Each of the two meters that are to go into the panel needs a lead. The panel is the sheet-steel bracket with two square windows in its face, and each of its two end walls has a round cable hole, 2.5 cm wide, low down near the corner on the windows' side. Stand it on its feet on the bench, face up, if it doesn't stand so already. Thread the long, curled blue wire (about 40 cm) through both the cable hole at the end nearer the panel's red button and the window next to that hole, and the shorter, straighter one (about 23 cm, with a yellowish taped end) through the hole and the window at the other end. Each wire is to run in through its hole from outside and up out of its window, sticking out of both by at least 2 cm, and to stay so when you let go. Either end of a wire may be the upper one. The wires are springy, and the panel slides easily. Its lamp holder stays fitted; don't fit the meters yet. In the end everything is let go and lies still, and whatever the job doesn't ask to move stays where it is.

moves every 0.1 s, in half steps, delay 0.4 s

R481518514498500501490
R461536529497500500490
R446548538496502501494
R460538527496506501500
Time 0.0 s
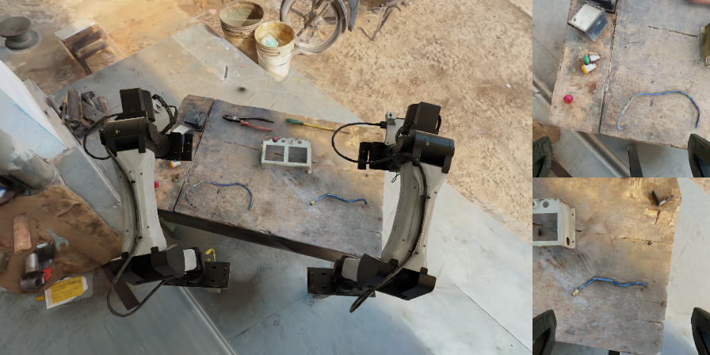C564 R580667344501590543600502493098 L440665351500589546600502497098

R463538527496510501489
R459542533497510500490
R450550540496510501495
R464542529494510502500
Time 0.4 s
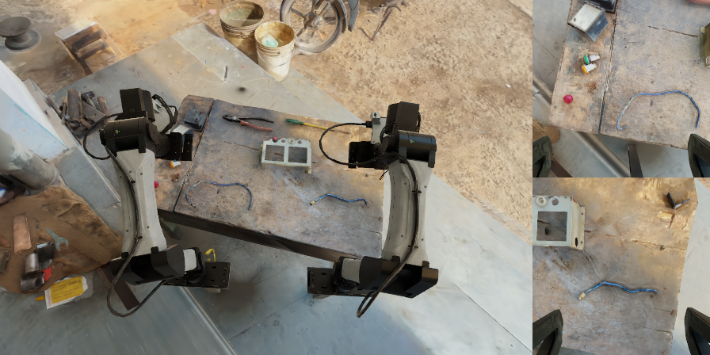C564 R573673349499591542600502498088 L440665351500589546600502497098

R464540529496510501489
R458540534497510500489
R447548539497508500495
R461542529494510499500
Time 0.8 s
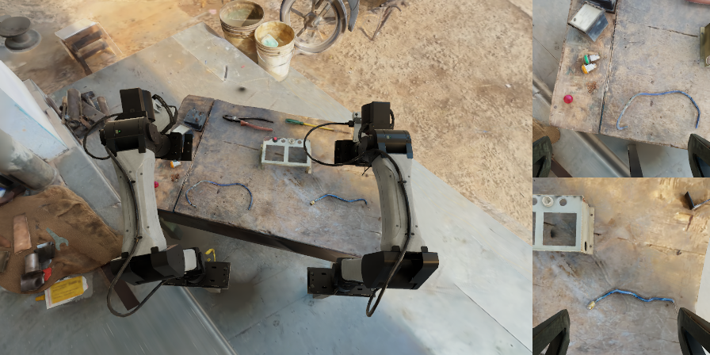C564 R565680355499591540600502498079 L440665351500589546600502497098

R463542527494510499490
R458540534497510500490
R448550541497508500494
R460542530497508500500
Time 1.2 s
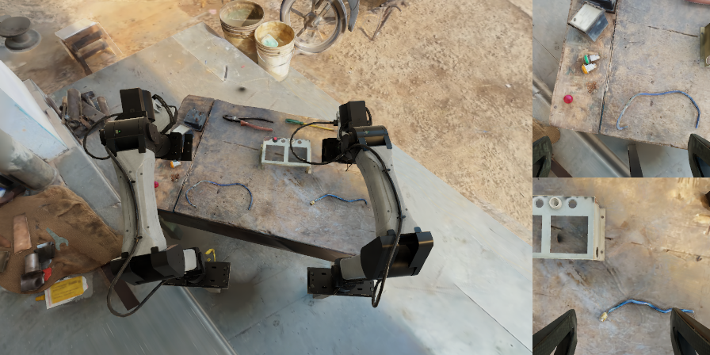C564 R557687360499592539600502498068 L440665351500589546600502497098

R461542529497508500490
R458540534497508500490
R448550541497506500495
R459536535497506500500
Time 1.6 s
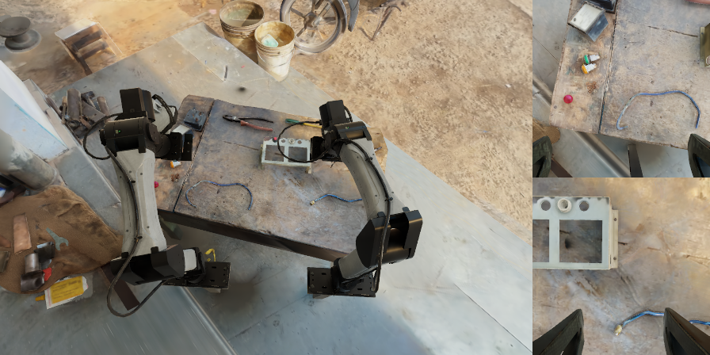C564 R549695366500593536600501497058 L440665351500589546600502497098

R457524539503508500495
R450518550506508501495
R441520558507506502500
R453518547504506502500
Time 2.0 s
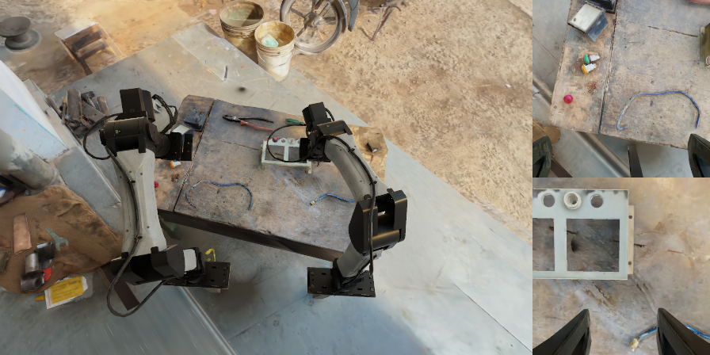C564 R542704370501595532600500497049 L440665351500589546600502497098

R459512543506506501500
R462504543508506501500
R464502542508506501500
R469502535507506502500
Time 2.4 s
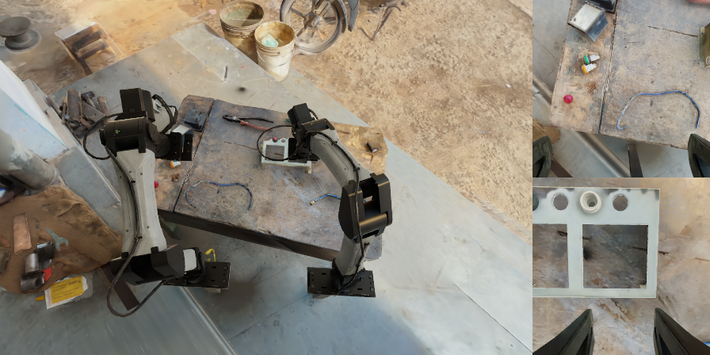C564 R535712375502596529600499496044 L440665351500589546600502497098

R472498533507506502500
R474494532507504502500
R477492529508504501500
R479492528508504501500
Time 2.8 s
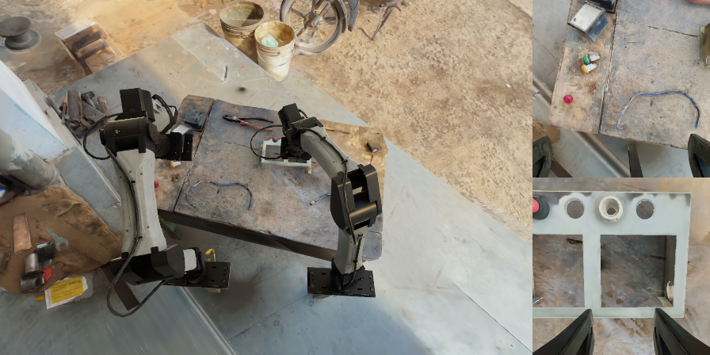C564 R530717378502596528600499495044 L440665351500589546600502497098

R479492528507504502500
R479492528507504502500
R481492524507504502500
R484488519507504502500
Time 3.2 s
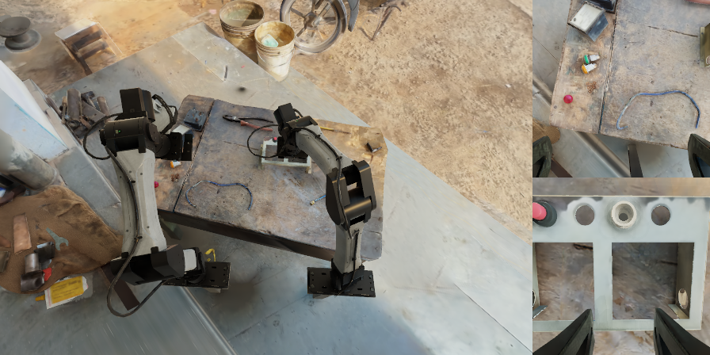C564 R527719380502596527600499495044 L440665351500589546600502497098

R487486520508504501500
R487484520508502501500
R487484520508502501500
R489484518508502501500
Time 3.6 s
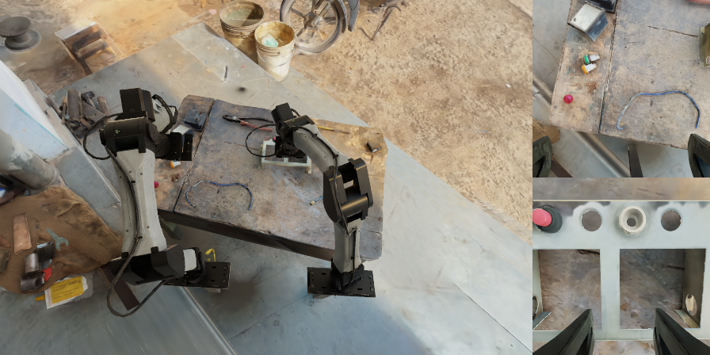C564 R526720382502596527600499495044 L440665351500589546600502497098

R492486516507502502500
R497492510
R499496506
hold
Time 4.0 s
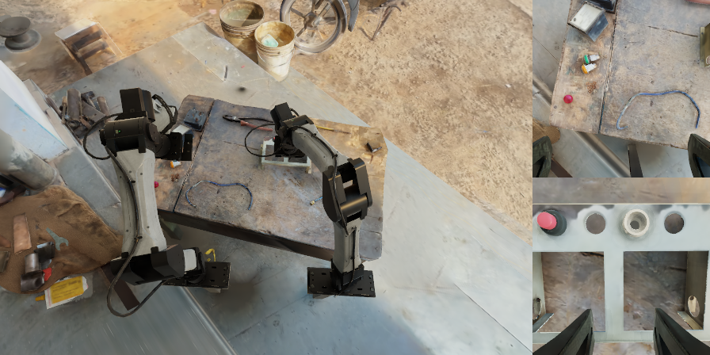C564 R525720383502596528600499494044 L440665351500589546600502497098

hold
hold
hold
R500516510
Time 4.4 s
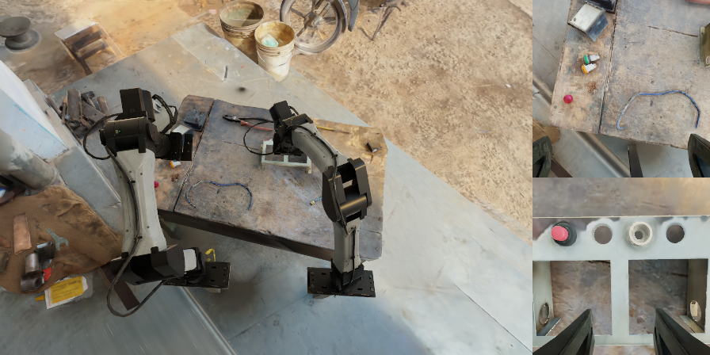C564 R524718384502595531600500494044 L440665351500589546600502497098

R500528517
R502536516500500500500
R504534512
R506528508
R507528502497500500500
R508528501
R509526498
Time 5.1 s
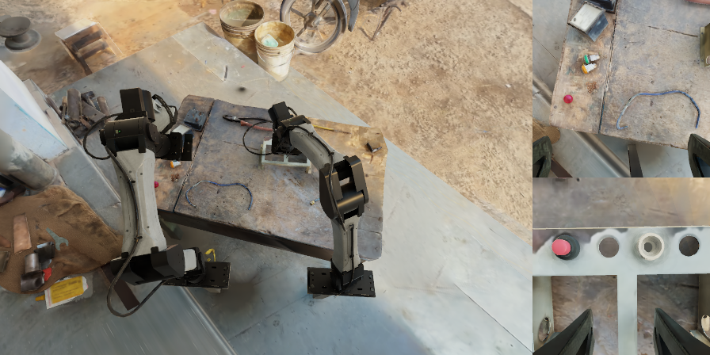C564 R523722387501595533600501494044 L440665351500589546600502497098

R512530493492500499500
R516534488490500497500
R514528489492500499500
R514520489493500498500
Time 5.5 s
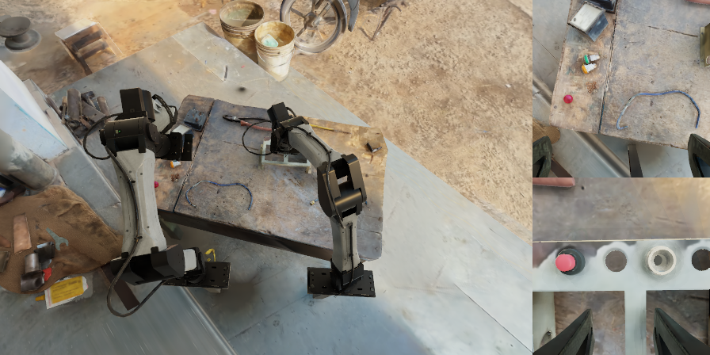C564 R522724390500594534600502494044 L440665351500589546600502497098

R514518489494500499500
R516518488494500499500
R516518488493500498500
R516520485492500499500
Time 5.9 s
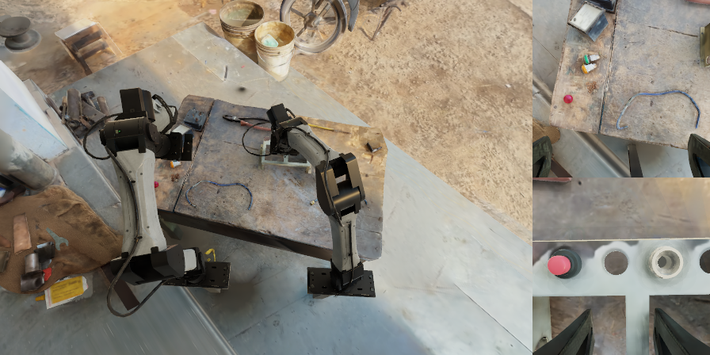C564 R522726390501594533600502494044 L440665351500589546600502497098

R515518486492500499500
R510514487494498499500
R504508492
R499504496
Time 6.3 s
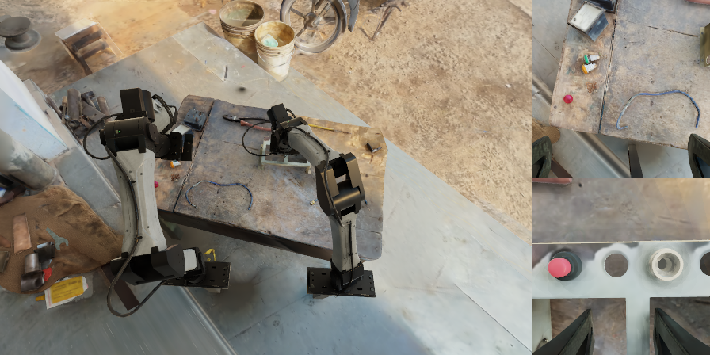C564 R522726390501594534600502493044 L440665351500589546600502497098

R497496500
R498496501
R498496501
R498496501
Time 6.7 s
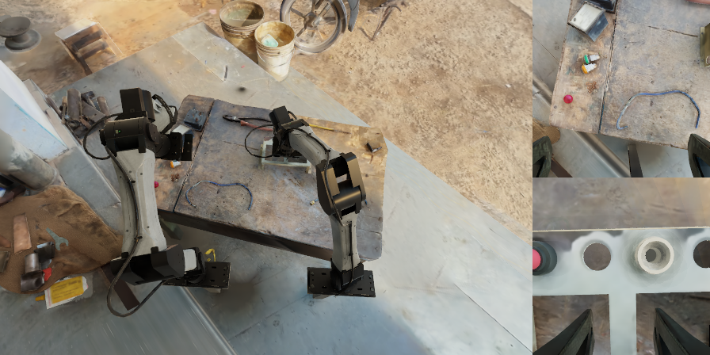C564 R524729388502595531600500493044 L440665351500589546600502497098

R500496503
R500496503
R498496501
R498496501
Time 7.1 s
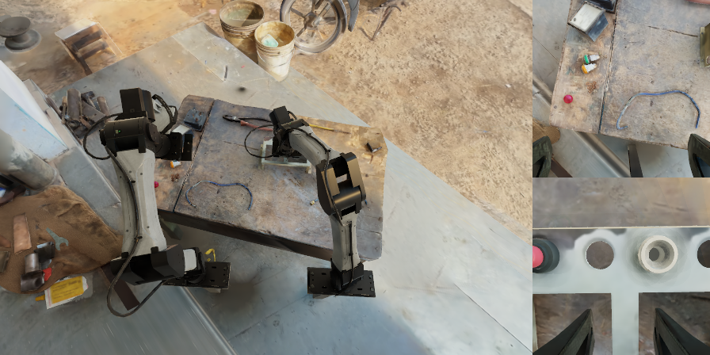C564 R524729388501595530600501494044 L440665351500589546600502497098

R500496500
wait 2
R498496501
R498496501
R498496501
R498496501
R498496501
R498496501500500500460
R498496501500500500460
R498496501500500500478
R498496501500500500486
R498496501500500500485
R498496501500500500485
R498462501
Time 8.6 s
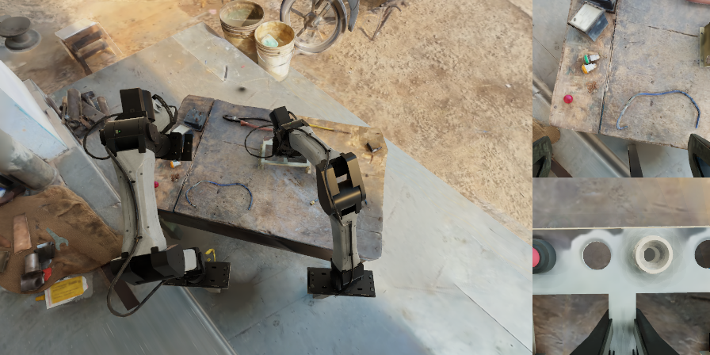C564 R524729388501595531600501494015 L440665351500589546600502497098

R498428501
R506434501507474502490
R512448503512446506490
R525468487511422504490
R533486471504410499490
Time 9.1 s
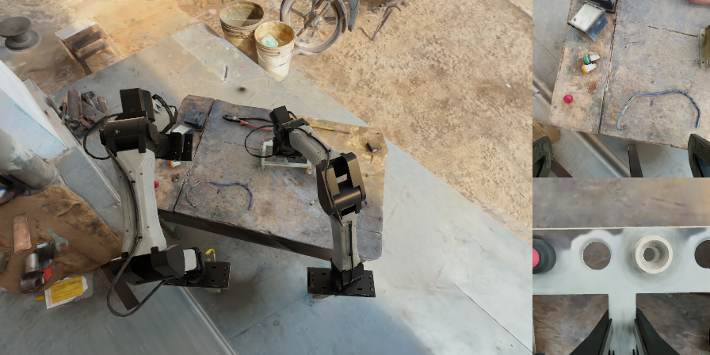C564 R524728386502596527600499494015 L440665351500589546600502497098

R527498465503402498490
R521500465503398500490
R518496464505396504490
R518492467506396505490
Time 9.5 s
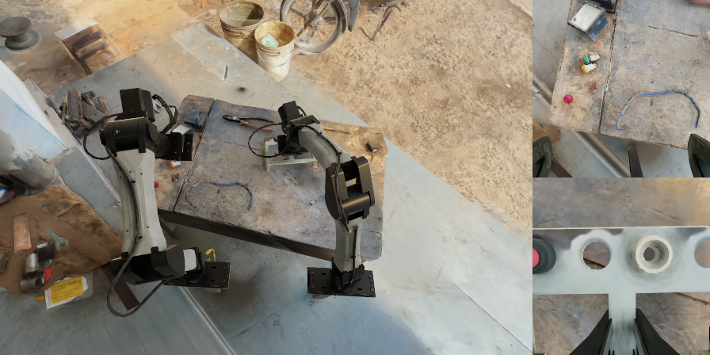C564 R528722385494596529599501516015 L440665351500589546600502497098

R517492462506396505490
R516494461506394505490
R505508474509422506490
R494520489510450507490
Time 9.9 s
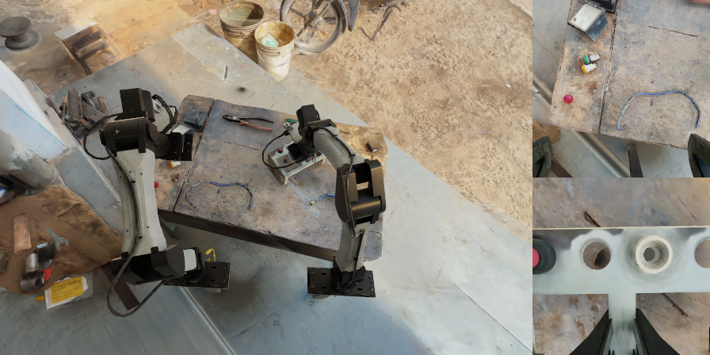C564 R534724380483596521581502558015 L440665351500589546600502497098

R488532494508472507490
R490536490502484506490
R493528490499492506490
R493520490496496505490
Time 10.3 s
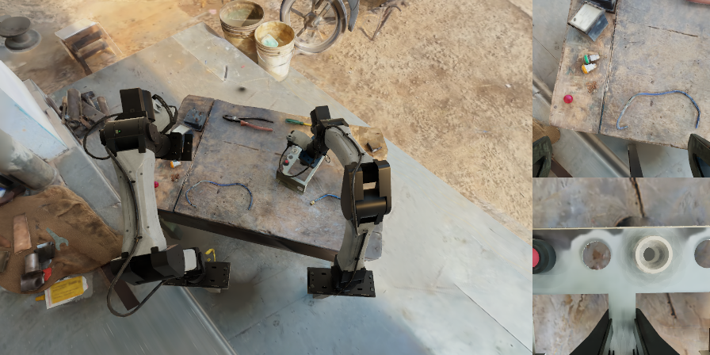C564 R538725376475596512550502587015 L440665351500589546600502497098

R492514493496496505490
R494514495496496505490
R494514495496498505490
R494514495496498505490
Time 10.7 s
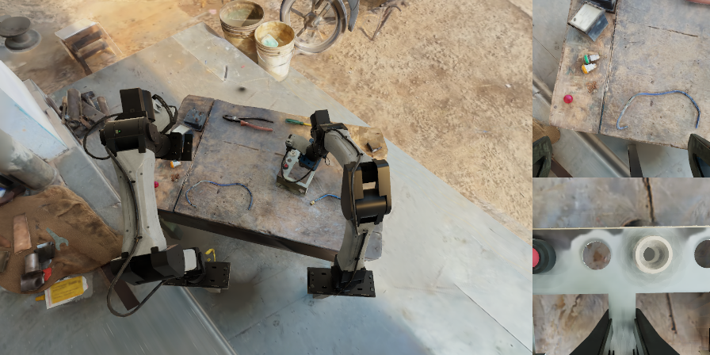C564 R537728376474596513543500590015 L440665351500589546600502497098

R495514494496498505529
R498512494497498502529
R499510496497500502522
R504512495
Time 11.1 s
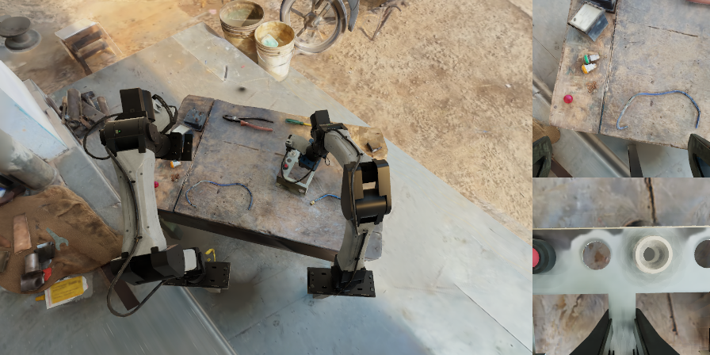C564 R537728375473595513542500591015 L440665351500589546600502497098

R505512496
R503508498
hold
hold
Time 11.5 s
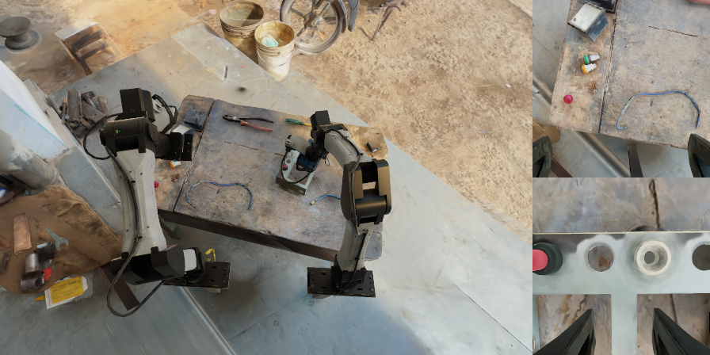C564 R536728375470595512541502591043 L440665351500589546600502497098

hold
hold
R515458494
R529416486
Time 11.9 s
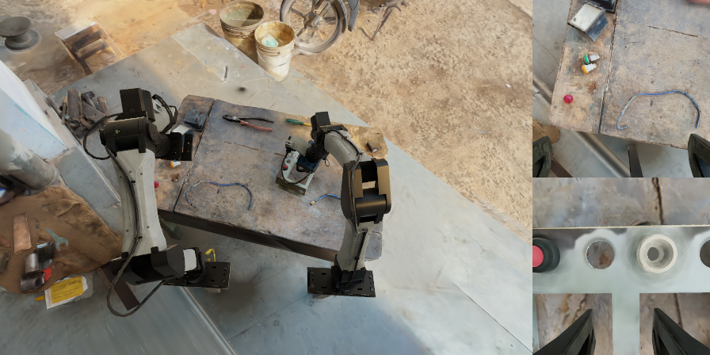C564 R536729375470595511542503591043 L440665351500589546600502497098

R532392493
R527370520520498500500
R532396503521490505494
R546432478512486506494
R549458466506484508500
R547482455503480510493
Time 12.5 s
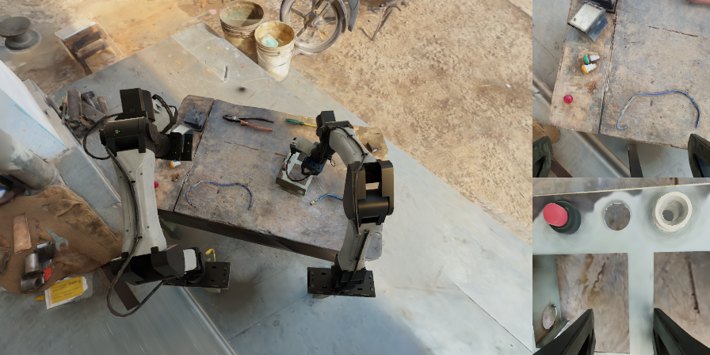C564 R541724370472596503543510590043 L440665351500589546600502497098

R544496445501476512493
R539498449502476509500
R536504451503476510495
R534510455504478509495
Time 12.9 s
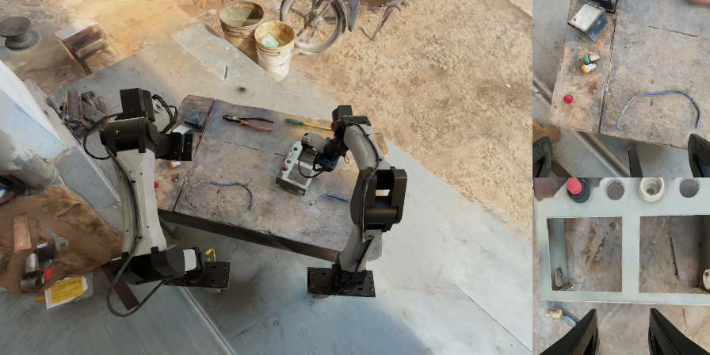C564 R549717367469595504540509591036 L440665351500589546600502497098

R534512455502480509500
R520500470505484506500
R515498479506486505500
R510502480505488506500
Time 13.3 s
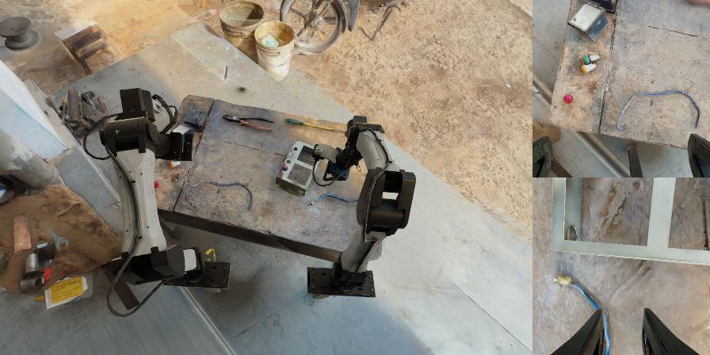C564 R557722358465594496532516593028 L440665351500589546600502497098

R512504483504490505500
R510504487505490504500
R507504490505492504500
R507504490502494503500
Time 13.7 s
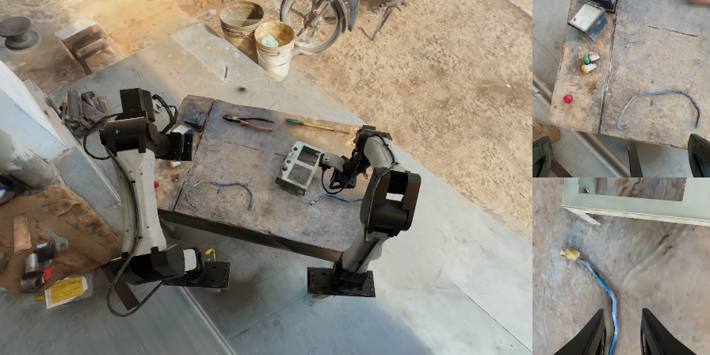C564 R562725353463592492526518595027 L440665351500589546600502497098

R508502491502494503500
R507504492502494503500
R506508491502494503500
R504506492
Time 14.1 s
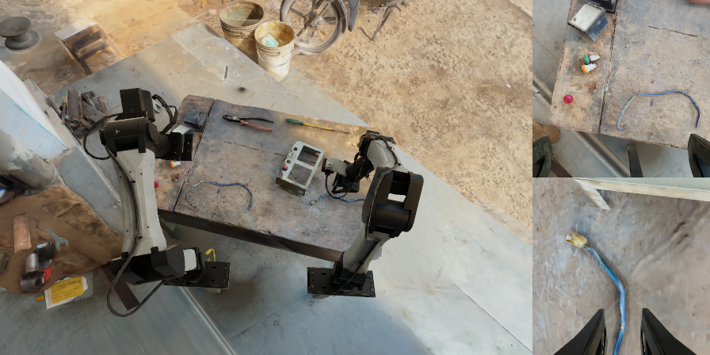C564 R564728350462592490522519596027 L440665351500589546600502497098

R502502496
hold
hold
hold
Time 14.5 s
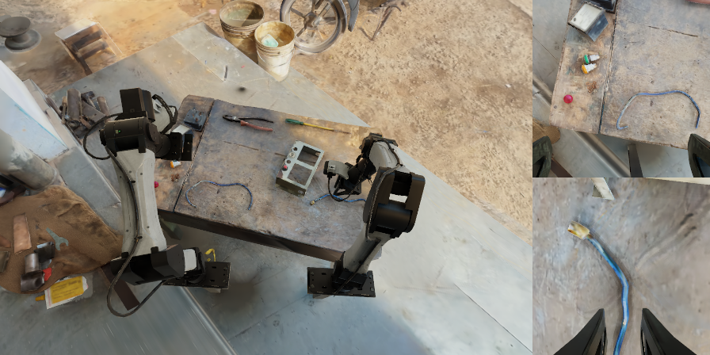C564 R566729348461592490520519596027 L440665351500589546600502497098

R500514503
R499528506
R497534502500502503500
R497528500
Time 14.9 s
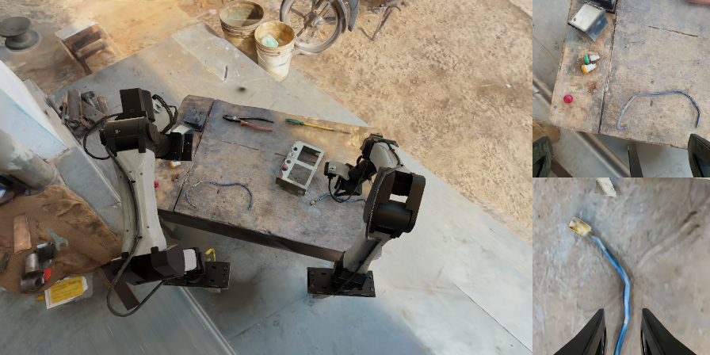C564 R566729348461592490519519596027 L440665351500589546600502497098

R497520500
R498518501
R497514500501502502500
R496514495498502501500
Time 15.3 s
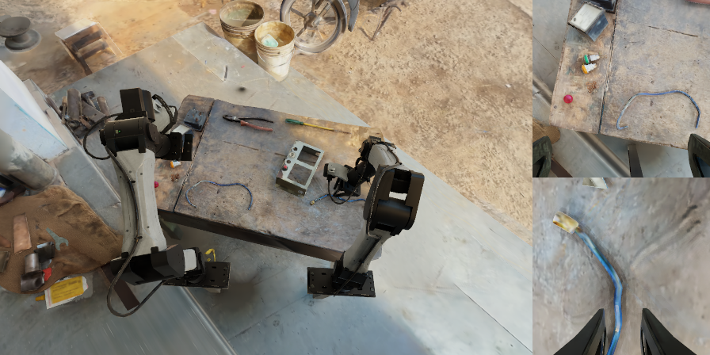C564 R566734349461592491519518597027 L440665351500589546600502497098

R495512494
R497512492496502501500
R495508494
R495506494
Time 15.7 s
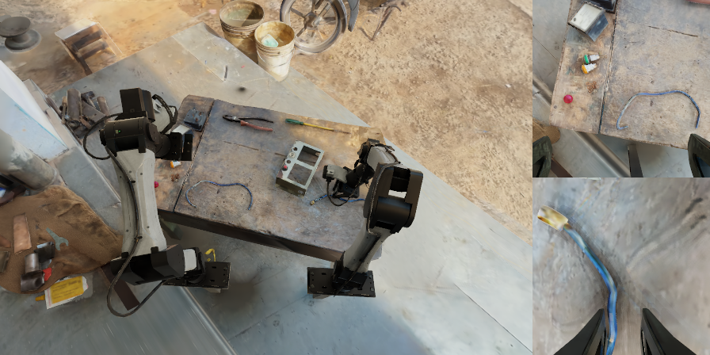C564 R566737349461592491519517597027 L440665351500589546600502497098

R496506495
R495506494
R495506494
R496506495
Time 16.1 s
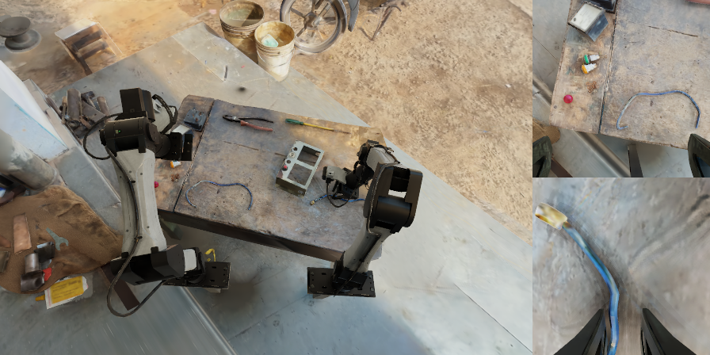C564 R566738349460591491519517597027 L440665351500589546600502497098

R498506494
R498506494
R498506494496500501473
R498506494496500501473
R499504496497500500492
R500502497
R499502496
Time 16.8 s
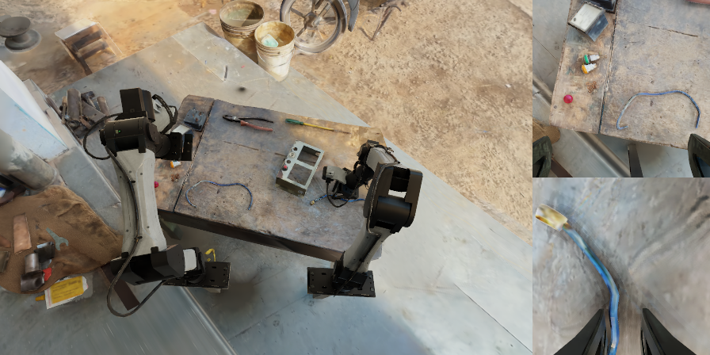C564 R566738349460591492519517597018 L440665351500589546600502497098

R499502496
R499502496
R500502497
R500502497
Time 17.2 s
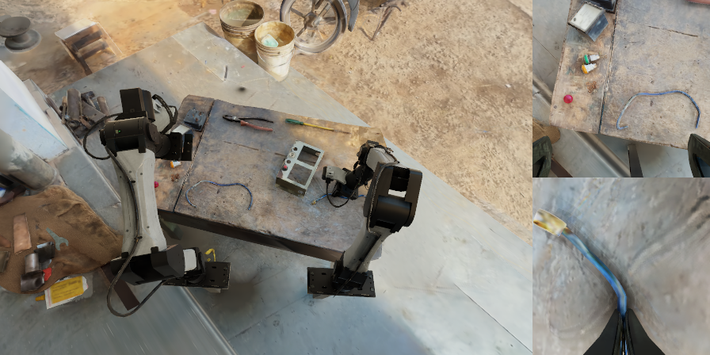C564 R566738349460591492519518597005 L440665351500589546600502497098

R500502497
R500502497
R499502496
R500502497
R499502496
R500466497
R500430497
R491414512492526496496
R487404550499552488496
R479402555495574484496
R468404551491584484496
R467410549488592487496
R466412548483596488496
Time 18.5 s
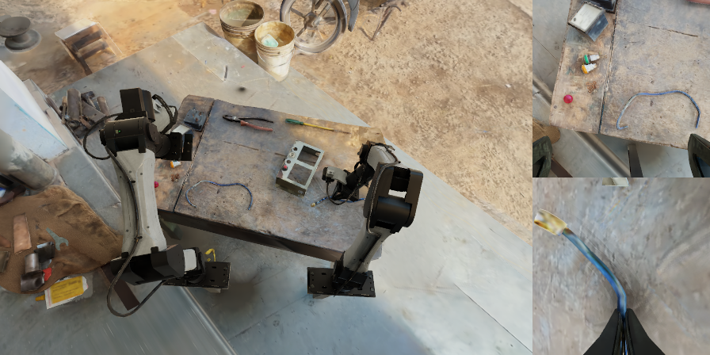C564 R564734345458589484525528593005 L440665351500589546600502497098

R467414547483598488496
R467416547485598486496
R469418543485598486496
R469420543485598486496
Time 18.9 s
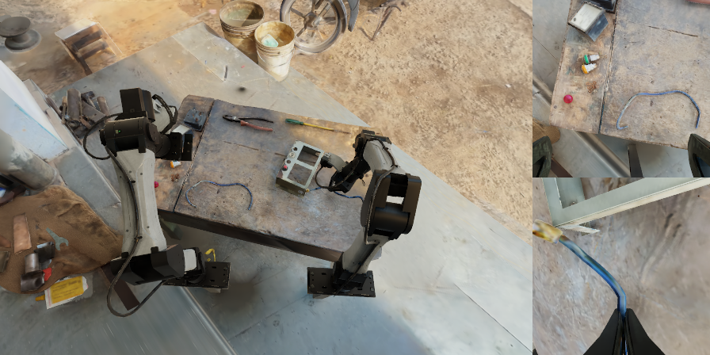C564 R559725350460591490560534573005 L440665351500589546600502497098

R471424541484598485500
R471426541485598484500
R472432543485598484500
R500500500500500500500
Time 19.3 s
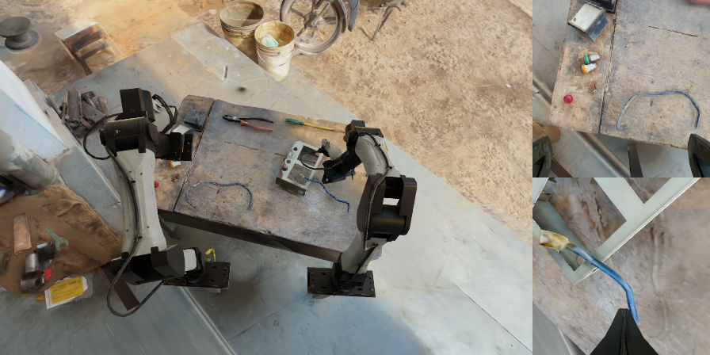C564 R553719354462593494587537533000 L440665351500589546600502497098

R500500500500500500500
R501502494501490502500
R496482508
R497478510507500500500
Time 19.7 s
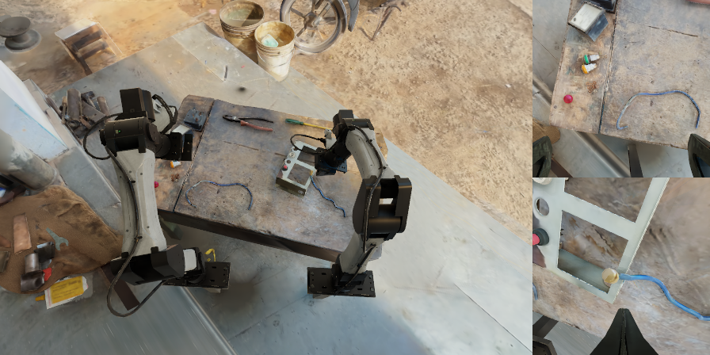C564 R548713358467594497594532490000 L440665351500589546600502497098

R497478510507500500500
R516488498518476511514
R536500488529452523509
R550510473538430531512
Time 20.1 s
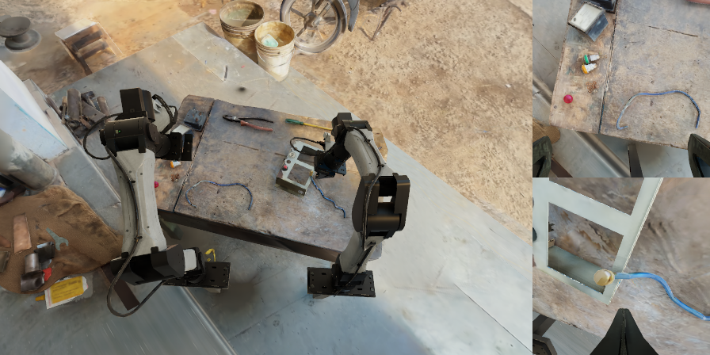C564 R548716356467594494594532491000 L440665351500589546600502497098

R551506472547416537505
R544502475555408541511
R541504475557404543508
R540516470554402542505
R543524471555402544500
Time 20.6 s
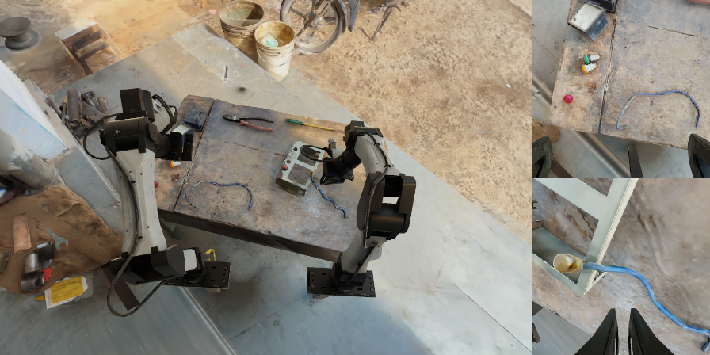C564 R554721352458590492590543508013 L440665351500589546600502497098

R528510487548428531500
R516494508543454518500
R504480519535474507500
R504480519522486503500
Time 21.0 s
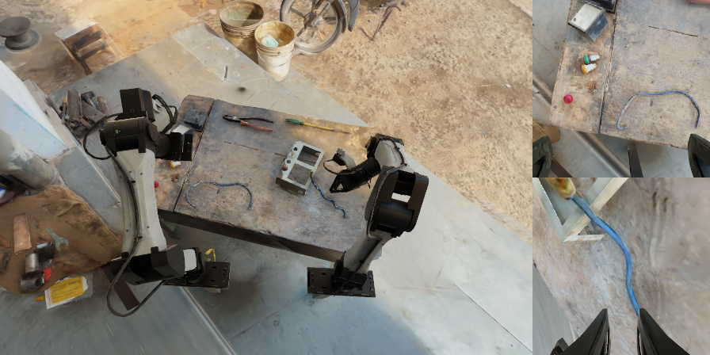C564 R563724346442580486567557549023 L440665351500589546600502497098

R506480518518492501500
R506480518516494501500
R506482515512498499500
R504486509507500500500
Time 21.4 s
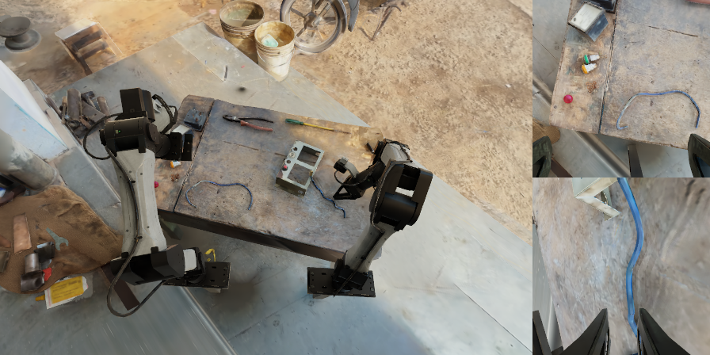C564 R565727343437575483547556569023 L440665351500589546600502497098

R504490505
R502492503
R502494503
R501494502
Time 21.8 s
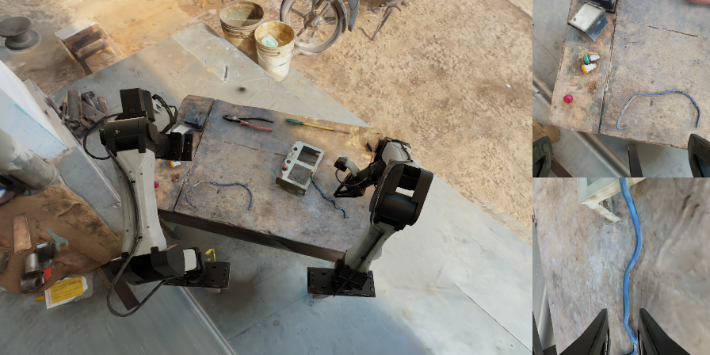C564 R565726345436576485544552573023 L440665351500589546600502497098

R500496500
hold
hold
hold
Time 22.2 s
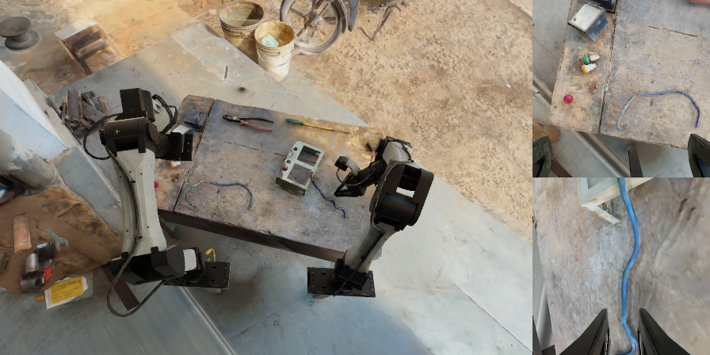C564 R565725345436576486544551574023 L440665351500589546600502497098

hold
R493520500
R486536501500502497500
R480542497
R473542480491504502500
R470538480490502503500
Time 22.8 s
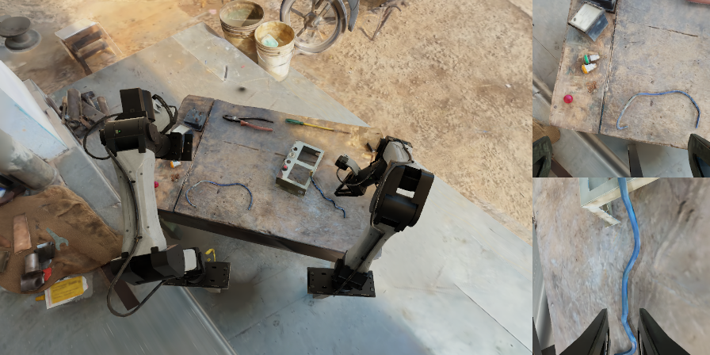C564 R566725346437576487544550574023 L440665351500589546600502497098

R469534478490500503500
R472528479490500503500
R473528477490500503500
R475528479490500503500
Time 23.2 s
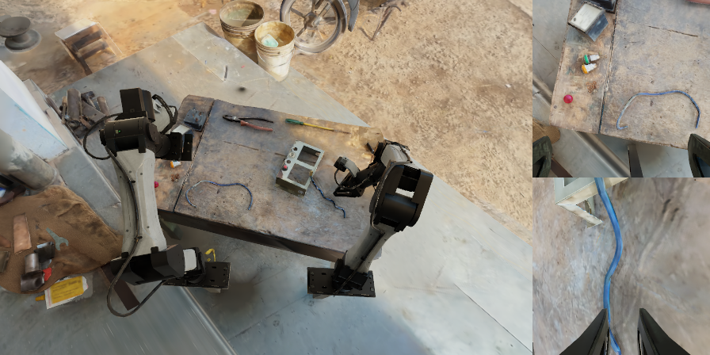C564 R566729347438578491547546575023 L440665351500589546600502497098

R473524477490498503500
R472522476488498504500
R476520478490498503500
R480518480490498503500
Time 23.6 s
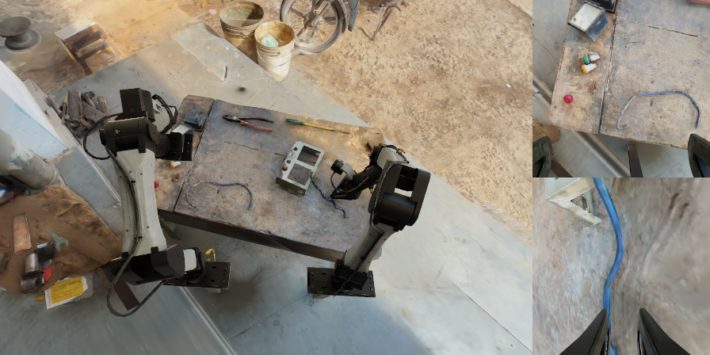C564 R564732346438578490548547574023 L440665351500589546600502497098

R482516483491498502500
R482516483491498502500
R484516482491498502500
R484516482492498503500
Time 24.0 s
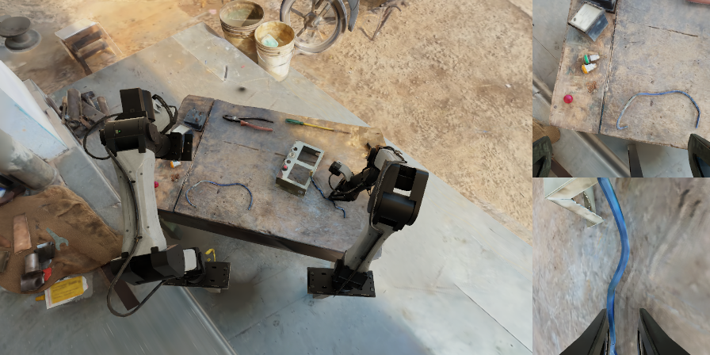C564 R562734345438577489547548574023 L440665351500589546600502497098

R488512487494498502500
R492510493
R496506495
R498506497
R499506496
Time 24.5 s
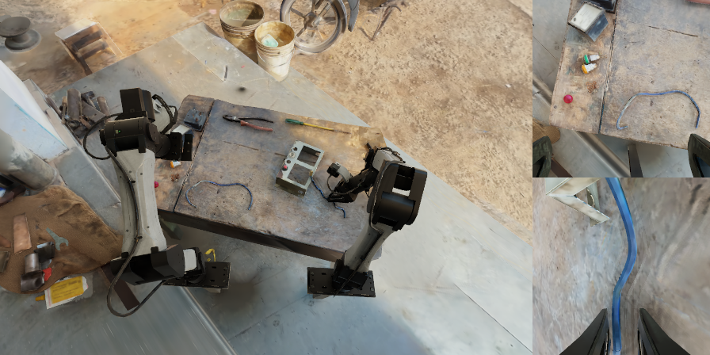C564 R561734344437577487547550573023 L440665351500589546600502497098

R499504498
hold
hold
hold
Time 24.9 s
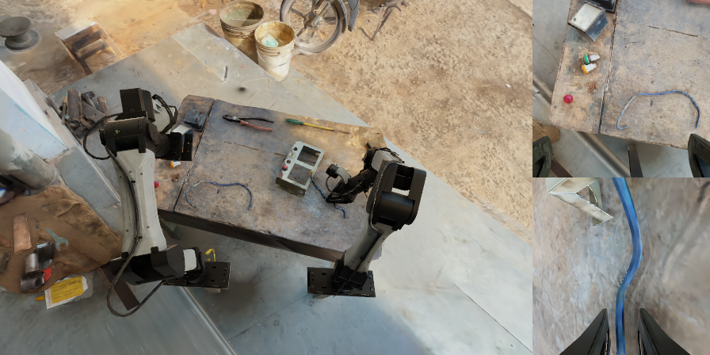C564 R560735343437577487546551573023 L440665351500589546600502497098

hold
hold
R500500500500500500477
R500500500500500500477
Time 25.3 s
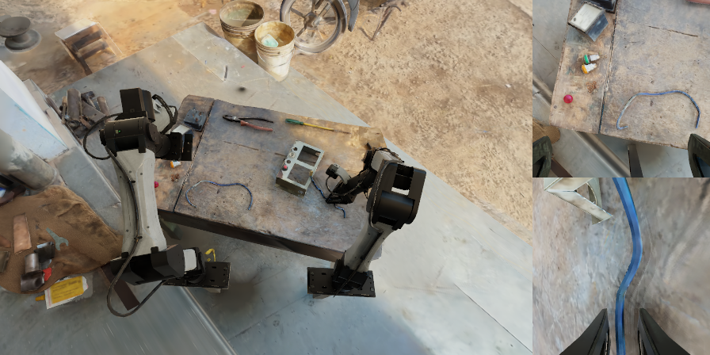C564 R560735343437576486546551572023 L440665351500589546600502497098

R500500500500500500493
hold
hold
hold
R528472487
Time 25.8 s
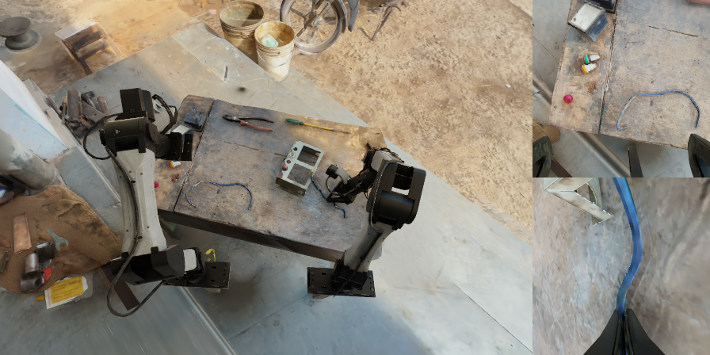C564 R560735343437576486546551572005 L440665351500589546600502497098

R553444474
R556452488506512478496
R556470518517522452496
R540478520512532436496
R528488501497542435496
R526498495491550434496
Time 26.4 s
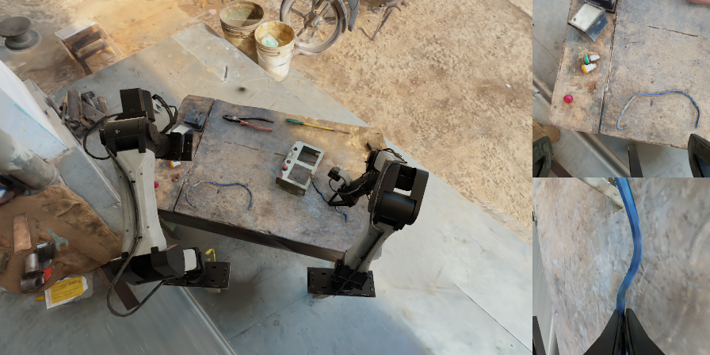C564 R562732339435573482546558568005 L440665351500589546600502497098

R532500496490554433496
R538498497492556432496
R543496501495558429496
R546496501498558427496
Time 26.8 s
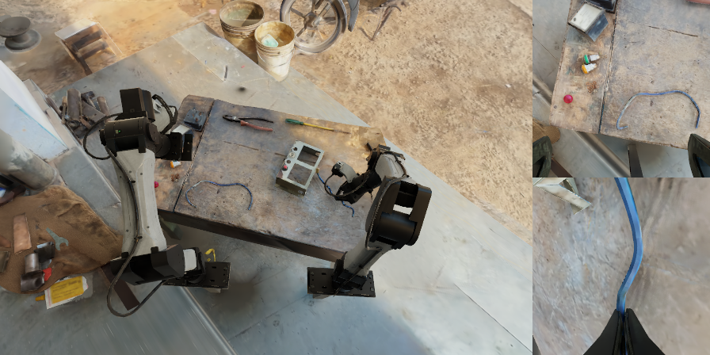C564 R566730343456590497567535565005 L440665351500589546600502497098

R548492504501560424496
R549488506504560422496
R553486508507560422496
R556486511509558421496
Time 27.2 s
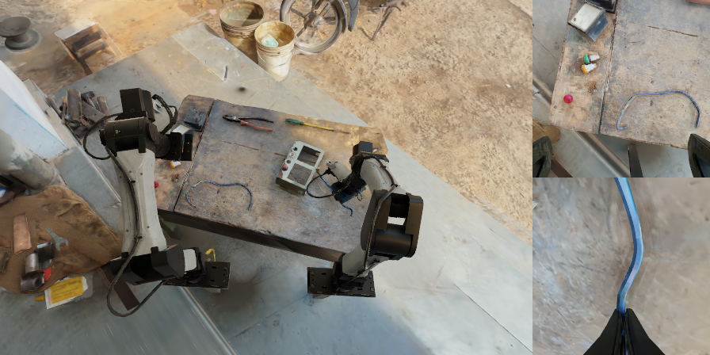C564 R567731343485599500587513548005 L440665351500589546600502497098

R555484517509558421496
R551474529515556419496
R549468539522552419496
R540484537525538439496
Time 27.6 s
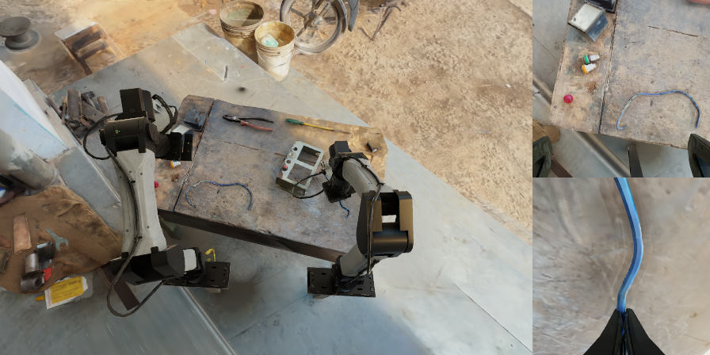C564 R569732342518598497595483527005 L440665351500589546600502497098

R533504535525524459496
R525506531522512476496
R521504525517504482496
R519496516511502484496
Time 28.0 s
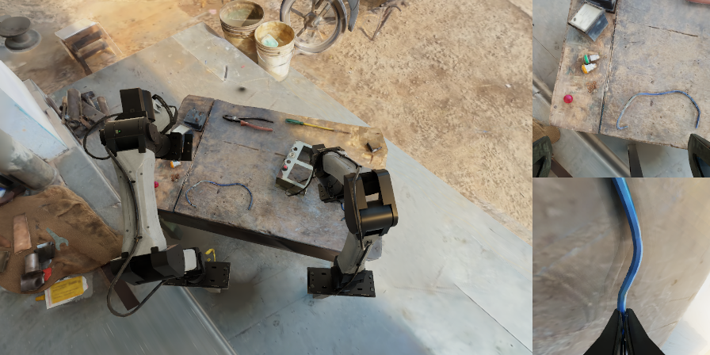C564 R572734341549586484587452508005 L440665351500589546600502497098

R519492509505500486496
R518492507503500488496
R518492507503500488496
R518492507503500488514
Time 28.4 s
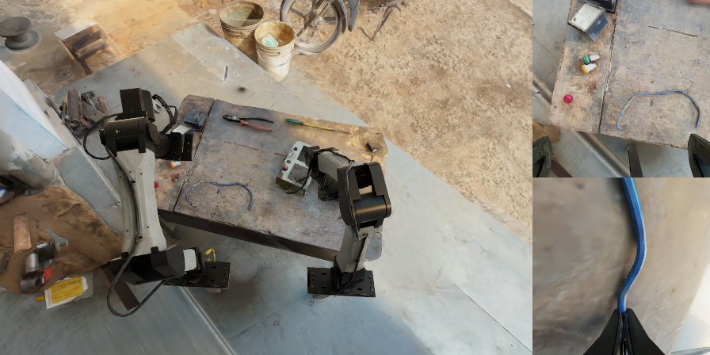C564 R574737344555582486583444497005 L440665351500589546600502497098

R516492508503498488514
R513492508503498490510
R509492506504500495500
R506494505
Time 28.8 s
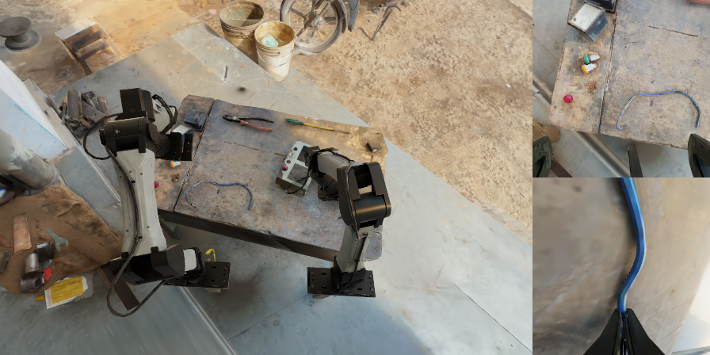C564 R574737344556582486582443496006 L440665351500589546600502497098

R504496505
R502496503
R500496503
hold
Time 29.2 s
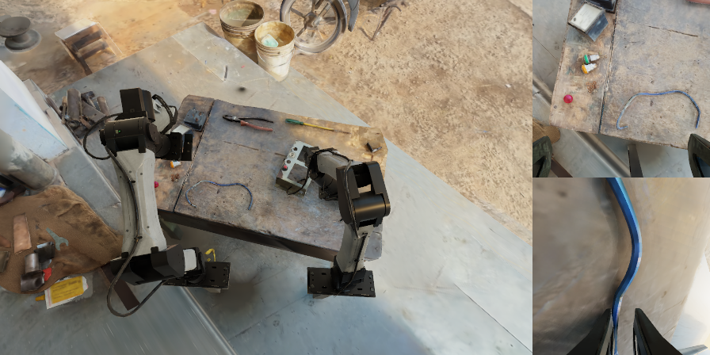C564 R576737345559579487580440497017 L440665351500589546600502497098

hold
hold
hold
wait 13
R485478504
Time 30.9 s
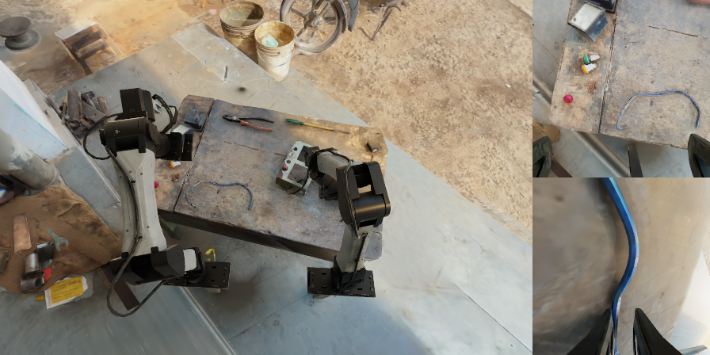C564 R576736345560579488579439497017 L440665351500589546600502497098

R469454505
R482460513518502521500
R495480521538504541500
R513494510542504556506
R523510488531500562506
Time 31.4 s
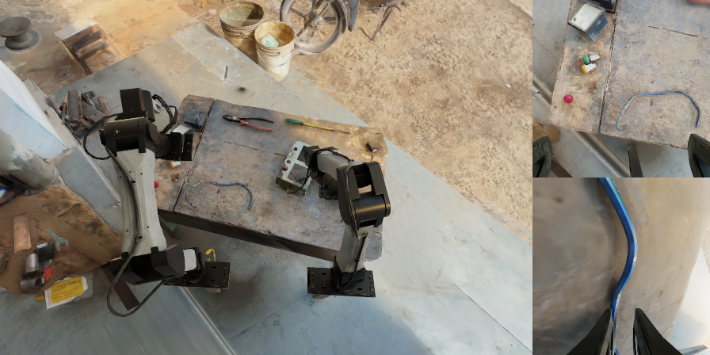C564 R575734345560579487579439497017 L440665351500589546600502497098

R518524484526494565505
R508530487526490568500
R500530490530488570500
R492528493532486573500
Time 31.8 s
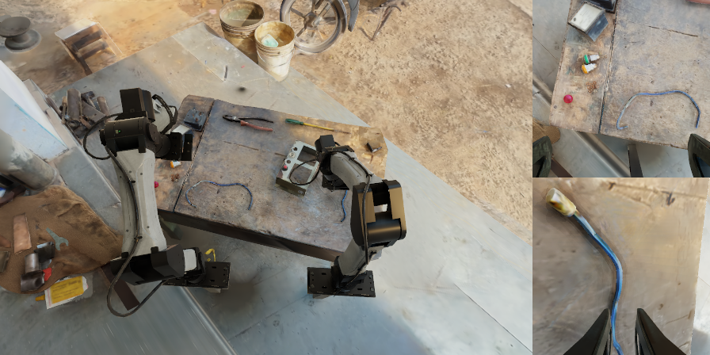C564 R576726353539591513591465476023 L440665351500589546600502497098

R480528487519484556500
R468526484506482535500
R464524485498484521500
R477522482497490512500
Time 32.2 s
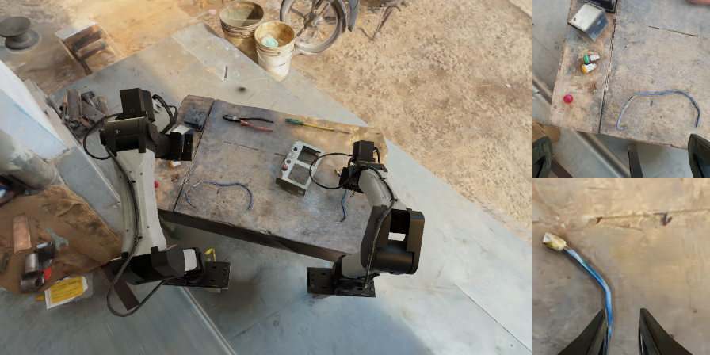C564 R583726355514593533595497469024 L440665351500589546600502497098

R484522482494494509500
R489522481495496506500
R494520485495496504500
R497514490
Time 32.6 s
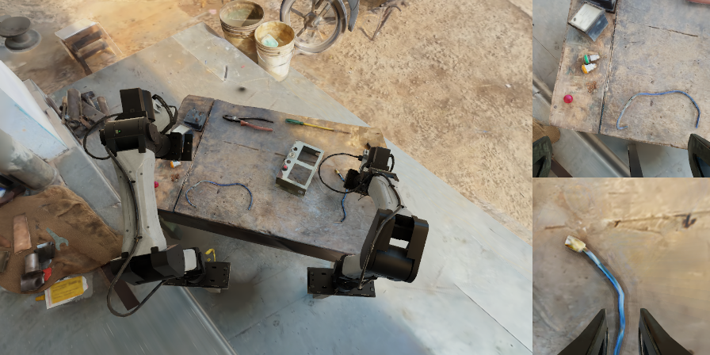C564 R581727355496591541595515474024 L440665351500589546600502497098

R501508494
R502504499
hold
hold
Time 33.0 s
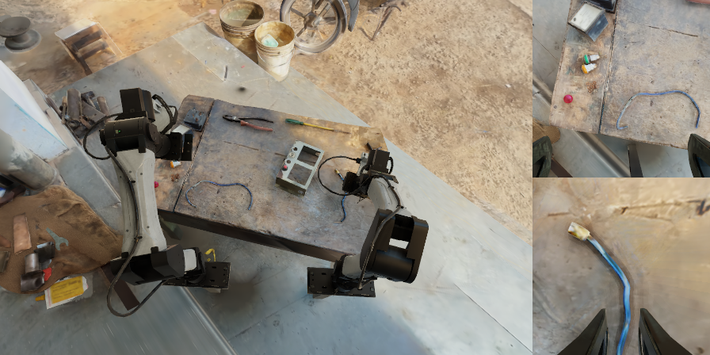C564 R579729354493592539596518476024 L440665351500589546600502497098

hold
R501518504
R502530506500498500500
R500540503
R499538498497496500500
R498530501
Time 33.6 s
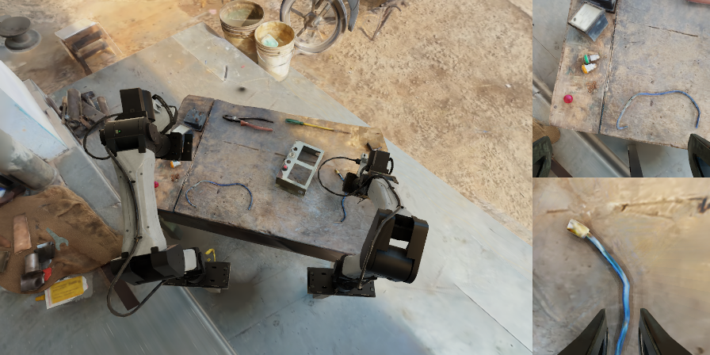C564 R579729354492591540596518477024 L440665351500589546600502497098

R499522498
R496522495
R497522492494500502500
R496524491492500503500
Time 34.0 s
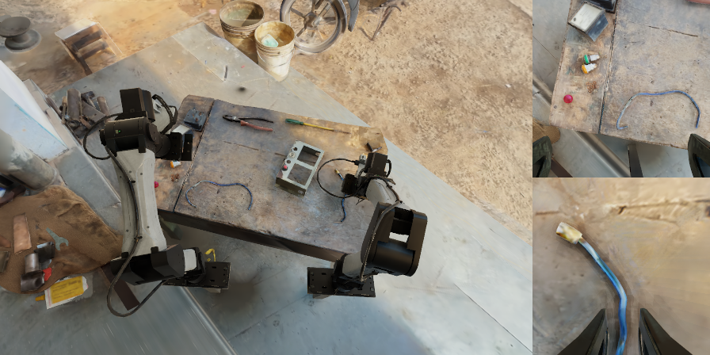C564 R580734355493591541596517479024 L440665351500589546600502497098

R496520491494500502500
R497514492
R498510494
R498508497
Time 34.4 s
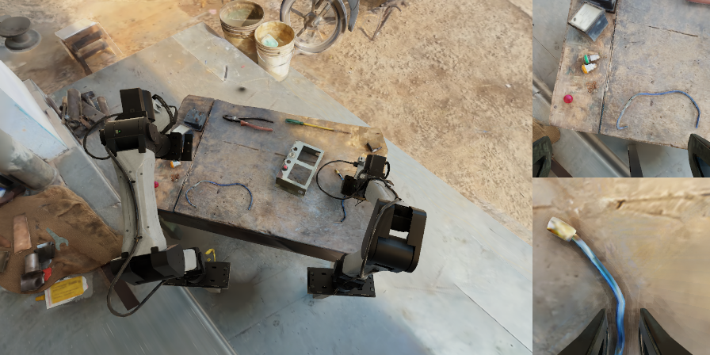C564 R580737355493591540596517479024 L440665351500589546600502497098

R498508497
R498508497
R498508497
R499508496
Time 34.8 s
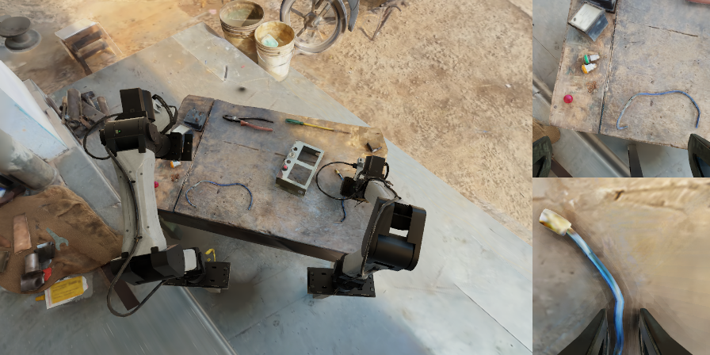C564 R579738354492592539596517479024 L440665351500589546600502497098

R499508496
R498508494497500502475
R498508494497500502475
R498504497498500501492
R498504497
R499504496
R499504496
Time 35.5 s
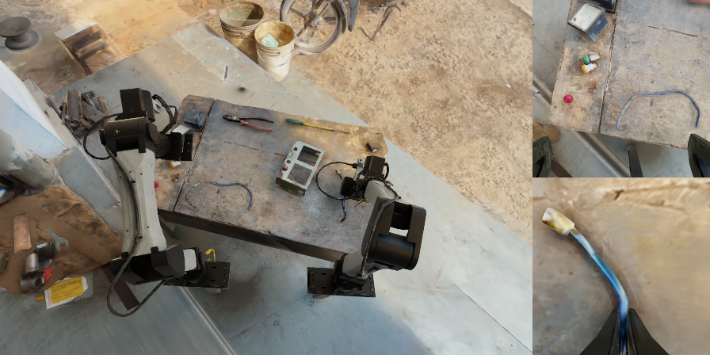C564 R579738354492592539596517479006 L440665351500589546600502497098

R499504496
R498504497
R498504497
R499504496
R498504497
R499504496
R499504496
R499504496
R499468496
R499432496
R471396514492524506496
R449362553495546506496
R434350582498568507496
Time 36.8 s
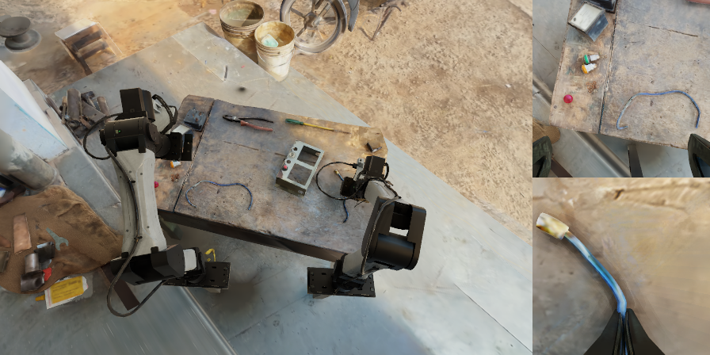C564 R579738354492592538596518479005 L440665351500589546600502497098

R428360581496584508496
R427388569487594510496
R423408564484598512496
R420422564486600511496
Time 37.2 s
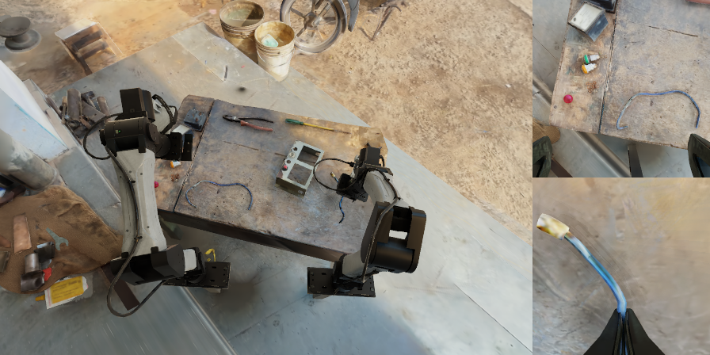C564 R572729350488597523593519468005 L440665351500589546600502497098

R418430564487600512496
R414446559485598514496
R408458558485596514496
R402474553483596518496
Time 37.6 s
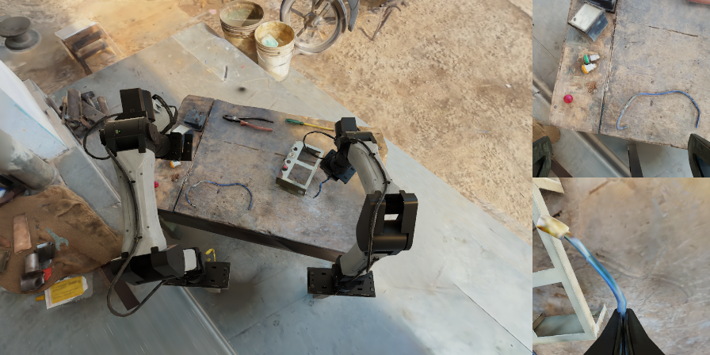C564 R557715357490599511573514433005 L440665351500589546600502497098

R396486552483594520496
R426484538491570514496
R455478523499544508496
R476468515506524505496
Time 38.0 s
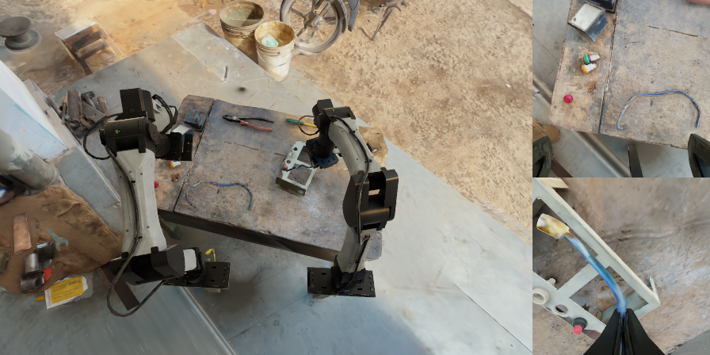C564 R544711364489599500536504407005 L440665351500589546600502497098

R485464516510514503496
R486466515510508503496
R488466517511504502496
R490474510508502501496
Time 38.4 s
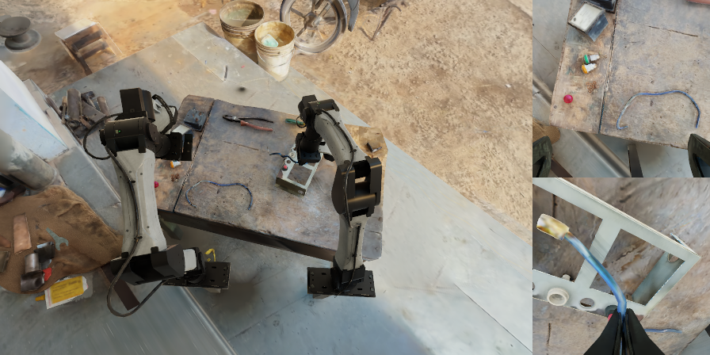C564 R535714368483598494505495400005 L440665351500589546600502497098

R494482505
R498488501
R500490503
R501492502
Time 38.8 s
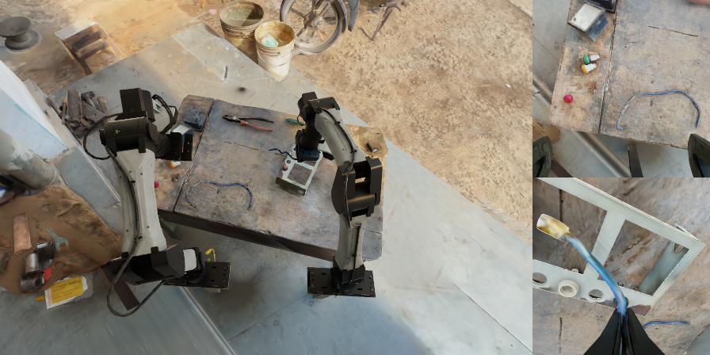C564 R533711370482598498500498400005 L440665351500589546600502497098

R501492502
R502494499
R502496499
R502496499
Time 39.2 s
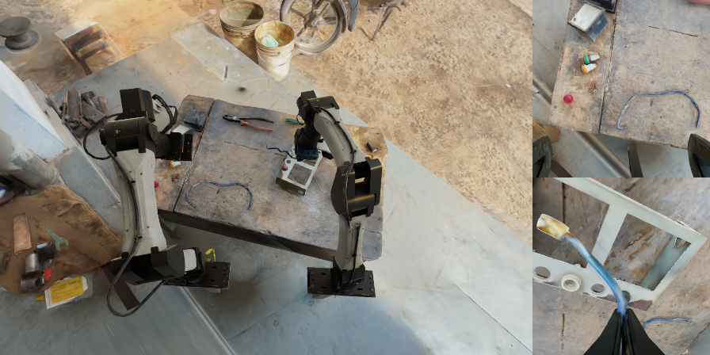C564 R533710370482598498500498400005 L440665351500589546600502497098

R502496499
R500496500
hold
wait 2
R487506502501506494496
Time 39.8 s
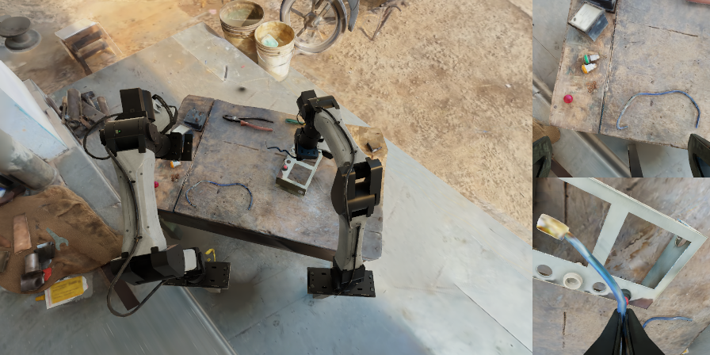C564 R533709370482598499500499400005 L440665351500589546600502497098

R475512506499514488496
R479512505500514490496
R494514509498512491496
R521536515492510499496
R537552523488510504496
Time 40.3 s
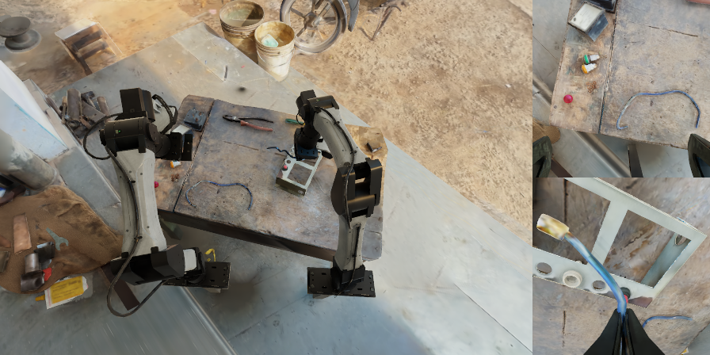C564 R531709370482598499500499400005 L440665351500589546600502497098

R541564525486508508496
R543570525484506509496
R533566518483502510496
R519556509483500508496
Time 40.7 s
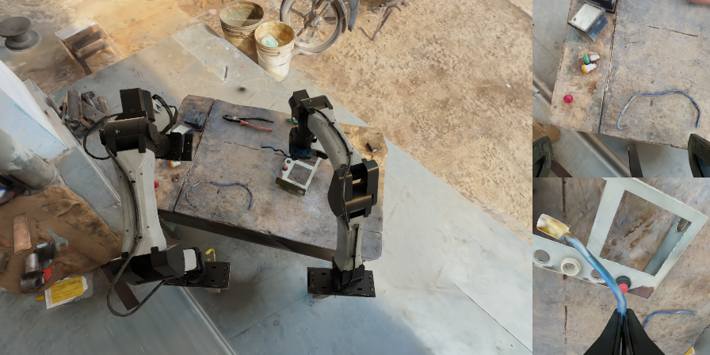C564 R529708370484599500497500400005 L440665351500589546600502497098

R516550508486500508496
R516544511490500507496
R520542513490502507496
R520544510489502506496
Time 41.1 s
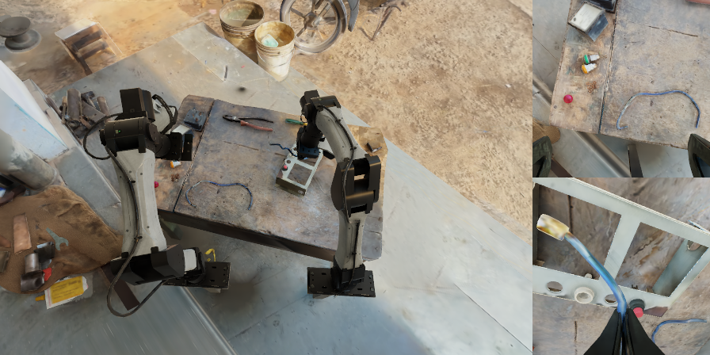C564 R535714373480598497493496400005 L440665351500589546600502497098

R518546511489502506496
R517542512490502507496
R517540512492502506496
R514536512492502506496
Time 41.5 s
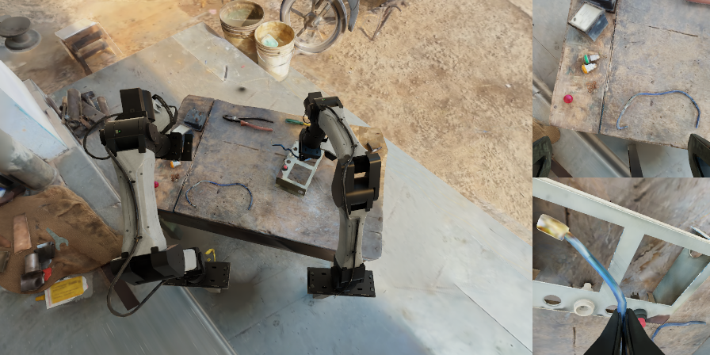C564 R536716374477597494493493400005 L440665351500589546600502497098

R510532510492502503496
R509530508494502502496
R508530507494502502496
R509530506494502502496
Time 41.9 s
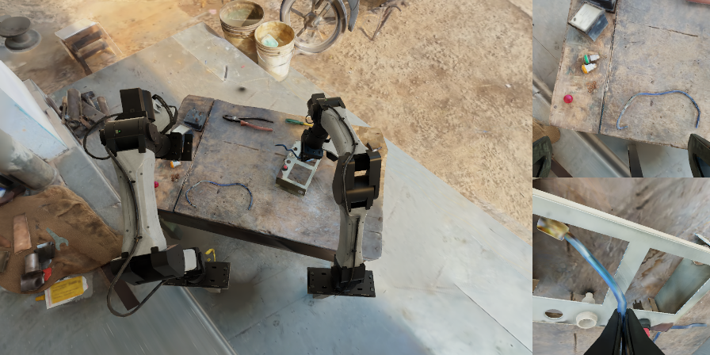C564 R538718374475597493493491401005 L440665351500589546600502497098

R509530506494502502496
R508526504494500502496
R504516502
R501506502
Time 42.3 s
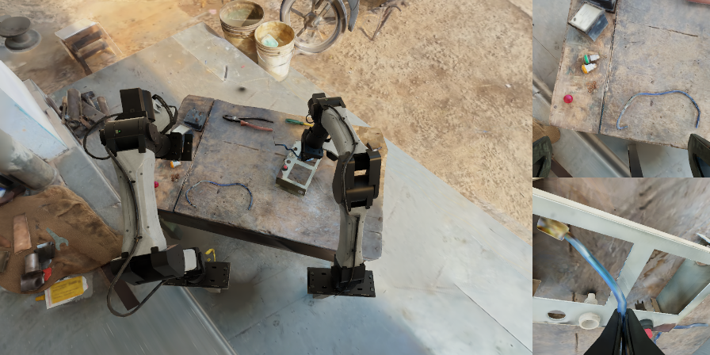C564 R538719375475596492493490401005 L440665351500589546600502497098

hold
hold
hold
hold
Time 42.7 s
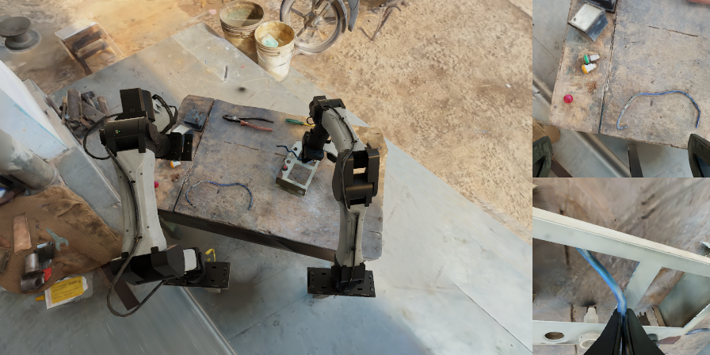C564 R539723375474596489493487401005 L440665351500589546600502497098

hold
R506502508505500496496
R509504516508500494496
R514504519510500490496
R519504519509500488496
R521506519509500486496
R523506521511500484496
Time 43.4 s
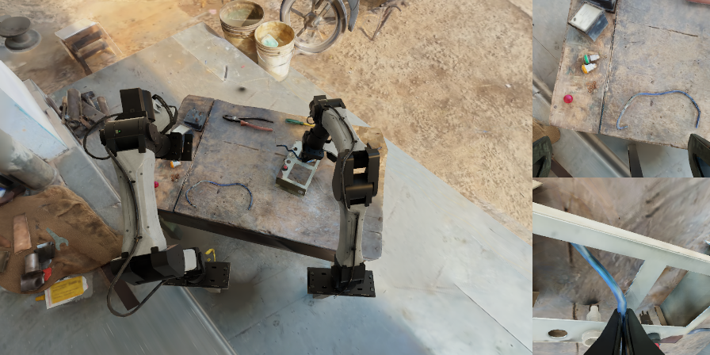C564 R539723376474596491493489401005 L440665351500589546600502497098

R528500517517498482496
R530494510522496483496
R533500501523494481496
R535498494523492478496
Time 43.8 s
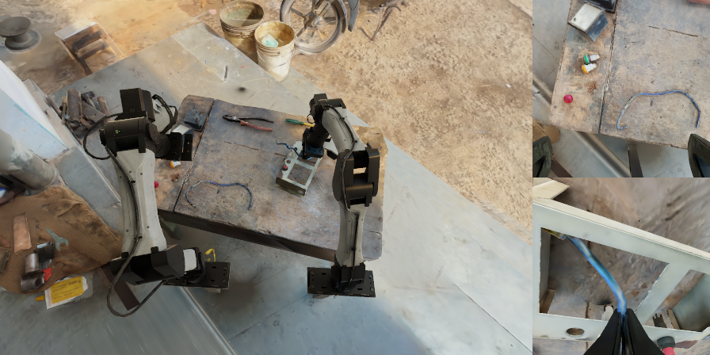C564 R540723380476597497493495400005 L440665351500589546600502497098

R532496496524492475496
R528500494520492473496
R524500492515494474496
R517494490510496480496
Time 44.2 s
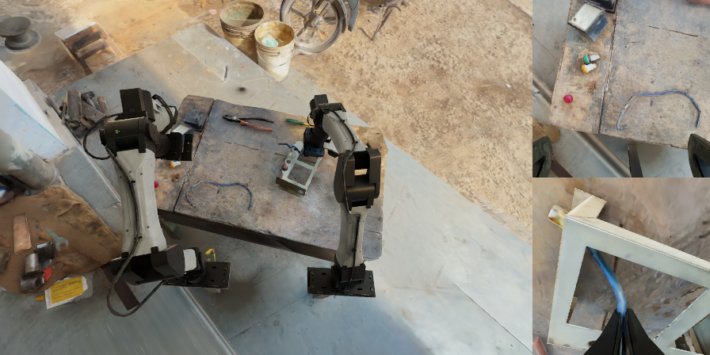C564 R542726384481598508495507400005 L440665351500589546600502497098

R512488486506498485496
R505490486502498489496
R502494486501498492496
R500500487498496491496
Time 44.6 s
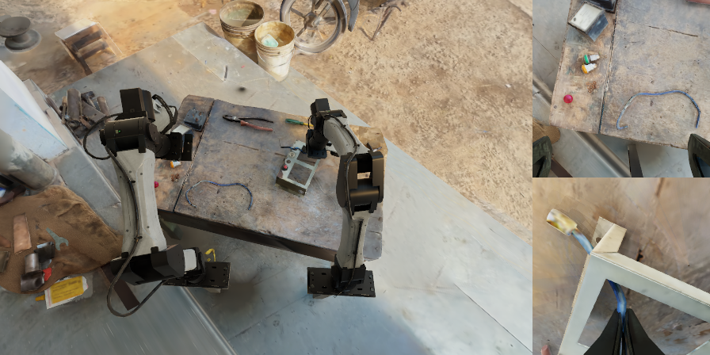C564 R547728386489598518498517402005 L440665351500589546600502497098

R500506487498496491496
R500506487498498491496
R500506487497498492496
R500506487497498492496
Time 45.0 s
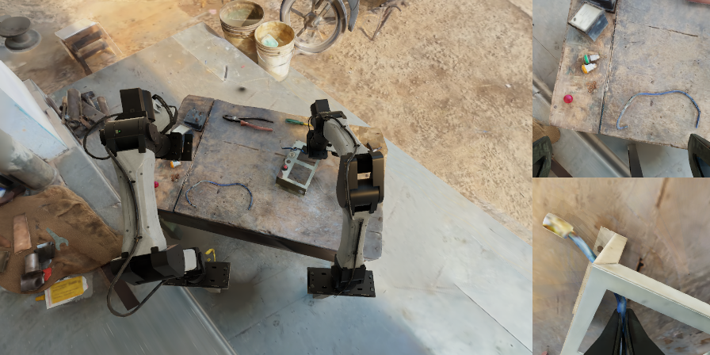C564 R548728386491598518498518402005 L440665351500589546600502497098

R499506486497498492496
R500506487498498491496
R500506487498498491496
R499506486498498494496
R499504488
R498498494
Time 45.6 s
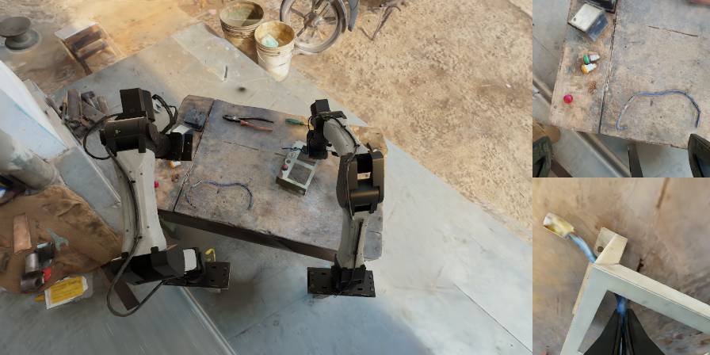C564 R548728386492598518499518402005 L440665351500589546600502497098

R499494498
R498494501
R498492501
R498490501
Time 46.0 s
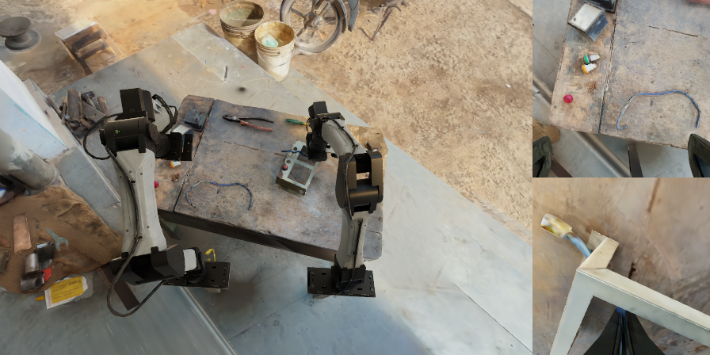C564 R548730384495598516500517401005 L440665351500589546600502497098

R498492501
R498492501
R498496501
hold
hold
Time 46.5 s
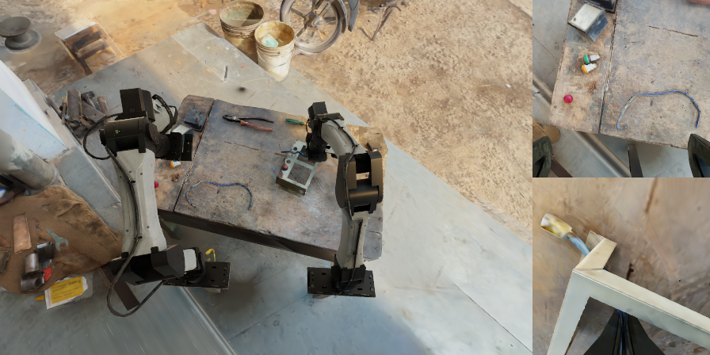C564 R548730384495599516500516401005 L440665351500589546600502497098

hold
R498500501500500500516
R498500501500500500516
R498500501500500500512
hold
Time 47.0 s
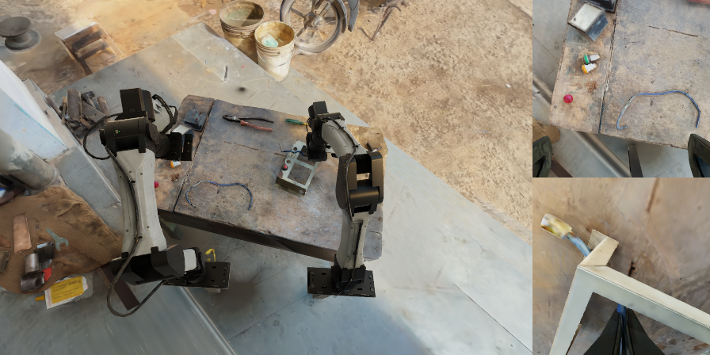C564 R548729384495598517500517402005 L440665351500589546600502497098

hold
hold
R492470496
R486442491
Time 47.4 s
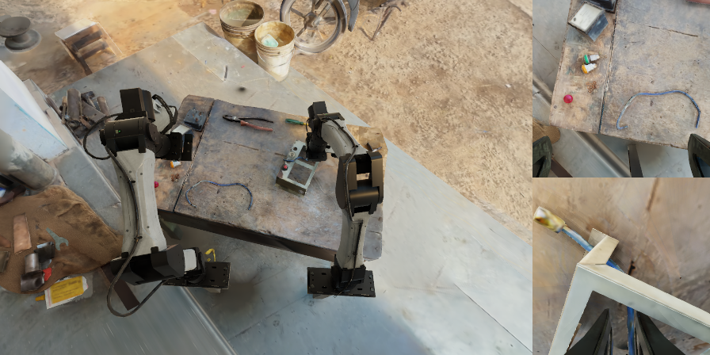C564 R548729384495598517500517402019 L440665351500589546600502497098

R477408492
R474384505511502502500
R481412511511504502500
R492450513508506501500
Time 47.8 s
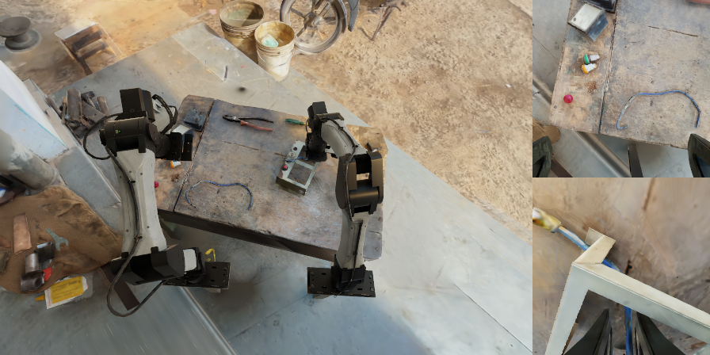C564 R547729383495599515501515401019 L440665351500589546600502497098

R502484509503506500500
R502494506502506499500
R503494508
R503494508
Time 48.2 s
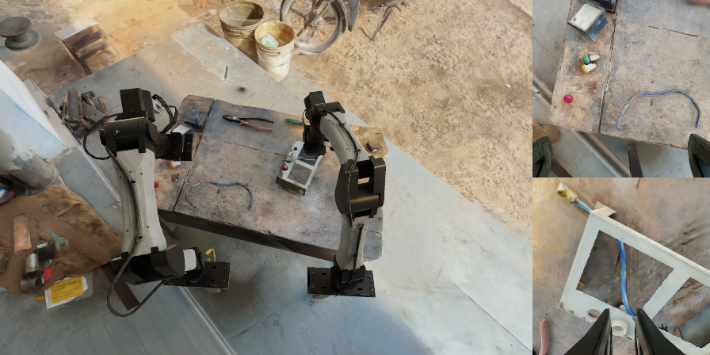C564 R543715381494598517503517401019 L440665351500589546600502497098

R503494508
R502498506
hold
R500504500
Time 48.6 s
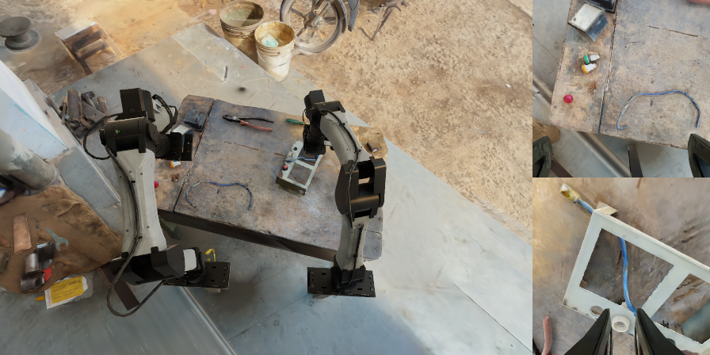C564 R543714381494598517502517402019 L440665351500589546600502497098

R500504500
R500506500
R500504500
R500504500
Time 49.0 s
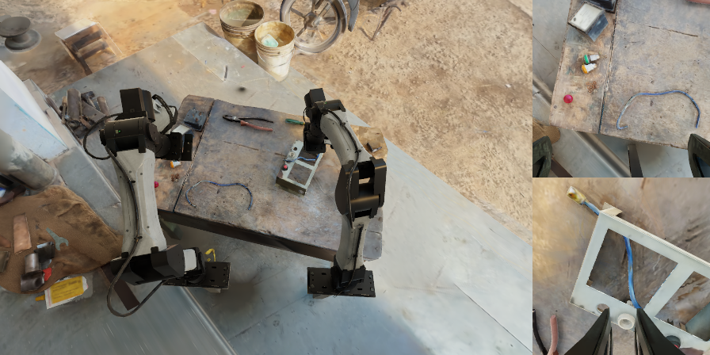C564 R543713382495598519500519402019 L440665351500589546600502497098

R500506500
R500504500
R500504500
R500504500
R500504500
R500504500
R500504500
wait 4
R541494482498500501521 L509534506494472499487
R583488464500500500521 L517568512489442498487
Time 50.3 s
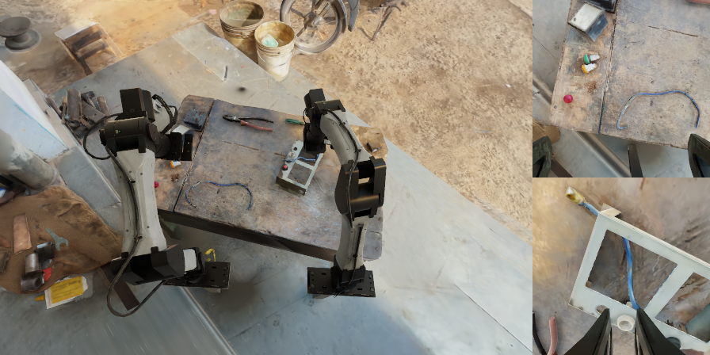C564 R543713382495598518500518402019 L440665351500589546600502497098

R616482444498498501530 L520596513483416498481
R630466441504498502521 L513600510482400499487
R623458441508494504531 L505602514483390500480
R616464439505490504521 L504604515484388502486
R614472438504490505527 L505602516486386505480
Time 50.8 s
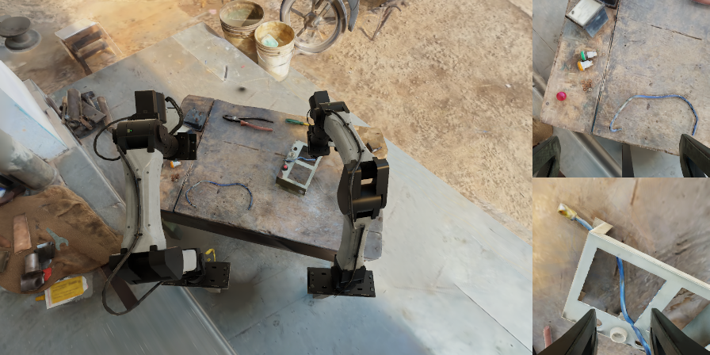C564 R553715378497599514499514401050 L445674353494591541599501512079

R611476435501488504518 L508600517488388507487
R609476432501488504509 L511602514488388507481
R608474435504488505500 L514600512488390507487
R567480453505488504500 L518594514490392507488
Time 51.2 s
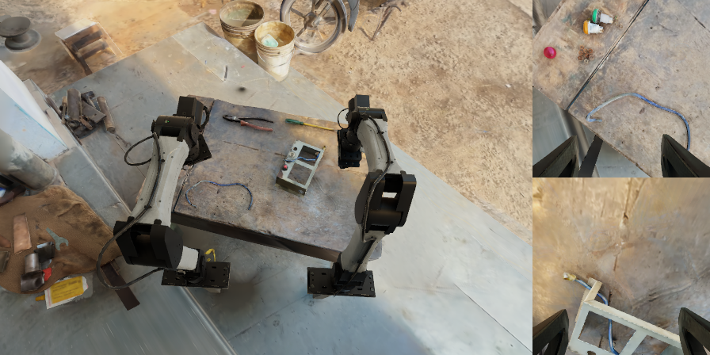C564 R573709372497598517496517402084 L448688355480595524586505552056

R524486472505488504500 L524588522495394506494
R495488486505488504500 L529586523496394505500
R487488490505492504500 L534590522492396503500
R487488490505494504500 L527558513496424501500
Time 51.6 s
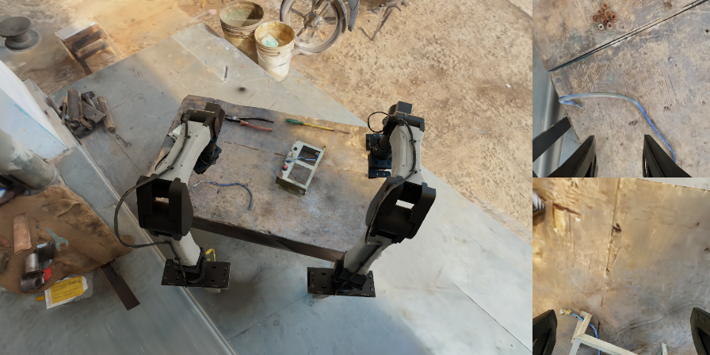C564 R594707363497599516496516401097 L451707357471596498548516586033

R489488488505496504500 L518528507500452500500
R490490490 L511500504506476501500
R492498493 L505494506504488502500
R496502495 L504496505503492500500
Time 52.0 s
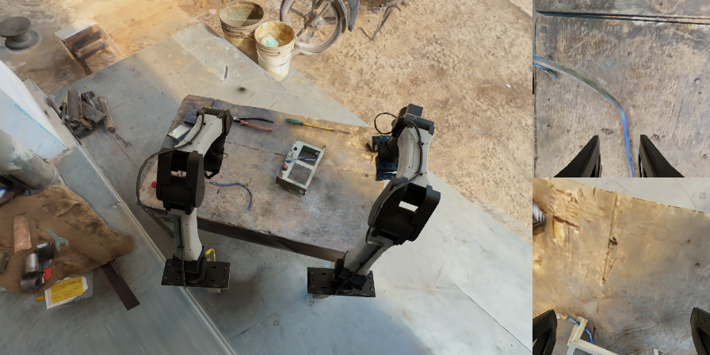C564 R596706362497599516499516401097 L455722361473594478502524597029

R498504497 L501496504
hold
hold
hold
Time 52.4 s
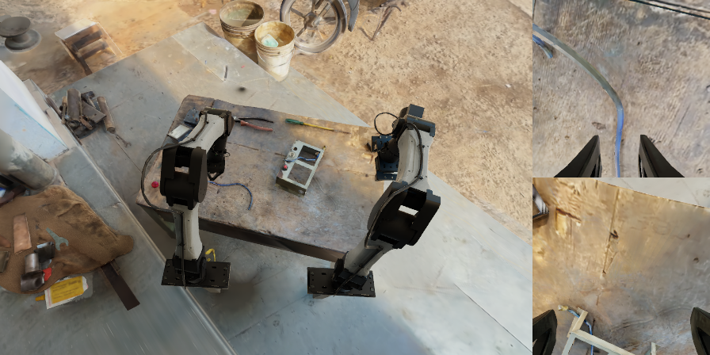C564 R595705361495598519501519402097 L456724361476594475488523597029

hold
hold
hold
L496518498
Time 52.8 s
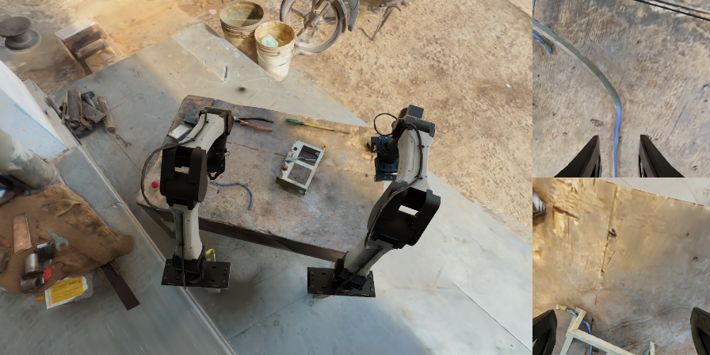C564 R595705360495598518501518402097 L457724361477594475486522597029

L495532496
L491542492500502500500
L489546481
L487540480
L487534482
L487534482
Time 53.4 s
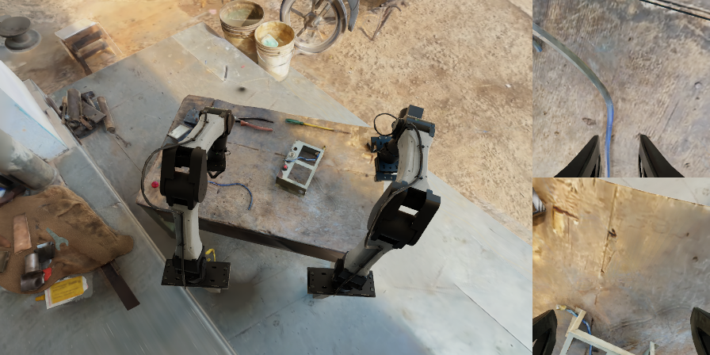C564 R595705360495598518501518402097 L457726363478595478486519597029

L489530481496502501500
L488528477492502503500
L487524472490502503500
L487520475490502503500
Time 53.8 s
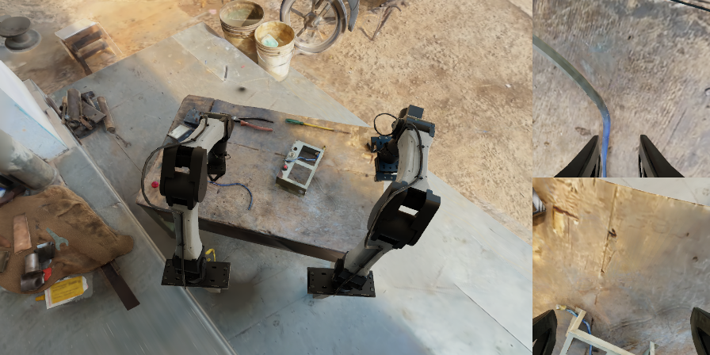C564 R595705360495598518501518402097 L456730362478595479486519597029

L488518477491502502500
L489516481494502502500
L490514483494502502500
L491512484494502502500
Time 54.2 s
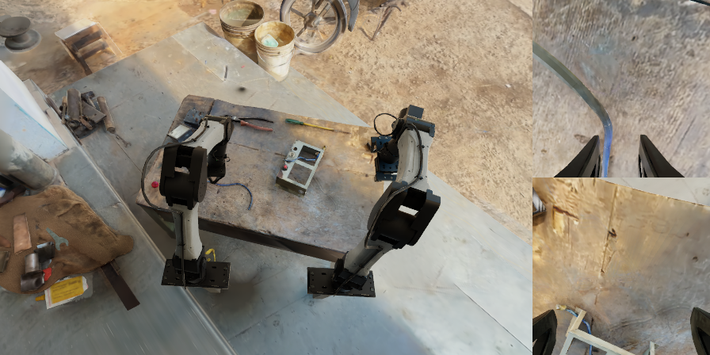C564 R595705360495598518501518402097 L456732361478595478486519597029

L491512484494502502500
L492510489
L494506495
L496504498
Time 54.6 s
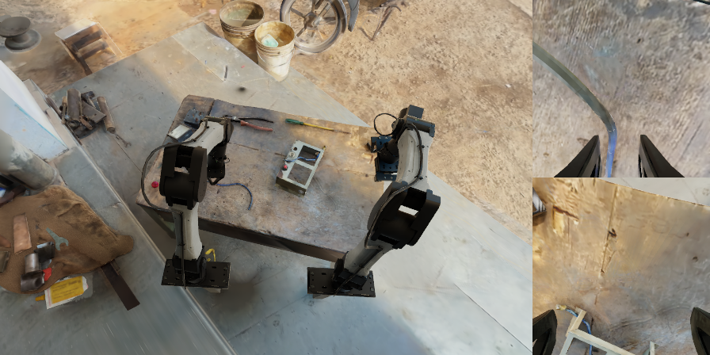C564 R595705360495598518501518402097 L456733360478595476485521597029

hold
hold
hold
hold
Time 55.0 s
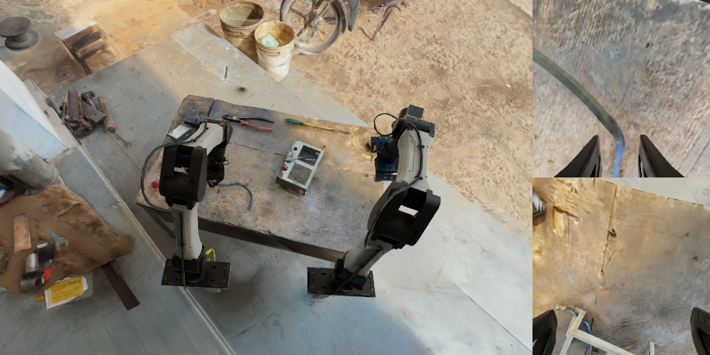C564 R595705360495598518501518402097 L455734359477594475486523596029

hold
hold
hold
hold
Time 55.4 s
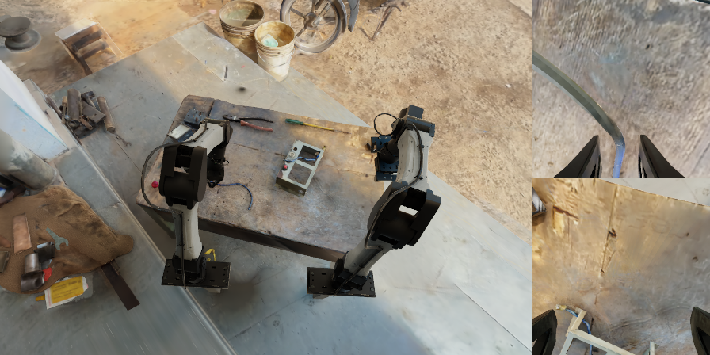C564 R595705360495598518501518402097 L455734358477594475486523596029

L500500500500500500471
L500500500500500500471
L500500500500500500492
hold
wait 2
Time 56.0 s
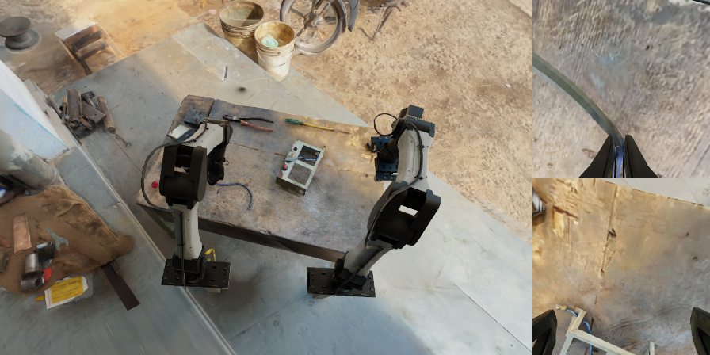C564 R595705360495598518501518402097 L455734358477594474486523596007

L500470500
L500440500
L515418524521512485496
L531404559547524470496
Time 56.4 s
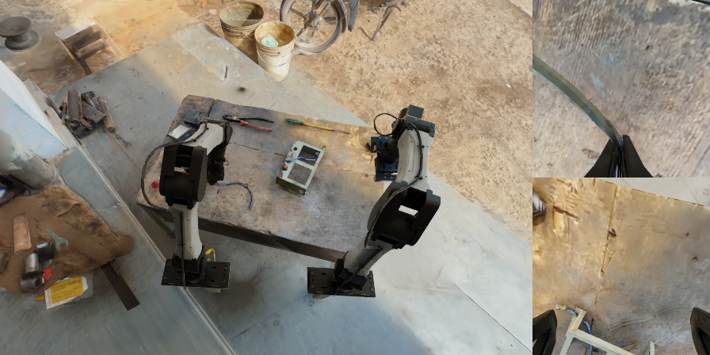C564 R595705360495598518501518402097 L455734358477594474486523596005

L541396569561534458496
L547398560560540453496
L549418546553544454496
L553432538548546454496
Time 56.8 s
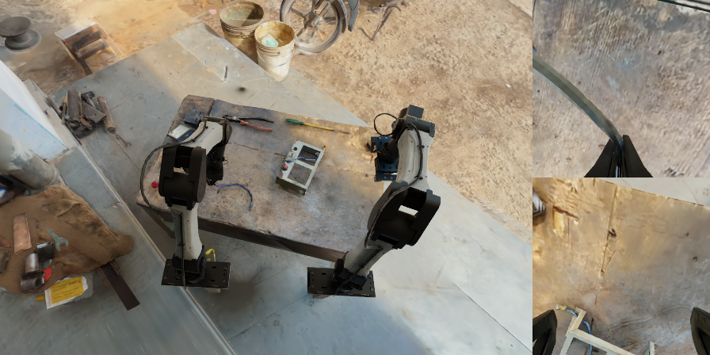C564 R595705360495598518501518402097 L455730358477594475489523597005

L556438538550548453496
L557438537551548452496
L559440536551550452496
L562442534551550452496
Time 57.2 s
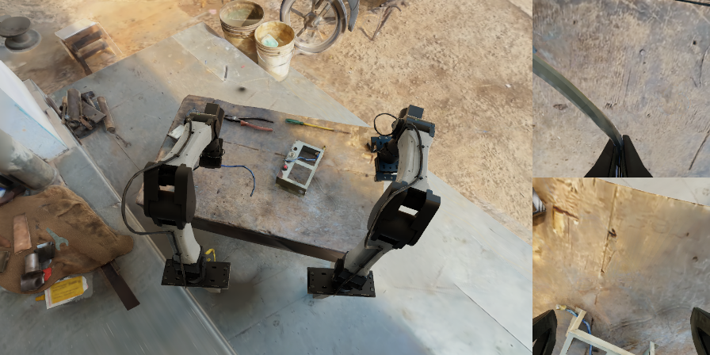C564 R595705360495598518501518402097 L460716371499599514510486599005

L565448534553552451496
L567450530555552450496
L567454527555554450496
L569456523553554451496
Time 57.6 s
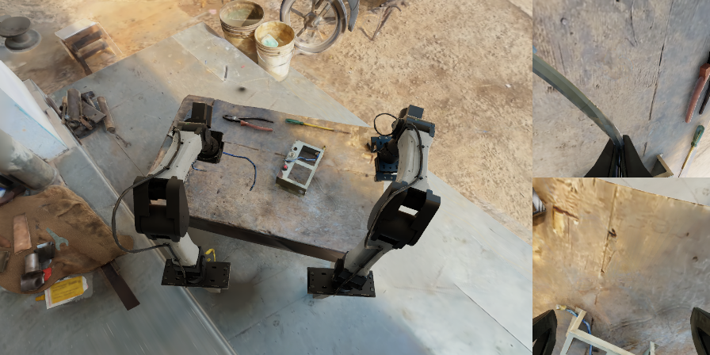C564 R595705360495598518501518402097 L465712379521590537521459589005

L568466522553554451496
L567486520549554451496
L565506514543556451496
L563512511541556452496
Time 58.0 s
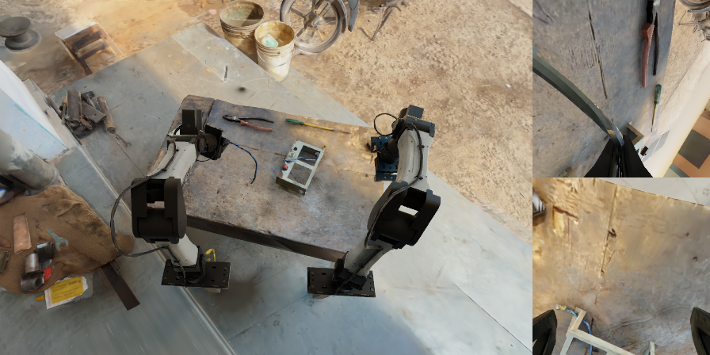C564 R595705360495598518501518402097 L471708388549568556525428565005

L548520491518544464496
L533530473498530477496
L521522475495520486496
L512516483498514491496
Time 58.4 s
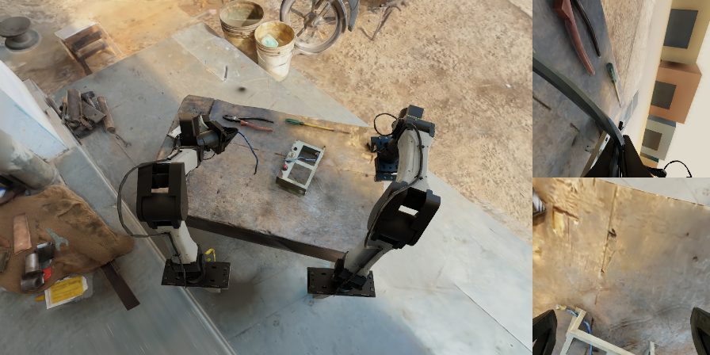C564 R595705360495598518501518402097 L478707398573533560519406528005

L510512487498510494496
L509502488498508494496
L507490490501508494496
L507488490501508494496
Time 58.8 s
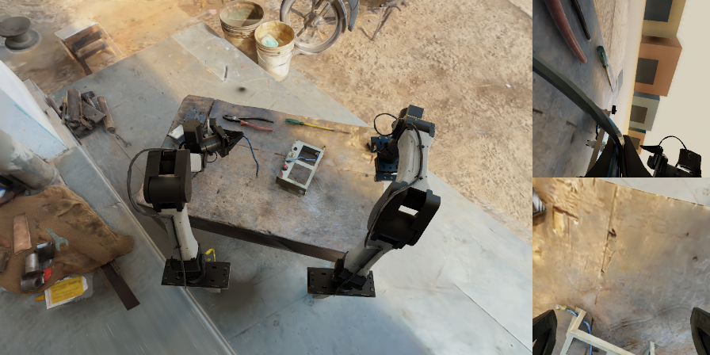C564 R595705360495598518501518402097 L482714397582522552512403522005

L507490490501508494496
L507490490499508496496
L507492492499506496496
L504492495
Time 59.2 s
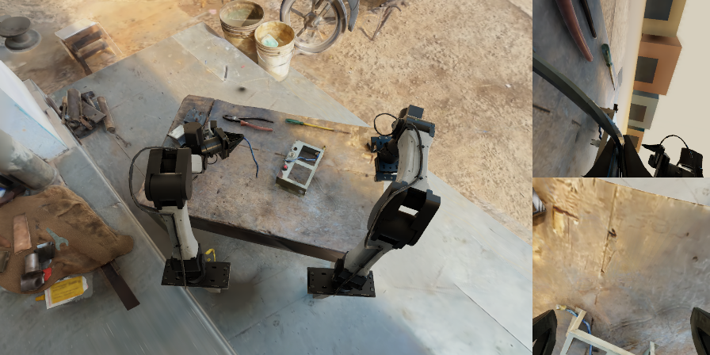C564 R595705360495598518501518402097 L482716397583522552512403523005

L502494499
L500496500
L501496502
hold
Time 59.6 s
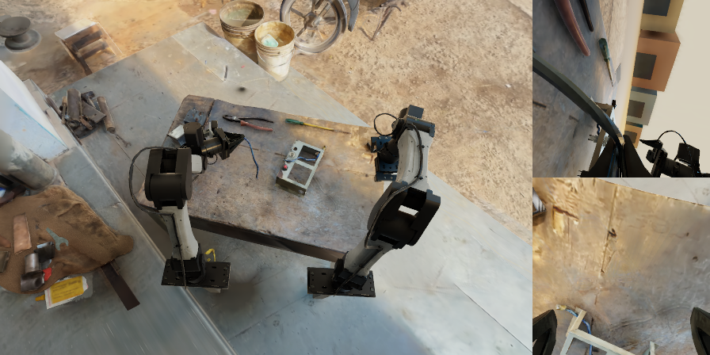C564 R595705360495598518501518402097 L483715396584521550510403523005

hold
hold
hold
L501500504500500503496
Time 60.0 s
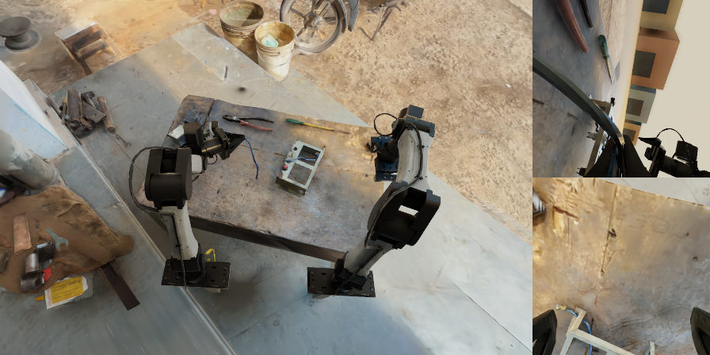C564 R595705360495598518501518402097 L483715396585520549510403523005

L502504506496500505496
L504504509496500508496
L508496517503500510496
L508490521507500512496
L509488523507498512496
L509490523507498512496
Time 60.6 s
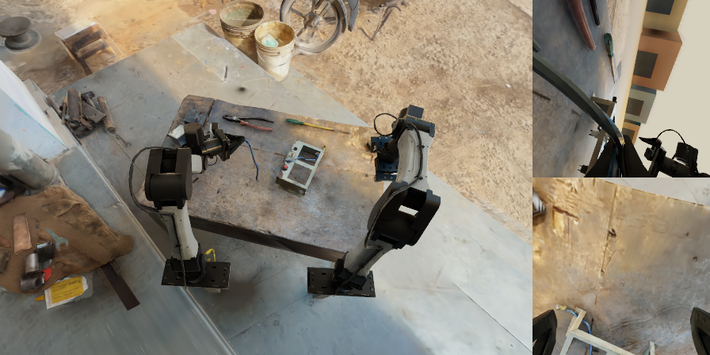C564 R595705360495598518501518402097 L483717395585523547510405528005

L512490523506498511496
L513486520507500510496
L510486517509500508496
L509486516508500507496
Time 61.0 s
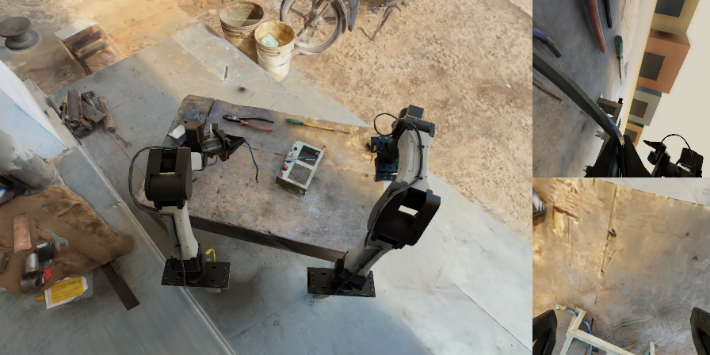C564 R595705360495598518501518402097 L483719396584528547513406532005

L510486513509500506496
L510486513508500504496
L510486513508500504496
L508486511508500504522
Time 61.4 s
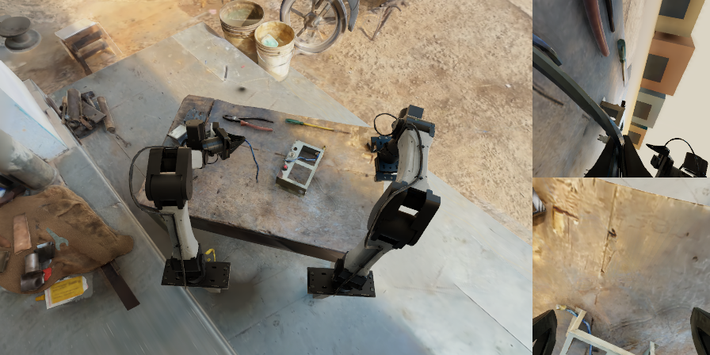C564 R595705360495598518501518402097 L483719397583530547515407533005

L505490506505500504522
L502494503503500500515
L500494503
L500492500
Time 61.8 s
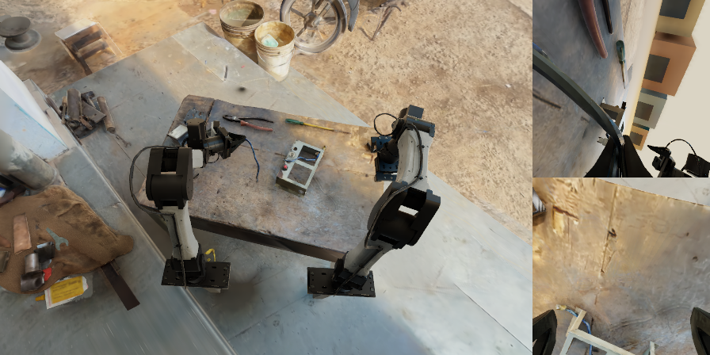C564 R595705360495598518501518402097 L484718398583530548517406531010

L500494500
L500494500
L500494500
L500496500
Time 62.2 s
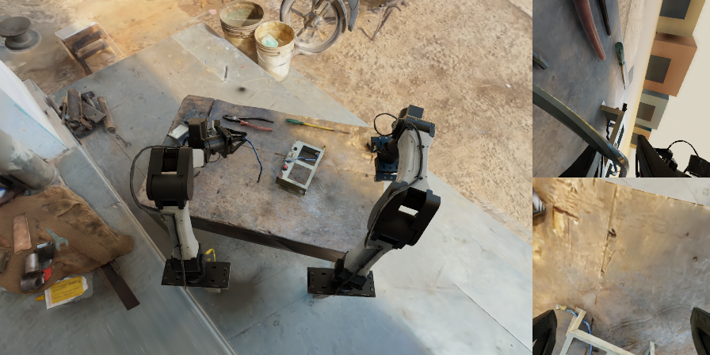C564 R595705360495598518501518402097 L484718398582531548518406530025

L500496500
L500496500
hold
hold
hold
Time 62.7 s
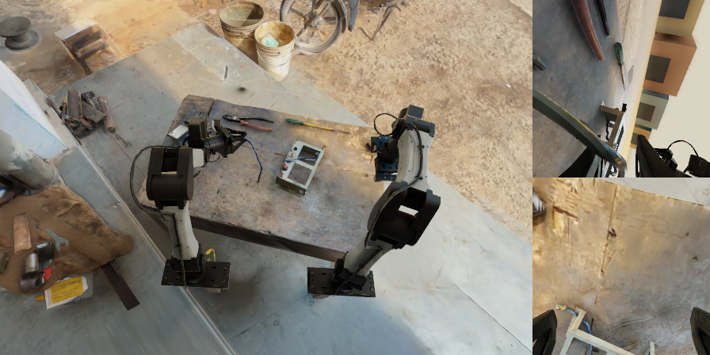C564 R595705360495598518501518402097 L484718398582531548518406530025

L463488477500500500509
L426478458500500500509
L439458458492480533508
L466450468486460568500
L502450486487448597500
L504456509489440613500
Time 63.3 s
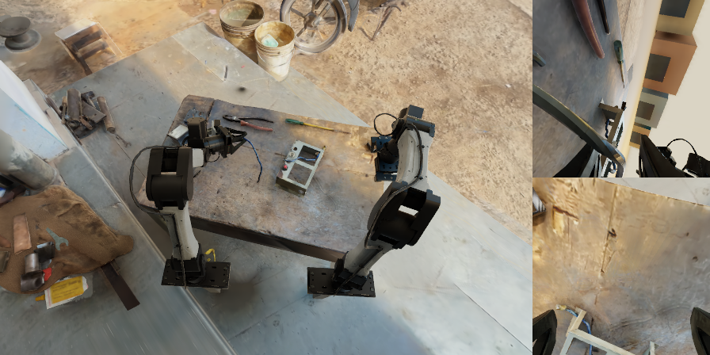C564 R595705360495598518501518402097 L483717397583531547517406531032

L488484524487428620500
L475504526483420622500
L463530530483414625500
L455554536483412625500
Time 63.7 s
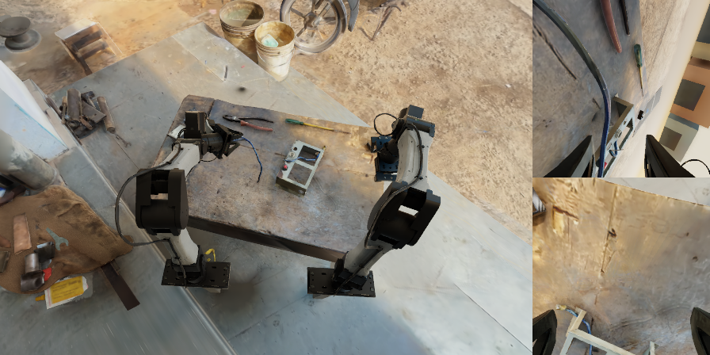C564 R595705360495598518501518402097 L482707389563559550537420548037

L446550535495432591500
L448524534512454556500
L451496519515472531500
L462490513511482522500
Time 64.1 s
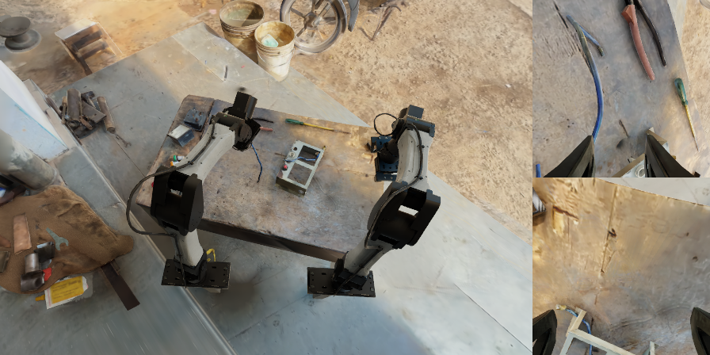C564 R595705360495598518501518402097 L490704388505588547559460570037

L471504504503490518500
L477510502501494514500
L483514500498496511500
L487514500498498507500
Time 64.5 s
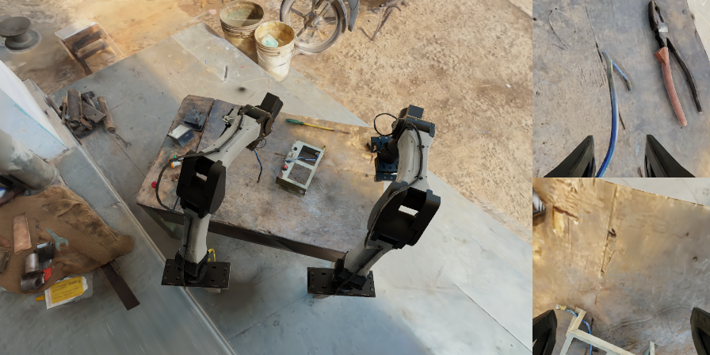C564 R595705360495598518501518402097 L487708392472585545552474582037

L492514499496498505500
L495510496
L498508497
L499504498
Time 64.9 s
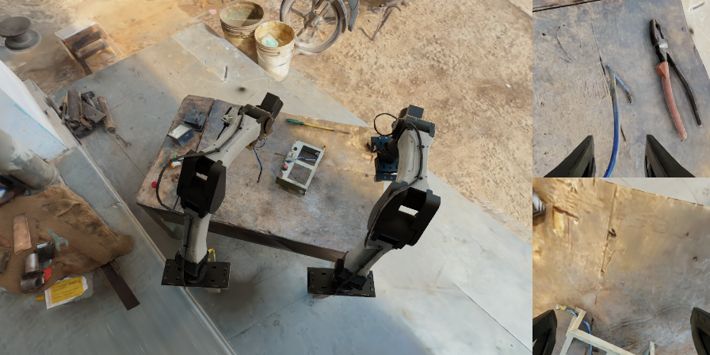C564 R595705360495598518501518402097 L485708393466582546551475583037

hold
hold
hold
hold
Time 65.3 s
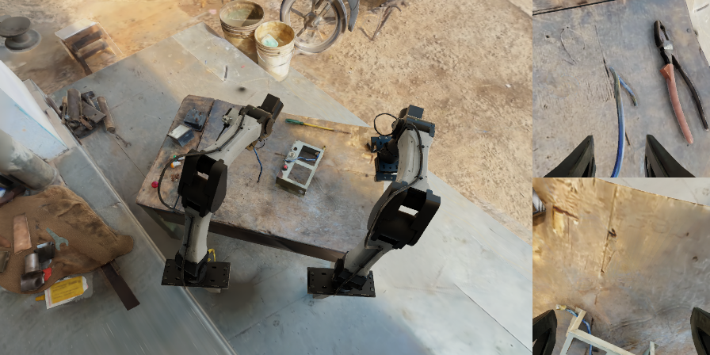C564 R595705360495598518501518402097 L484709393465582545551476583037

L495516506
L491528514499498498500
L489536518499496498500
L490540513
L493534508
L495528506499500498500
L495526506
L495524504497500500500
L493526500
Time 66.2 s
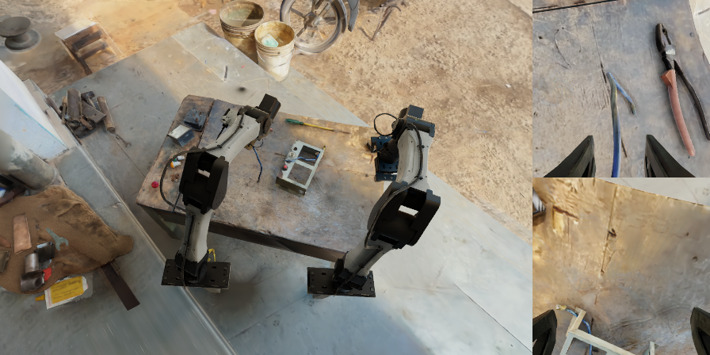C564 R595705360495598518501518402097 L482712396464582545548475584037

L492526499494500502500
L493520498494500502500
L496516498
L499510498
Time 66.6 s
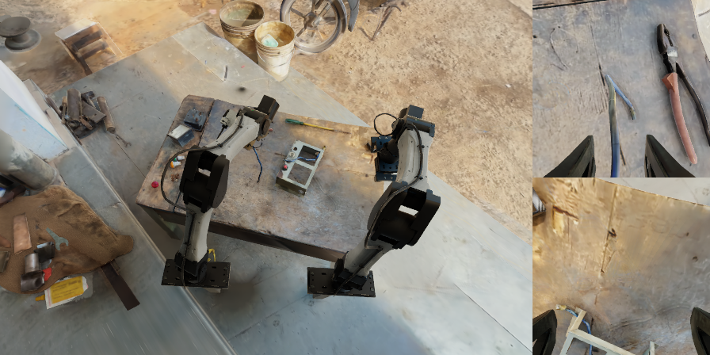C564 R595705360495598518501518402097 L482715397464582545547474584037

L500504497
L500504497
L499504498
hold
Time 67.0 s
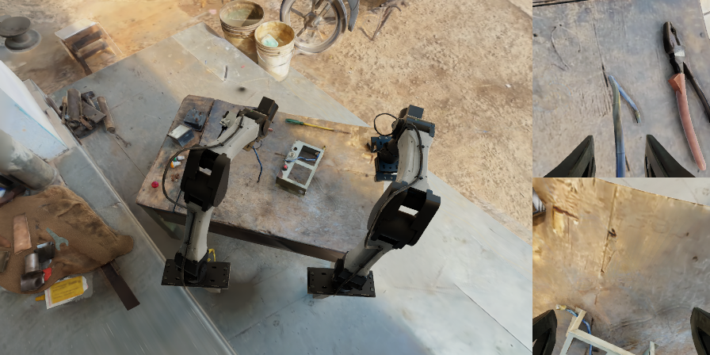C564 R595705360495598518501518402097 L481717397463582544547476585037

hold
hold
L502504499
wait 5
L500500500500500500463
L500500500500500500463
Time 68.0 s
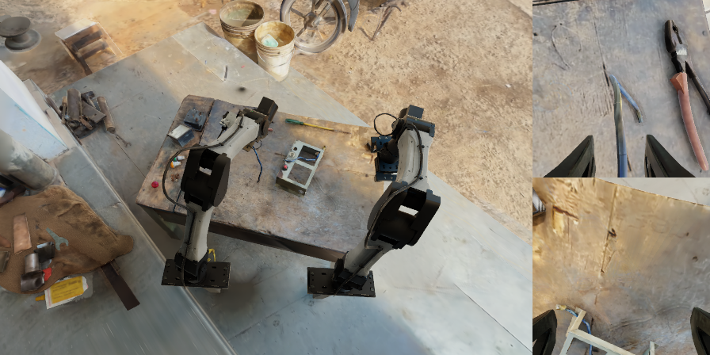C564 R595705360495598518501518402097 L481718397463582543547477585037

L500500500500500500487
hold
hold
hold
hold
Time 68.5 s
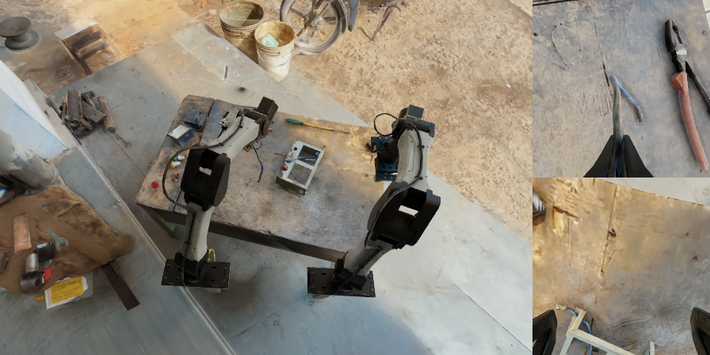C564 R595705360495598518501518402097 L481718397463582543547477585005

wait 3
L505468494
L512434489
L534402485507526502496
L557382490518550501496
L575376467518574507496
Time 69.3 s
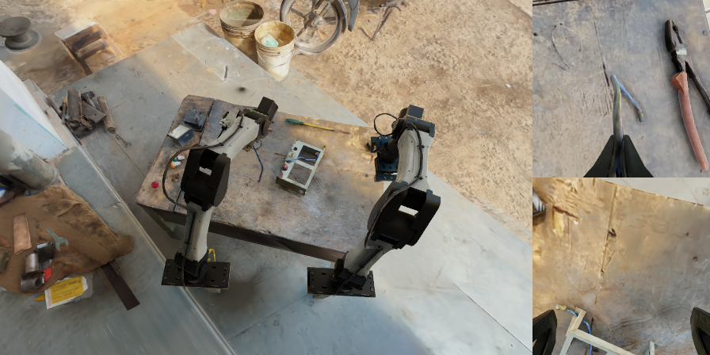C564 R595705360495598518501518402097 L481718396463583542548478585005

L584372445516588511496
L590386433514594515496
L594404428511596519496
L599424422508598521496
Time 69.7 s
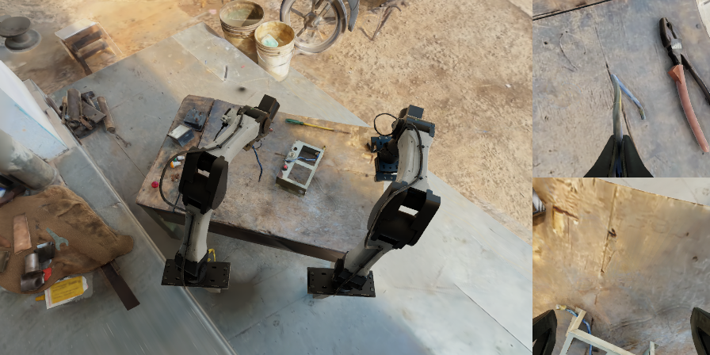C564 R595705360495598518501518402097 L483710393465582545558481579005

L601434418508598521496
L601444418510598520496
L599450419513598518496
L593464421513598518496
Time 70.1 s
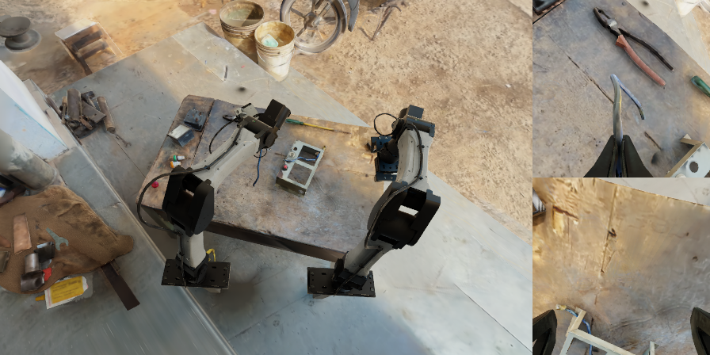C564 R595705360495598518501518402097 L497696384485578561588482544005

L587476423513598518496
L577492433512600516496
L571504438512600516496
L556520451510572510496
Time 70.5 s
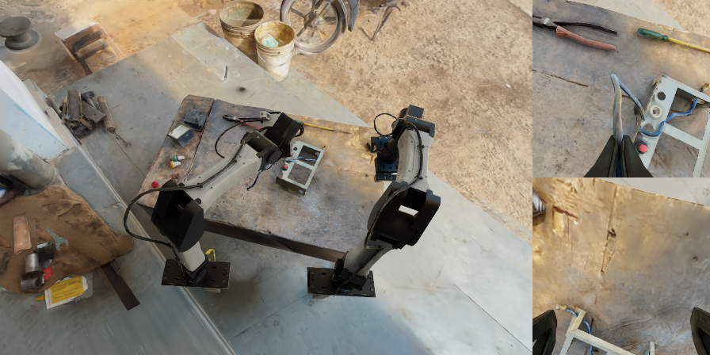C564 R595705360495598518501518402097 L512692372509576565600491497005

L545528459508546504496
L530512470506526498496
L520492480504514495496
L518478487505510494496
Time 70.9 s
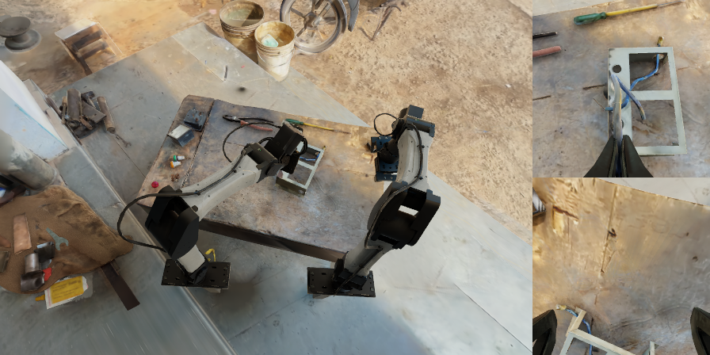C564 R595705360495598518501518402097 L522696364529576557588501453005

L517474490504508492496
L516474491504506492496
L516474491504506492496
L513474490505504494496
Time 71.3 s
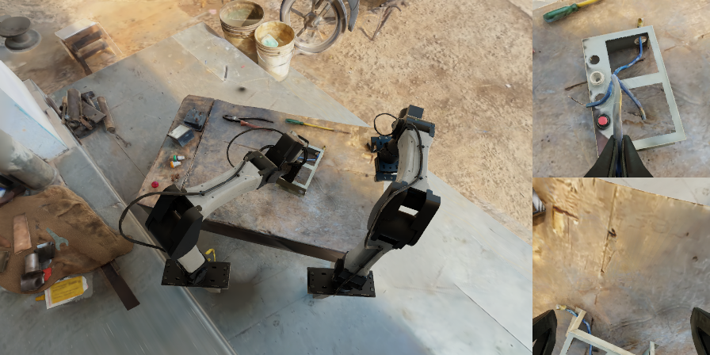C564 R595705360495598518501518402097 L524702361534577554582505442005

L508476494505504494496
L503480498504502495496
L500490500
hold
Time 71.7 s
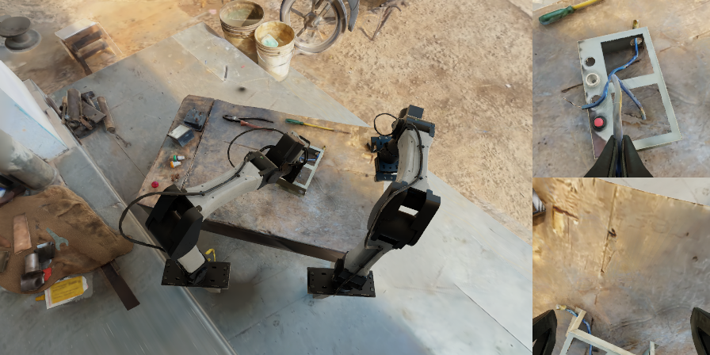C564 R595705360495598518501518402097 L525701361536577553580504441005

hold
hold
hold
L501520494496502501496
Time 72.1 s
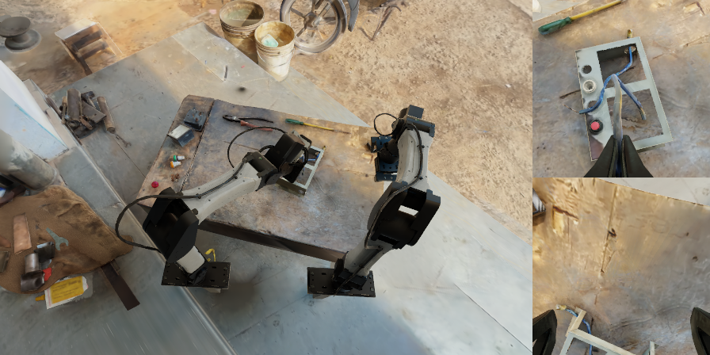C564 R595705360495598518501518402097 L526698360539574554580503439005

L503532488491504502496
L502542483490504503496
L503534488491504502496
L506534488491504502496
L507534490494504502496
L506538488492502503496
L506540488492502503496
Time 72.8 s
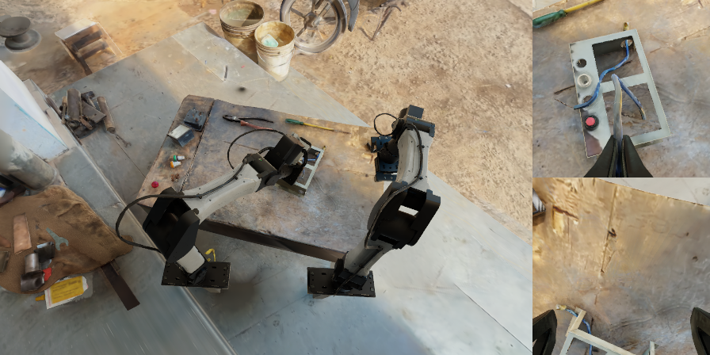C564 R595705360495598518501518402097 L526701359539576552579502438005

L506538488492502503496
L506540488491502504496
L504542489491502504496
L504536492491502504496
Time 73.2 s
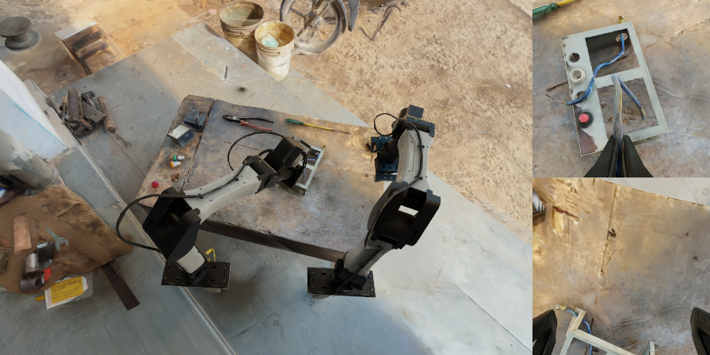C564 R595705360495598518501518402097 L527703357540577550578500437005

L504532495492502503496
L505526496494500502496
L502526496495500504496
L500526497495500504496
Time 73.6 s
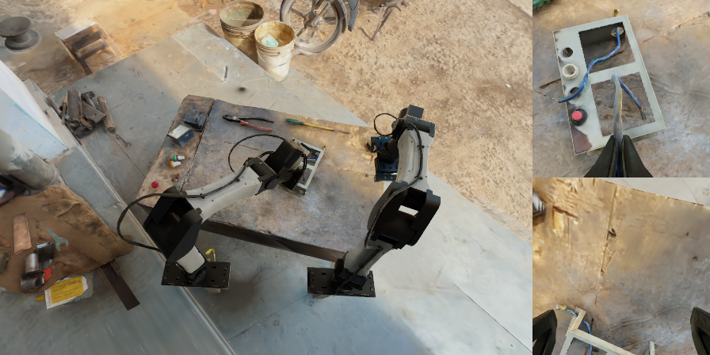C564 R595705360495598518501518402097 L527705356541578548577499436005

L500526497495500504496
L502522499
L502512499
L502504499
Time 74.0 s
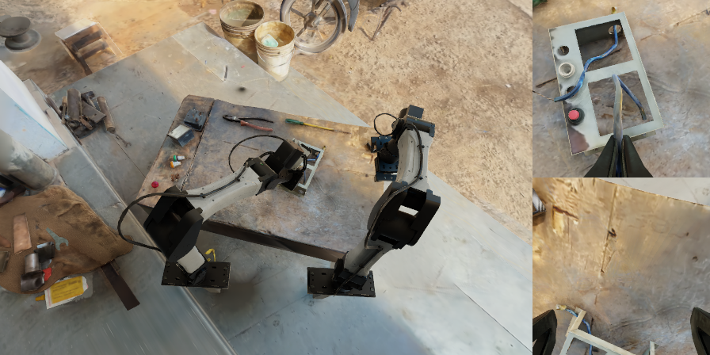C564 R595705360494598518501518402097 L527706356541578547576499435005

hold
hold
hold
hold
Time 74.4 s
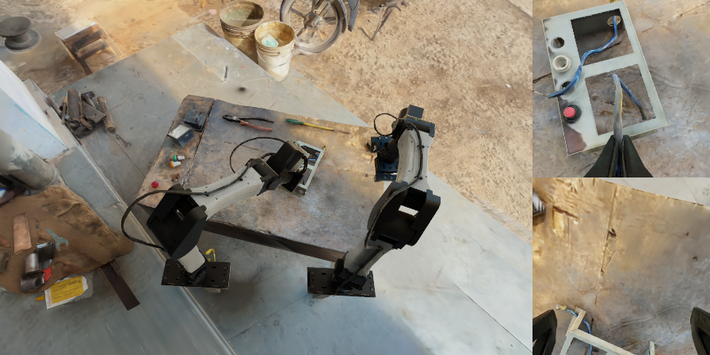C564 R595705360494598518501518402097 L527709356540579546576499435005

L498504494496500501496
L496510488492500503496
L492512483491502504496
L491514482489502506496
L491512482489502506496
L492512483488502504496
L500506497480500500496
L504500512471498494496
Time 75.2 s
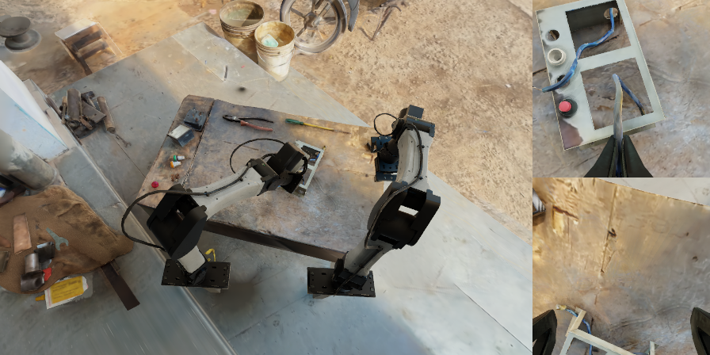C564 R595705360494598518501518402097 L527710354539581543576498435005

L511488522466496491496
L509476533465492486496
L509476528464492485496
L509480526462492483496
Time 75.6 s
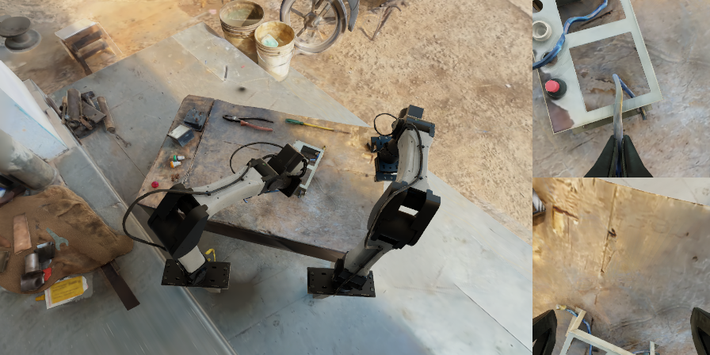C564 R595705360494598518501518402097 L525714350536587534575495434005

L507482522461492481496
L505484521463490480496
L503486518462488476496
L501490514463486473496
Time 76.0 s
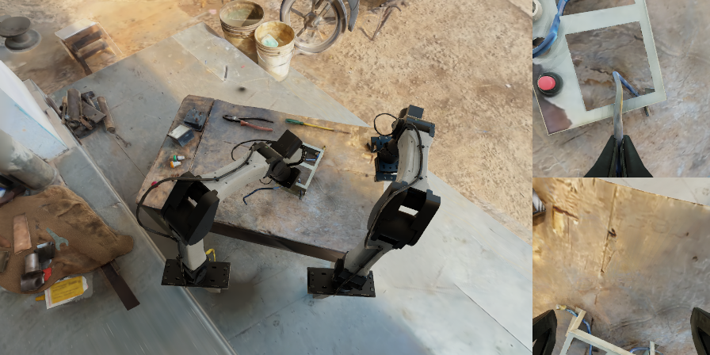C564 R595705360494598518501518402097 L525715353536592516577480440005

L500490513461484471496
L500490510461484471496
L504486509472488476496
L506486508475490476496
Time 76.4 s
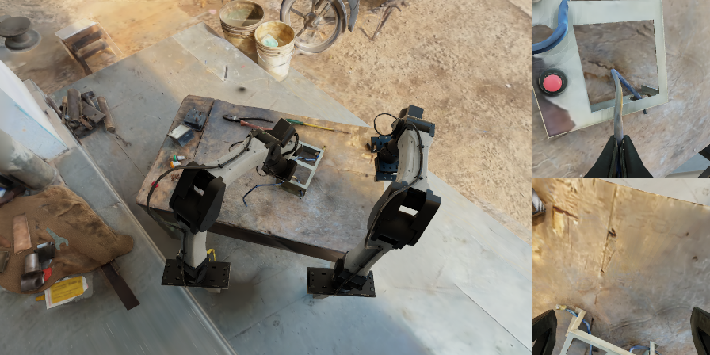C564 R595705360494598518501518402097 L524717355542591499579463450005

L503488508473490477496
L500490510475490479496
L502488509482492486496
L506484508490496490496
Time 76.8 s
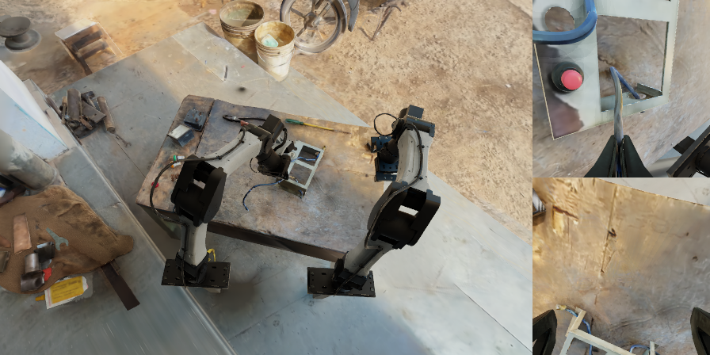C564 R595705360494598518501518402097 L522718356551585488578448465005

L505482504494498492496
L501486502495498494496
L500486503496498495496
L498486501
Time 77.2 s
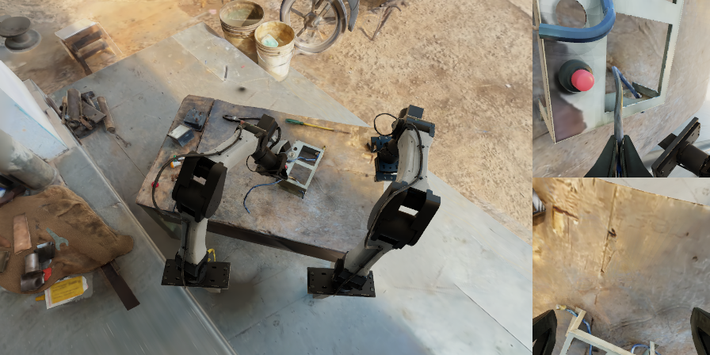C564 R595705360494598518501518402097 L521719357557580482575440474005

L500488503
L500486503
L500488503
L500486503
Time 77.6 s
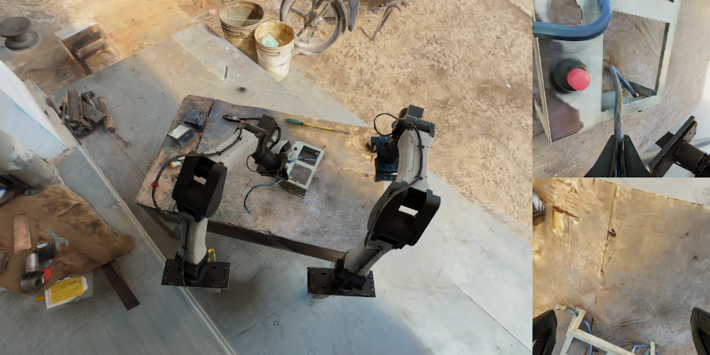C564 R595705360494598518501518402097 L522719356558579481575439474005

L499488506
L500488507
L502490509
L500492507
L499494506
L498498504
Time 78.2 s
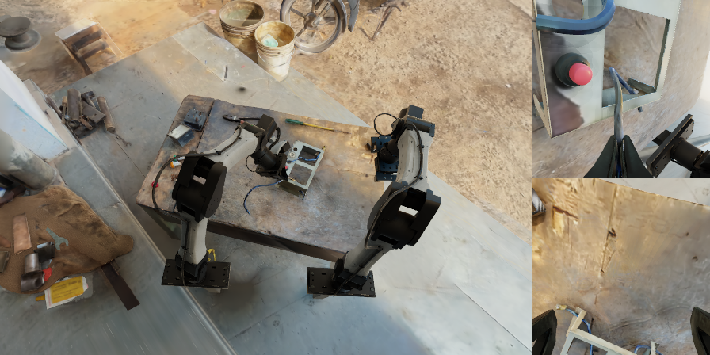C564 R595705360494598518501518402097 L521719356559578479574438476005

L500498503
hold
hold
hold
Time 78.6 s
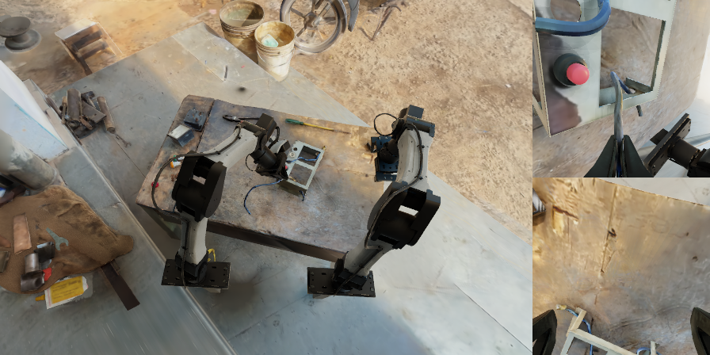C564 R595705360494598518501518402097 L521718356560578479574437477005

L500498503503500500516
L500498503503500500516
L498498501503500500512
L498498501
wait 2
L489488526
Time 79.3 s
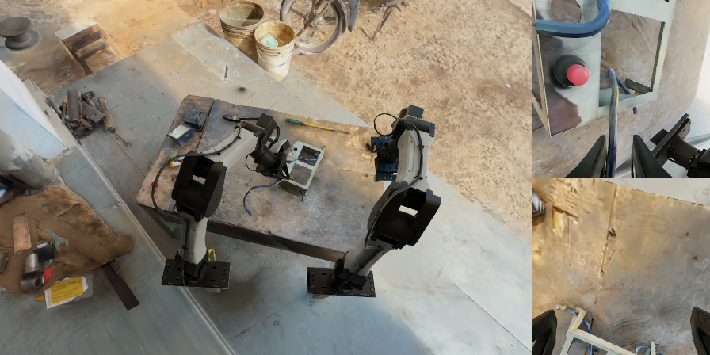C564 R595705360494598518501518402097 L521718356560578479574437477020

L478474551
L472468573
L472484573
L479500555497506500500
L491500532499508498520
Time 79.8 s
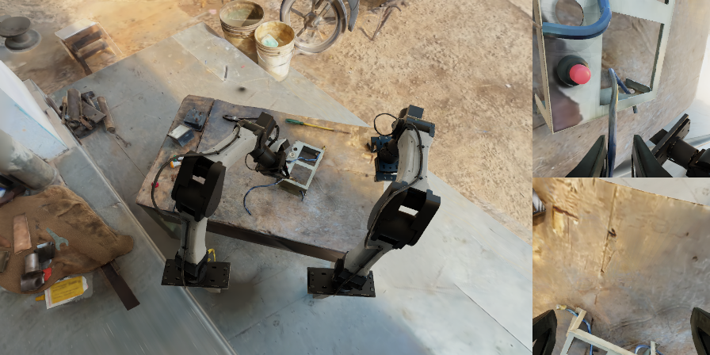C564 R595705360494598518501518402097 L520715358560578480574437477020

L498496514499508498520
L502490506499506498529
L502488506499506498520
L501492504496504498529
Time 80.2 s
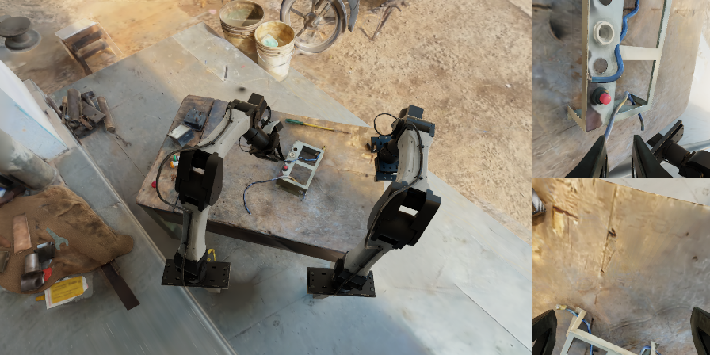C564 R595705360494598518501518402097 L515709370560578483575438478025

L499494506494504499520
L499494506494504499529
L500494507496504498520
L501502504496504498509
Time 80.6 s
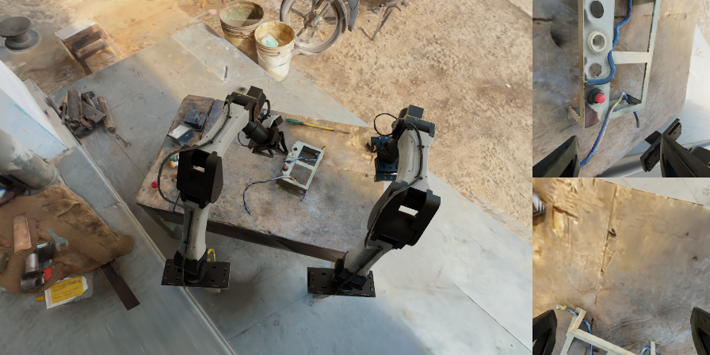C564 R595705360494598518501518402097 L515704372560578483574438476064

L504512502
L504520499494504499500
L503522498493504500500
L503522498493504500500
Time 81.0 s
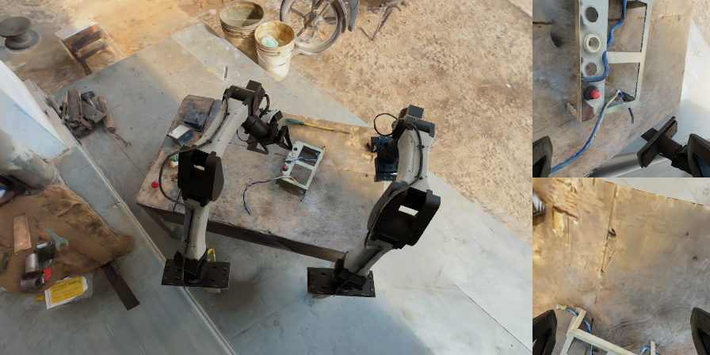C564 R595705360494598518501518402097 L514699373560578483574438476098

L503520498493504500500
L503518498
L503508498
hold
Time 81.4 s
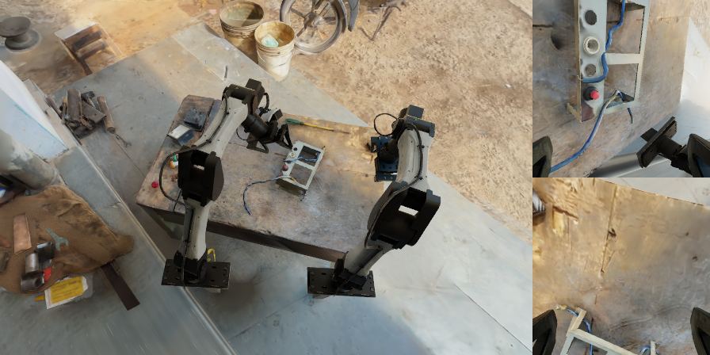C564 R595705360494598518501518402097 L514699373560578483574438476098

L502498499
hold
hold
hold
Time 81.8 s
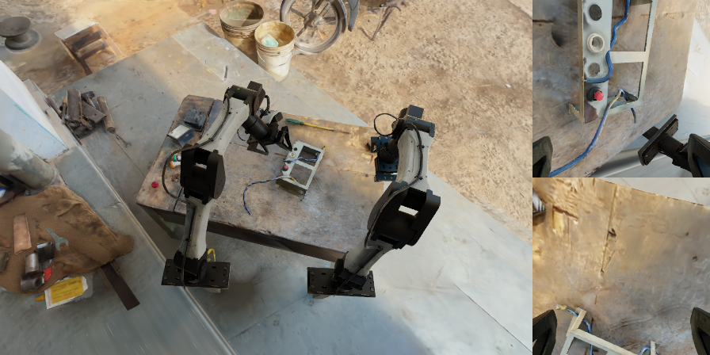C564 R595705360494598518501518402097 L515702373559578480574437476098

hold
hold
hold
hold
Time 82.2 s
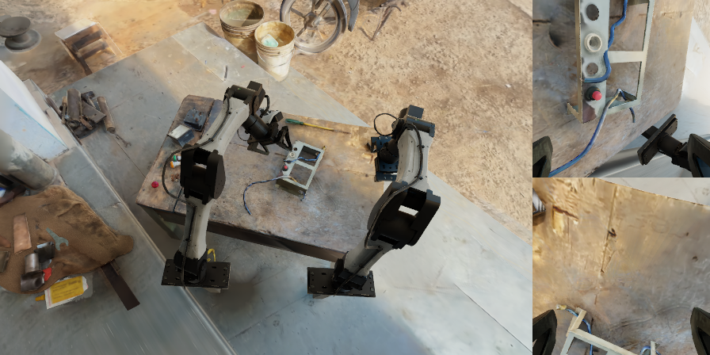C564 R595705360494598518501518402097 L515701373560578480574437476098

hold
hold
hold
hold
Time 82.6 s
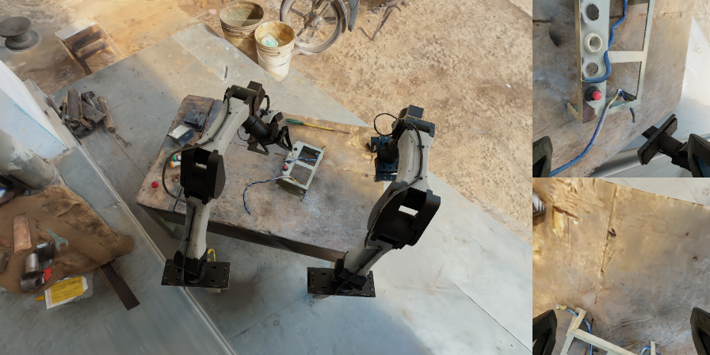C564 R595705360494598518501518402097 L515701373560578480574437476098

hold
hold
hold
hold
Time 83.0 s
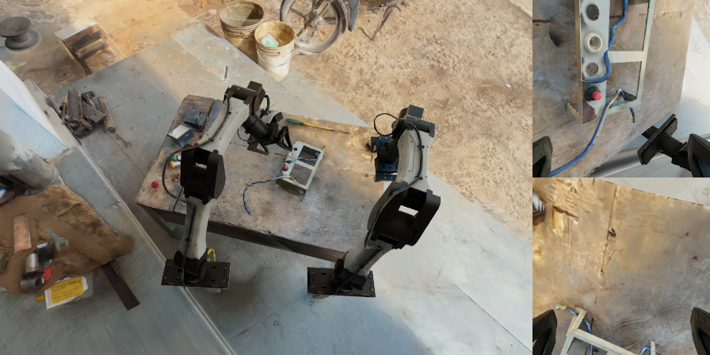C564 R595705360494598518501518402097 L515701373560578480574437476098

done
